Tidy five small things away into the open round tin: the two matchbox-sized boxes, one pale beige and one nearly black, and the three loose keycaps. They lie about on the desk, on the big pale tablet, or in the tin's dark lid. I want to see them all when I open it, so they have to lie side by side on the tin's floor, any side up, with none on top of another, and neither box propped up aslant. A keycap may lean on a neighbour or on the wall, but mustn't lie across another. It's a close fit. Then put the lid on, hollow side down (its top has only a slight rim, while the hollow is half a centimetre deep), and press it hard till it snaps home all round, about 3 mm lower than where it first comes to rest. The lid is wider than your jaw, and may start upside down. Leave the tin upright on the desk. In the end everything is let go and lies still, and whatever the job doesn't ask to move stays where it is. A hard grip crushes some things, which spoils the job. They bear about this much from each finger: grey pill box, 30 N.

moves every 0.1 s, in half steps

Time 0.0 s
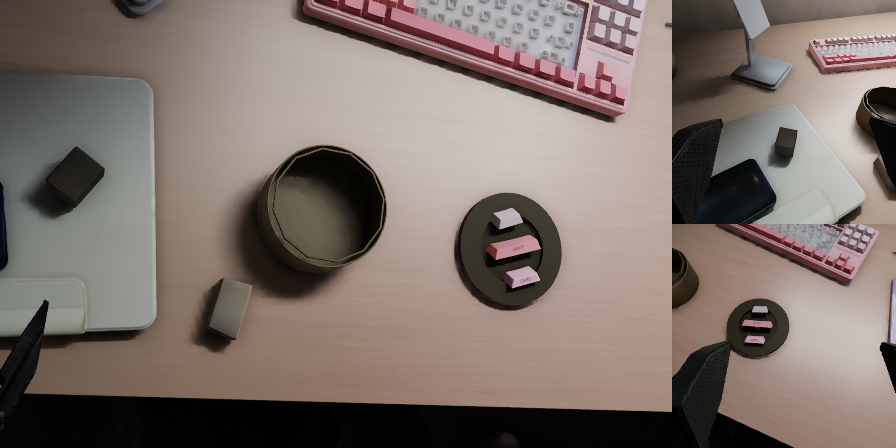C570 R624626258473558577594500533082e620619192 L485629265541526587591495459082e497636199

R487522517490500497491 L510508499496512508500
R474544533480500493491 L522518501493526516500
R453576552463500488481 L536530500489544527494
R443600561453500484485 L544538500488554533494e453464490
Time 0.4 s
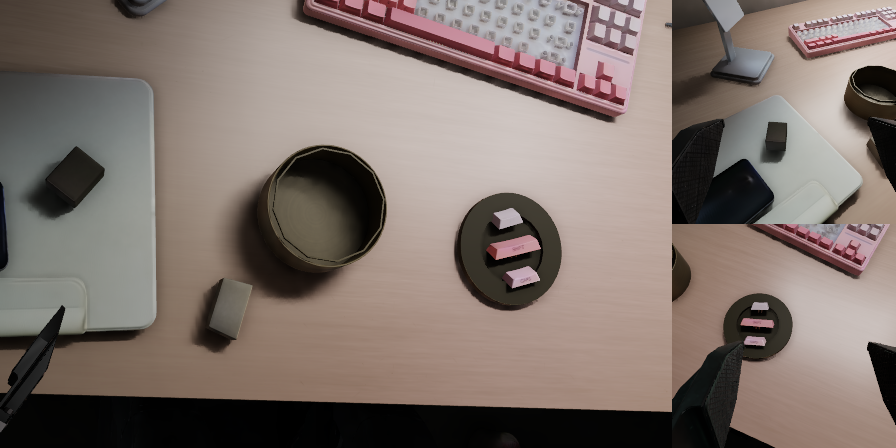C570 R619633266477567571595499532064e623620201 L489632265552535578583503444079e493634200

R435616561445500483477 L548544500486560537492e448458493
R429624554439498483485 L552542499486564537495
R418624544435498487489 L554540499488564535494
R414624540435498489500 L550544495484562537500
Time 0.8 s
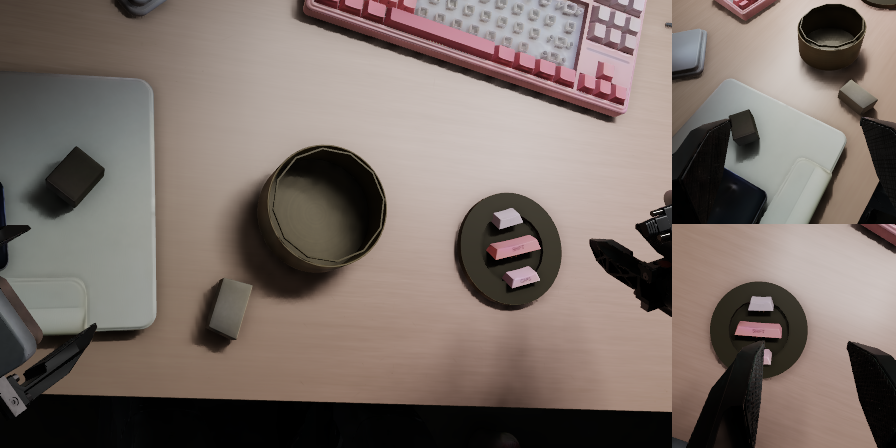C570 R608651280487587548595497531044e626618224 L498639264567555551554512416071e484627201

R431614526441498489500 L550544495486560537493e450456533
R449598519451498486500e457498594 L548544496486560537495e448448541
R476558507471500489500e481486551 L550544493486560535500
R496526502488502493500 L552542493484560533500
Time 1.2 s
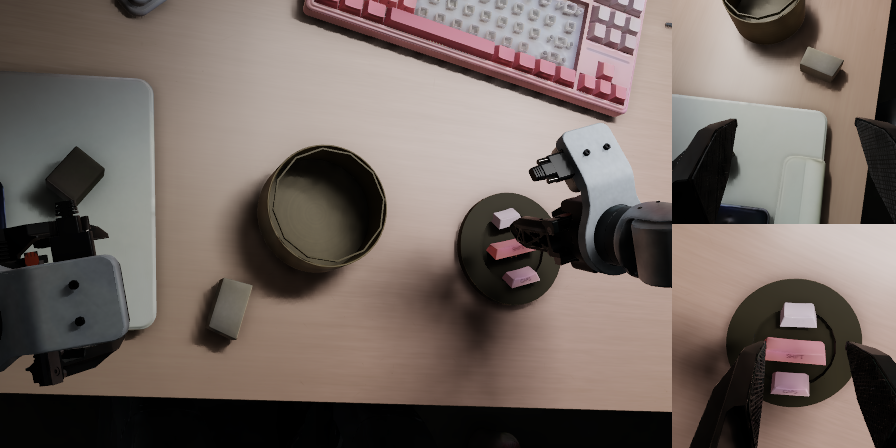C570 R600666283493597525595499532043e620618240 L507647264565573519516512402066e476619210

R500506500 L546544494484560537500
R494492506 L544546490484560539500e476450587
R496490508e512478503 L537542488484550533500e486454579
R494488508e514474503 L529538486485540527500
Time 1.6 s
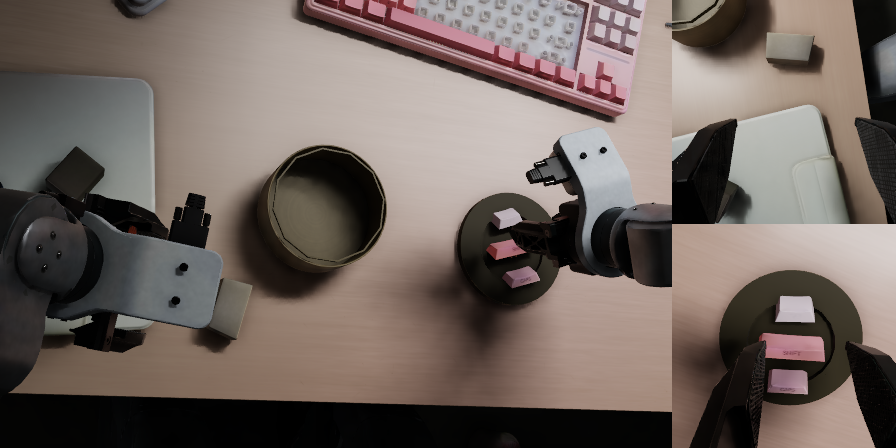C570 R601667283494597524595498531043e621617240 L514653263549587493479505402066e472613224

R494492506 L521524487489522511500
R488498503 L504514494494508508500
R500496504 L498502500
R502496504 L498496506
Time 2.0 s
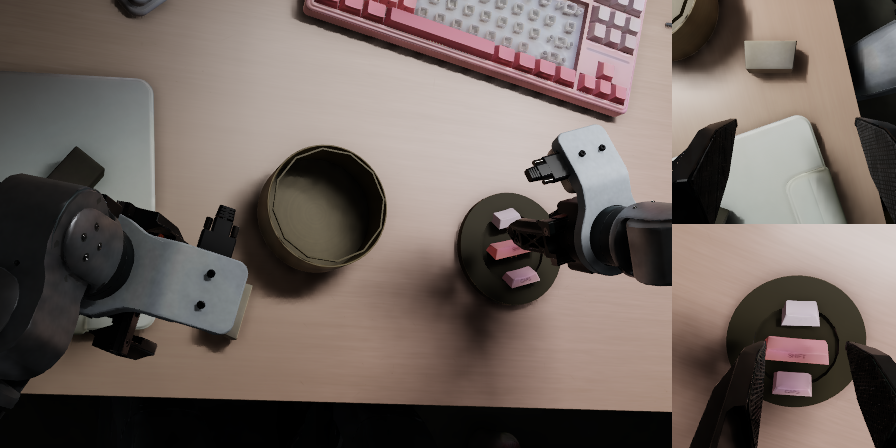C570 R600666283492597524595499532043e622615240 L516656261545588486473498404066e473613227

R504498502 L498494508
L498494508
L498494508
L498494508
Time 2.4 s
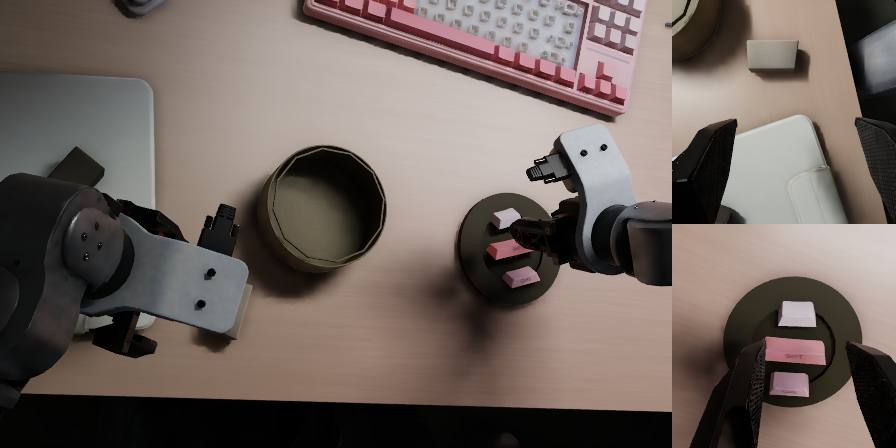C570 R600666284493597525595499532043e622615240 L516655262545588487473499404066e473613227

L498496506
hold
hold
hold
R494520508
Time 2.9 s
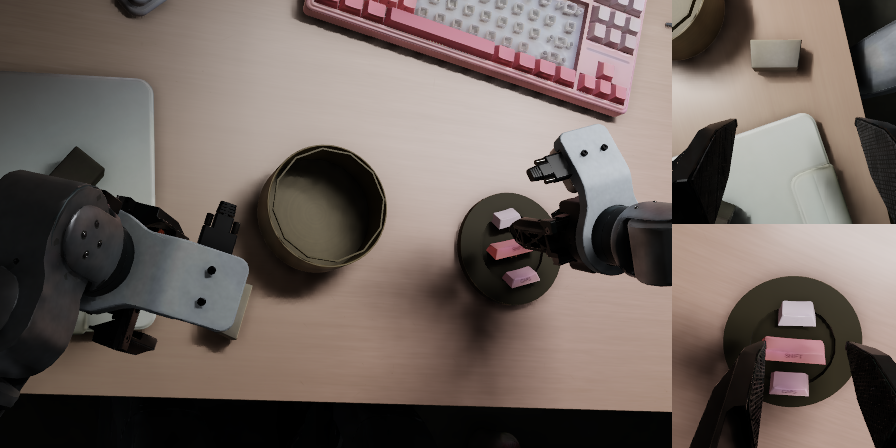C570 R599666284492597525595499532043e622615240 L515655262545588487473500404066e473613228

R489538517
R495548514
R502544508
R504536502
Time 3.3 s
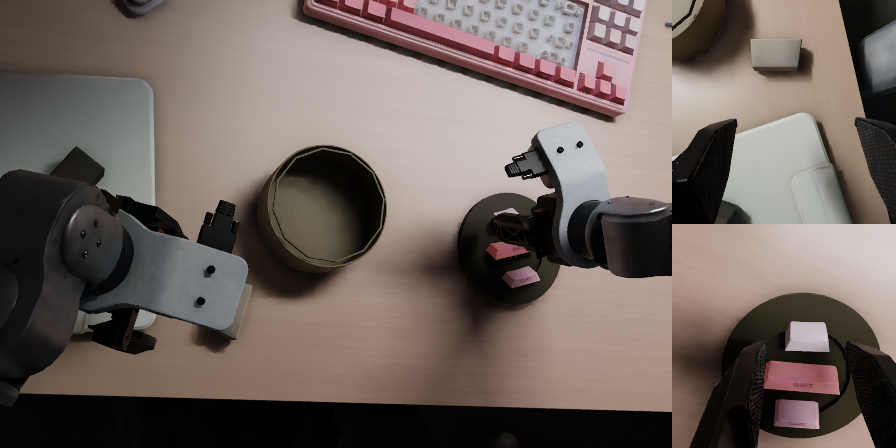C570 R598673286492596525595500532043e620618241 L515655262545588488473500404066e473613228

R502534500
R502526498
R502518498
R502512496498502500494
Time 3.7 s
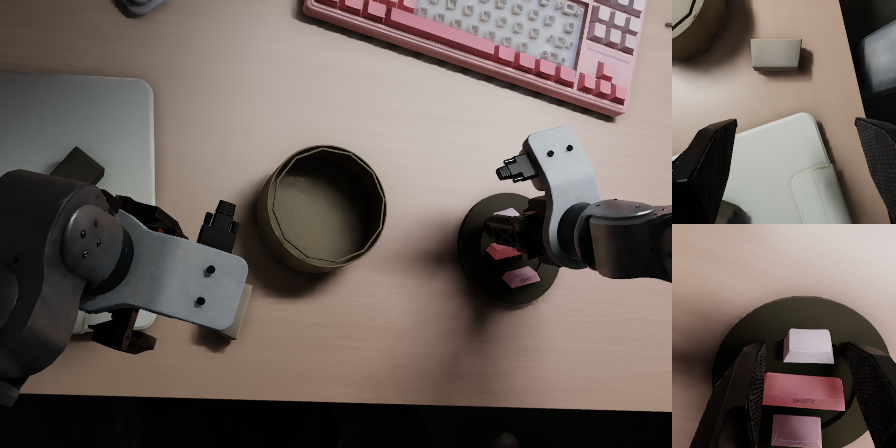C570 R598676286492596525595499532042e619619241 L515655262545588488473500404066e473613228

R502508496498502500494
R500506498498502500488
R500506498500500500488
R500504498500500500488
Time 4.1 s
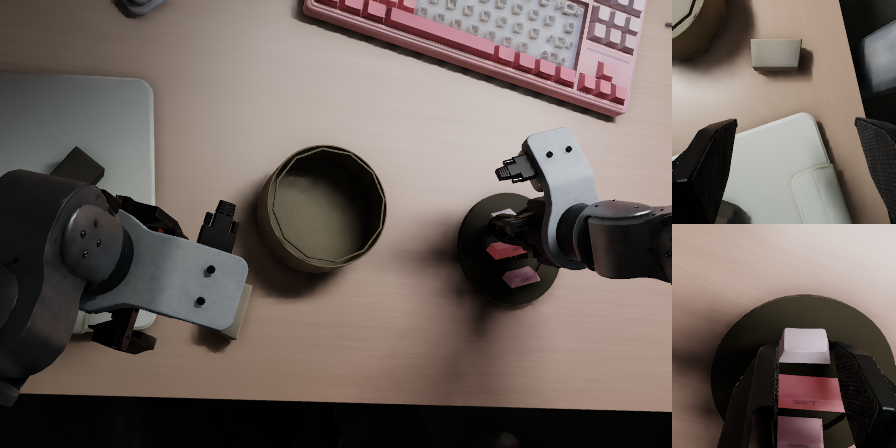C570 R598677286492596525595500531027e619619241 L515655262545588488473500404066e473613228

R500502498500500500488
R500502498500500498488
R500502498500500500494
R500502498500500500494e504492502
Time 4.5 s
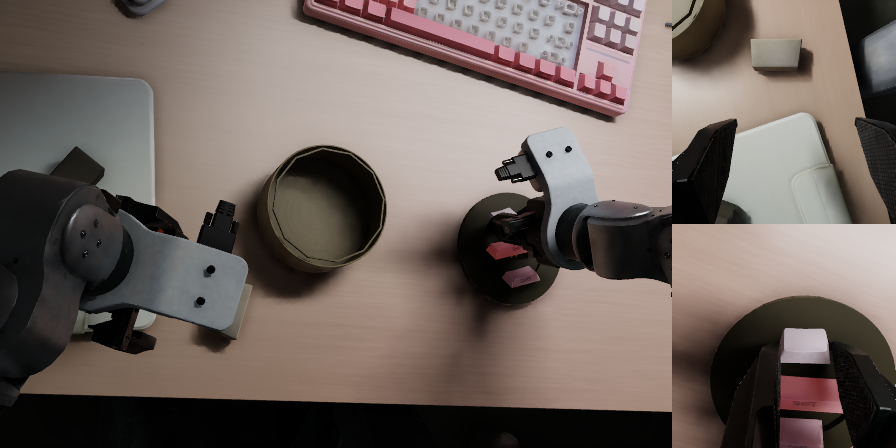C570 R598677286492596526595499531026e619618241 L515655262545588488473500404066e473613228

R500478498498496500494e510480503
R500456498498492500504
R486428499500480502500
R474414501502470504500
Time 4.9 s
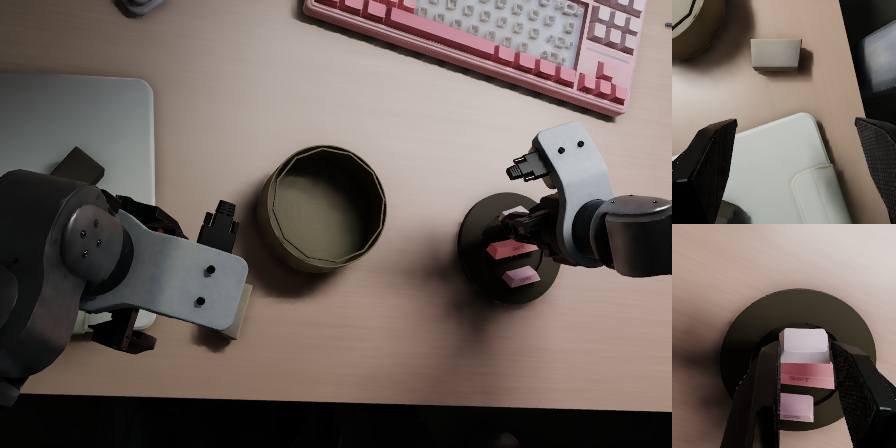C570 R598669286491597524592499538026e621614243 L515655262545588488473500404066e473613228

R450428501504452504500
R432454497502440506500
R422476496502430504500e484462537
R418484498502428502500e478460541
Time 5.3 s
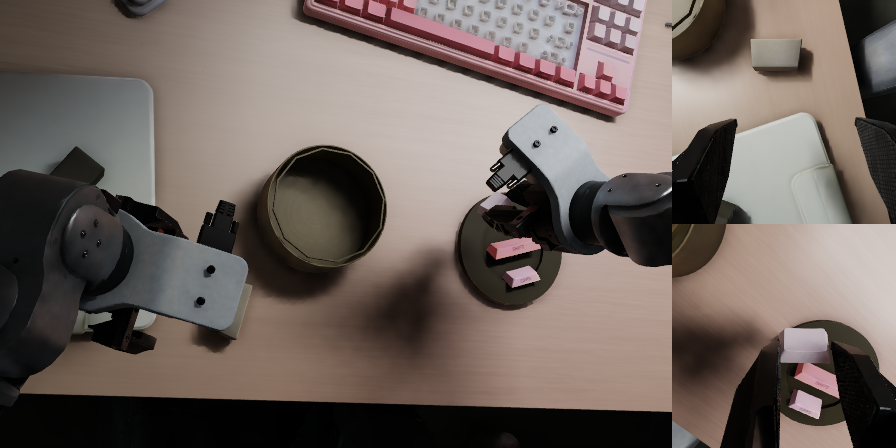C570 R585660286479596520573502569026e619608248 L515655262545589488473500404066e473613228

R418492494502428502500
R421498492502430502500
R424498494504428502500
R428496496506428502500
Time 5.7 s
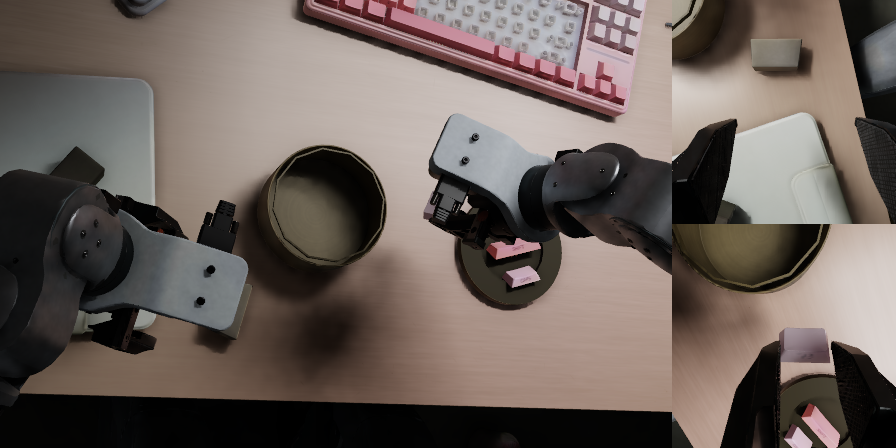C570 R571659285470595510537502593026e613603255 L515655262545589488473500404066e473613228

R428498496504428504500
R428500496504428504500
R428502498506430504500
R430504498506430504500
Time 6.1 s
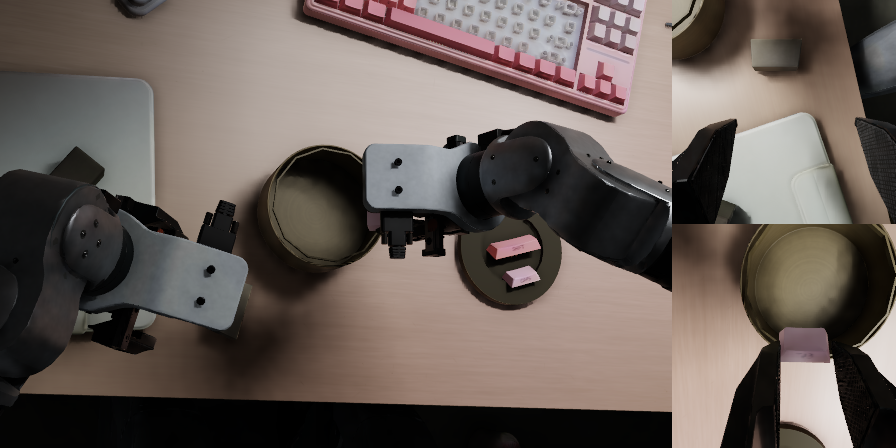C570 R557659282465594496494502600026e605601260 L515655262545589488473500404066e473613228

R432506497506430504500
R434506499508430504500
R444504501508438504500
R454502504506448504500
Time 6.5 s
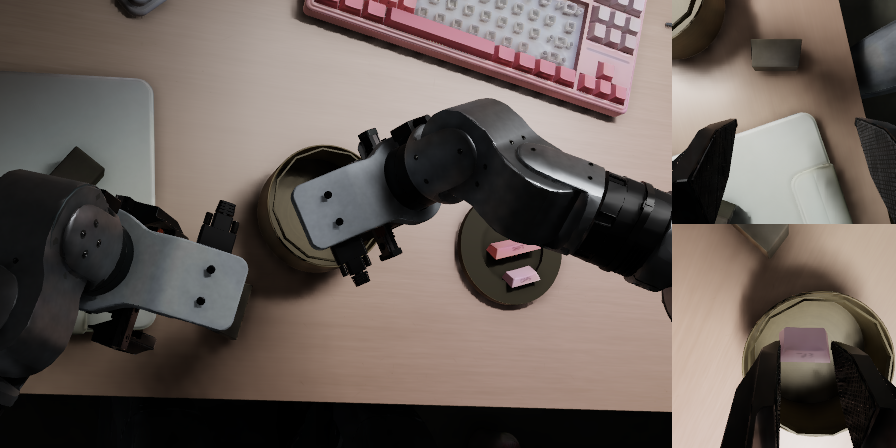C570 R545661280467593484455499589026e596602263 L515655262545589488473500404066e473613228

R476500509506470502500e472512503
R489496511504486502500e488508501
R497492512
R494490508
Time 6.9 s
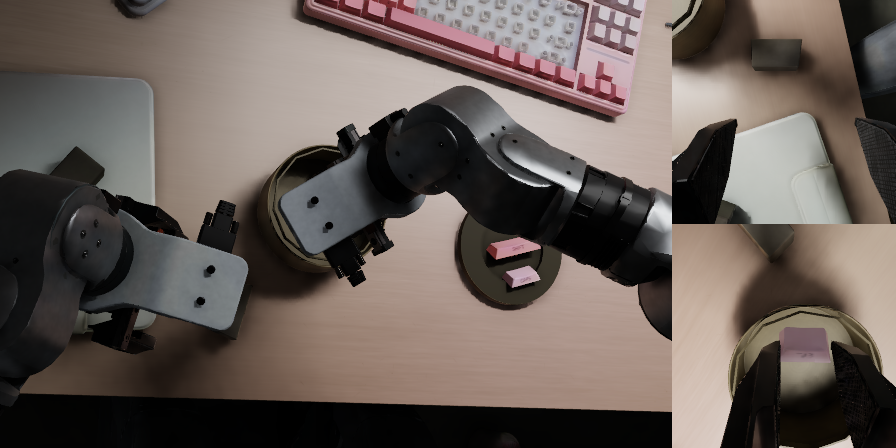C570 R543662280468593481447499585026e593603263 L515655262545589488473500404066e473613228

R494492506
R494492508
R496494508
R498494504
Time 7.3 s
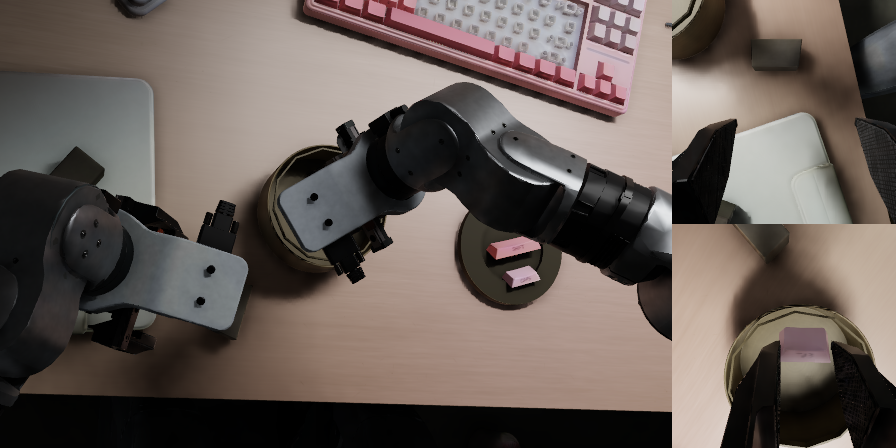C570 R543661281467593482447498585026e593603263 L515655262545589488473500404066e473613228

R498496502
hold
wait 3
R502514500
R502526500
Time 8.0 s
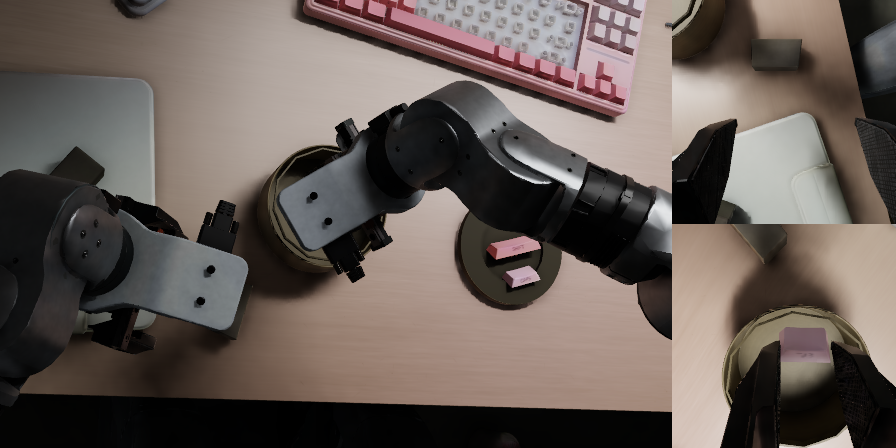C570 R543661281467593482447497585026e593604263 L515655262545589488473500404066e473613228

R502538500
R504542500
R504542500
R504540500
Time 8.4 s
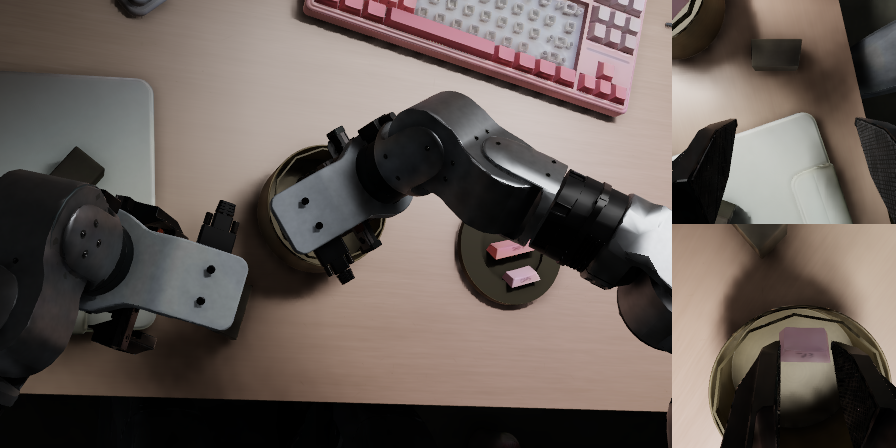C570 R543667281467593482447497585026e592607263 L515655262545589488473500404066e473613228

R502536500
R504534500
R504532498
R504532498
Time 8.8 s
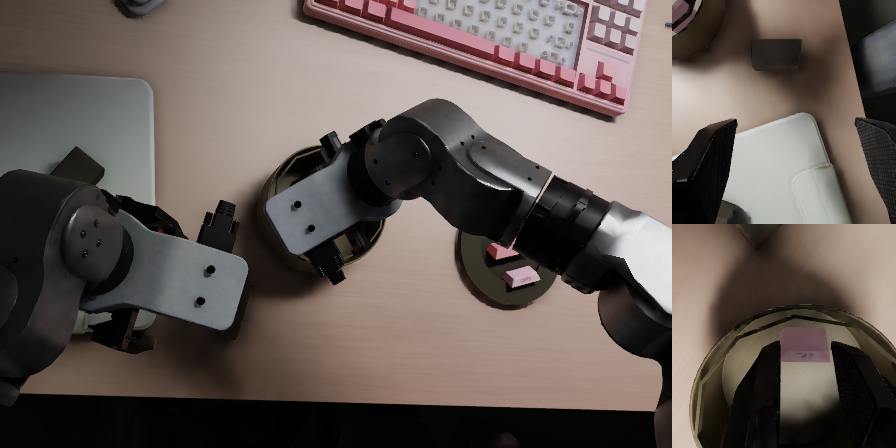C570 R543672281467593482447497585026e590610262 L515655262545589488473500404066e473613228

R502530496
R500528494
R502522496
R502516496
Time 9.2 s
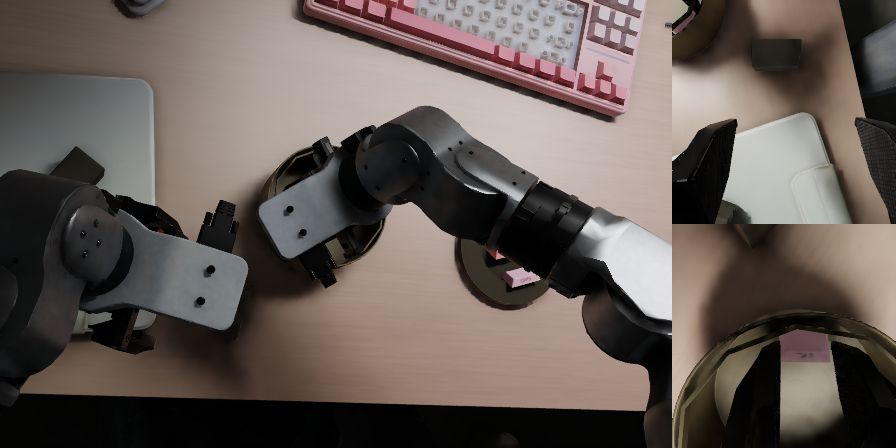C570 R542675281467593483447497585026e588612261 L515655262545589488473500404066e473613228

R504510496500498498514
R504510494500498498506
R504508494
R504508494
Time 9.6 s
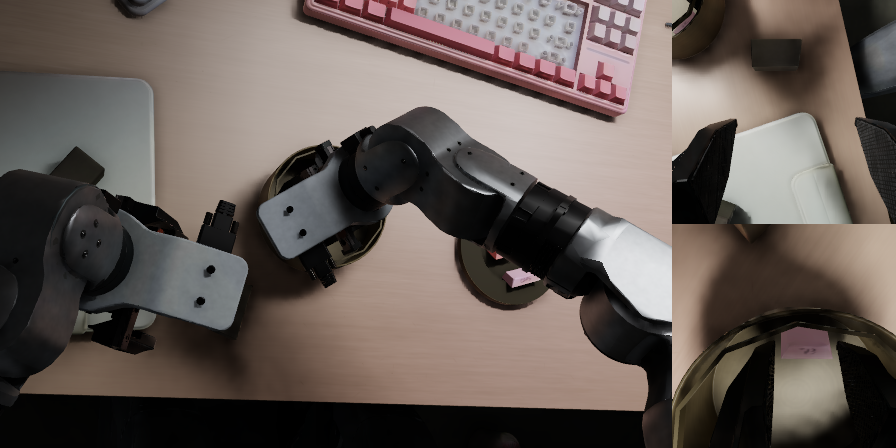C570 R542676281467593483447497585033e588612261 L515655262545589488473500404066e473613228

R502506494
R502504496
hold
R500492502
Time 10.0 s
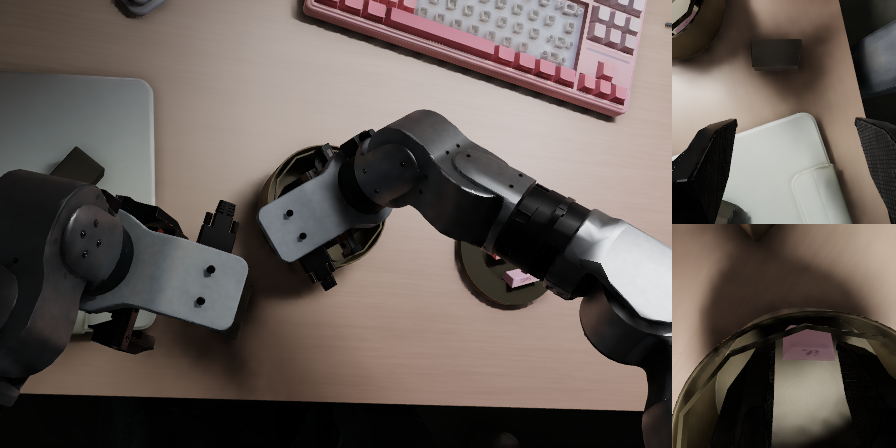C570 R542677281468593482446497584033e588612261 L515655262545589488473500404066e473613228

R502486504
R506460506
R508438510
R506412504
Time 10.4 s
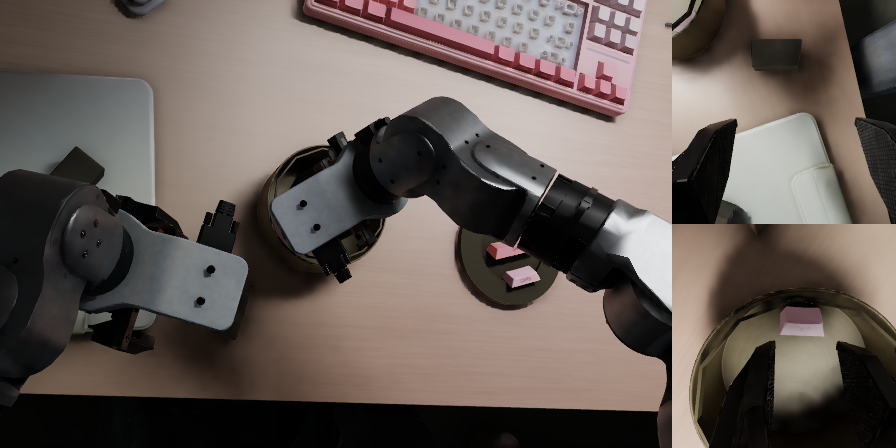C570 R544670282469594484446497584033e592608262 L515655262545589488473500404066e473613228

R502400496
R524430491498528504500
R541466488498552506500e573500480
R559494487498568506504e584522466
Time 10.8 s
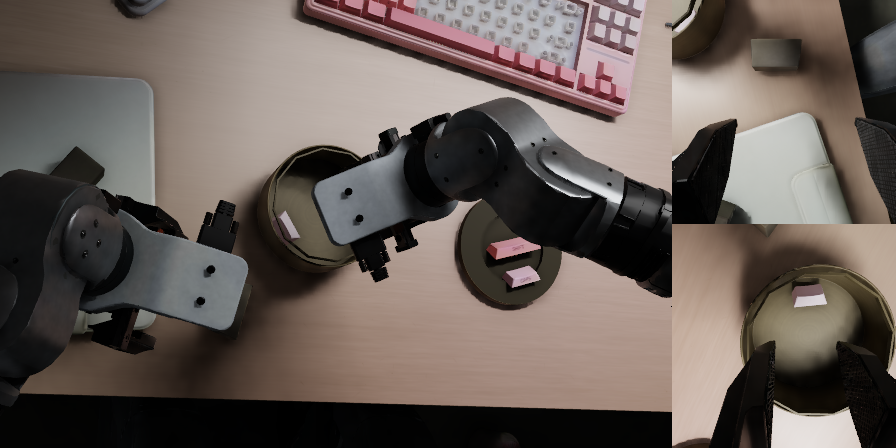C570 R549661281466593487458497591033e600603262 L515655262545589488473500404066e473613228

R560496491502568508500
R562492493504568508506
R566494493504570508500
R568496491504568506505
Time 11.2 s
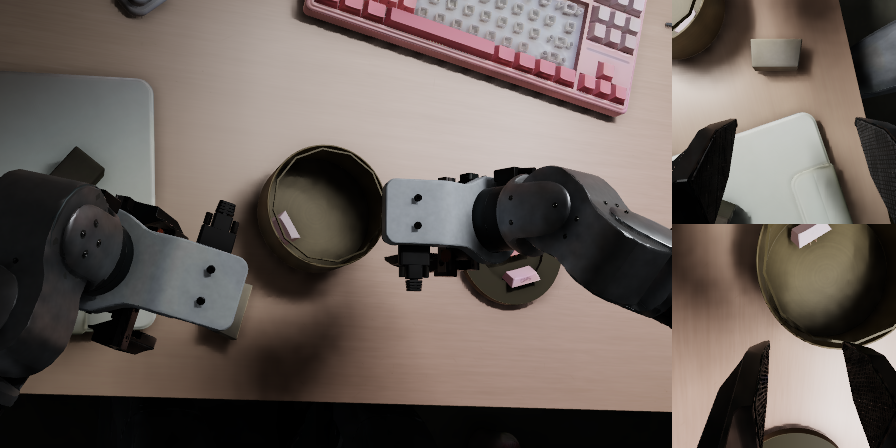C570 R563663278461592506505496600040e614609252 L515655262545589488473500404066e473613228

R570498492504568506500
R572498492504568506500
R574496492504570508500
R576496492504570506505
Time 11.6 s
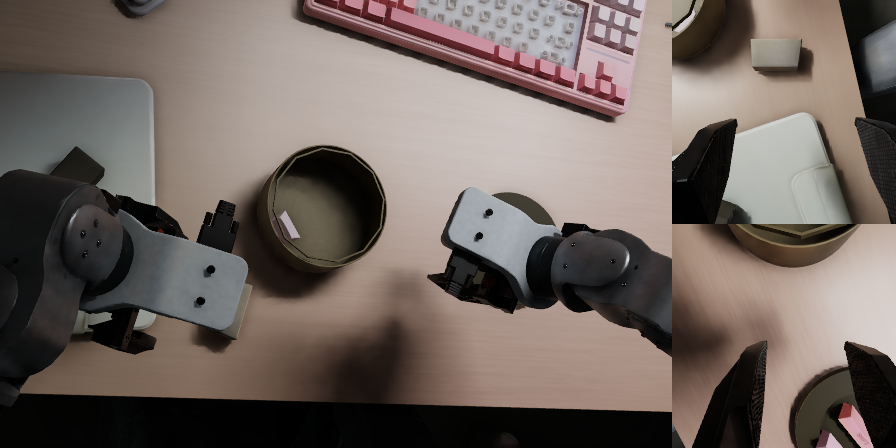C570 R577665275465591521546497589043e623614239 L515655262545589488473500404066e473613228

R574494494506568506505e524534417
R576496492506568506500e518530417
R580494494508570506500
R580492494508570506500
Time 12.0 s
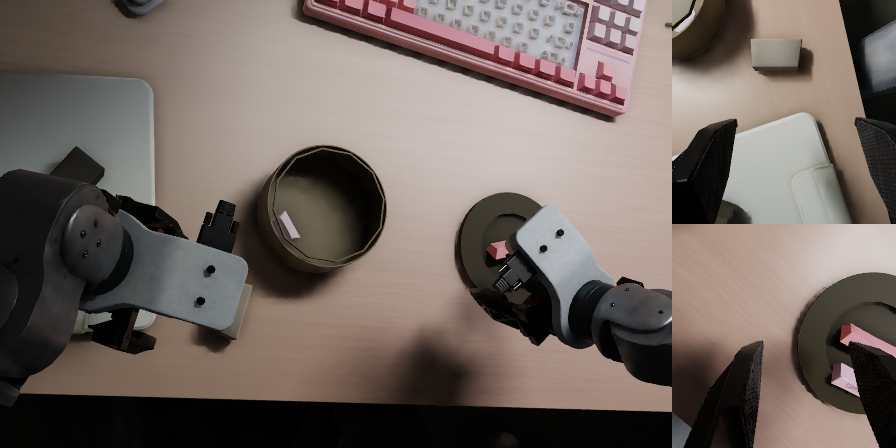C570 R591667271474590535579498562046e626619224 L515655262545589488473500404066e473613228

R582494492508570504500
R568496489506558504500
R558494493506550504500
R534494498504528502500
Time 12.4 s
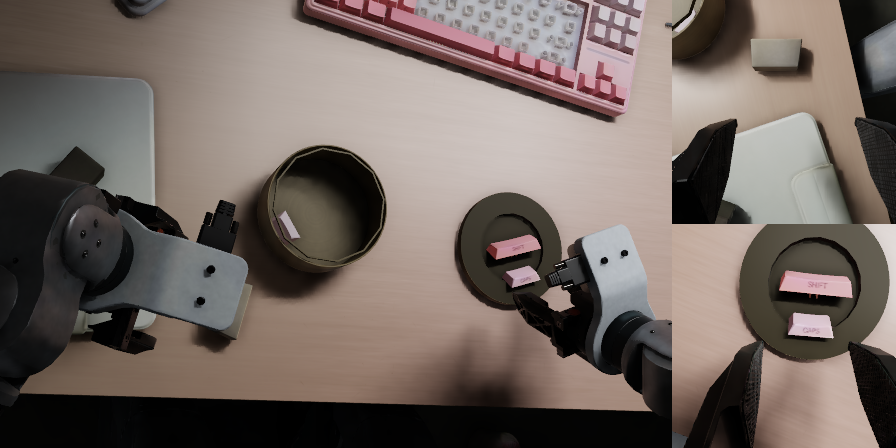C570 R601667269486589544594498534046e626622213 L515655262545589488473500404066e473613228

R514496499502512502500e505492490
R506498500e508488498
R502502496
R500504492
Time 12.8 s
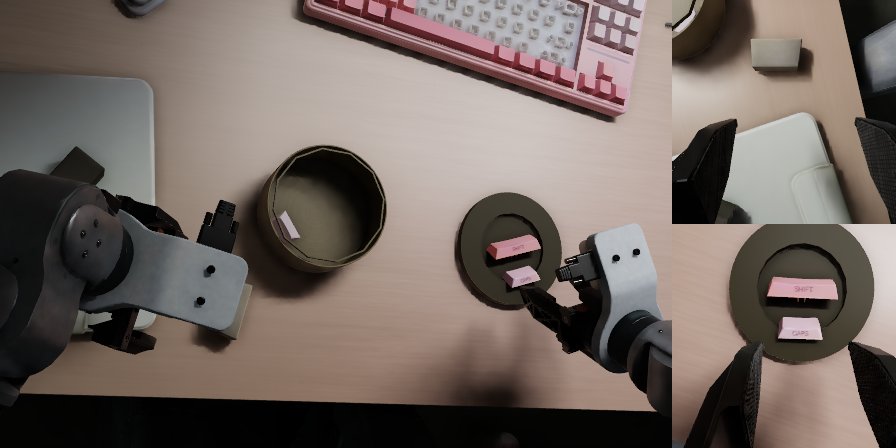C570 R603666270487588547596499529046e626621212 L515655262545589488473500404066e473613228

R502504492
R502502494
hold
hold
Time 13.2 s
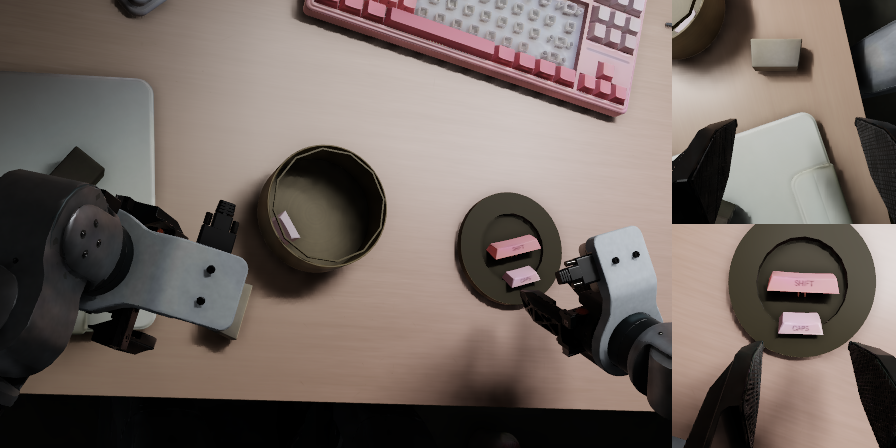C570 R603667269488588546596499529046e626621212 L515655262545589488473500404066e473613228

hold
R497518510500502500500
R493536520
R495544518
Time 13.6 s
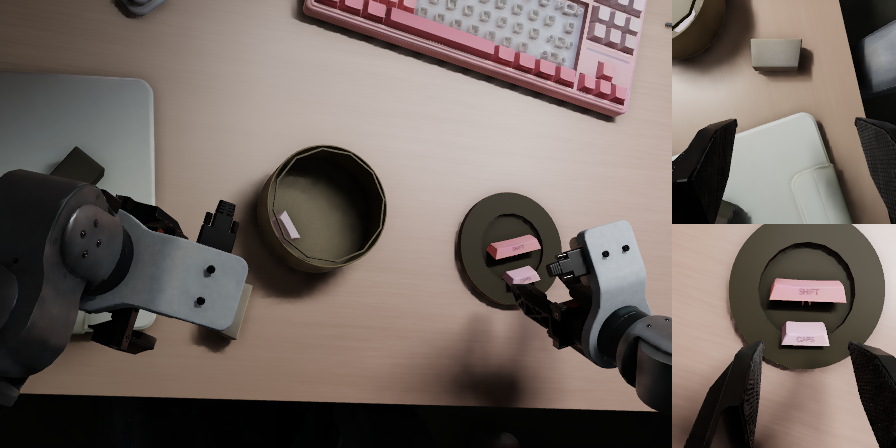C570 R602670271487588546596500528046e625622213 L515655262545589488473500404066e473613228

R500542508
R502536502
R500532502
R500522500
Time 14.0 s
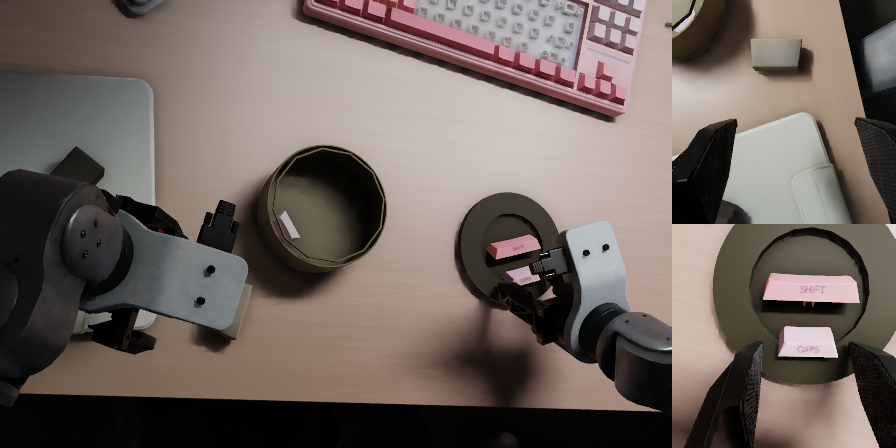C570 R602676271488588545596499528046e624624214 L515655262545589488473500404066e473613228

R500514500
R500508500500502500494
R498504502500502500494
R498502500500500500488
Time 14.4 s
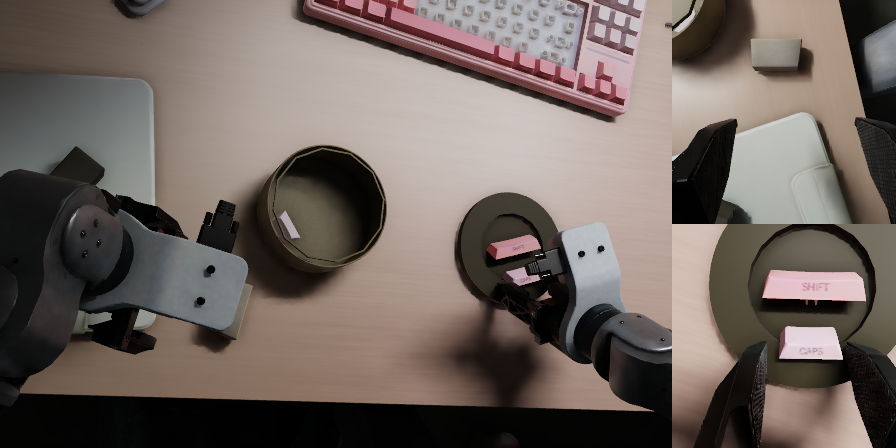C570 R602677271488588545596500527039e624624214 L515655262545589488473500404066e473613228

R500502500500500500488
R500500502500500500488
R500500502500500500488
R500502500500500500488
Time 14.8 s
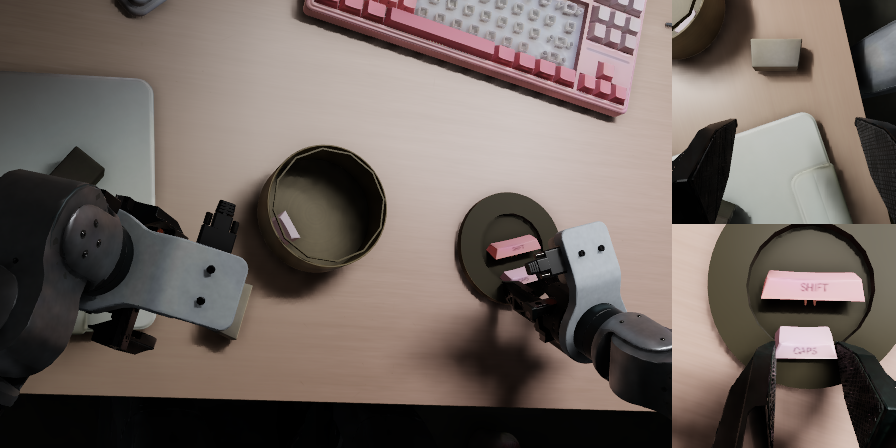C570 R602677271488588545596500527031e624624214 L515655262545589488473500404066e473613228

R500502500500500500494
R500500500500500500494
R500478500500498500494
R498456498500498500504
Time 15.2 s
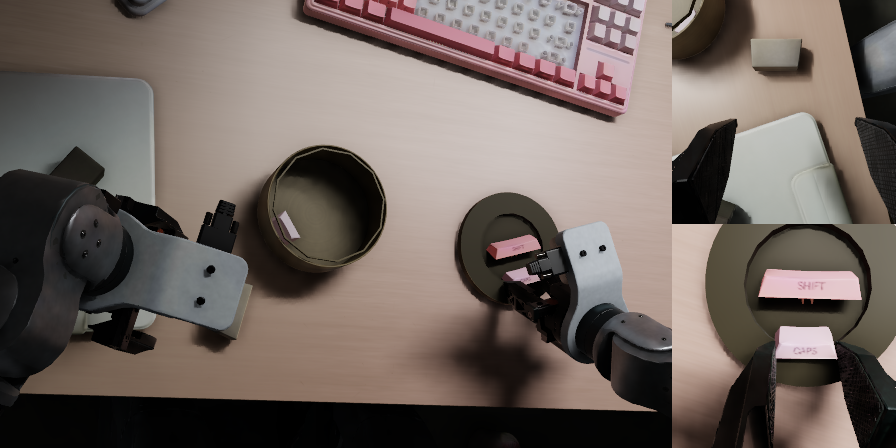C570 R602676271488589545596499527031e623624215 L515655262545589488473500404066e473613228

R475428511500490500500
R451414523502486500500
R414432532500478502500
R386456534496474504500
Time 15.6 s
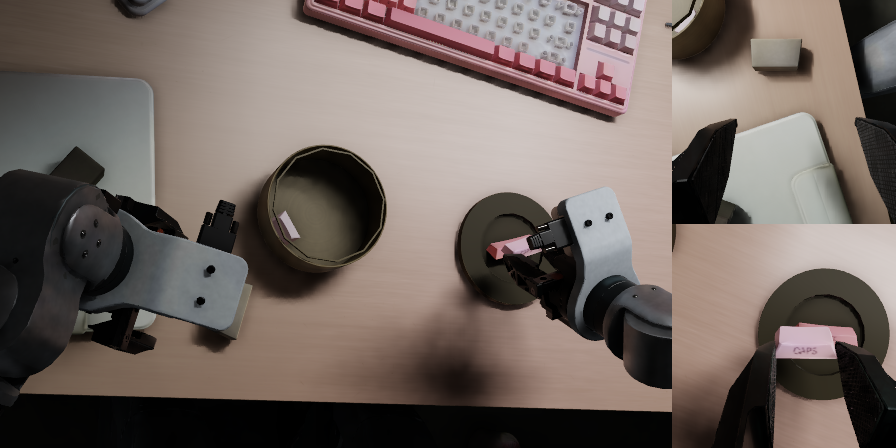C570 R595663276486587547594497533031e622625222 L515655262545589488473500404066e473613228

R372478535494470502500e462494610
R367490529492470500500e453484607
R367502527492470498500
R365508527492470498500
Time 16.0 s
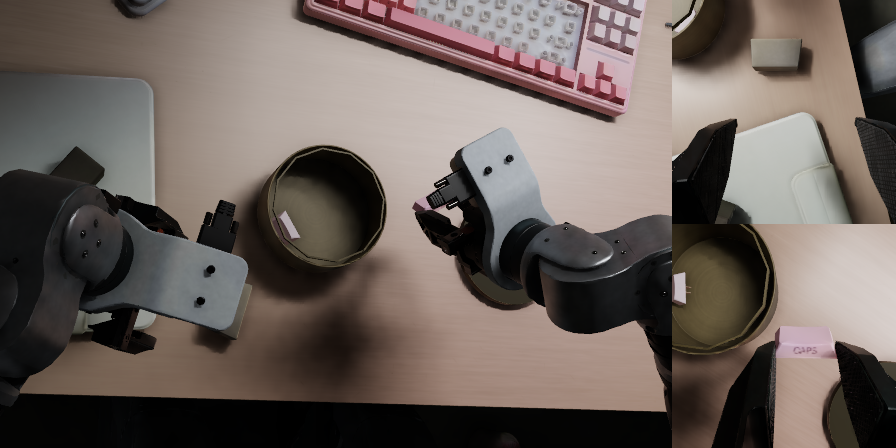C570 R568659285474587543585499553031e611624244 L515655262545589488473500404066e473613228

R379514528494472496500
R389518530496472494500
R411518527498478494500
R429516524500482496500
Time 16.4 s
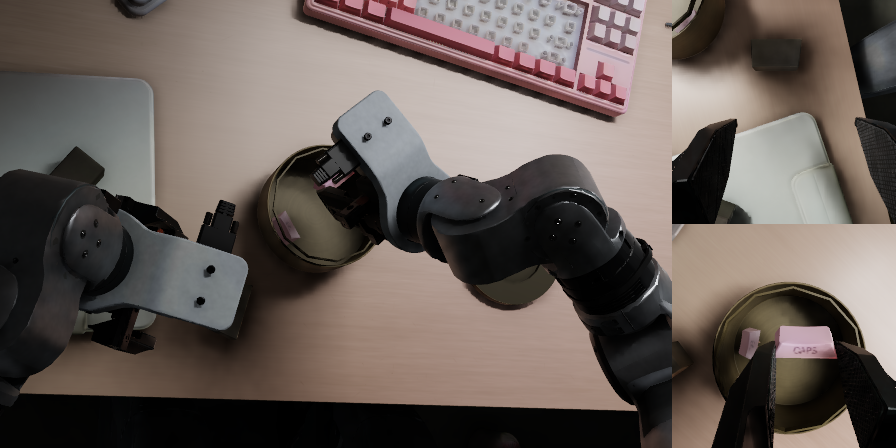C570 R548661290469588535575500566031e597622254 L515655262545589488473500404066e473613228

R463510514502490498500
R484502509
R494496506
R494492504
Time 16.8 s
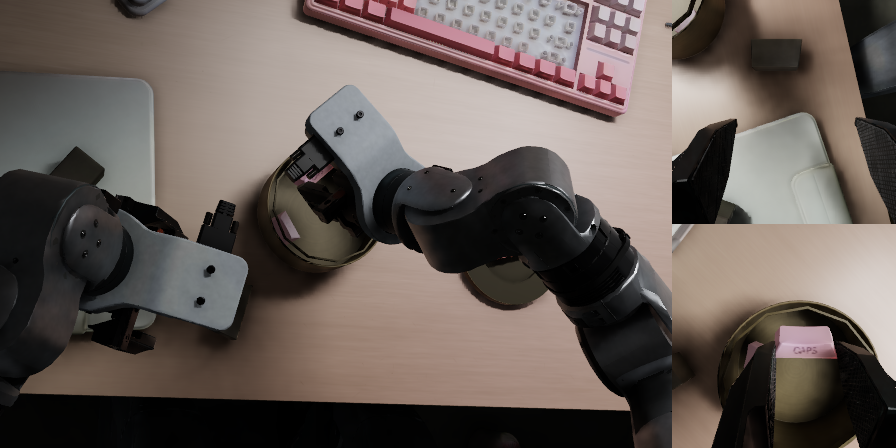C570 R545663291469589535573499568031e594621256 L515655262545589488473500404066e473613228

R496492504
R494492504
R494492504
R496494504
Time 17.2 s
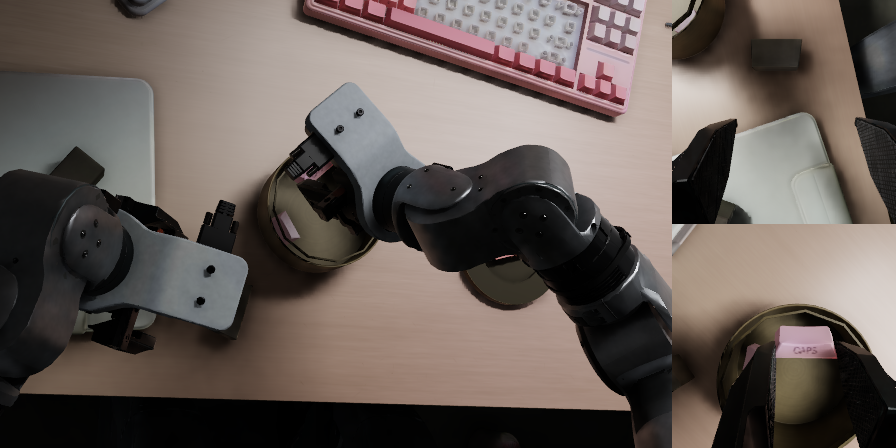C570 R545662291469588535573498568031e594621256 L515655262545589488473500404066e473613228

R496496500
hold
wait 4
R500512500
R500524498
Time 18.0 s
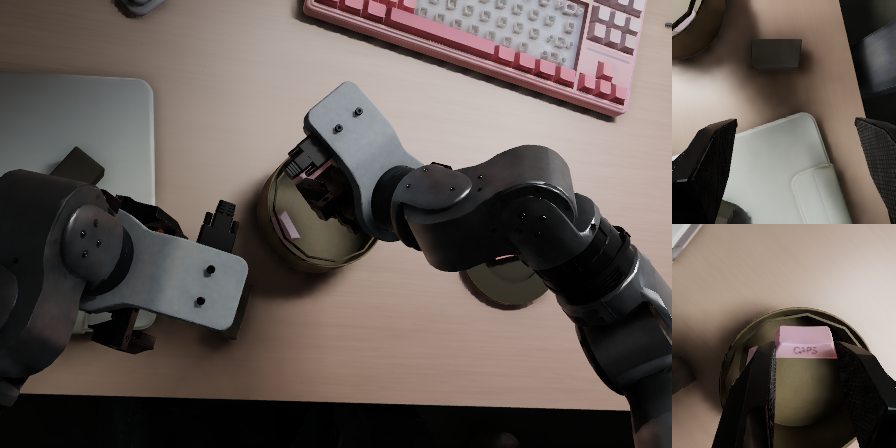C570 R545662291468588536573499568031e594621256 L515655262545589488473500404066e473613228

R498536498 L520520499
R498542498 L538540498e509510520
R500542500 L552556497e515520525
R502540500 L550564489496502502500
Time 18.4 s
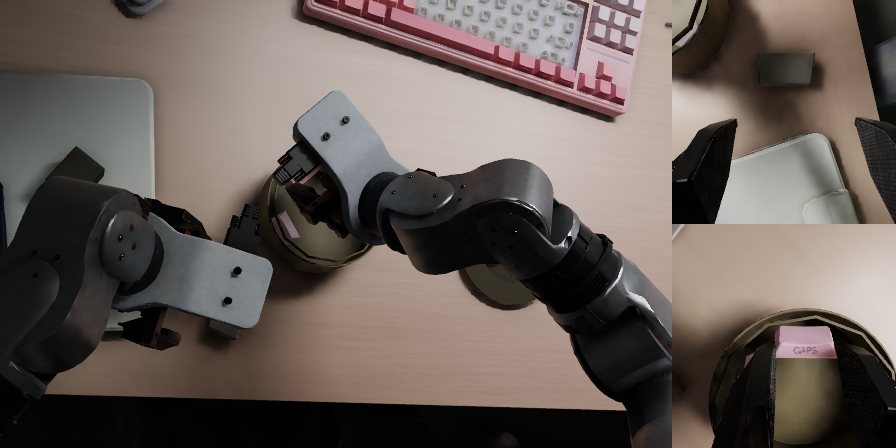C570 R544668291468588536573499568031e593622255 L522661263545588488473501404066e475615231

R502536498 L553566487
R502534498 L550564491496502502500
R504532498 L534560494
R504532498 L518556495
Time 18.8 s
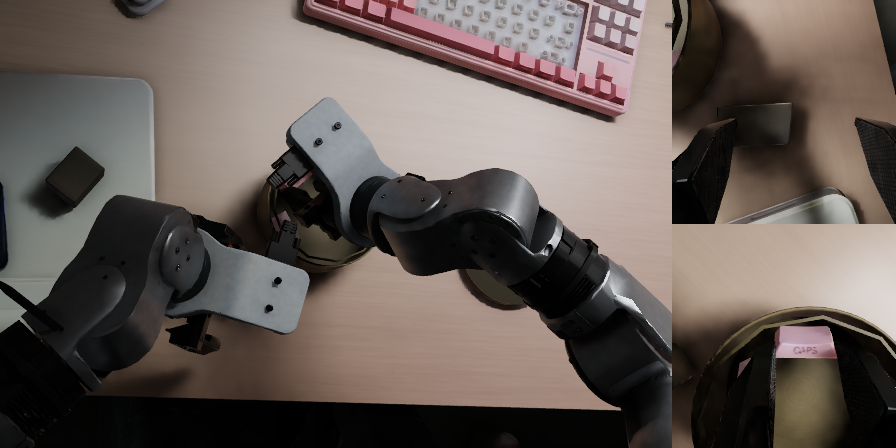C570 R544673292468588536573499568031e593623254 L530671262545588487472500404066e480622234

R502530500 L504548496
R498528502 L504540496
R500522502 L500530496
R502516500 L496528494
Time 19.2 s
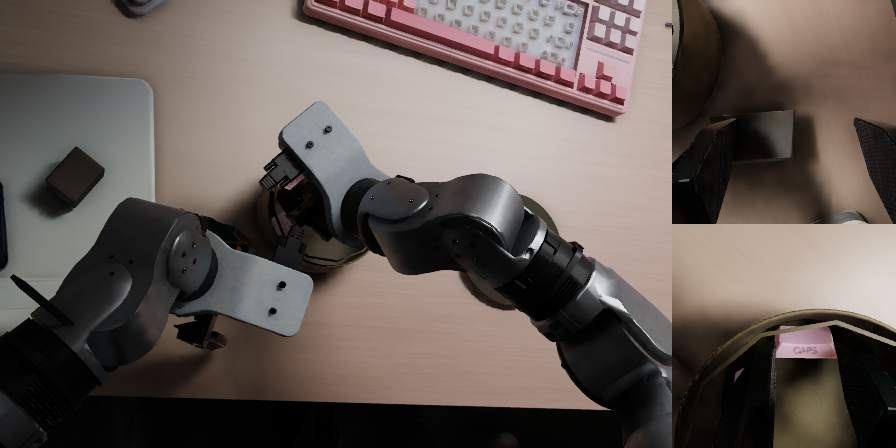C570 R543676292468588536573499568031e592624254 L532674263547587487469503405064e481624234

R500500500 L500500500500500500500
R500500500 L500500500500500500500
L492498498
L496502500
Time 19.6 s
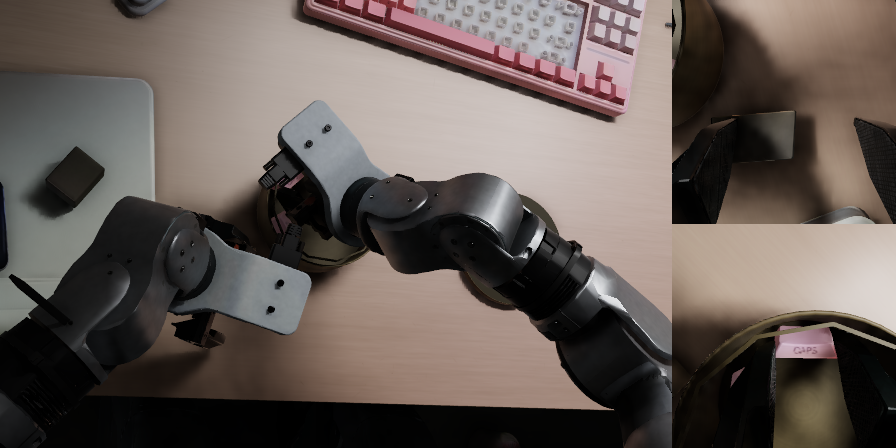C570 R543676292469588536573498568031e592624254 L531674263547588488469504405064e481624234

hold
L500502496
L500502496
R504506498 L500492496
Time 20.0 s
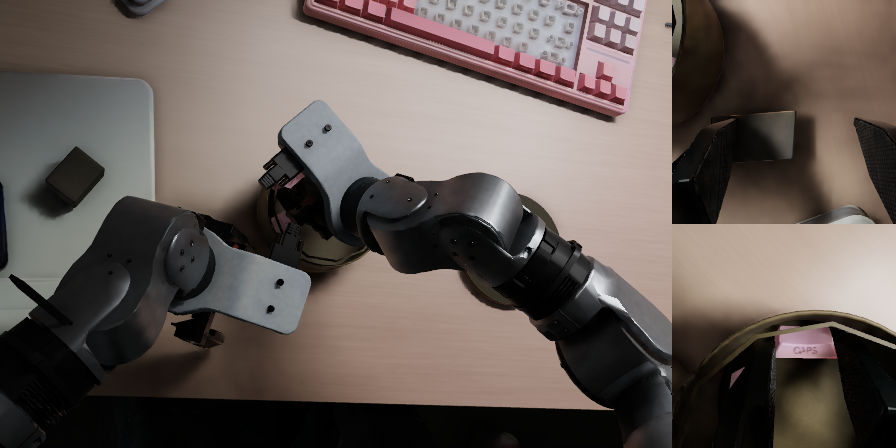C570 R543676292469588536573498568031e592624254 L531674263547588488470503405064e481624234

R506510498 L500480498
R504510498498500500514 L500480498
R504508498498500500506 L504486500
R506506500 L506492500
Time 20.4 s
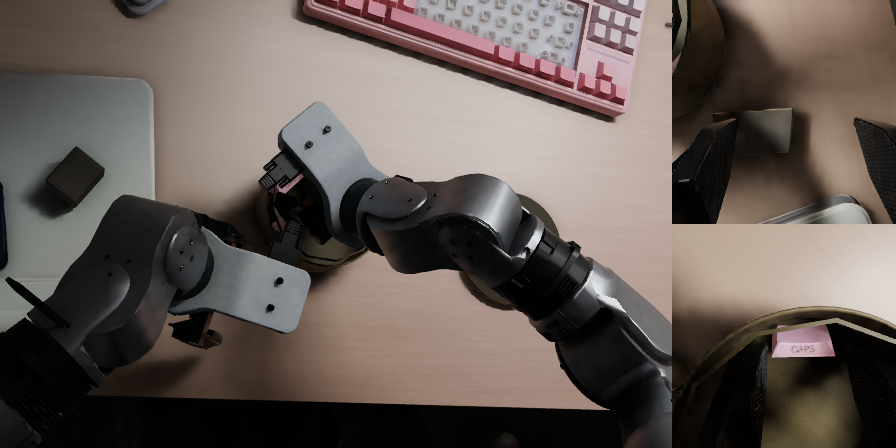C570 R543677292468588535573500568039e592624254 L530672263545588488470502405064e480623234

R504504498 L506494500
R504504500 L506494500
R504504500 L506494500
R504502498 L504496500
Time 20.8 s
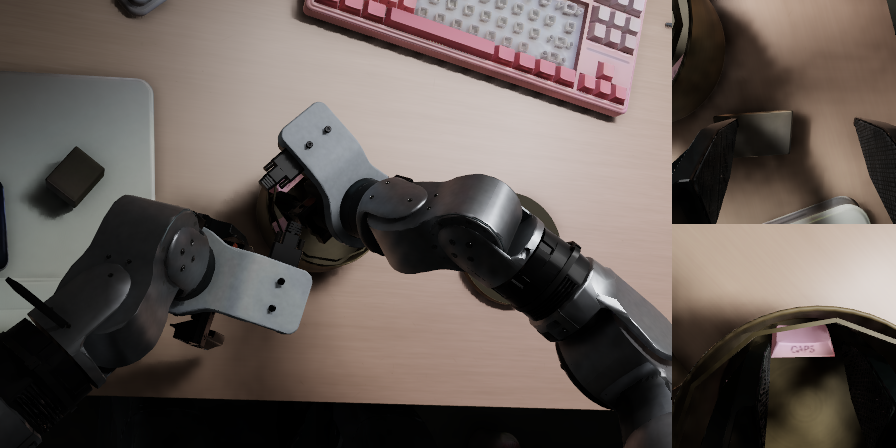C570 R543677292468588535573499568037e592624254 L531672263546588488470503405064e480623234

R504494498 L504498500
R506486496
R506460494
R504438492
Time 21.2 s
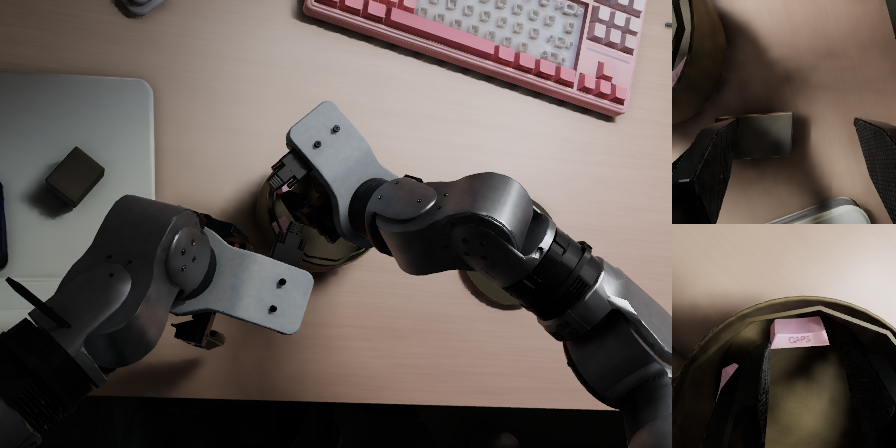C570 R545675292469588536573498568037e593624254 L531671263546588488470503405064e480623234

R504414492
R502398496
R536428492494476492500 L497496514498496502500
R569468484489454485500 L491492528496490502500
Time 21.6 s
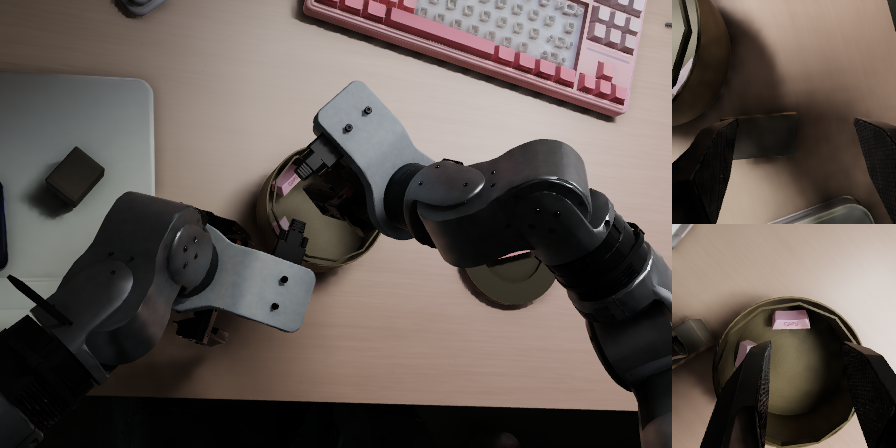C570 R549660291469589532568498573037e597618257 L531671264546588488470503405064e481623235

R601500481487440475500 L486492539494486504500
R603512473485436473500 L482494541492482506500
R607514473484434471500 L487498529496488504500
R611514470484434471500 L491502512496492502500
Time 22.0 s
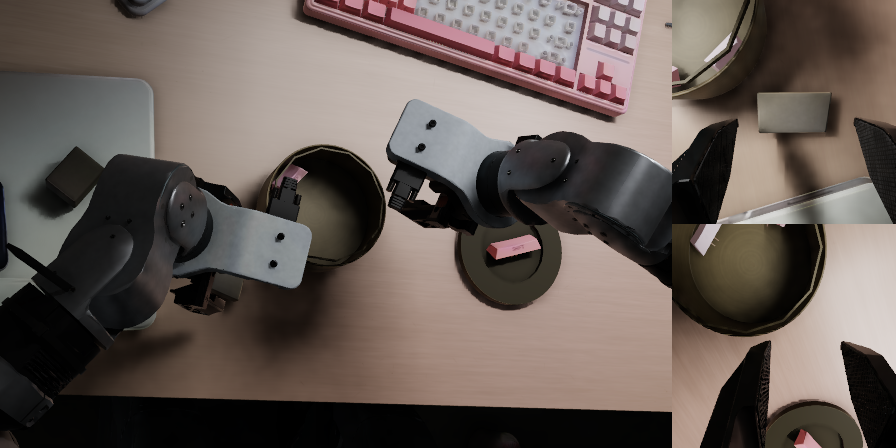C570 R568660288475596514537496593037e609603258 L529670270545589490477500403064e482623239

R613516468484434471495 L496502502
R613516470485434473495 Le494488506
R615524468485434473500 Le494488506
R617526470487434473500 L496502500
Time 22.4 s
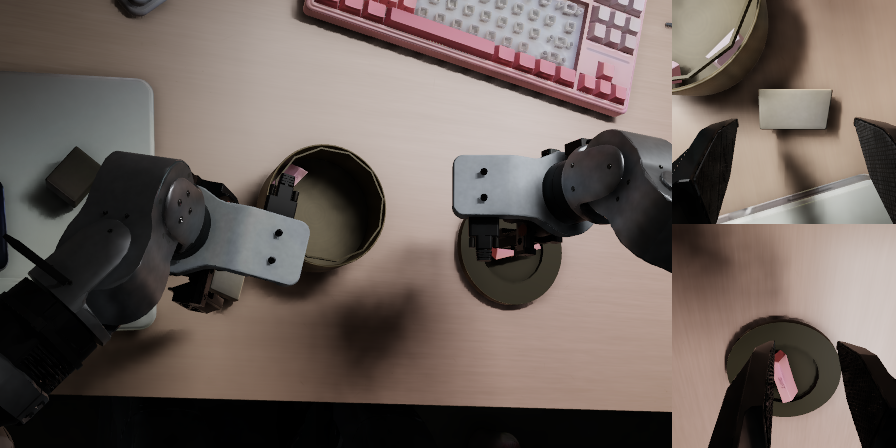C570 R587663282488599497498503600033e616595254 L529669270545589489477499403064e481621239

R603526475489444475500 L498504498
R587522482493452478500 L496502500
R552512493497472486500
R528504501500488494500
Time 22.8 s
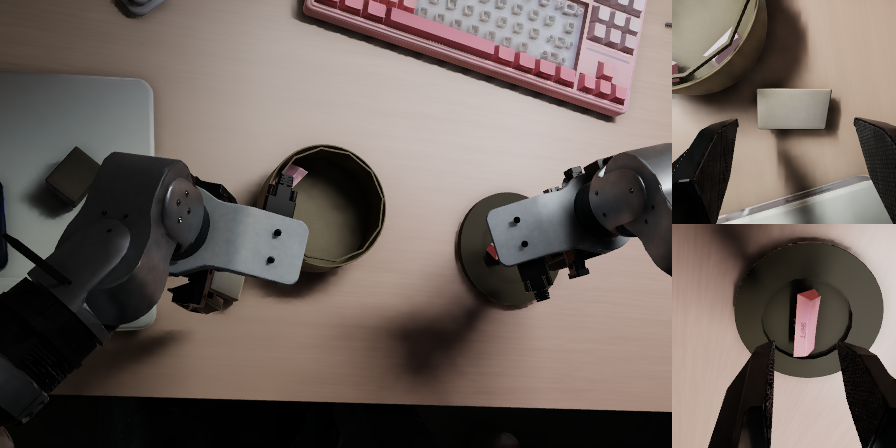C570 R599667278500600490473510596033e619594251 L529670270545589489478499403064e481621239

R512500503e506508494
R508498506
R507496510
R505494512
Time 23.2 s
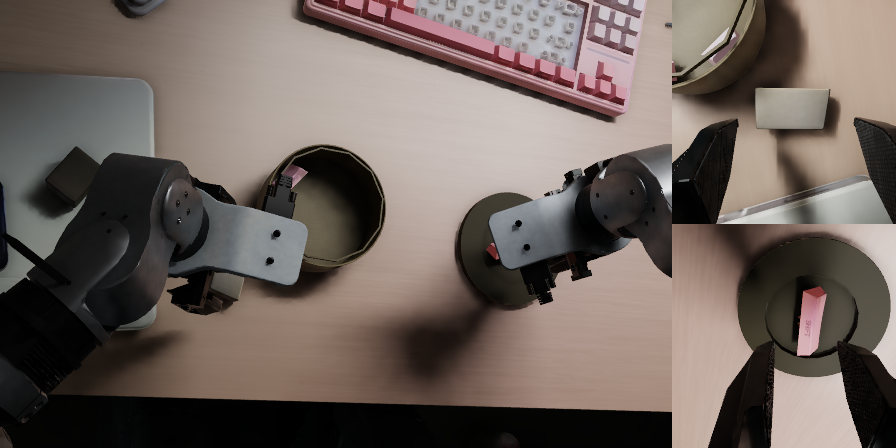C570 R599667278501599490472510595033e619595251 L529670270545589489478499402064e481621239

R504496508
R502498506
hold
hold
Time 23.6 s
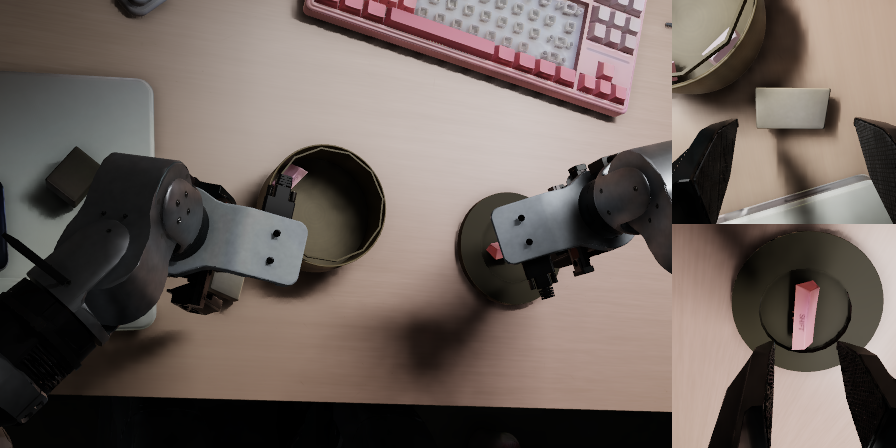C570 R600666279501600491473509596033e619595251 L529670270545589489478499402064e481621239

hold
hold
L504514500
L508528500502502500500
L506534500
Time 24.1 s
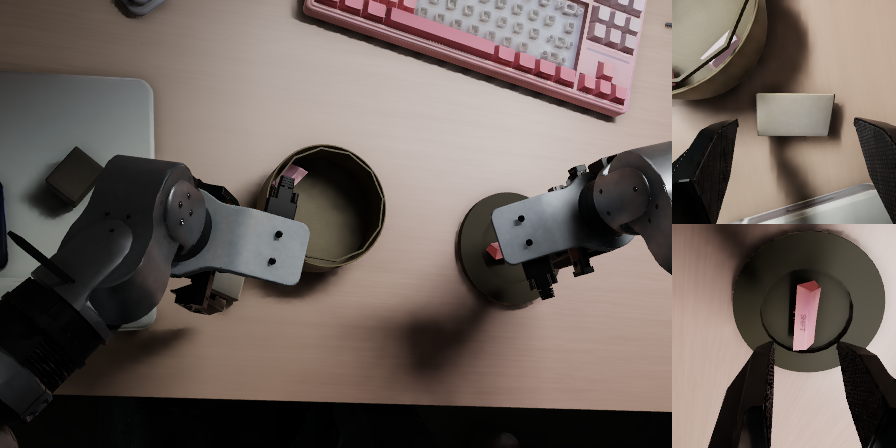C570 R600666279501600491473509596033e619595251 L530672270545588489478499403064e482622239

L500534498
L498530496
L500528496
L500522498
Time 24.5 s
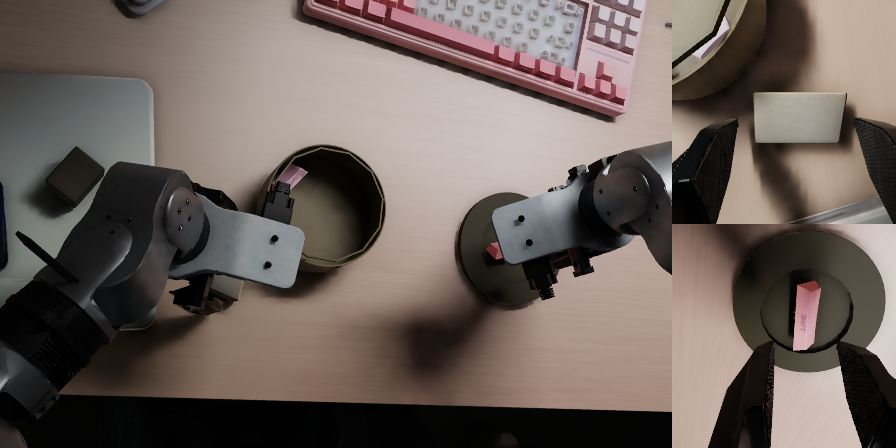C570 R600666279501600491473509596033e619595251 L530676270545589489477500403064e483624239

L498518496
L498510496498500500494
L500506496498500500494
L502506496498500500488
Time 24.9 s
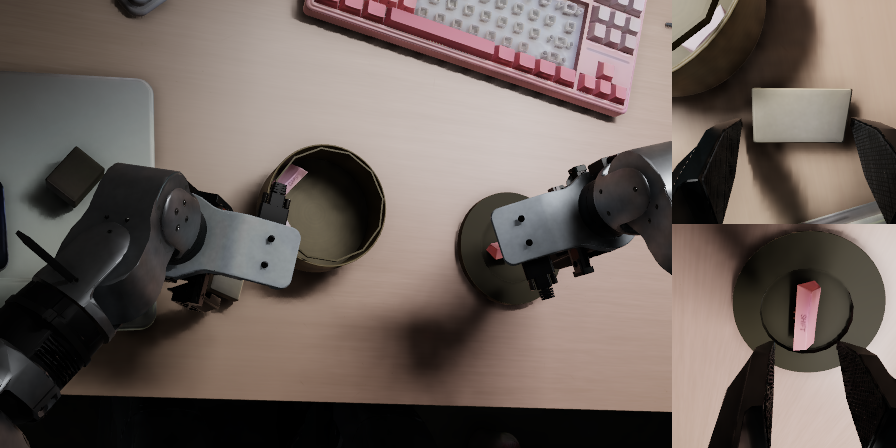C570 R600666279501600491473509596033e619595251 L530677270545589489478500403058e483624239

L502504496500502500488
L500504496500502500488
L500504496500502502488
L500502498498500502488
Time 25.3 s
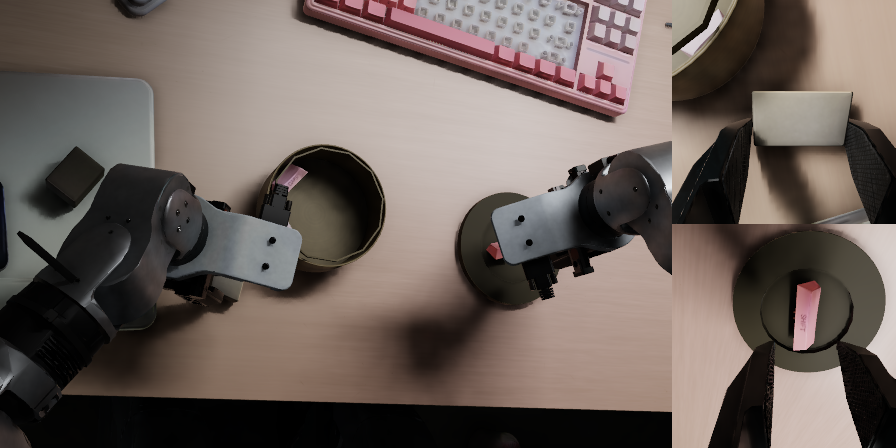C570 R600666279501600491473509596033e619595251 L530678270545588489477500403047e484624239

L498502498498500502494
L498502498500500500494
L500482500500498500494
L500462498500498500504
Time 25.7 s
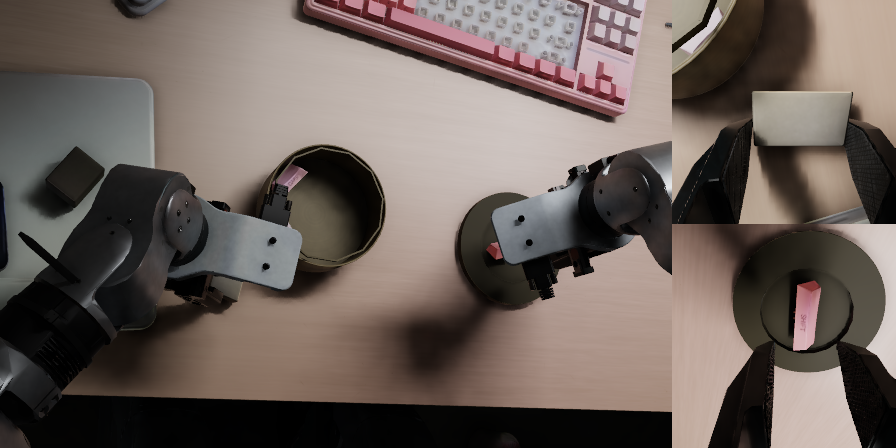C570 R600666279501600491473509596033e619595251 L530677270544589489477499403047e483624239

L500430500500496500500
L506406504502494496500
L519402515504486496500
L529408523506480496500
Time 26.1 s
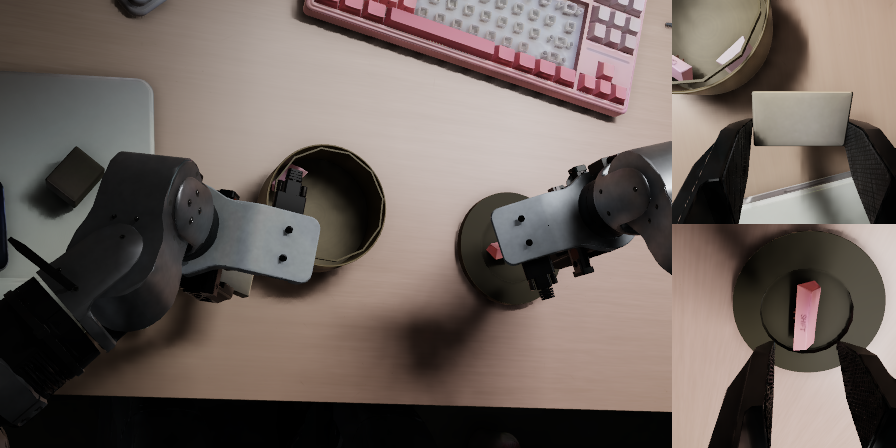C570 R600666279501600491473509596033e619595251 L530664271544589492483500402047e482620241

L550436537510462495500
L562460545512448495500
L567482551512438497500
L557494551512434501500
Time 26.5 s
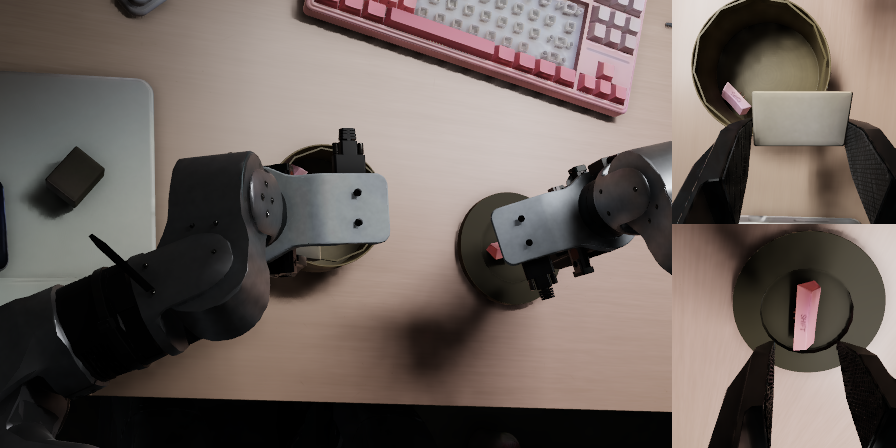C570 R600666279501600491473509596033e619595251 L543657278547588510511505401047e490624247

L553504549512434501500
L548510548512434503500
L536512544512442503500
L518512547516446509500
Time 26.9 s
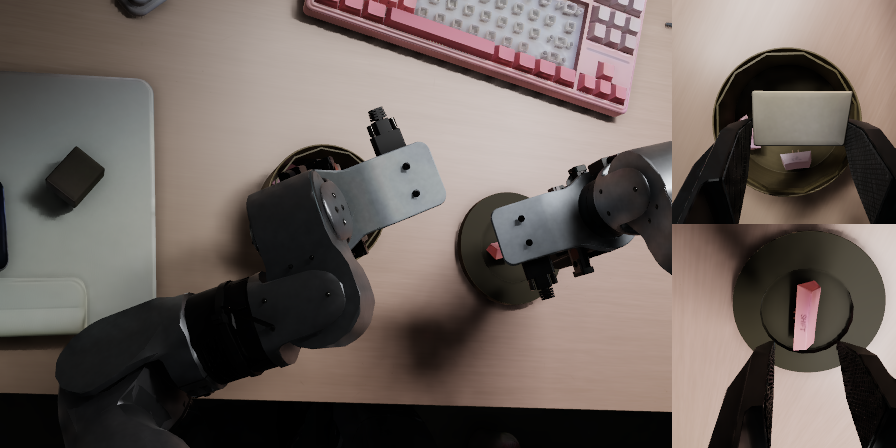C570 R600666279501600491473509596033e619595251 L553660284542586527544507410047e507634248

L508504536517464511500
L497500520510484509500
L491496512506494506500
L500496504
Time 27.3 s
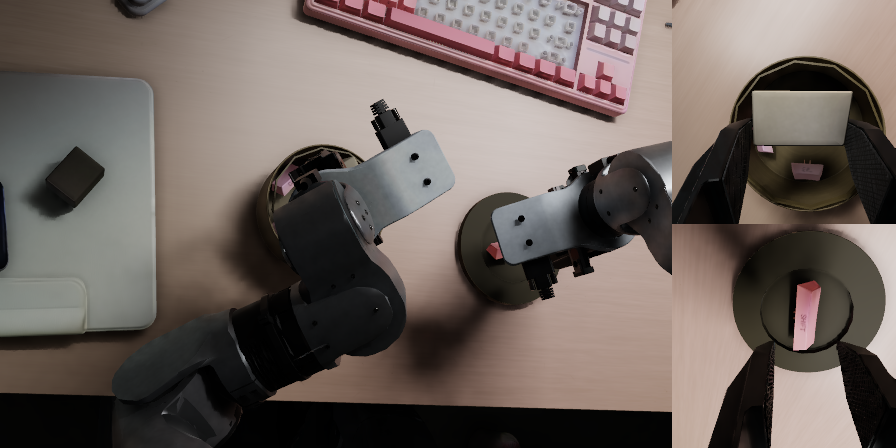C570 R600666279501600491473509596033e619595251 L553661287535587536553513417047e515636245

L504494502
L504494502
L504496502
L504496502
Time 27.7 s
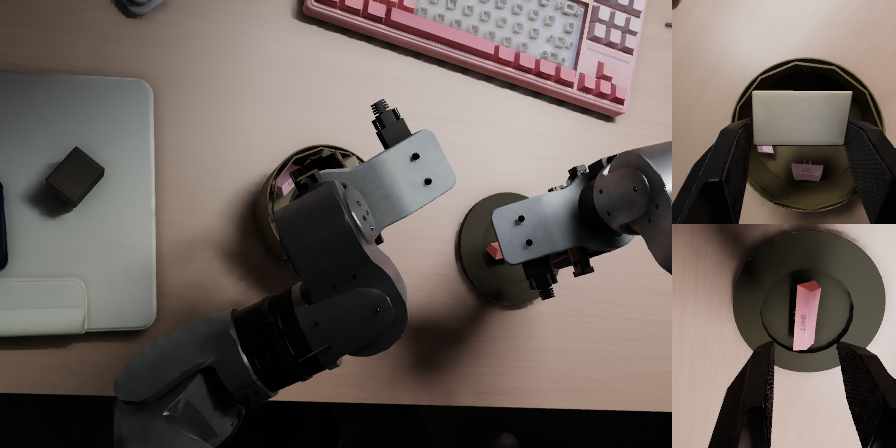C570 R600666279501600491473509596033e619595251 L553660287535587536553513417047e515636245

L502496502
hold
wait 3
L504508502496500502500
L508516506492500506500
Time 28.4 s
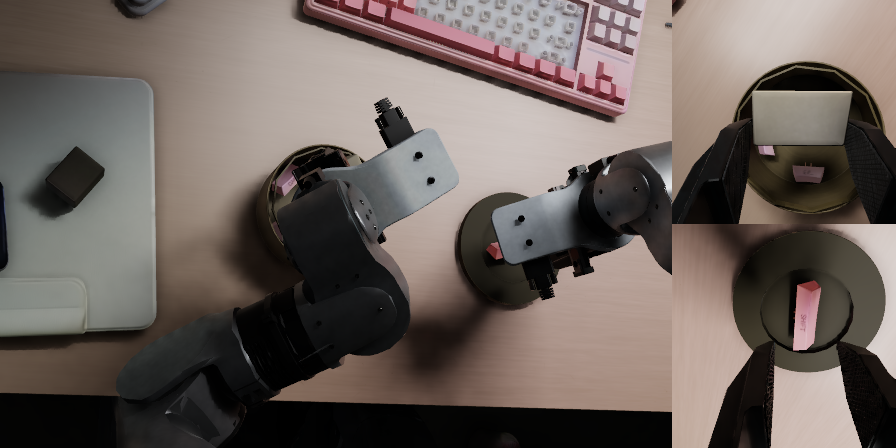C570 R600666279501600491473509596033e619595251 L553660287534587536553514417047e516637245

L508528504492502504500
L506538502494502502500
L504542500
L506540502
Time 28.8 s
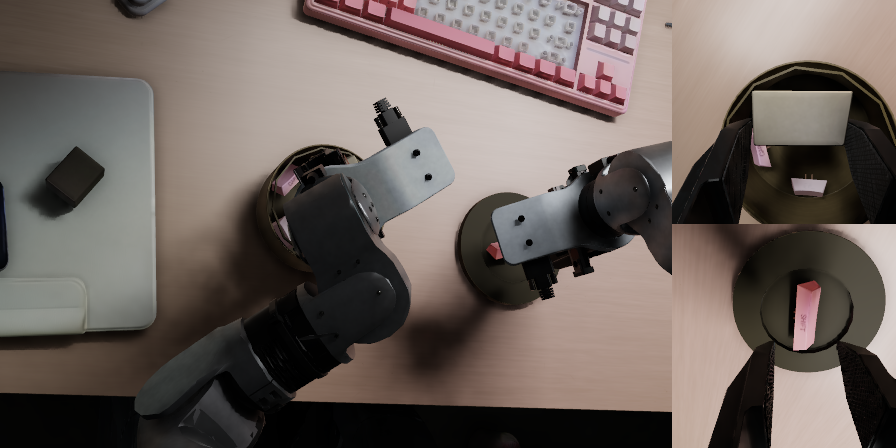C570 R600666279501600491473509596033e619595251 L554666288533588534553513416047e519638242

R500520500498504508500 L504536502
R500540498495506516500 L504534498
R498546500497504514500 L504532498
R494536504501502510500 L506530496
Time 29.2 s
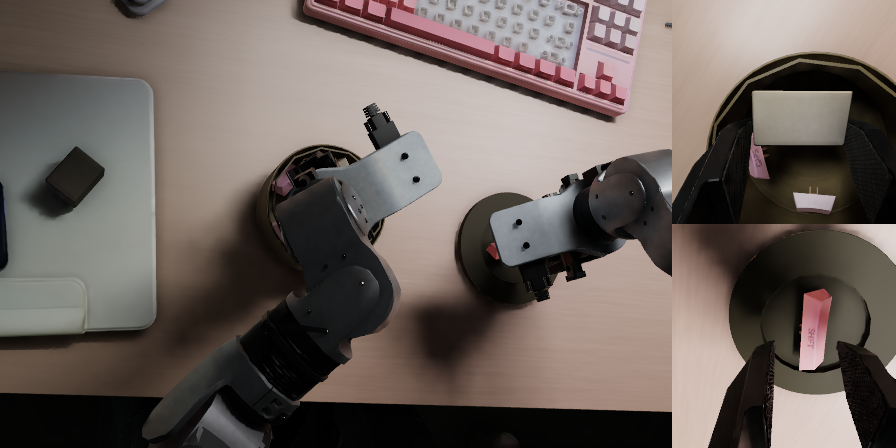C570 R601673278495599488475510596033e619599250 L554671289532588534553513416047e521640239

R496528506 L506530496
R498516504e496514500 L506520494e505504490
R498516502 L508520494
R498512502 L508516494
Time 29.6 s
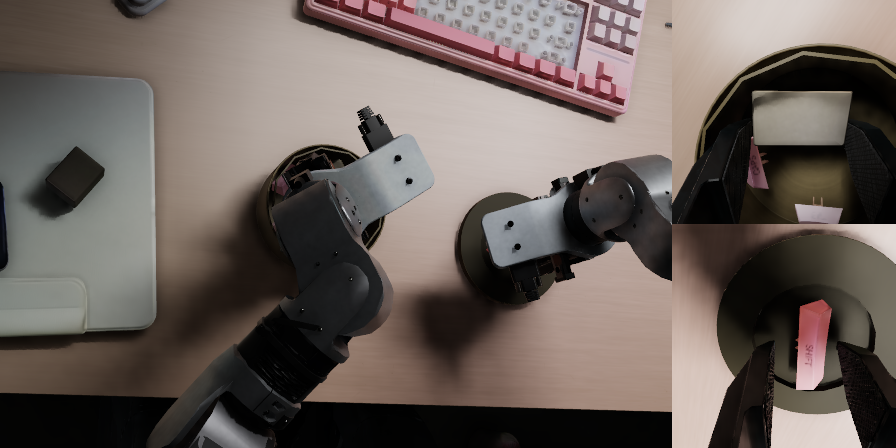C570 R600676278493599488475510596033e619602251 L554674289532588535553514417047e521640237

R498510504 L508514492
R498504504500498500494 L508508492496502498514
R498502502500498500494 L508506492496502498506
R498502500500500500488 L508506492
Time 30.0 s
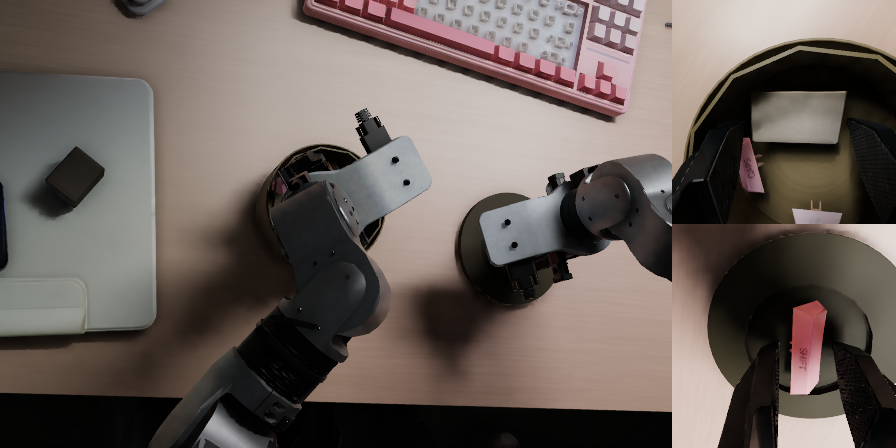C570 R600677279494599489475509596026e618602251 L554675289532588534553513416055e522640237

R498500498500500500488 L508504494
R498500498500500500488 L506502494
R498500498500500500490 L504502496
R500500498500500500491 L504502496
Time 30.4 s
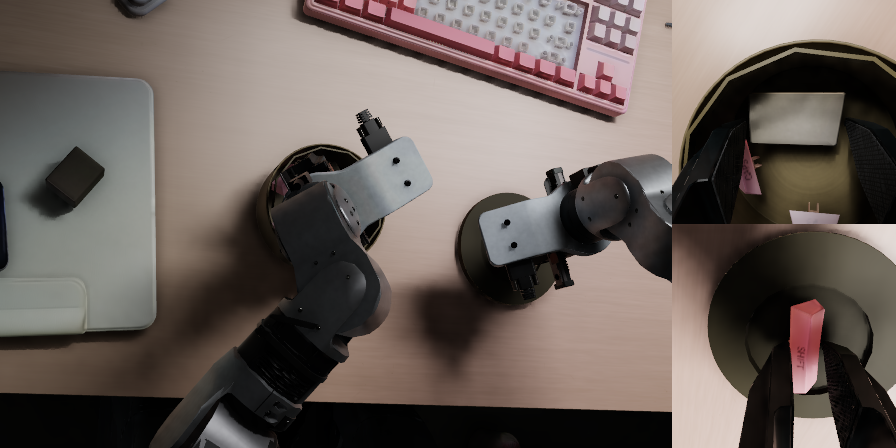C570 R600677278494599489475509596016e618602251 L554676289532588534553512416054e522640237

R500500500500500500494 L502502496
R500500500500500500494
R500484500500498500504 L500492500
R500468500 L502482502
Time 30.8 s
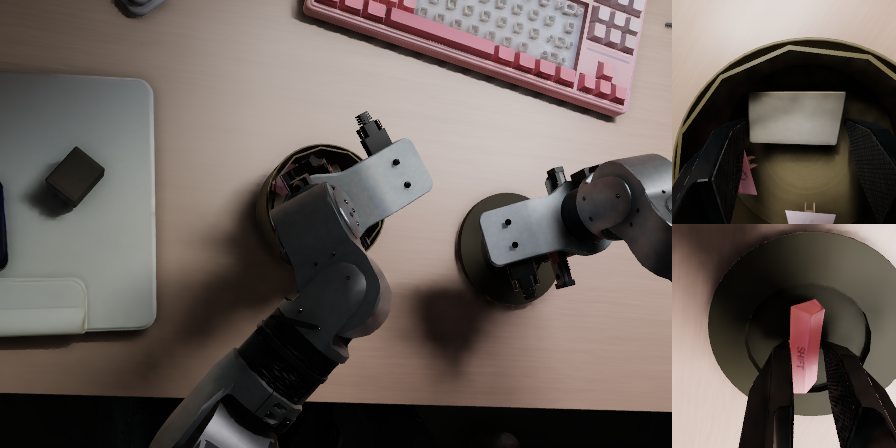C570 R600676279494599489475509596016e619601251 L555676288533589532553511416054e521640238

R500444500 L502452504
R500430498498498500500 L498428506
R472426501496496500500 L482418509514506501500
R446430503494494500500 L468420510524514503500
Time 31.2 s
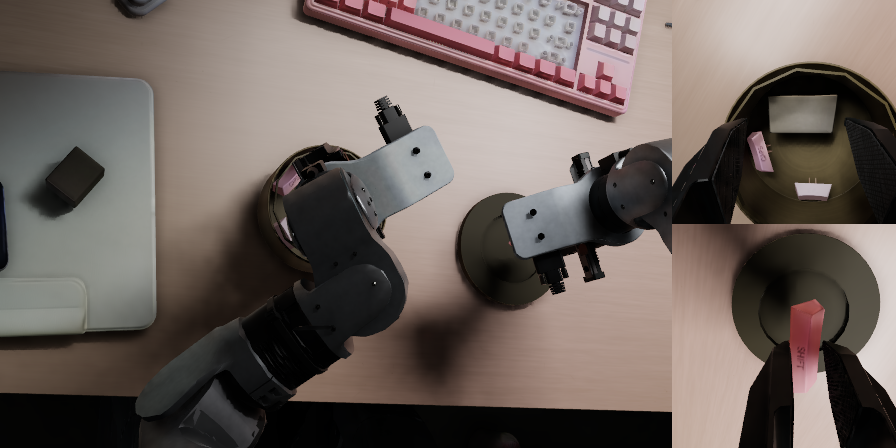C570 R599664279495599489473510596016e620595250 L554665289534588534550514414054e517638243

R432454503494492500500 L441448515525534515500
R432476503494492498500 L417472524521550527500
R456492502496496500500 L403490521512560535500
R480494503 L401494515506560538500
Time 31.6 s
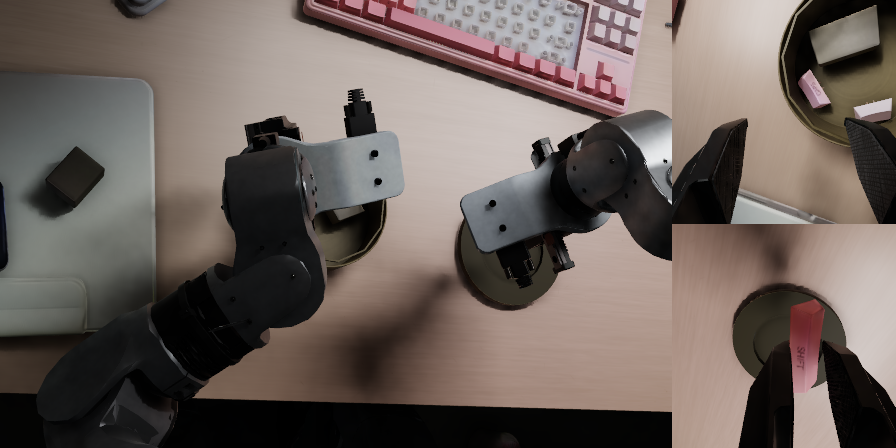C570 R589660279497599485468513594016e615594254 L538661291527590533519528406054e502634245

R498496504 L398494509498558540500e404440511
R498496504 L396494505494556542500e410430511
R498496502 L394496497488556541500
R498496502 L399500491486556537500
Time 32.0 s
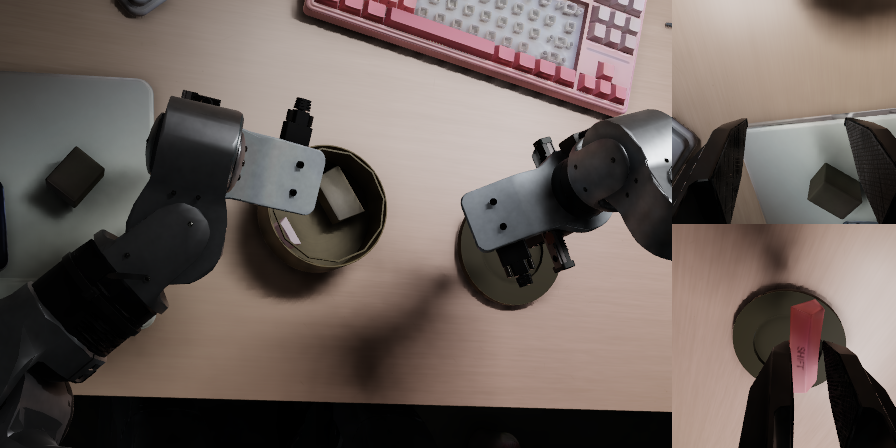C570 R589660280496599485468513594016e615594254 L519662291511597521478523405054e487623246

R498496502 L395496487482556535500
L393492485480558533500e456424498
L407492487481550529500e466430502
L421496486483540523500
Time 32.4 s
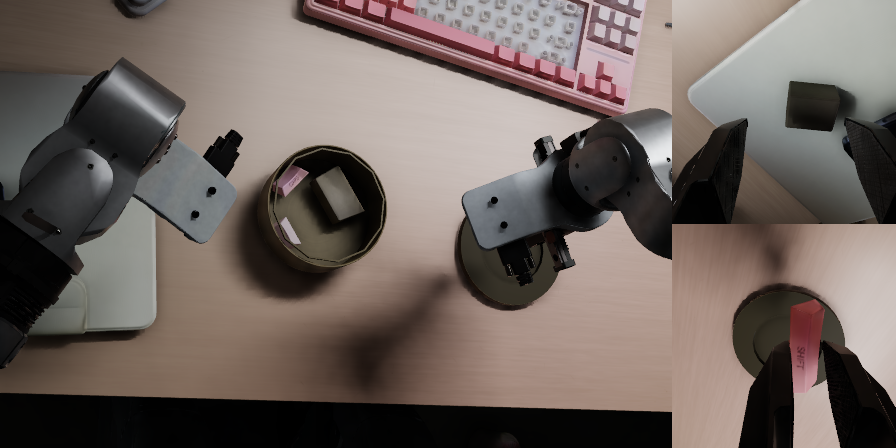C570 R589660280496599485469513594016e615594254 L501662287495600507445503417054e480612245

L460500492491522510500
L476492503498508504500
L493488510
L493486512506496498500
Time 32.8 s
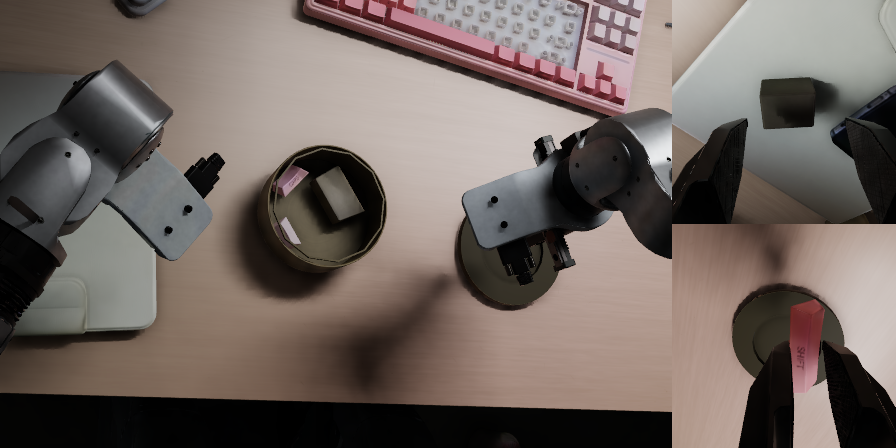C570 R589660280496599485469513594016e615593254 L498663286492600503437497422054e479610245

L493486512506494498500
L493486512506494498500
L495488510504496500500
L496492508
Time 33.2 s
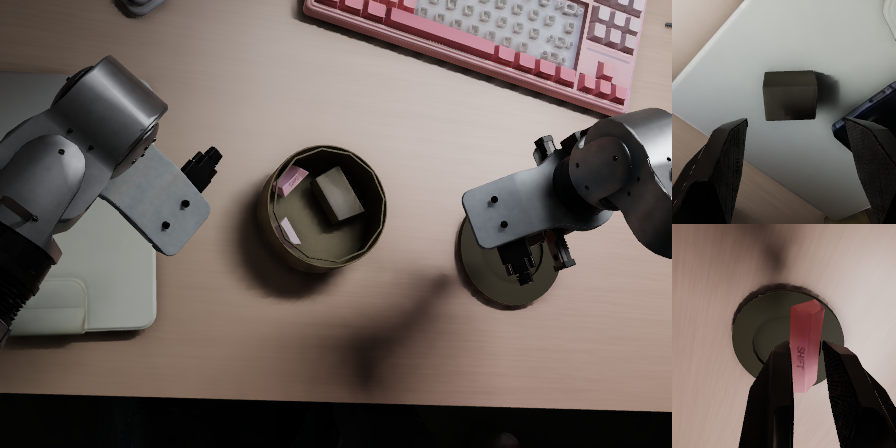C570 R589660280496599485469513594016e615593254 L498662287492600504438499421054e479610245

L496494506
L498498504
hold
hold
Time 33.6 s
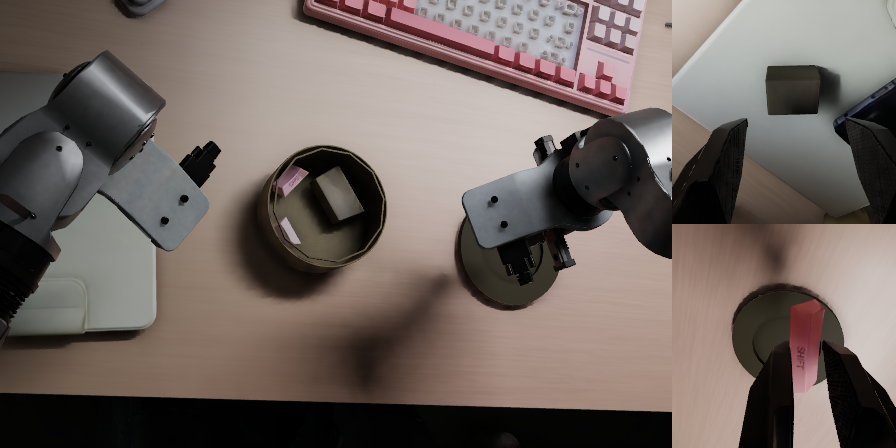C570 R589660280496599485469513594016e615594255 L498661287492600505439499421054e479610245

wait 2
R472502501496494498500
R444502503494488498500
R406502503492484496500
R390502504490482497500
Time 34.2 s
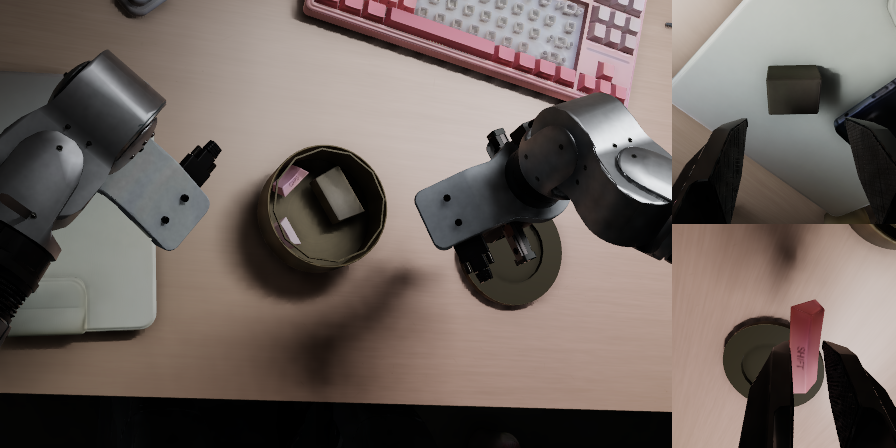C570 R579660280498598482462516591017e609595259 L498661287492600505439499421054e479610245

R378504500490480495500
R384506498490482495500
R408506497492486496500
R428504500494490496500
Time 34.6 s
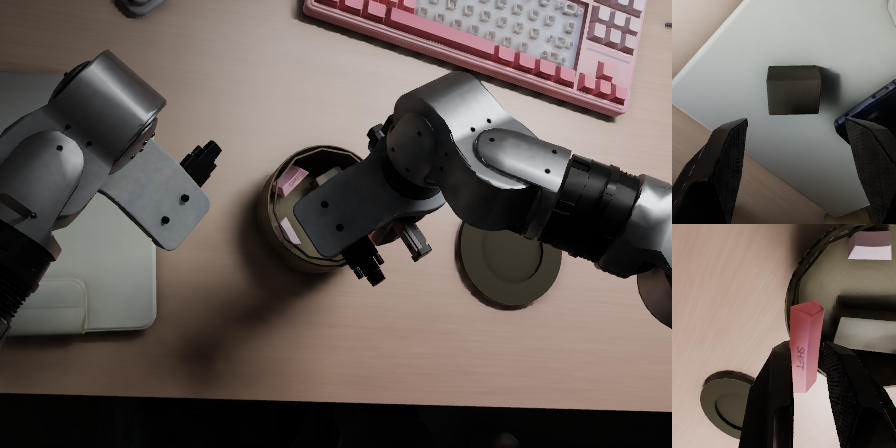C570 R556661278504597475450523583017e588599265 L498661287492600505439499421054e479610245

R466502504
R486500505
R504500506
R502500504
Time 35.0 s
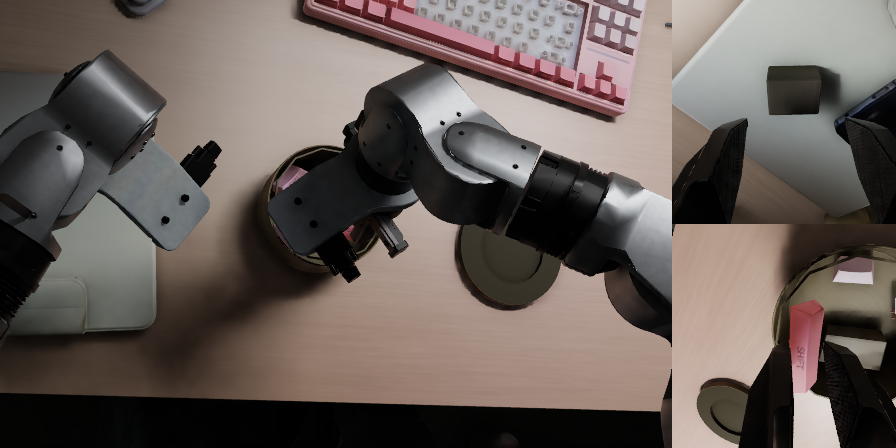C570 R553661279504596474449525582017e584600264 L498661287492600505439499421054e479610245

hold
hold
hold
hold
R502514500
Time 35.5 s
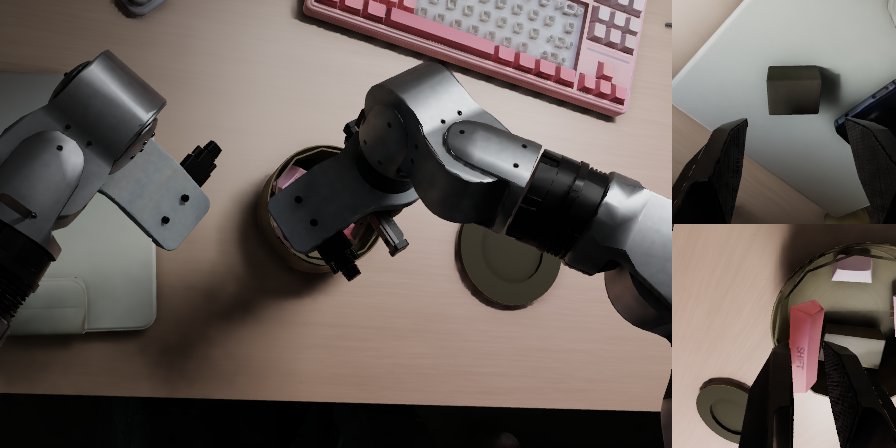C570 R553661279504596474449525583017e583600264 L498661287492600505439499421054e479610245

R504526502
R502536500
R502538500 Le496482502
R502538500 Le496478502
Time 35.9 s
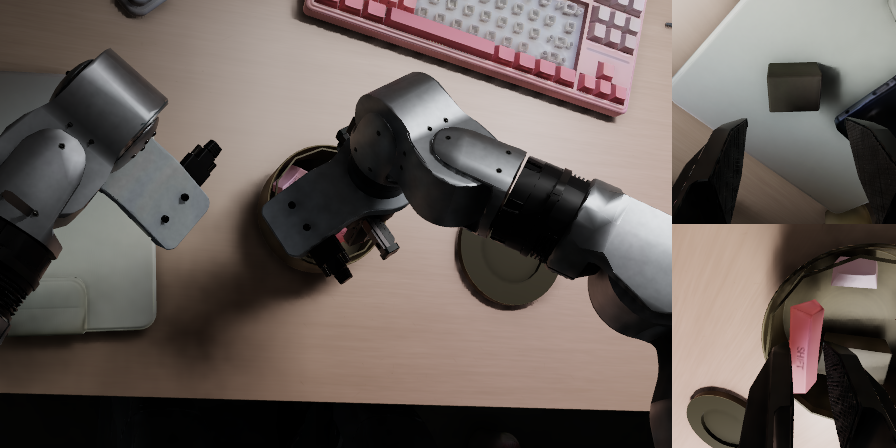C570 R553667279504596474449525582017e582603264 L497661288491599506439499421054e479609246

R504536500 L500502494
R506532498 L502528492498498498500
R506528494 L498544498
R504526494 L494548502
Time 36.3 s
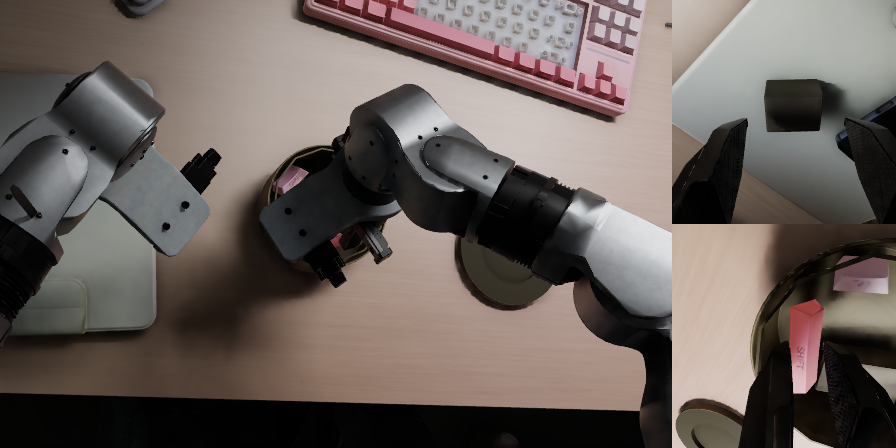C570 R553671279504597474449524583017e582606263 L498664286494600504439499421054e479609246

R502528496 L490542505
R502528498 L490534503
R504526500 L492530502
R504520498 L492520502
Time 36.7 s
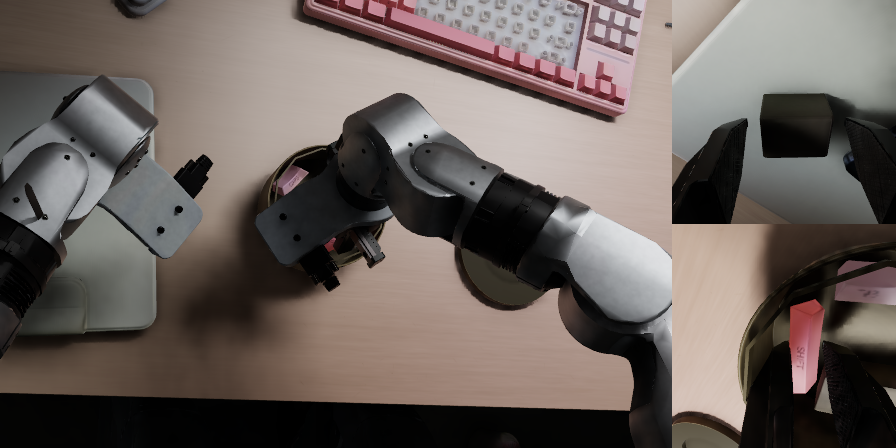C570 R553675278504597474449524583017e580609262 L498671287493600504440499420054e481612246

R504514498 L494514502e500490506
R502508498500500498514 L494506502502498502494e498488504
R502506498500500498506 L494502500500498502494
R502506496 L494498500500498500488
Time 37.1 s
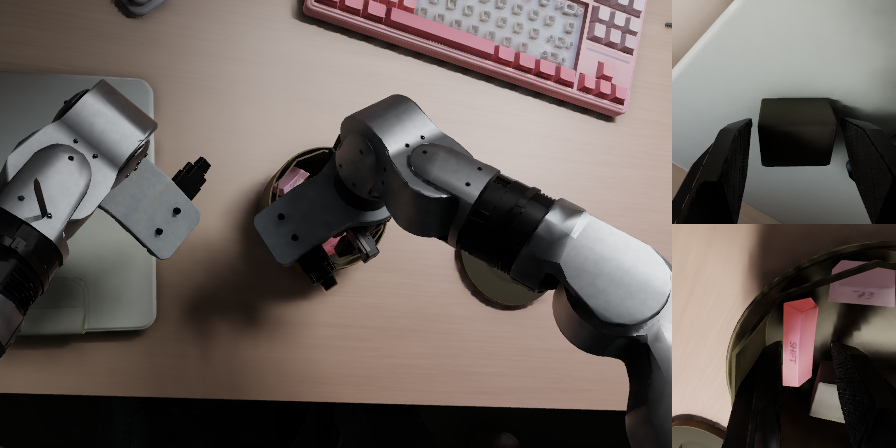C570 R553676279504597475449524583024e580609262 L498673287493600504440499420046e481612247

R504504496 L496498500500500500488
R504504496 L496498502502500502488
R502504498 L496498502502498502488
R502504498 L498498502502500500488
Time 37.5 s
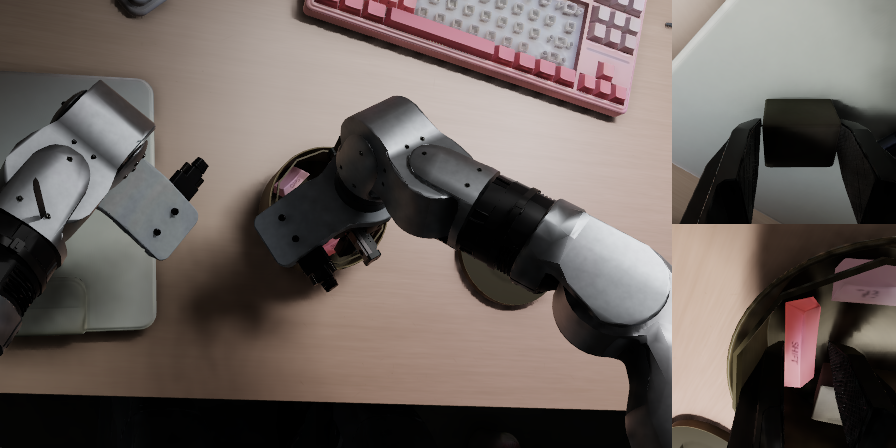C570 R553677278505597475449524583023e580610262 L497673287492600505440499420038e481611247

L500498502500500500494
L500498502500500500494
R500492500 L500500502500500500494
R500484500 L500502500500500500504
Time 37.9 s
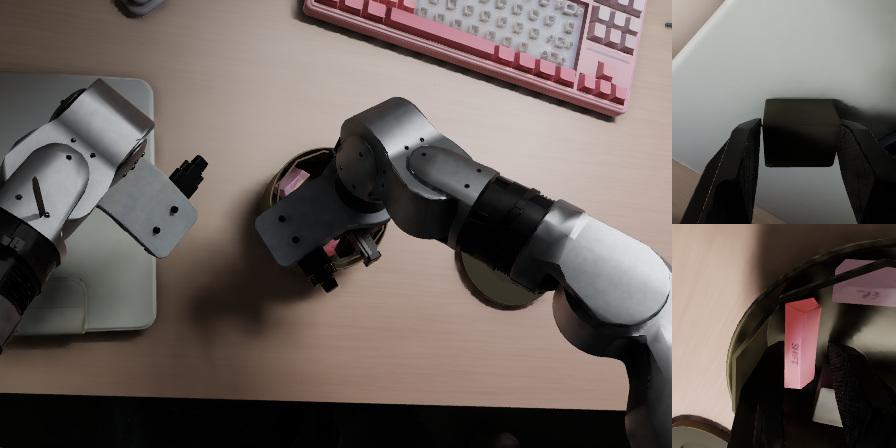C570 R554677278505597475449524583023e580609262 L497673287492600505440499420038e480610247

R500458500 L500480500500496500500
R498436500 L502456500500492500500
R500414498 L510438505512488499500
R500404494498504504500 L519432513526484501500
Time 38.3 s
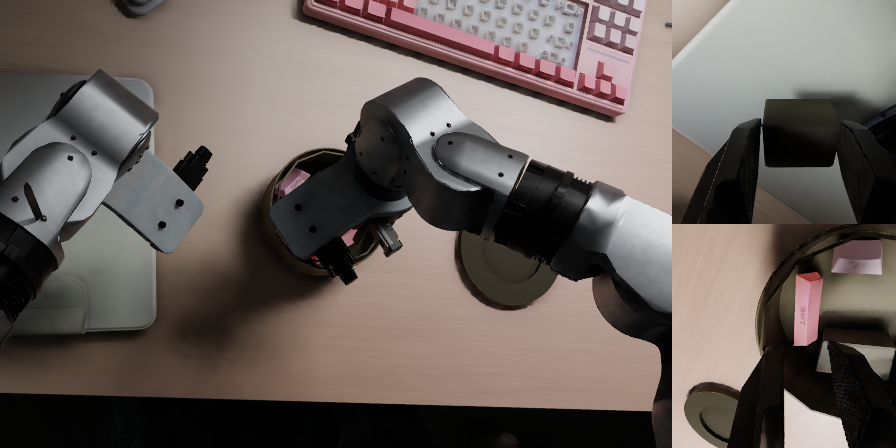C570 R555668279507597476449524583023e583603264 L497667287491599506443500418038e479608246

R534436504503526510500 L529446519546484502500
R567472515509548518500 L533460520558484503500
R589496521513562521500 L541468528558478501500
R587498522515562521500 L550466534552474497500
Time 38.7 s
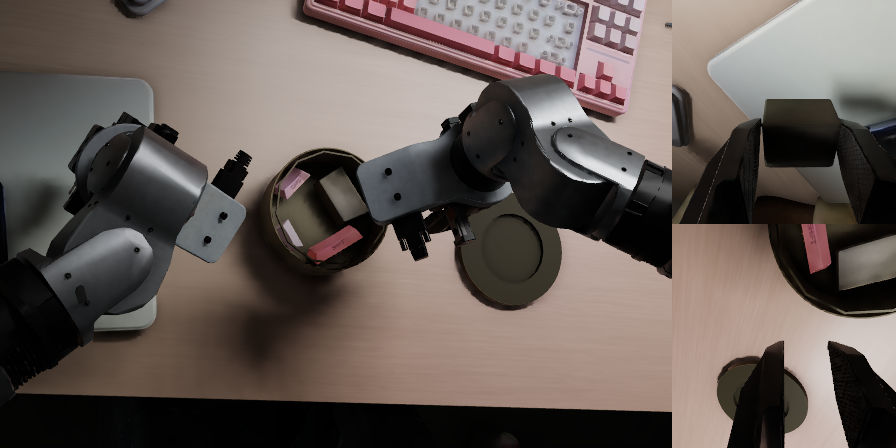C570 R570661283493598482475516596023e602598262 L504660290489593534453525415038e478609243

R585498524515560521500 L553478527529468488500
R587498526517560521500 L551488519509468484500
R590496527517562523500 L529492515501478488500e524502531
R590494527519562523500 L506496508502488496500e509488518
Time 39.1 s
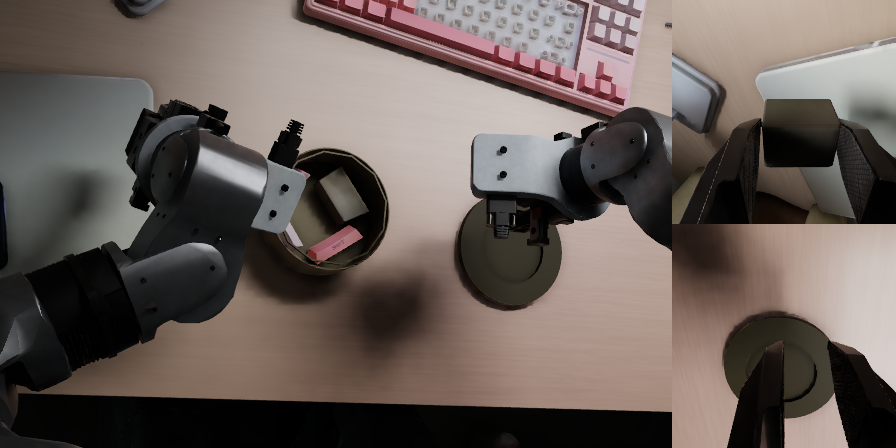C570 R589663285479598496513507599023e617598252 L512657294490591539469535412038e483614248

R590492529519562523500 L494502498
R592492529521562521500 L500504496
R580492528519554519500
R567490527517546517500 L500496502
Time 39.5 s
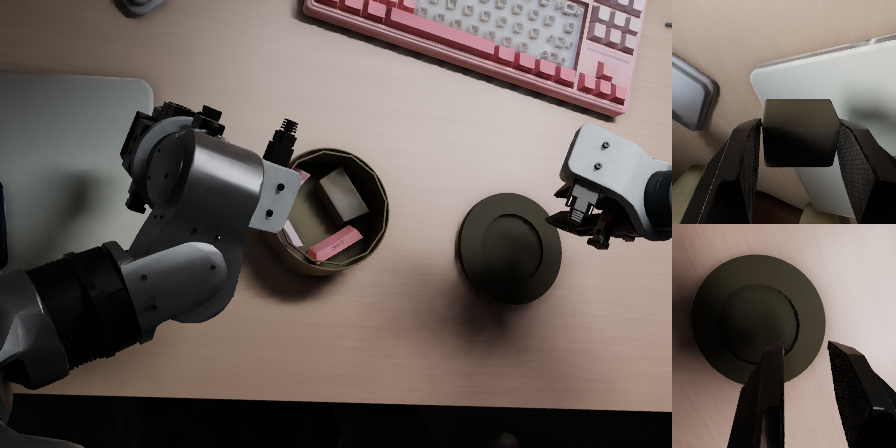C570 R605664287471595513545502589023e625599243 L512658293489592539470534411038e483612249

R535488522513528511500
R515488517508514506500
R503488512506504504500
R500490508
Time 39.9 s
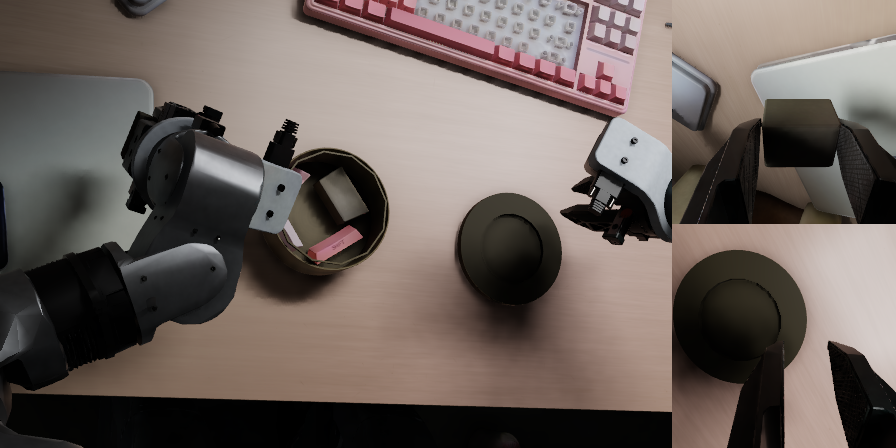C570 R608663289469593518552500586023e627599241 L512658293490592539470534411038e483612249

R500492508
R502492506
R502494504
R500496502
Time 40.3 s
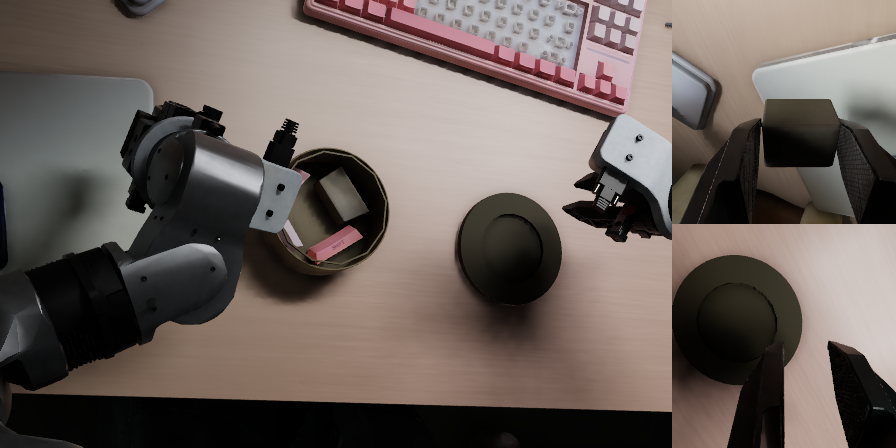C570 R608663289469593520553500585023e627598240 L512658293489591539470535411038e483612249

hold
hold
hold
Le501472512
Le501444524
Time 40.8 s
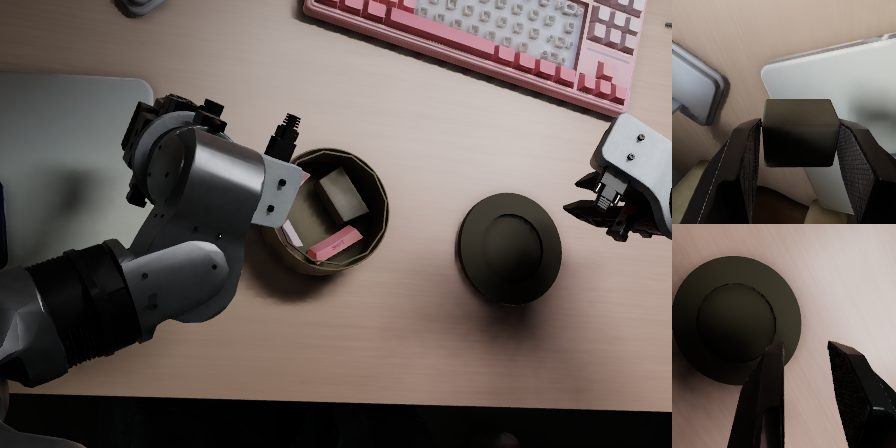C570 R608662290468593520553500585023e627598240 L512656295490590543470538413038e483609250

L499510490494498500500e506428530
L497522480488498501500e513428527
L489520483490496503500e517424527
L481514487494494504500e517432519
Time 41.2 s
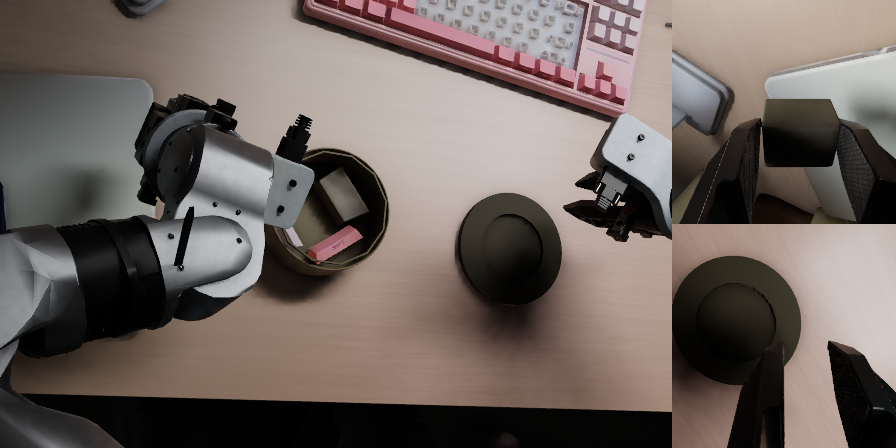C570 R608662290468593520553500585023e627598240 L514657294492591540468536412038e484598255

L479510489496492504500
L482500497500494504500
L491488510506496502500
L495486512506498502500
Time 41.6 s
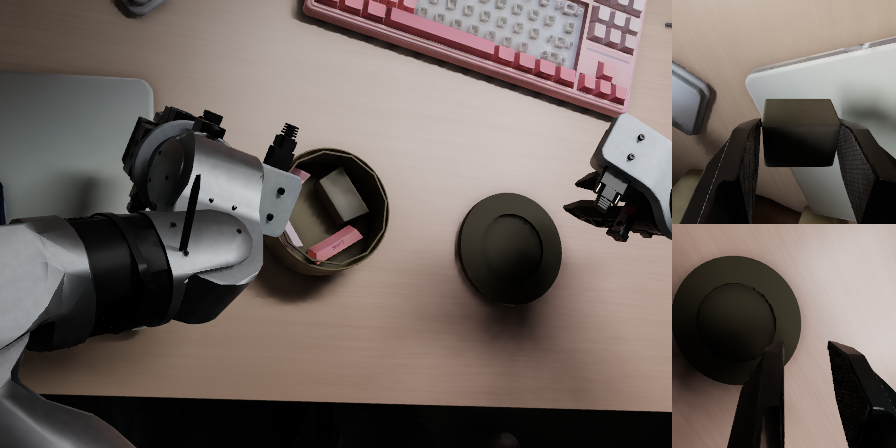C570 R608662290468593520553500585023e627598240 L512659292490592537470533411038e485595256

L497490510
L498492506
L500496504
L502496504
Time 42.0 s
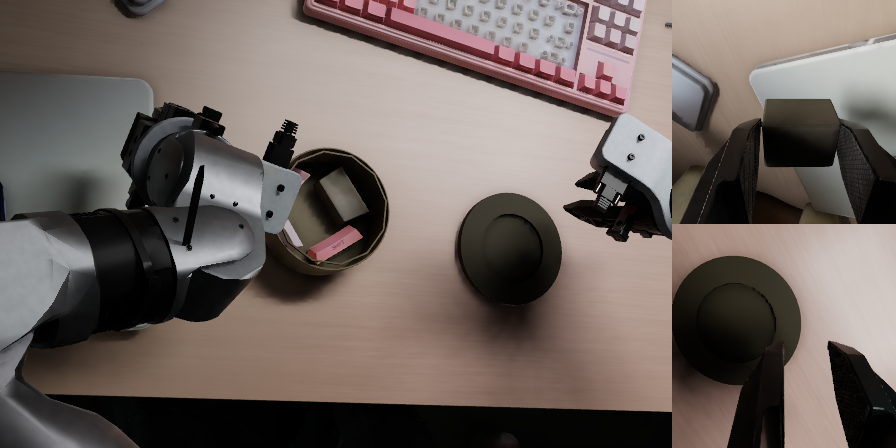C570 R608662290468593520553500585023e627598240 L512658293489592538470534411038e486594256

L500496504
hold
hold
hold
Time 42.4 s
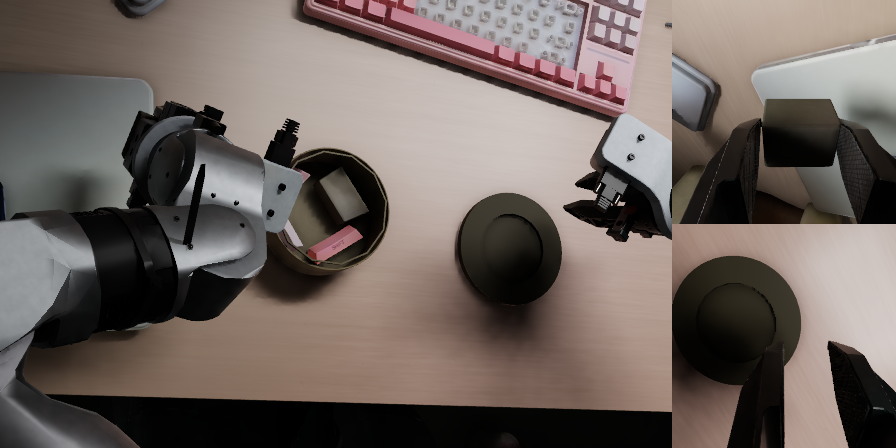C570 R608662290468593520553500585023e627598240 L512658293490592539470534411038e487594257

hold
L522500497496486496500
L544500492490472495500
L571500486481452489500
L581500482475438487500
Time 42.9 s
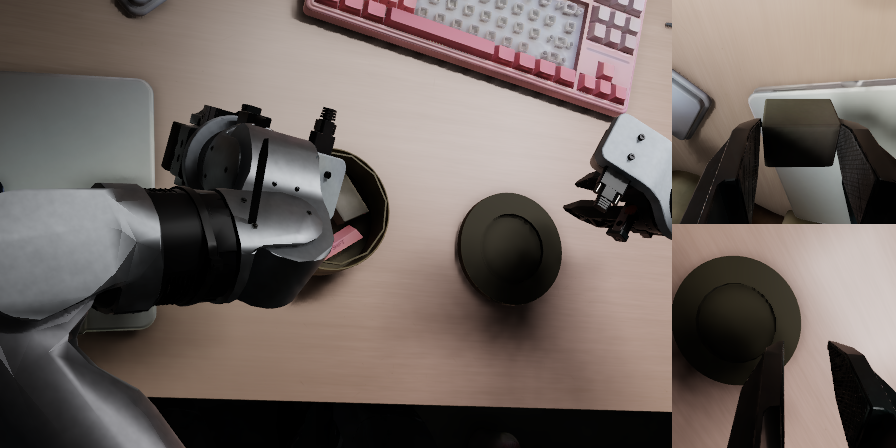C570 R608662290468593520553500585023e627598240 L522658291488595530486528405038e495596262

L591500477473430485500
L589500475471426487500
L586502468469426488500
L592506457465428484500
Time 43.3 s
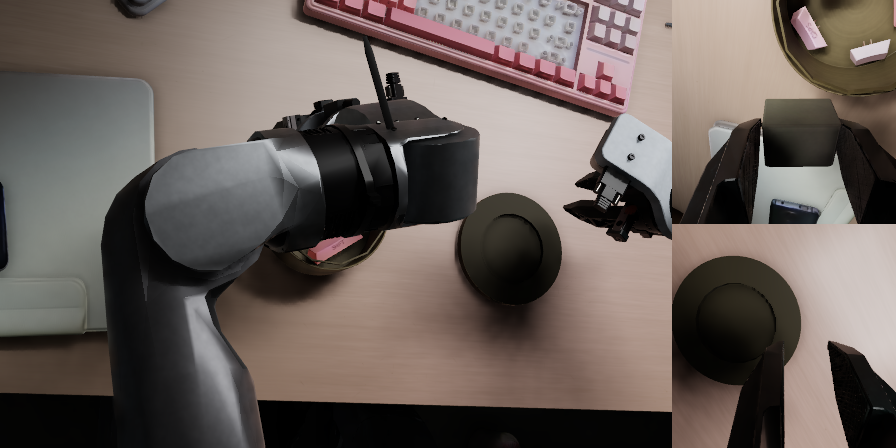C570 R608662290468593520553500585023e627598240 L537658289486598514521517404038e513598268

L580508460469438484500
L568504468475446487500
L537500484486468493500
L518498491492484496500
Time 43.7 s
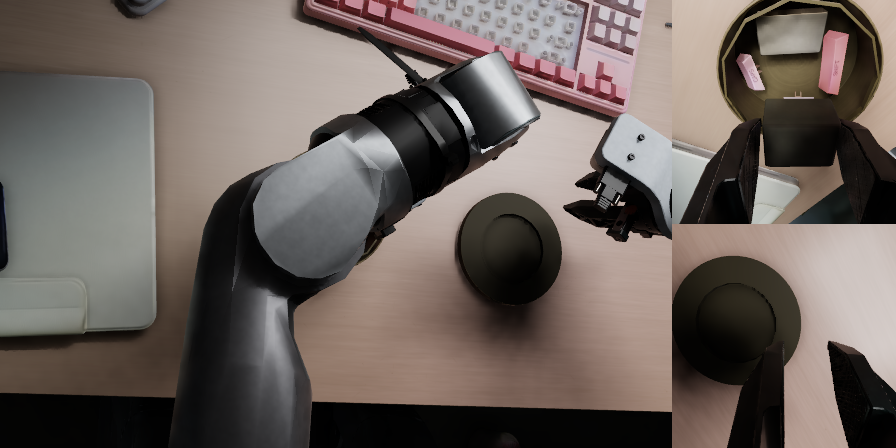C570 R608662290468593520553500585023e627598240 L549659283491600495552501415038e525598267

hold
hold
hold
hold
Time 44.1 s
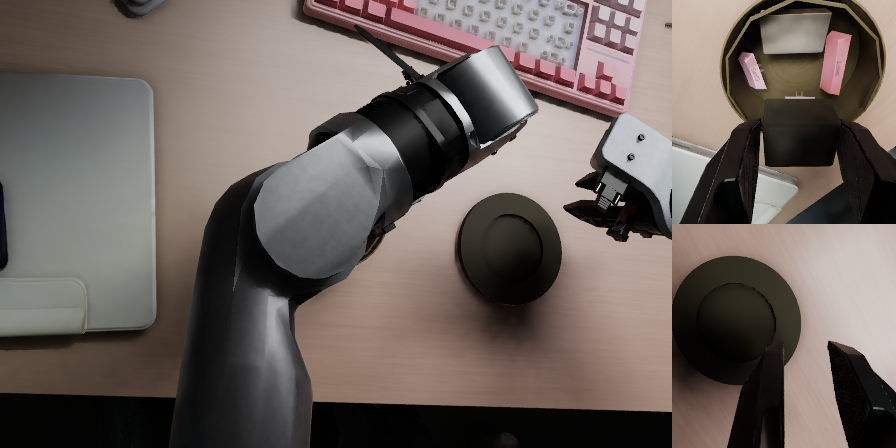C570 R608662290468593520553500585023e627598240 L549659284492600495553500415038e525598267

hold
hold
hold
L504508502
L508516506
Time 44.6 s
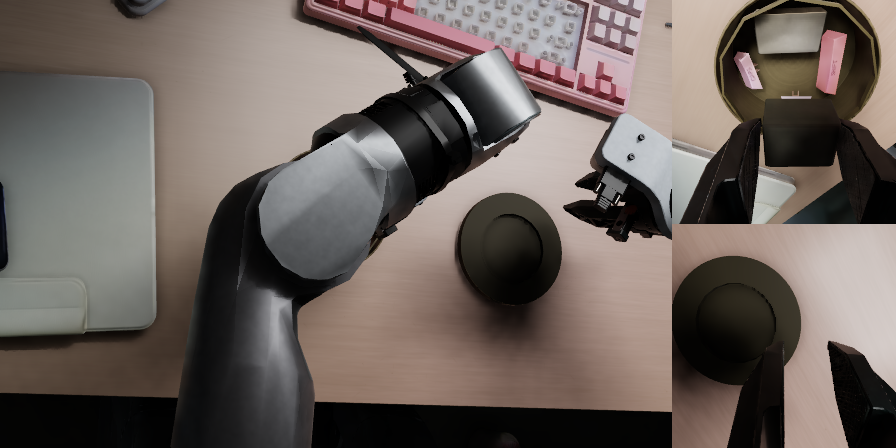C570 R608662290468593520553500585023e627598240 L550660283492599494553499415038e526598267

L506528508
L499534510
L494538506
L494542504e504510498
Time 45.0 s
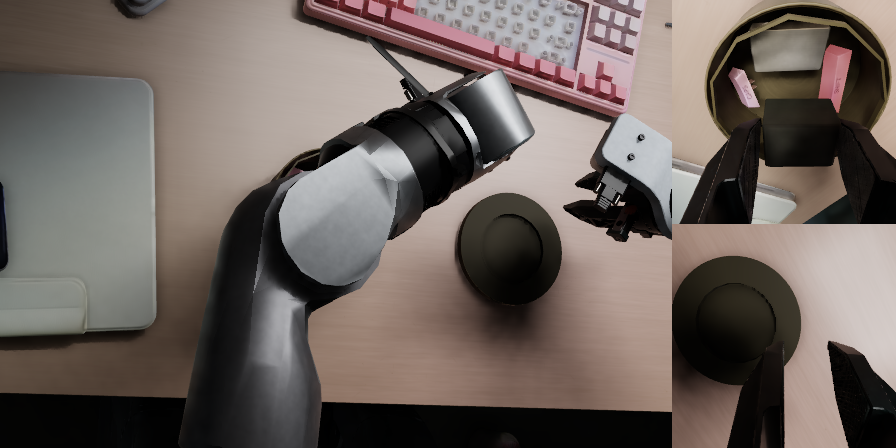C570 R608662290468593520553500585023e627598240 L551665284491599495553500415038e528600267

L494538504e506506498
L496534500
L496530500
L496530500
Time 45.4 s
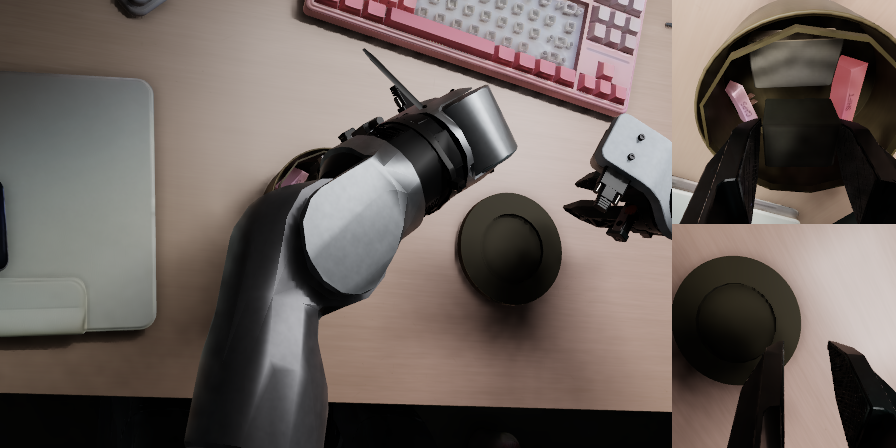C570 R608662290468593520553500585023e627598240 L551670284492600495553500415038e529602266

L496530500
L494530504
L494522504
L492516504
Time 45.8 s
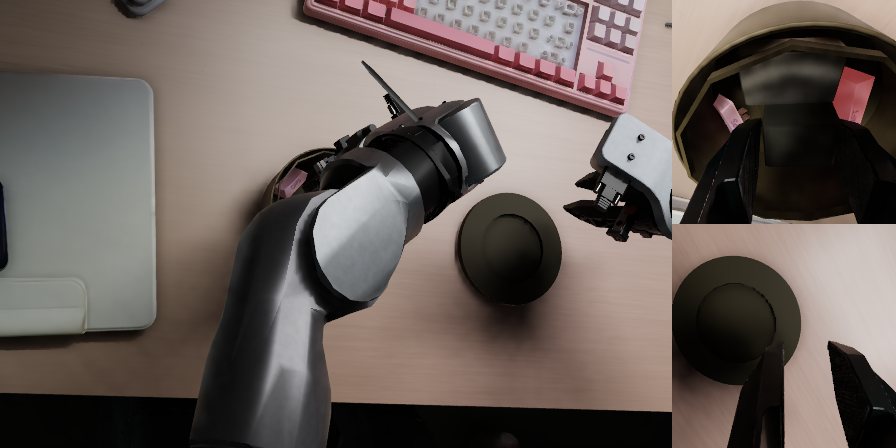C570 R608662290468593520553500585023e627598240 L551674284492600494553499415038e531604265

L492508502502500502514
L492506500502502502506
L494506498
L498506496
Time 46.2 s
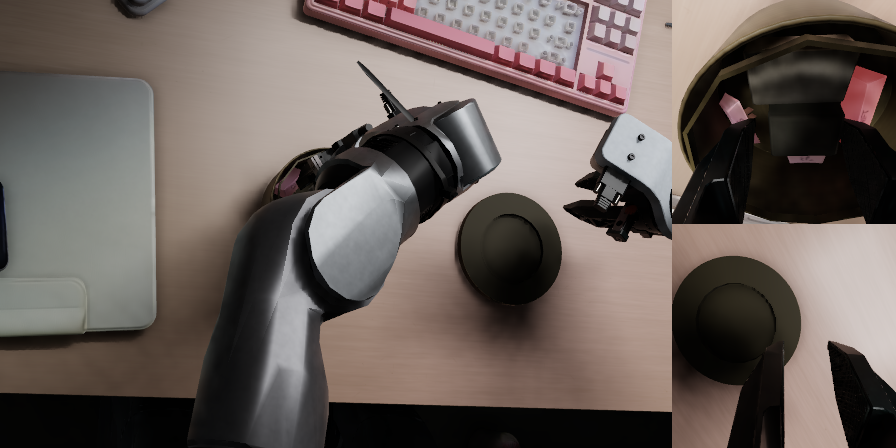C570 R608662290468593520553500585023e627598240 L550675284491600495553501415044e530604265

L498504498
hold
hold
R502522498500512500500 L500494502
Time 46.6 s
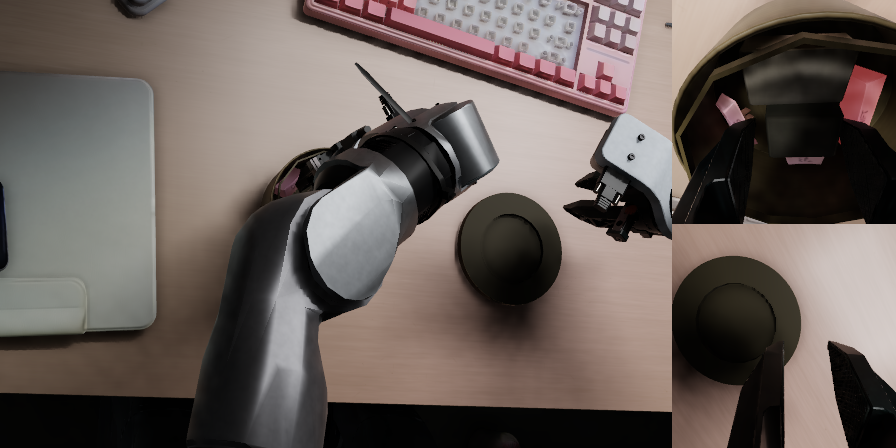C570 R608663289469593520554499584023e627599240 L550675284492600495553500415044e530604265

R506544496500522500500 L500486502
R502536498498518500500 L500464502
R498516502500508500500 L498444502
R498502504 L498422498
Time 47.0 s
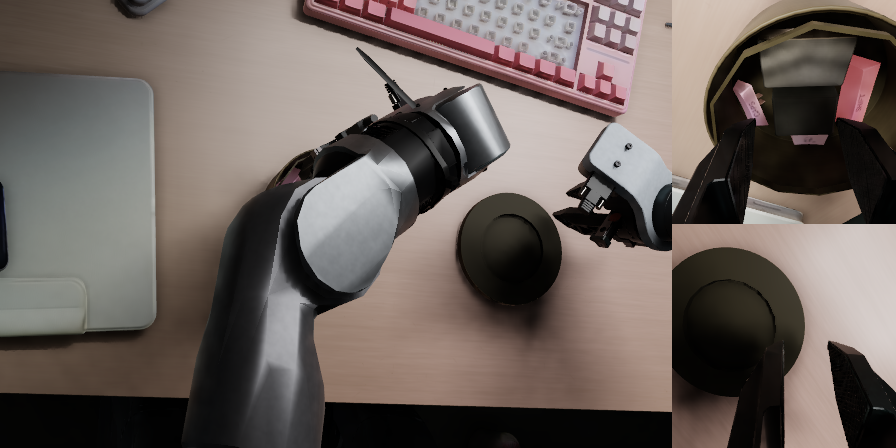C570 R609668289471593522560500580023e626601240 L549669285491600497553502415044e526601266

L496412494498502496500
L463432490503516480500
L429458488510528463500
L411476485516540451500e308468466
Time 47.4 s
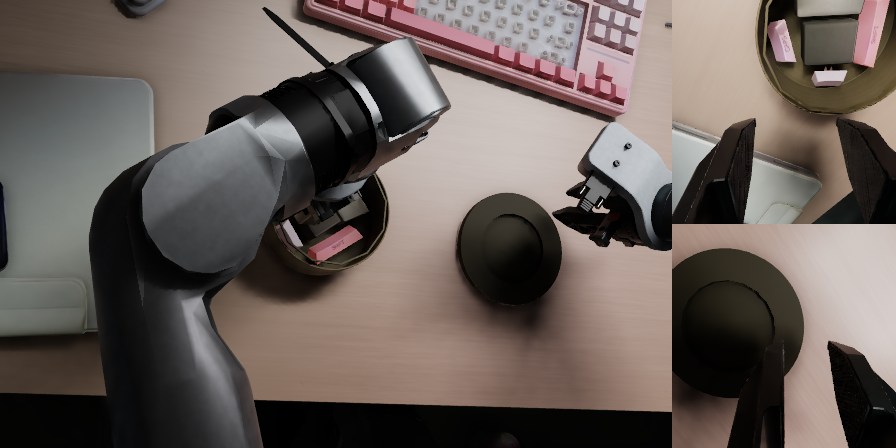C570 R609668289471593522561500580023e626601240 L537658285503600500550498413044e507594266

L423480480519550449500e330468431
L419484474520552451500
L416486472522552451500
L429486476520548457500
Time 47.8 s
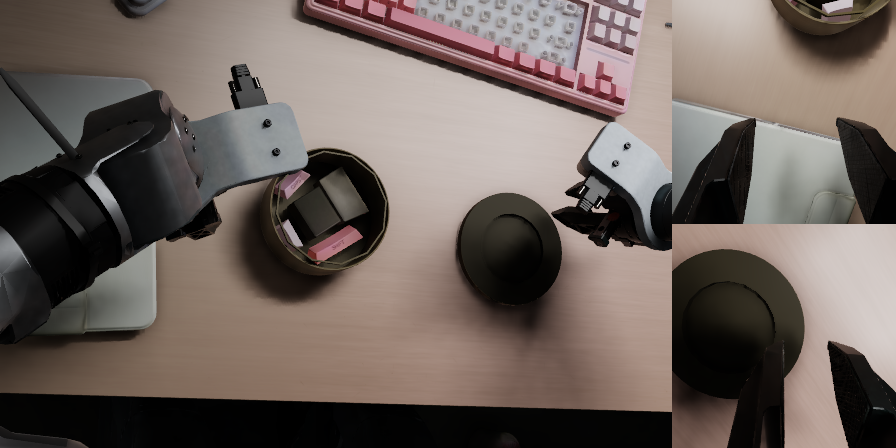C570 R609668289471593522561500580023e626601240 L519656282533594507529497404044e481590250

L445486479516544465500
L477490489511530479500
L486494499508512492500
L502498500502504496500
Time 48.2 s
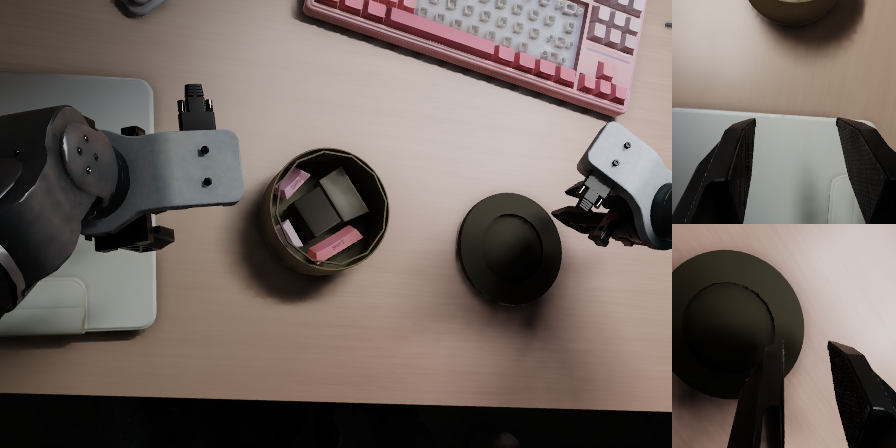C570 R609668289471593523561500580023e626601240 L515654280546589506513500401044e476590242

hold
hold
hold
hold
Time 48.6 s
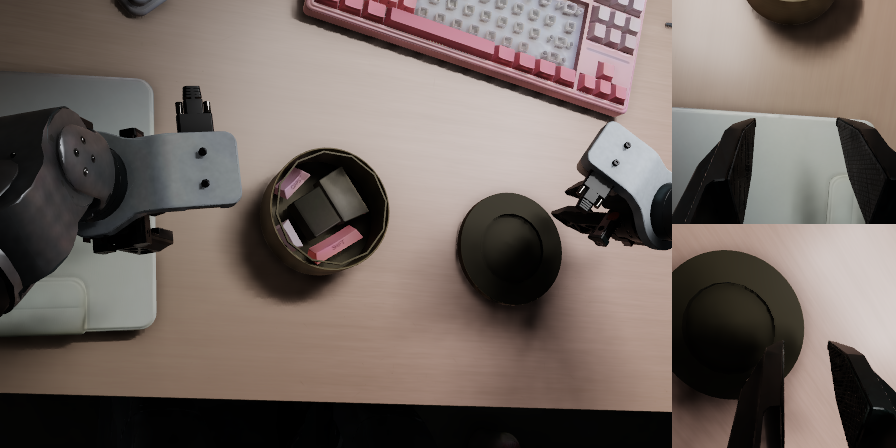C570 R609668289471593523561500580023e626601240 L515655279546589505513500401044e476590242

hold
hold
hold
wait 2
R500514500
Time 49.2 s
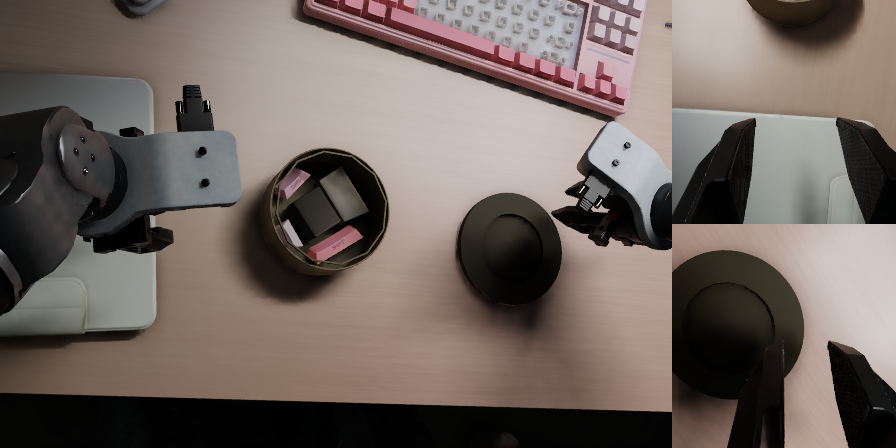C570 R609668289471593523561500580023e626601240 L515655280546589506513500401044e476590242

R498528502
R500536500
R504538498
R508532498
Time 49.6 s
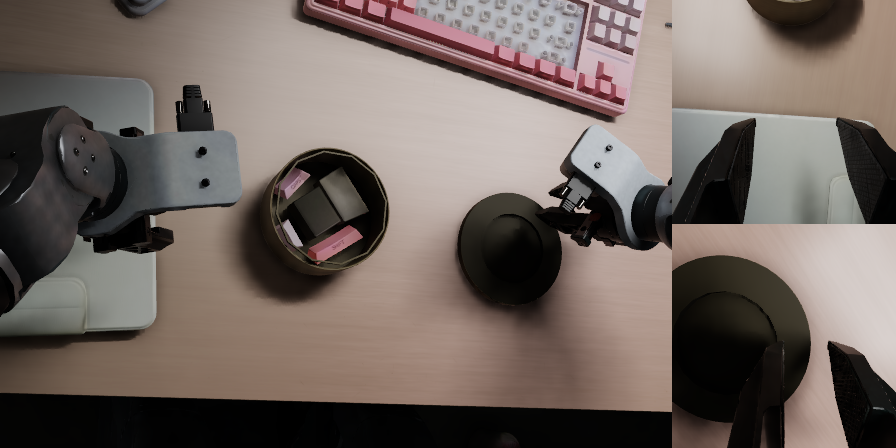C570 R607673290469592523561501580023e625605242 L515655280546589506513500401044e476590242

R506528498
R510524495
R508524494
R508516496
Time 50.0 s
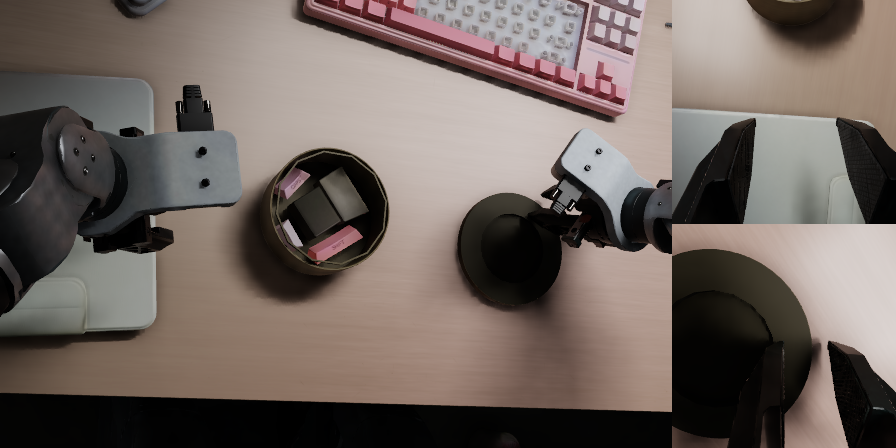C570 R607676290469592523561500579023e624607242 L515655280546589506513500401044e476590242

R506510496
R506506494498500498477
R504506494498500498477
R504506494498500498490
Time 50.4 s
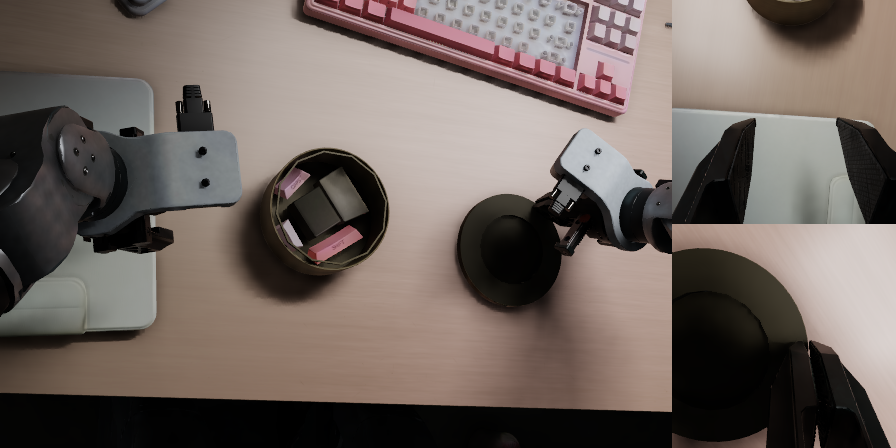C570 R607677290470592523561500579001e624607242 L515655280546589506513500401044e476590242

R504506494
R504506494
R504504494
R504498494
R504490494
R506466496502500504499
R502444500508500510499
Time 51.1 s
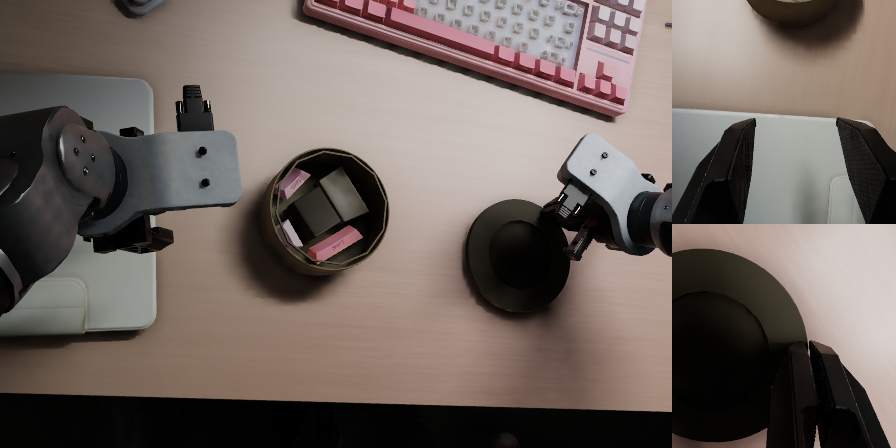C570 R609676289472593522561500579001e625606241 L515655280546589506513500401044e476590242

R490416508517500519499
R477402511521500525499
R453400518530500539499
R427402526541500548499
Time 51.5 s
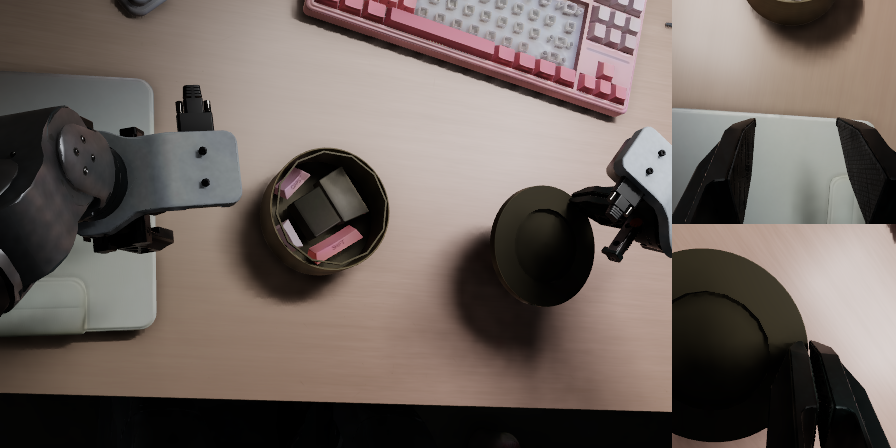C570 R607661289459584534562499578001e629599234 L515655280546589506513500401044e475590241

R406404535549500558499 L510482497505490490500
R398398541553502559499e508516470 L520464493511482479500
R394402543553502559499e503534480 L535438486518468465500
R396398549557504557499 L551424481522462455500
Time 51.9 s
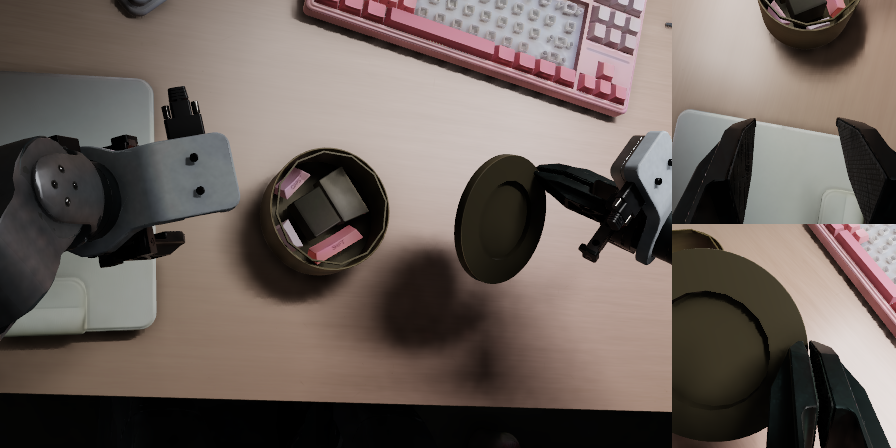C570 R590649294436555553564500577001e630603230 L517648279555581520527506404044e474587234

R404406547557504557499 L557416479523456449500
R418426536555504557499 L561414479523456447500
R428440532555504557499 L561412479523456445500
R436448531555504553499 L557416475521456445500
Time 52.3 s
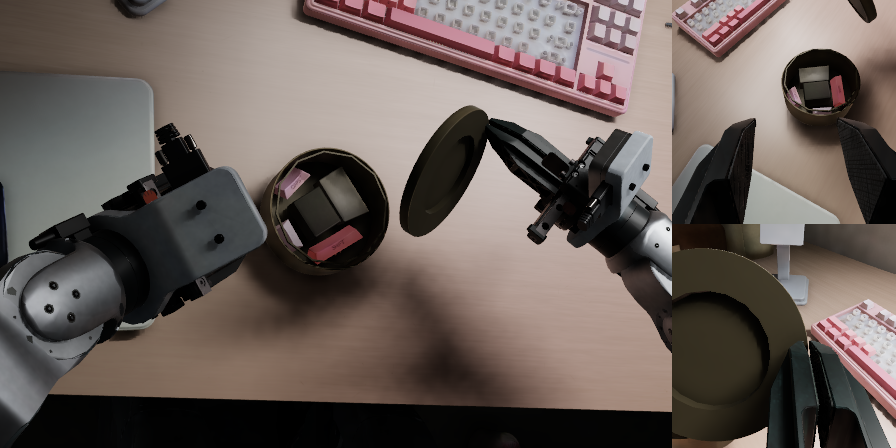C570 R574640299425512565566501575001e625616231 L526633277566557549554509417044e472583222

R437452527555506551499 L560436489519460449500
R439456525553506551499 L562454505518464453500
R453464520546506544499 L555484519510474465500
R463470516538504534499 L539502526507482480500
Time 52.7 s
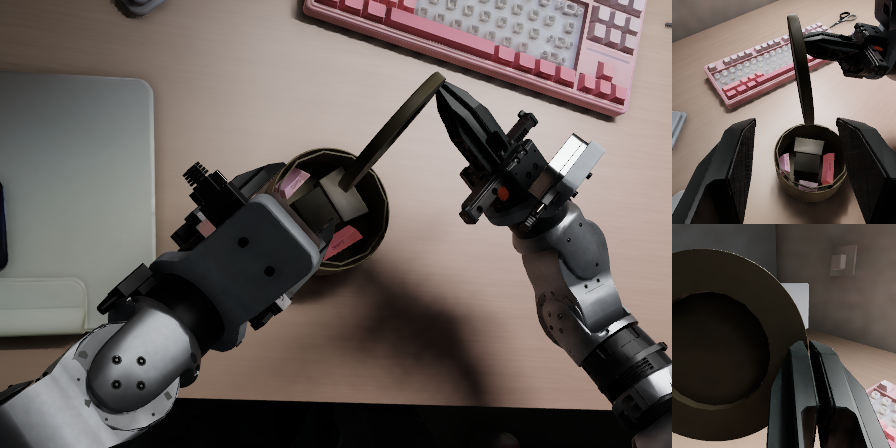C570 R562634304430472565568502574001e611631235 L536625279566534567570502429044e472585225

R484480509525504517499 L519508517502488492500
R496486502512502507499 L500508508500492498500
R504490500506500502499 L496506498
R496488496504498504499 L500506494
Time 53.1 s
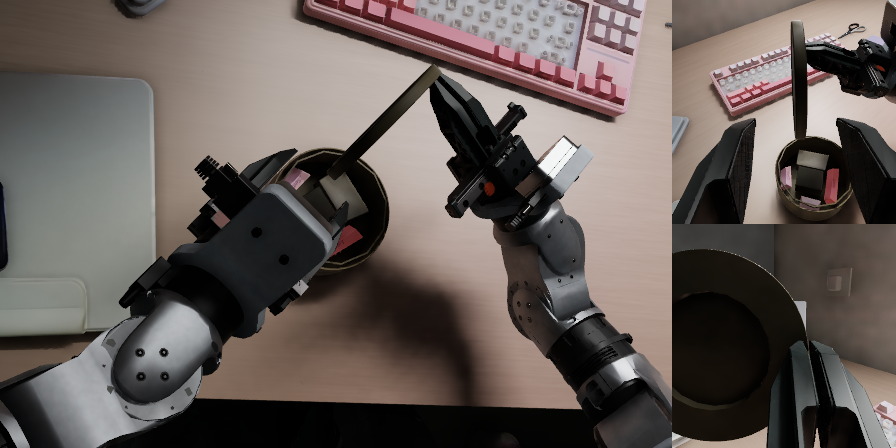C570 R561634305432465564569499573001e605633237 L537626281564532570573501432044e472587230

R498488498 L500506494
R496486498504498504499 L500506494
R496488498 L502504494
R498492498 L502502496
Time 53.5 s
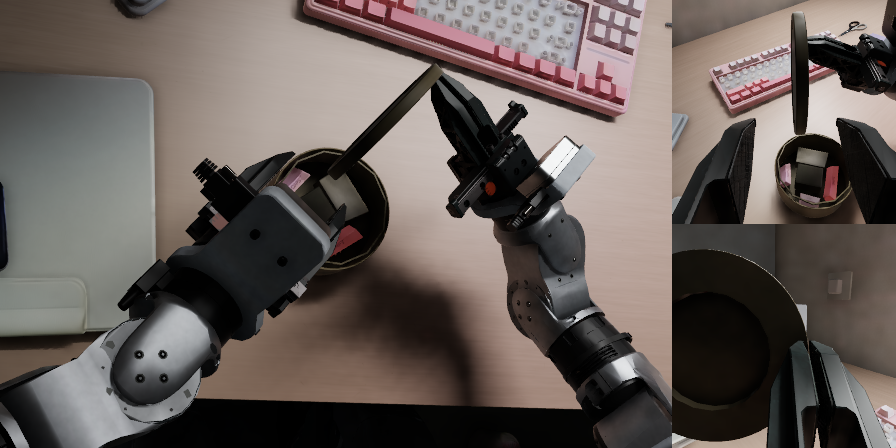C570 R561633304432464563568499573001e605633237 L537626281564532570574501432044e472587230

R498496498
R500498500
hold
hold
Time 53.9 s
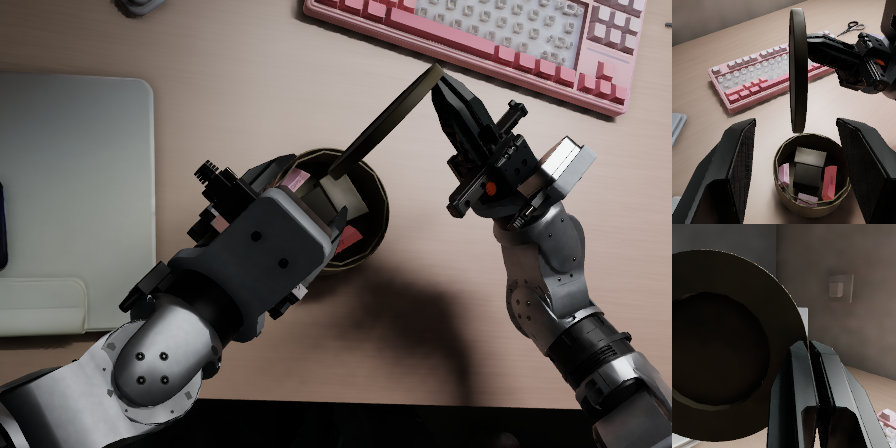C570 R561632304432463563568499573001e605633237 L538626281564532570573500432044e472587230

hold
hold
L514508509
L529516519
L533520526
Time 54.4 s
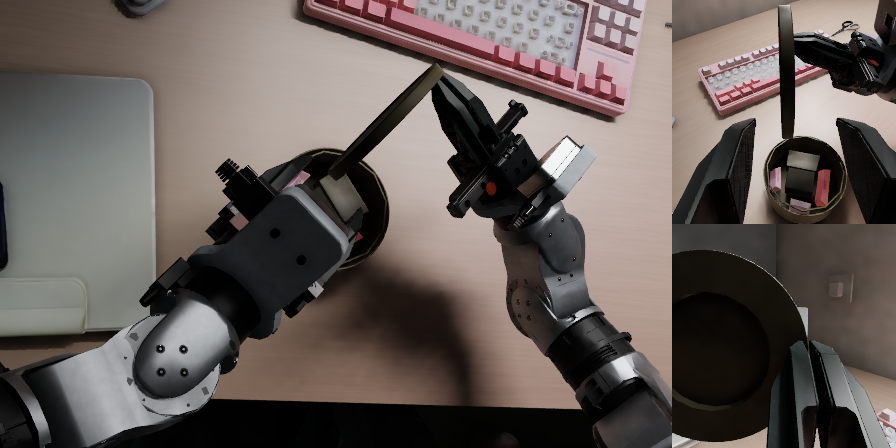C570 R561632304432463563568499573001e605633237 L541628281566533568572499431044e473589234

L524516533
L518510533502494502500
L516506533
L509500526504496500460
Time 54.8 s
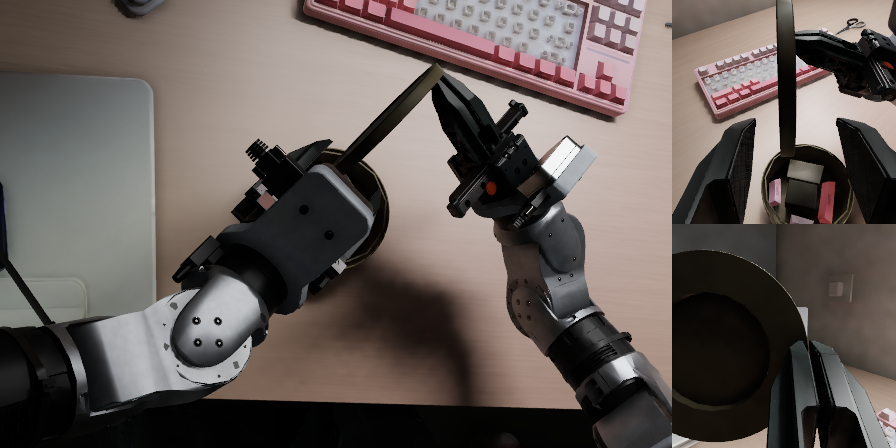C570 R561632304432463563568499573001e605633237 L545631285564533569573500432037e476594242

L501496518504498500460
L499494510504498500471
L502492506502500500491
L502492504502500500493
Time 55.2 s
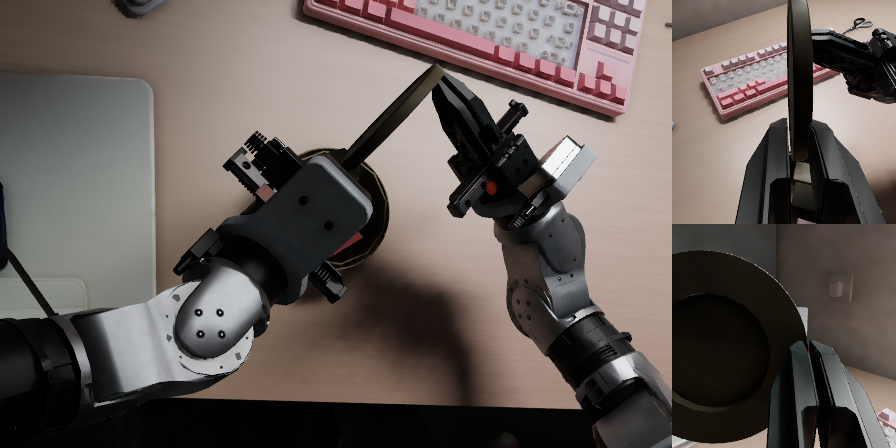C570 R561632304432463563568499573001e605633237 L545632287563533570574500433008e476594243

L502492504502502500493
L504494502502502498493
L502494502
L502494502
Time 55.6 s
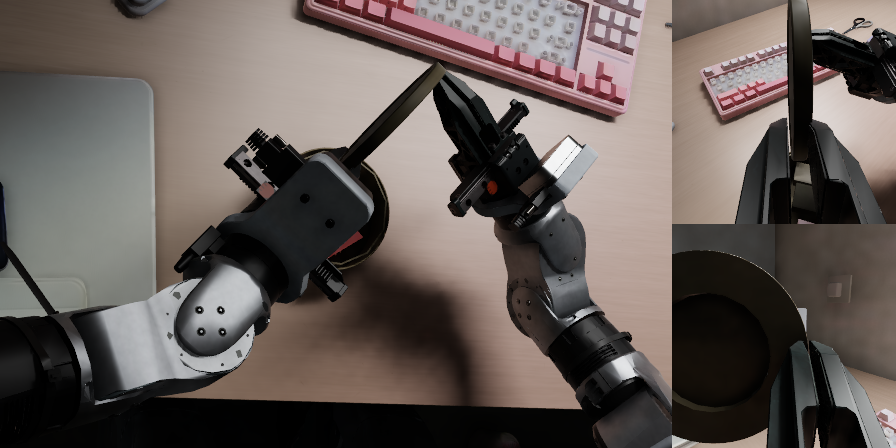C570 R561632304432463563569499573001e605633237 L545631287563533570574501433008e476594243

L502496502
L502496502
L502496502
L502496500
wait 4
R498502498500500500514
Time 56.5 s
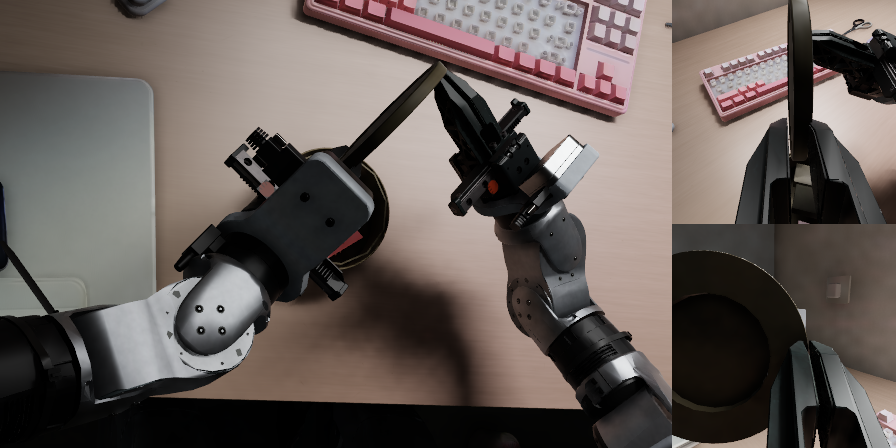C570 R561632305432462563569499573001e605633237 L545631287563533570574501433008e476594243

R498502498500500500513
R498502500500500500510
L496512498
L496510498
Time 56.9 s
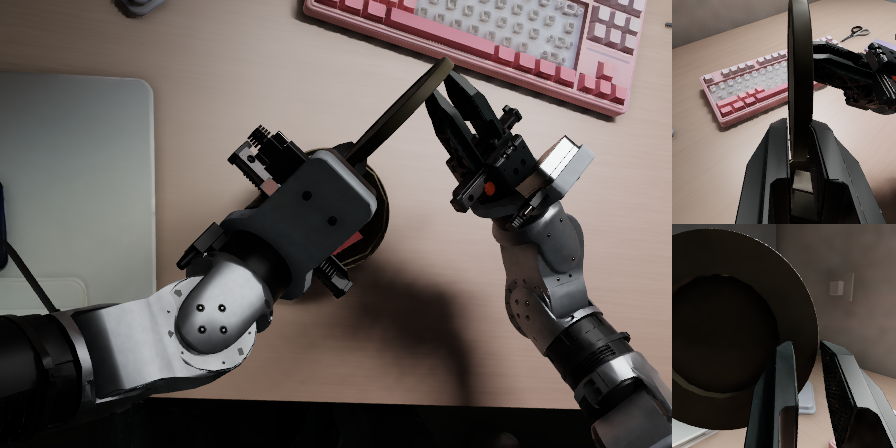C570 R561632304432463563568499573014e605633237 L546630287564531570574500433008e476594243

R502496502 L498508498
R510496493 L498508498
R515496487 L498504500
R525496479
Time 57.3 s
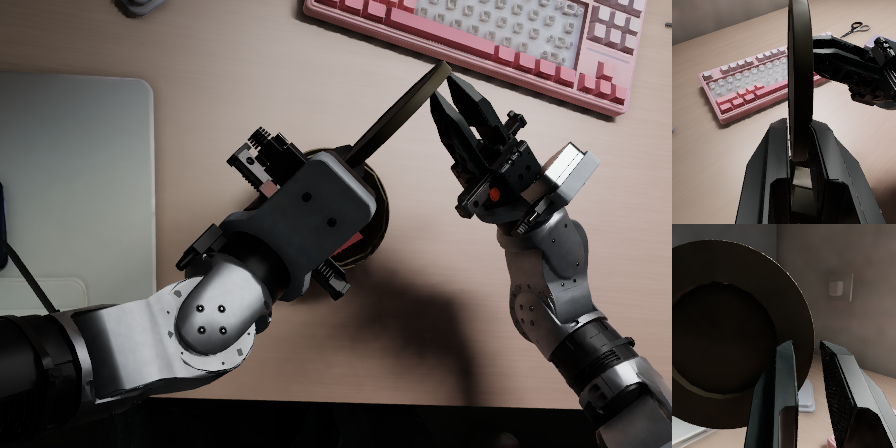C570 R562633303432463563568499573014e606633236 L545631287564532570574500432008e476594243

R529496476
R554500501491492478515
R580500532480484459515
R569510526471480445512 L498504500512502509493
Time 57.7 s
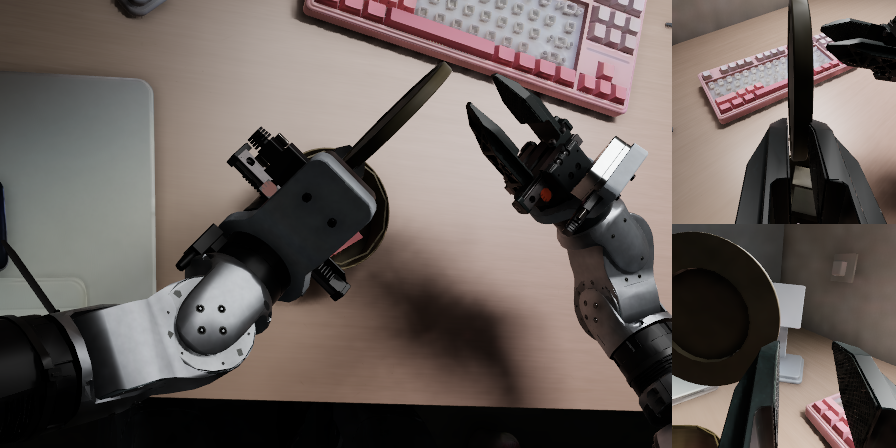C570 R572633304423480560563491577029e616626235 L545631287564532570573501432008e476594244

R548516506467480446500 L498508500523506519493
R525526481465478444505 L498514498540514532493
R519530471467476442500 L498520498548518542493
R520532467467478440500 L498524498554520545493
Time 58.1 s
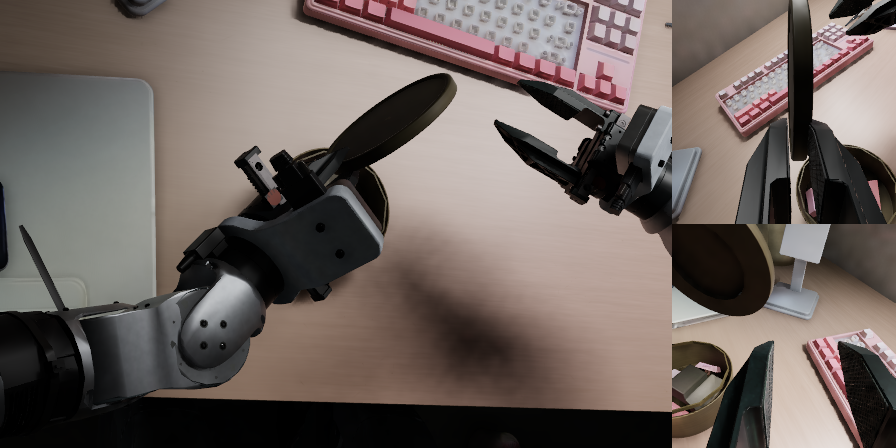C570 R578636302416515551550487586034e625614236 L545632287564529571567525430008e477595244

R522532465467478440500 L498524498554520545493
R524532465467478438505e512450505 L496524498554518545493
R528534465469480438505e505460510 L496522498556518545493
R532530468471480435505 L496528496556520545493
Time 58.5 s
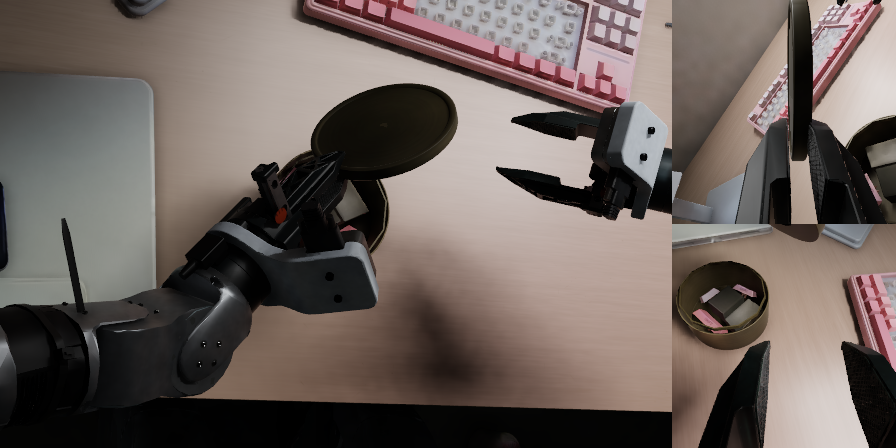C570 R580643295422554531531490595038e627605237 L545636287566523572547562437008e478597246

R537524472473482435500 L496532496556520545493
R538532466469482436500 L496548496556520547493
R542534464469484436500 L494562496556518547493
R531522476480490457500 L494570496556518547493
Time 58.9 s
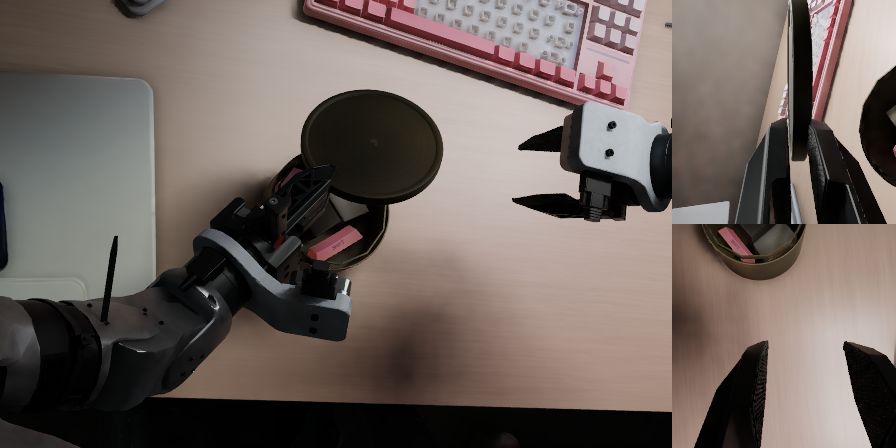C570 R585646290446583511514496599041e625598243 L545644286570518570520589458008e480601249

R519512489489498479500 L492570498556518545493
R512502499498504494500 L492560500550516539493
R504494506 L490552501544514534493
R502492508 L492528500527508521493
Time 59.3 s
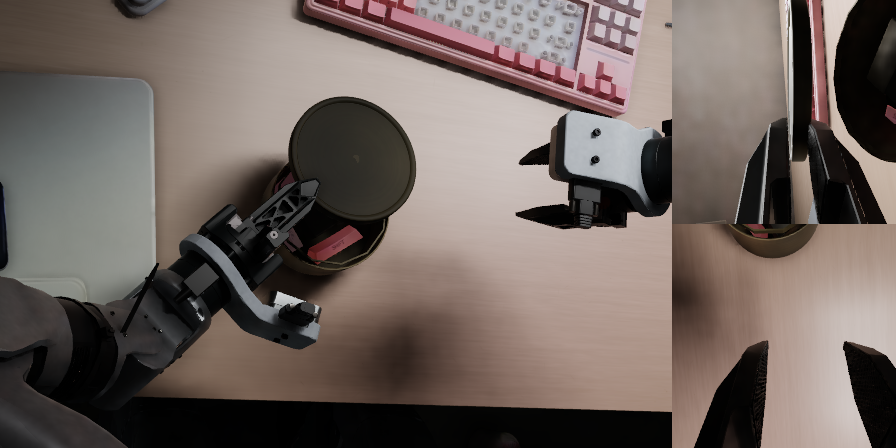C570 R587649287453588505512501599041e625597244 L544655286573514567493599488008e485609252

R504492508 L494512498512504509493
R504492508 L496504498
R504494508 L498502496
R502496506 L498502496
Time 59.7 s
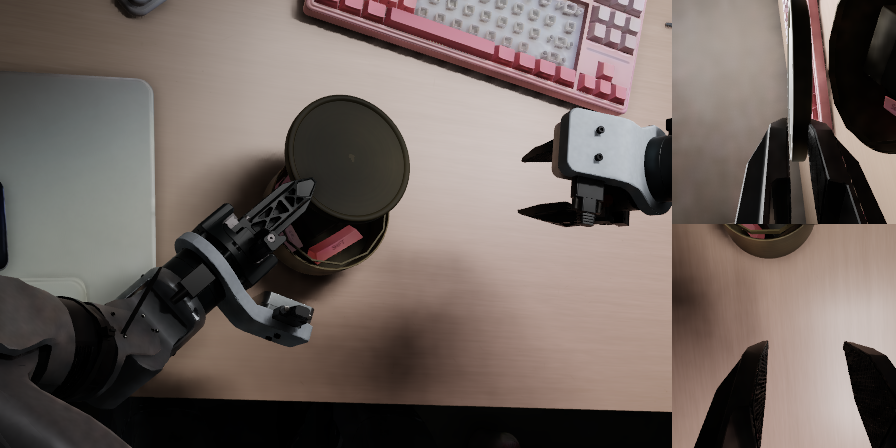C570 R587648288453588506512500599041e625597244 L544656287573513567490599491008e485610252

R500498504 L500502496
L500502496
hold
hold
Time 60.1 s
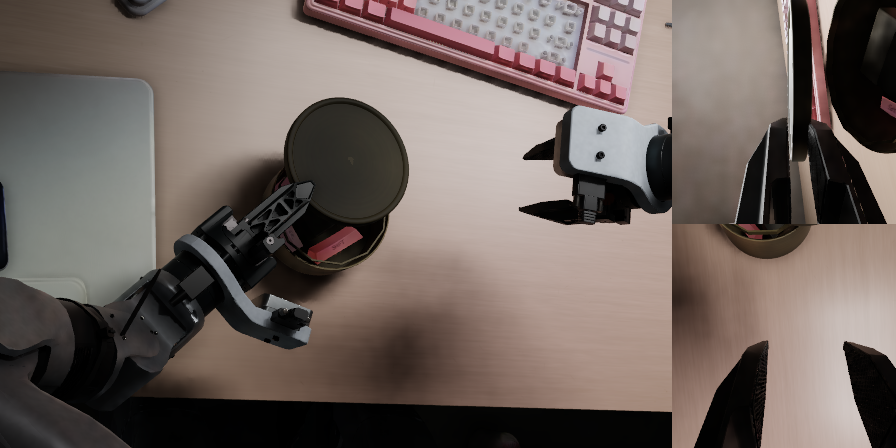C570 R587648288453588506513500599041e625597244 L544656286574513566490599491008e485610252

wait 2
L499506486
L499512474
L500514464502500502493
L502514462
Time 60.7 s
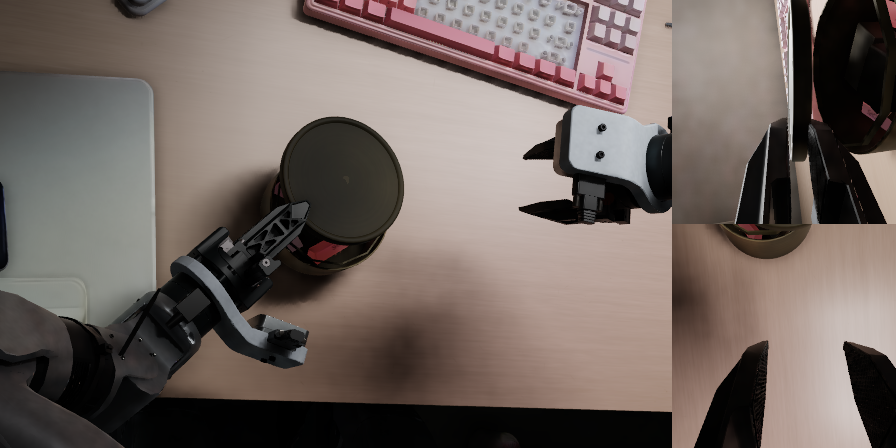C570 R587648288453588506513500599041e625597244 L543658282573514567490599491008e485612251

L501512472
L501512480
L499510490
L500512494
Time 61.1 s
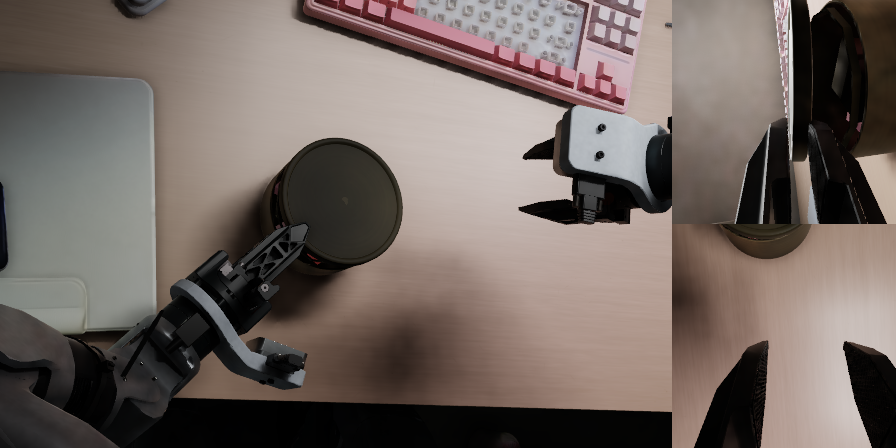C570 R587648288453588506513500599041e625597244 L543660278573513567490599492008e485615250

L496512498
L498514498
L498510498
L500506498
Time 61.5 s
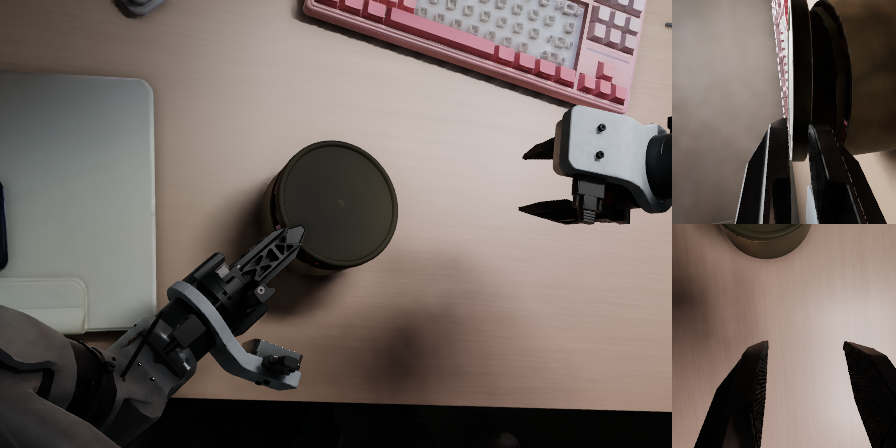C570 R587648288453588506513500599041e625597244 L543662278573513567489599492008e485615250

L500500500500500500514
L500498500500500500508
L498498498500500500505
L496498496
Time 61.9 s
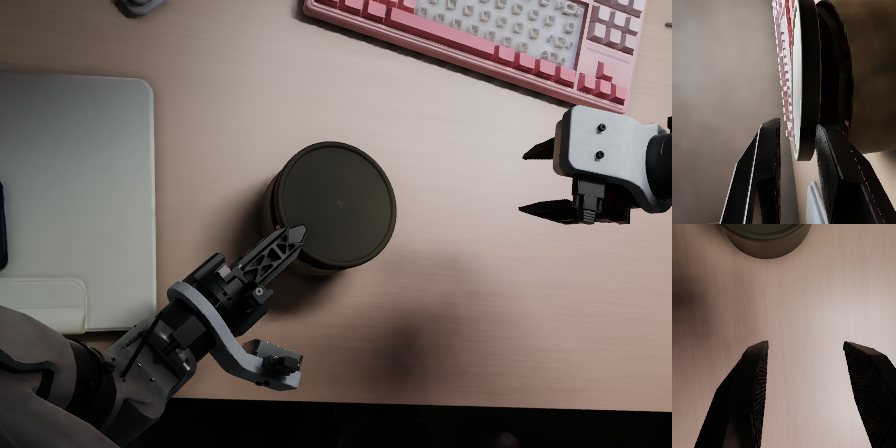C570 R587648288453588506513500599041e625597244 L543661278573513567490599492016e485615250

L490500493
L487504489
L485506485
L487506483
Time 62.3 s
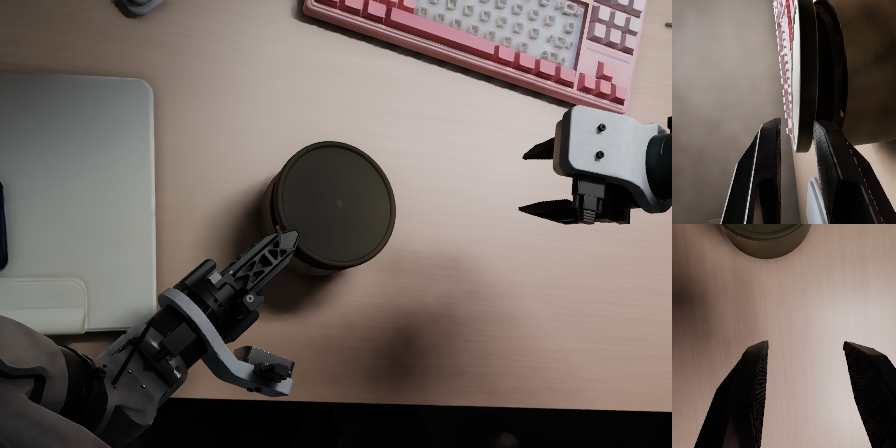C570 R587648288453588506513500599041e624597245 L541661277573512567490599493016e484615249

R474504495498498494500 L485506485
R448508493497496486500 L485506485
R411516485497492476500 L463486480488498495500
R395522481494492470500 L443466475477496487500
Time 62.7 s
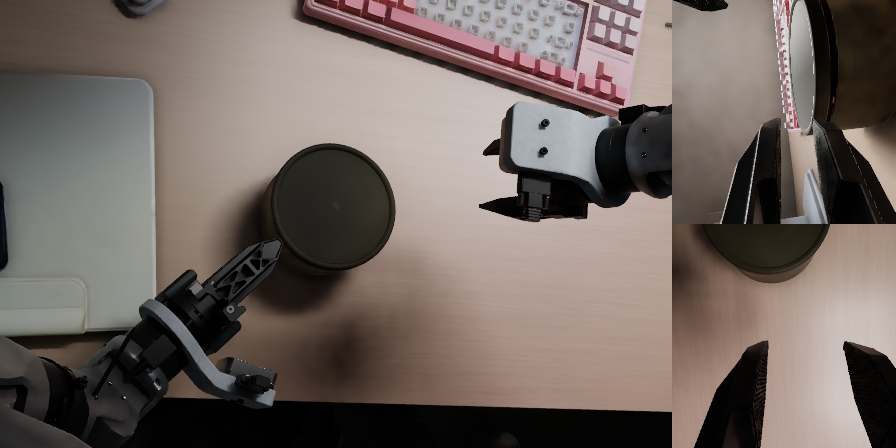C570 R575648288460591505509499600041e618598251 L536660275572513568491599490016e481612247

R385526480494492466500 L429454478465492476500
R391528480494496464500 L437456479454492466500
R411536483494498468500 L433462483448490463500
R429542490496502470500 L429464488446488463500
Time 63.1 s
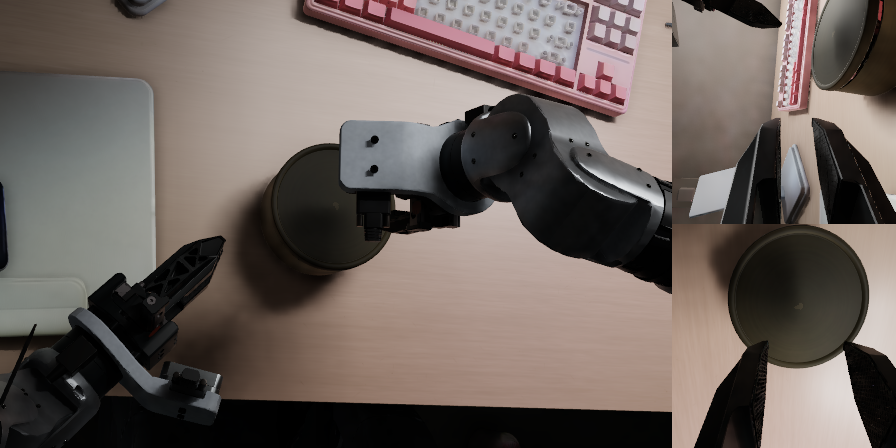C570 R553653284476597500502501600041e599600263 L523651273571515568510594469016e475600240

R468544498499504480500 L451484488461492476500
R496540506501504488500 L480498491477496487500
R510526509502504496500 L496508494490498497500e495504488
R504514502 L494506500e495504488
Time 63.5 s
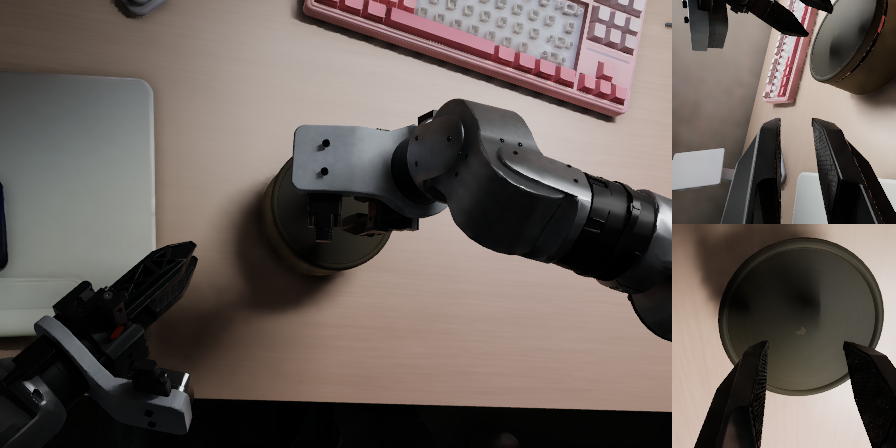C570 R551658285482598500505501600041e592603264 L520649271571519568518588457016e473596237

R502506500 L494502502
R502504498 L498498506
L496506500
L496506498
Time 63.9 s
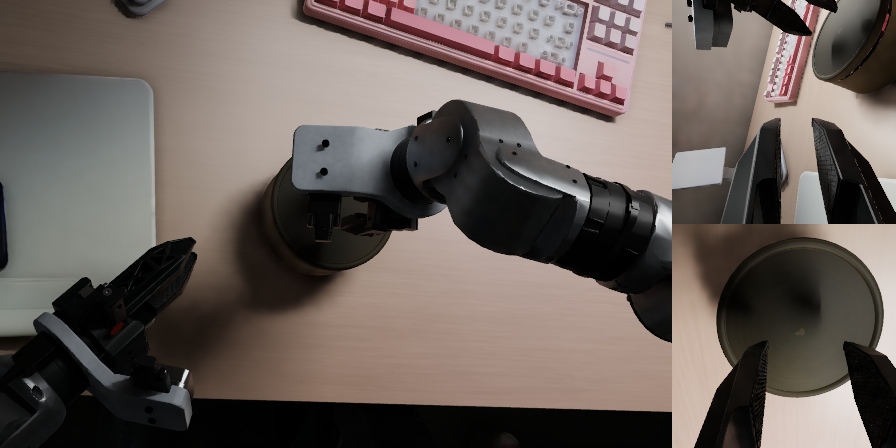C570 R551659285482598500505500600041e592603264 L520649271571518568518588457016e473596236

L496504498
hold
hold
hold
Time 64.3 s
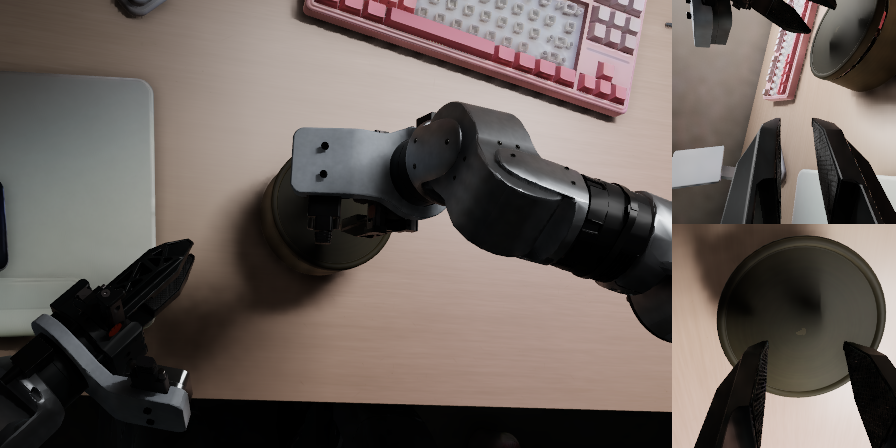C570 R551659285482598500504500600041e592603264 L519649271571519568518588457016e473596236

hold
R500510504
R502520508
R503526510
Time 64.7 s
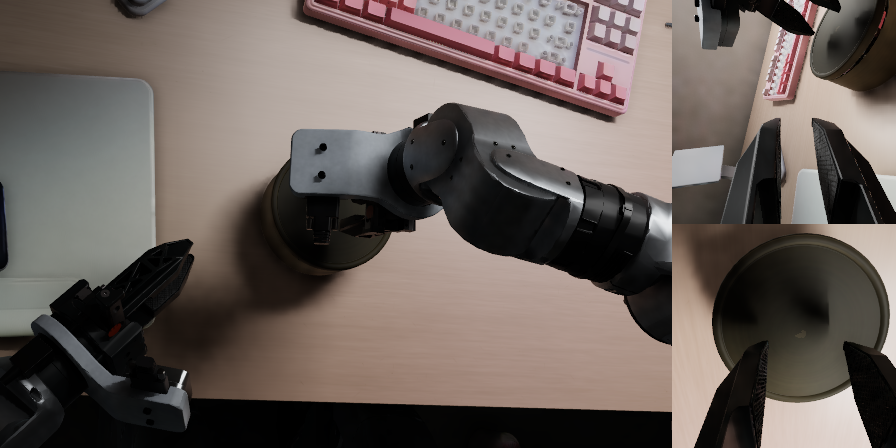C570 R551661285482598500504500600041e591604263 L519649271571519568518588457016e473596236

R501524510
R498518504
R498514500
R498508494
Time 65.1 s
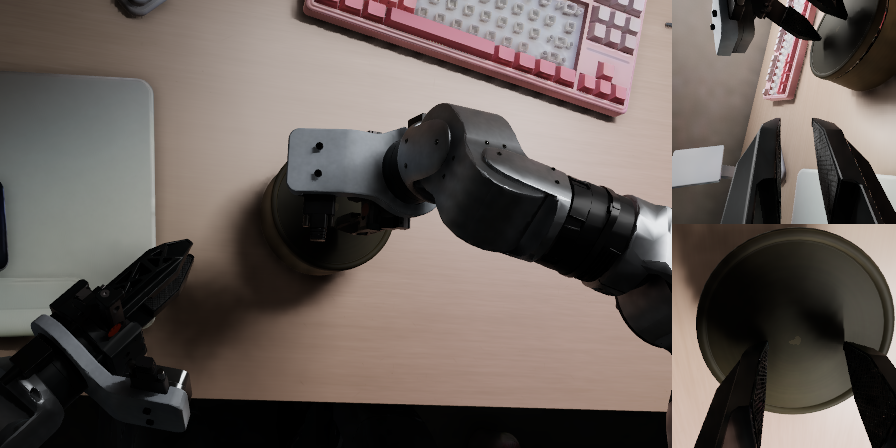C570 R551664286482598501504500600041e591606263 L519650271571519568518588457016e473596236

R497508490
R499510488
R499514484
R499518482
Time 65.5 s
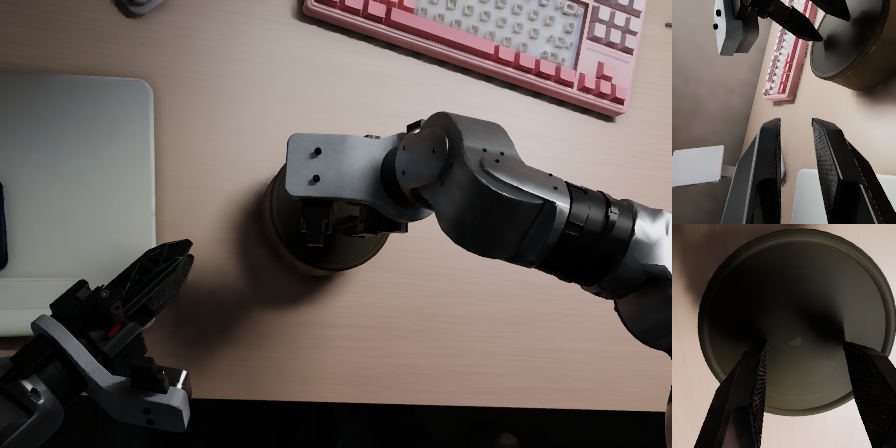C570 R551664286482598503504498600041e591607263 L519650271571519568518588457016e473596236

R501522480
R503526478
R503532474
R503530476494500498500
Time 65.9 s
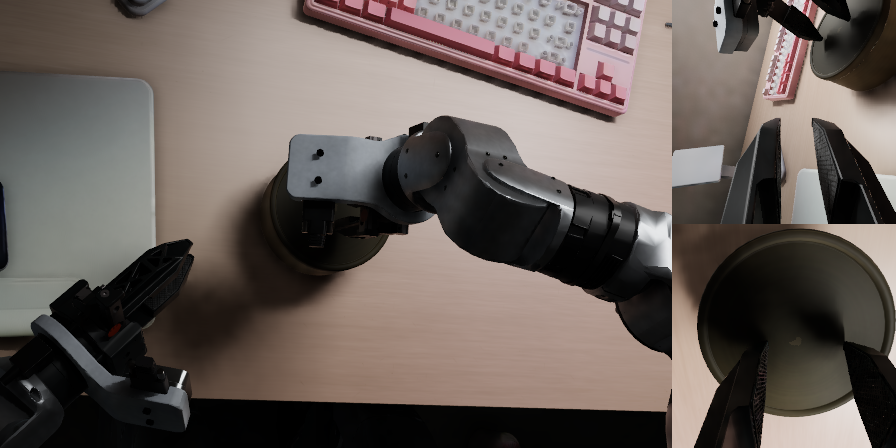C570 R551664286481598504505497600041e592607262 L519650271571519568518588457016e473596236

R501528478494498498500
R503528478494498498500
R503528478494498498500
R503528478494498496500
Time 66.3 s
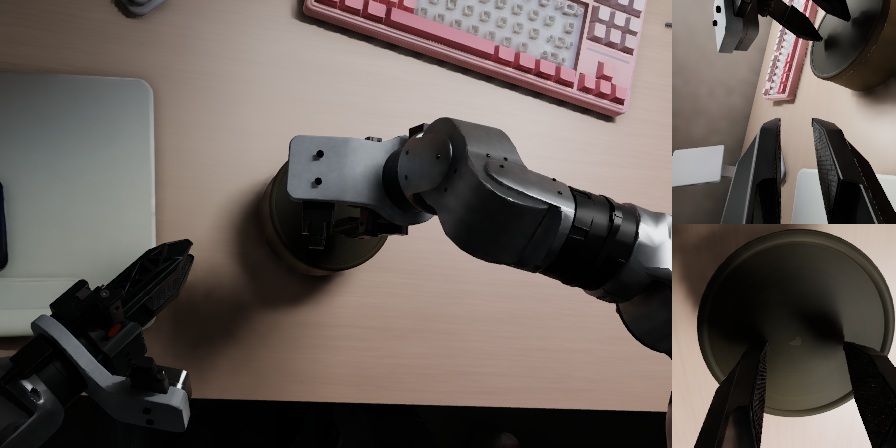C570 R551664286481598505505496600041e592607262 L519650271571519568518588457016e473596236

R503528478492500496500
R503528478492500496500
R503528476492498498500
R503524478492498498500
R501518482492498496500
R503512488492500496500
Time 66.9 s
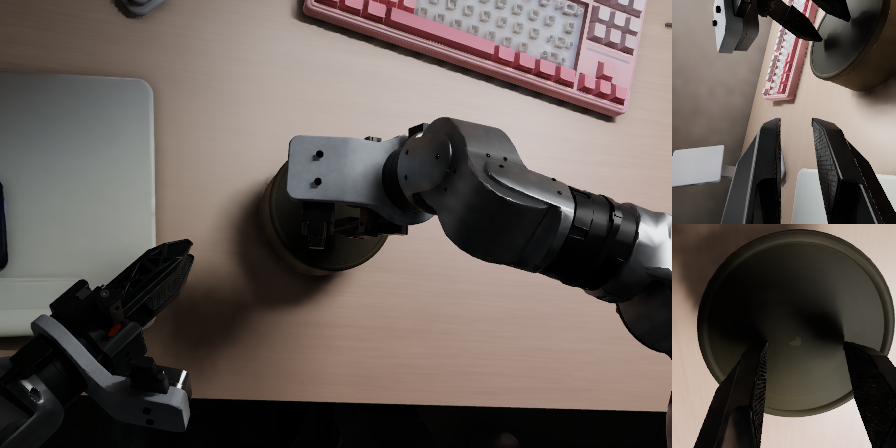C570 R551664286481598504504496600041e592607262 L519650271571519568518588457016e473596236

R501506490492500496500
R502494494492500498500
R504484498494500498500
R508456496
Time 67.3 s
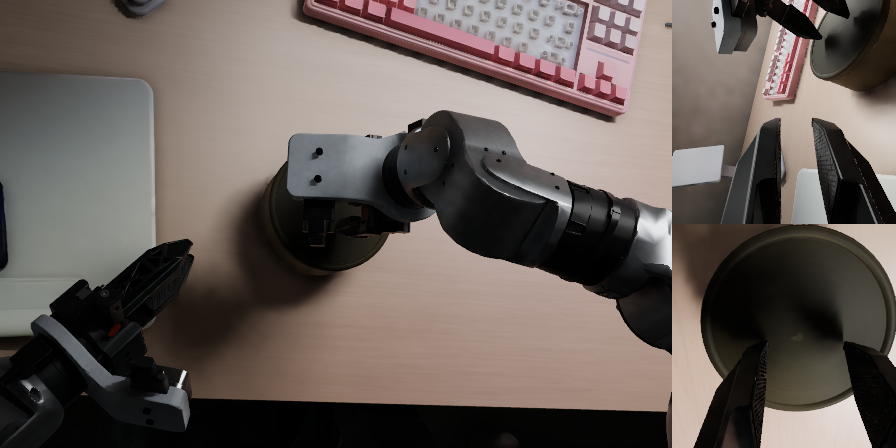C570 R552663286483599502504498600041e592605263 L519650271571519568518588457016e473596236

R512430493
R515422483
R515428477
R509456482
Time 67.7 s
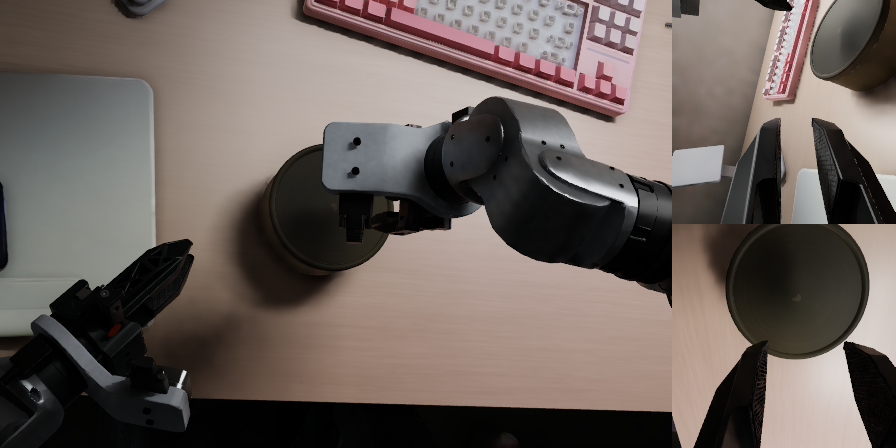C570 R555651284483599503504498600041e596598264 L519650271571519568518588457016e473596236

R499478488
R496492494
R498494498
R498494500
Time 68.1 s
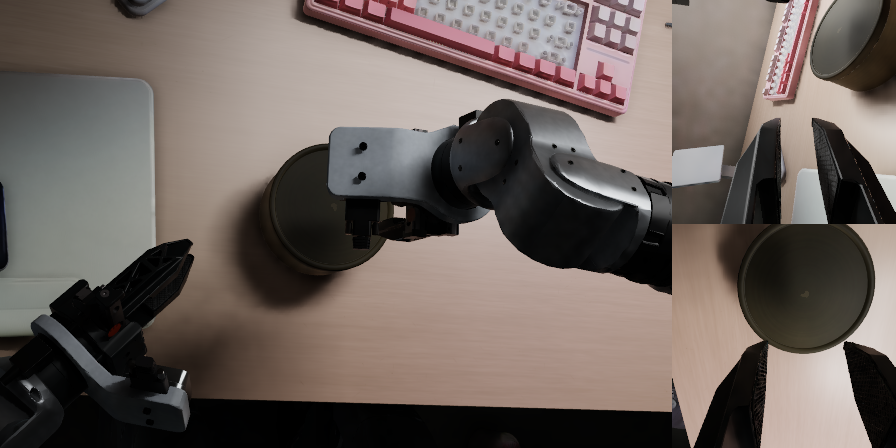C570 R555650283483599501504499600041e596597264 L519650271571519568518588457016e473596236

R498494500
R498496500
hold
hold
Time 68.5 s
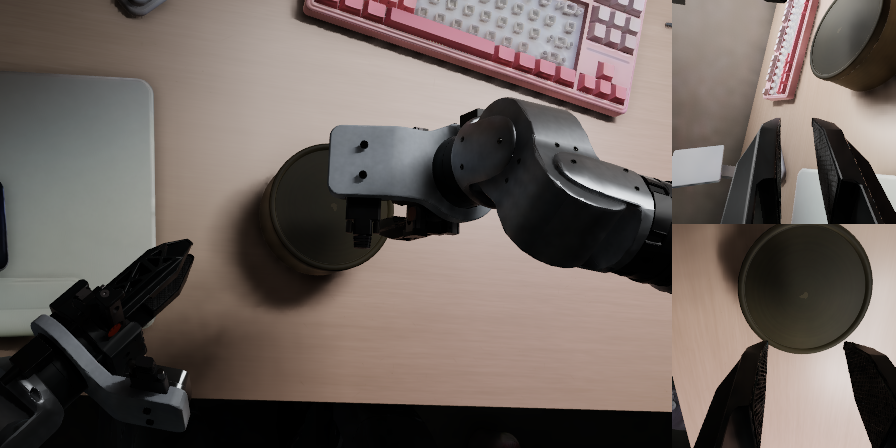C570 R555649283483598501504499600041e596597264 L519650271571519568518588457016e473596236

hold
hold
hold
hold
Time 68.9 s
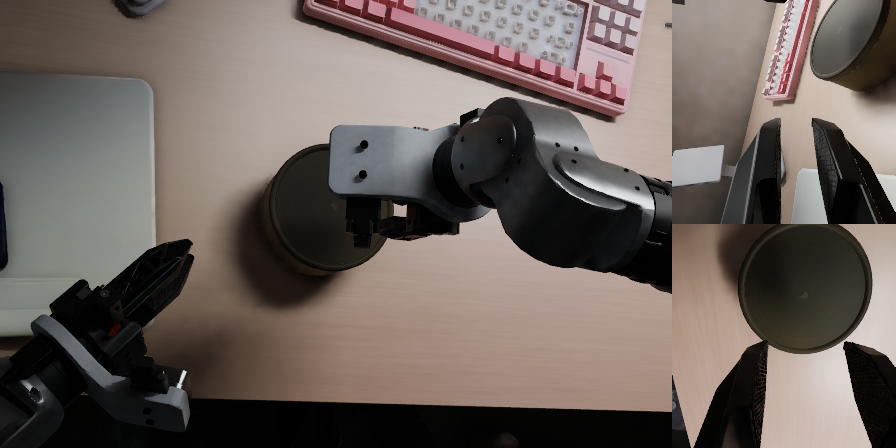C570 R555649283482598501504499600041e596597264 L519650271571519568518588457016e473596236

hold
hold
hold
hold
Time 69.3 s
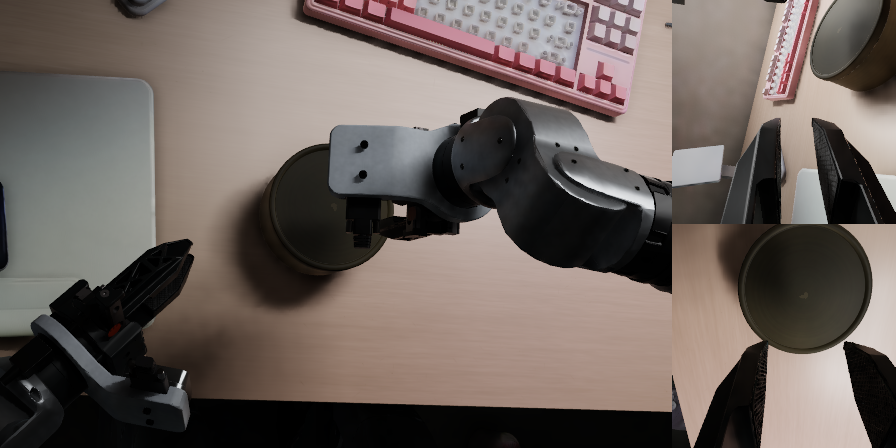C570 R555649283482598501504499600041e596597264 L519650271571519568518588457016e473596236

hold
hold
hold
hold
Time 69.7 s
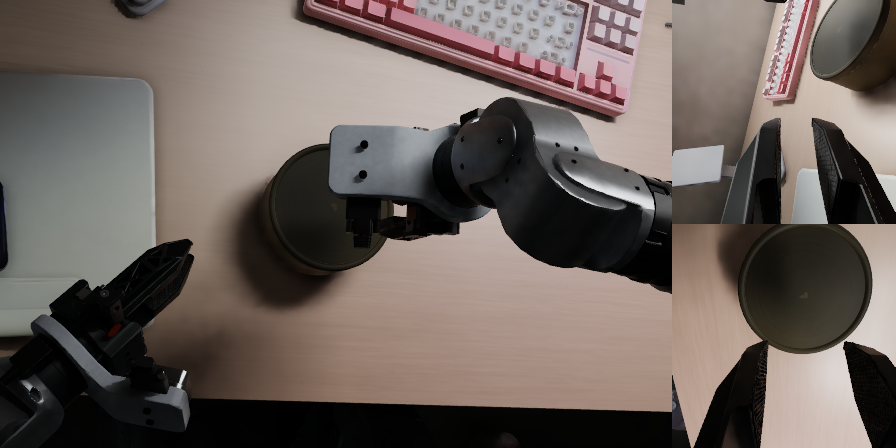C570 R555649283482598501504499600041e596597264 L519650271571519568518588457016e473596236

done
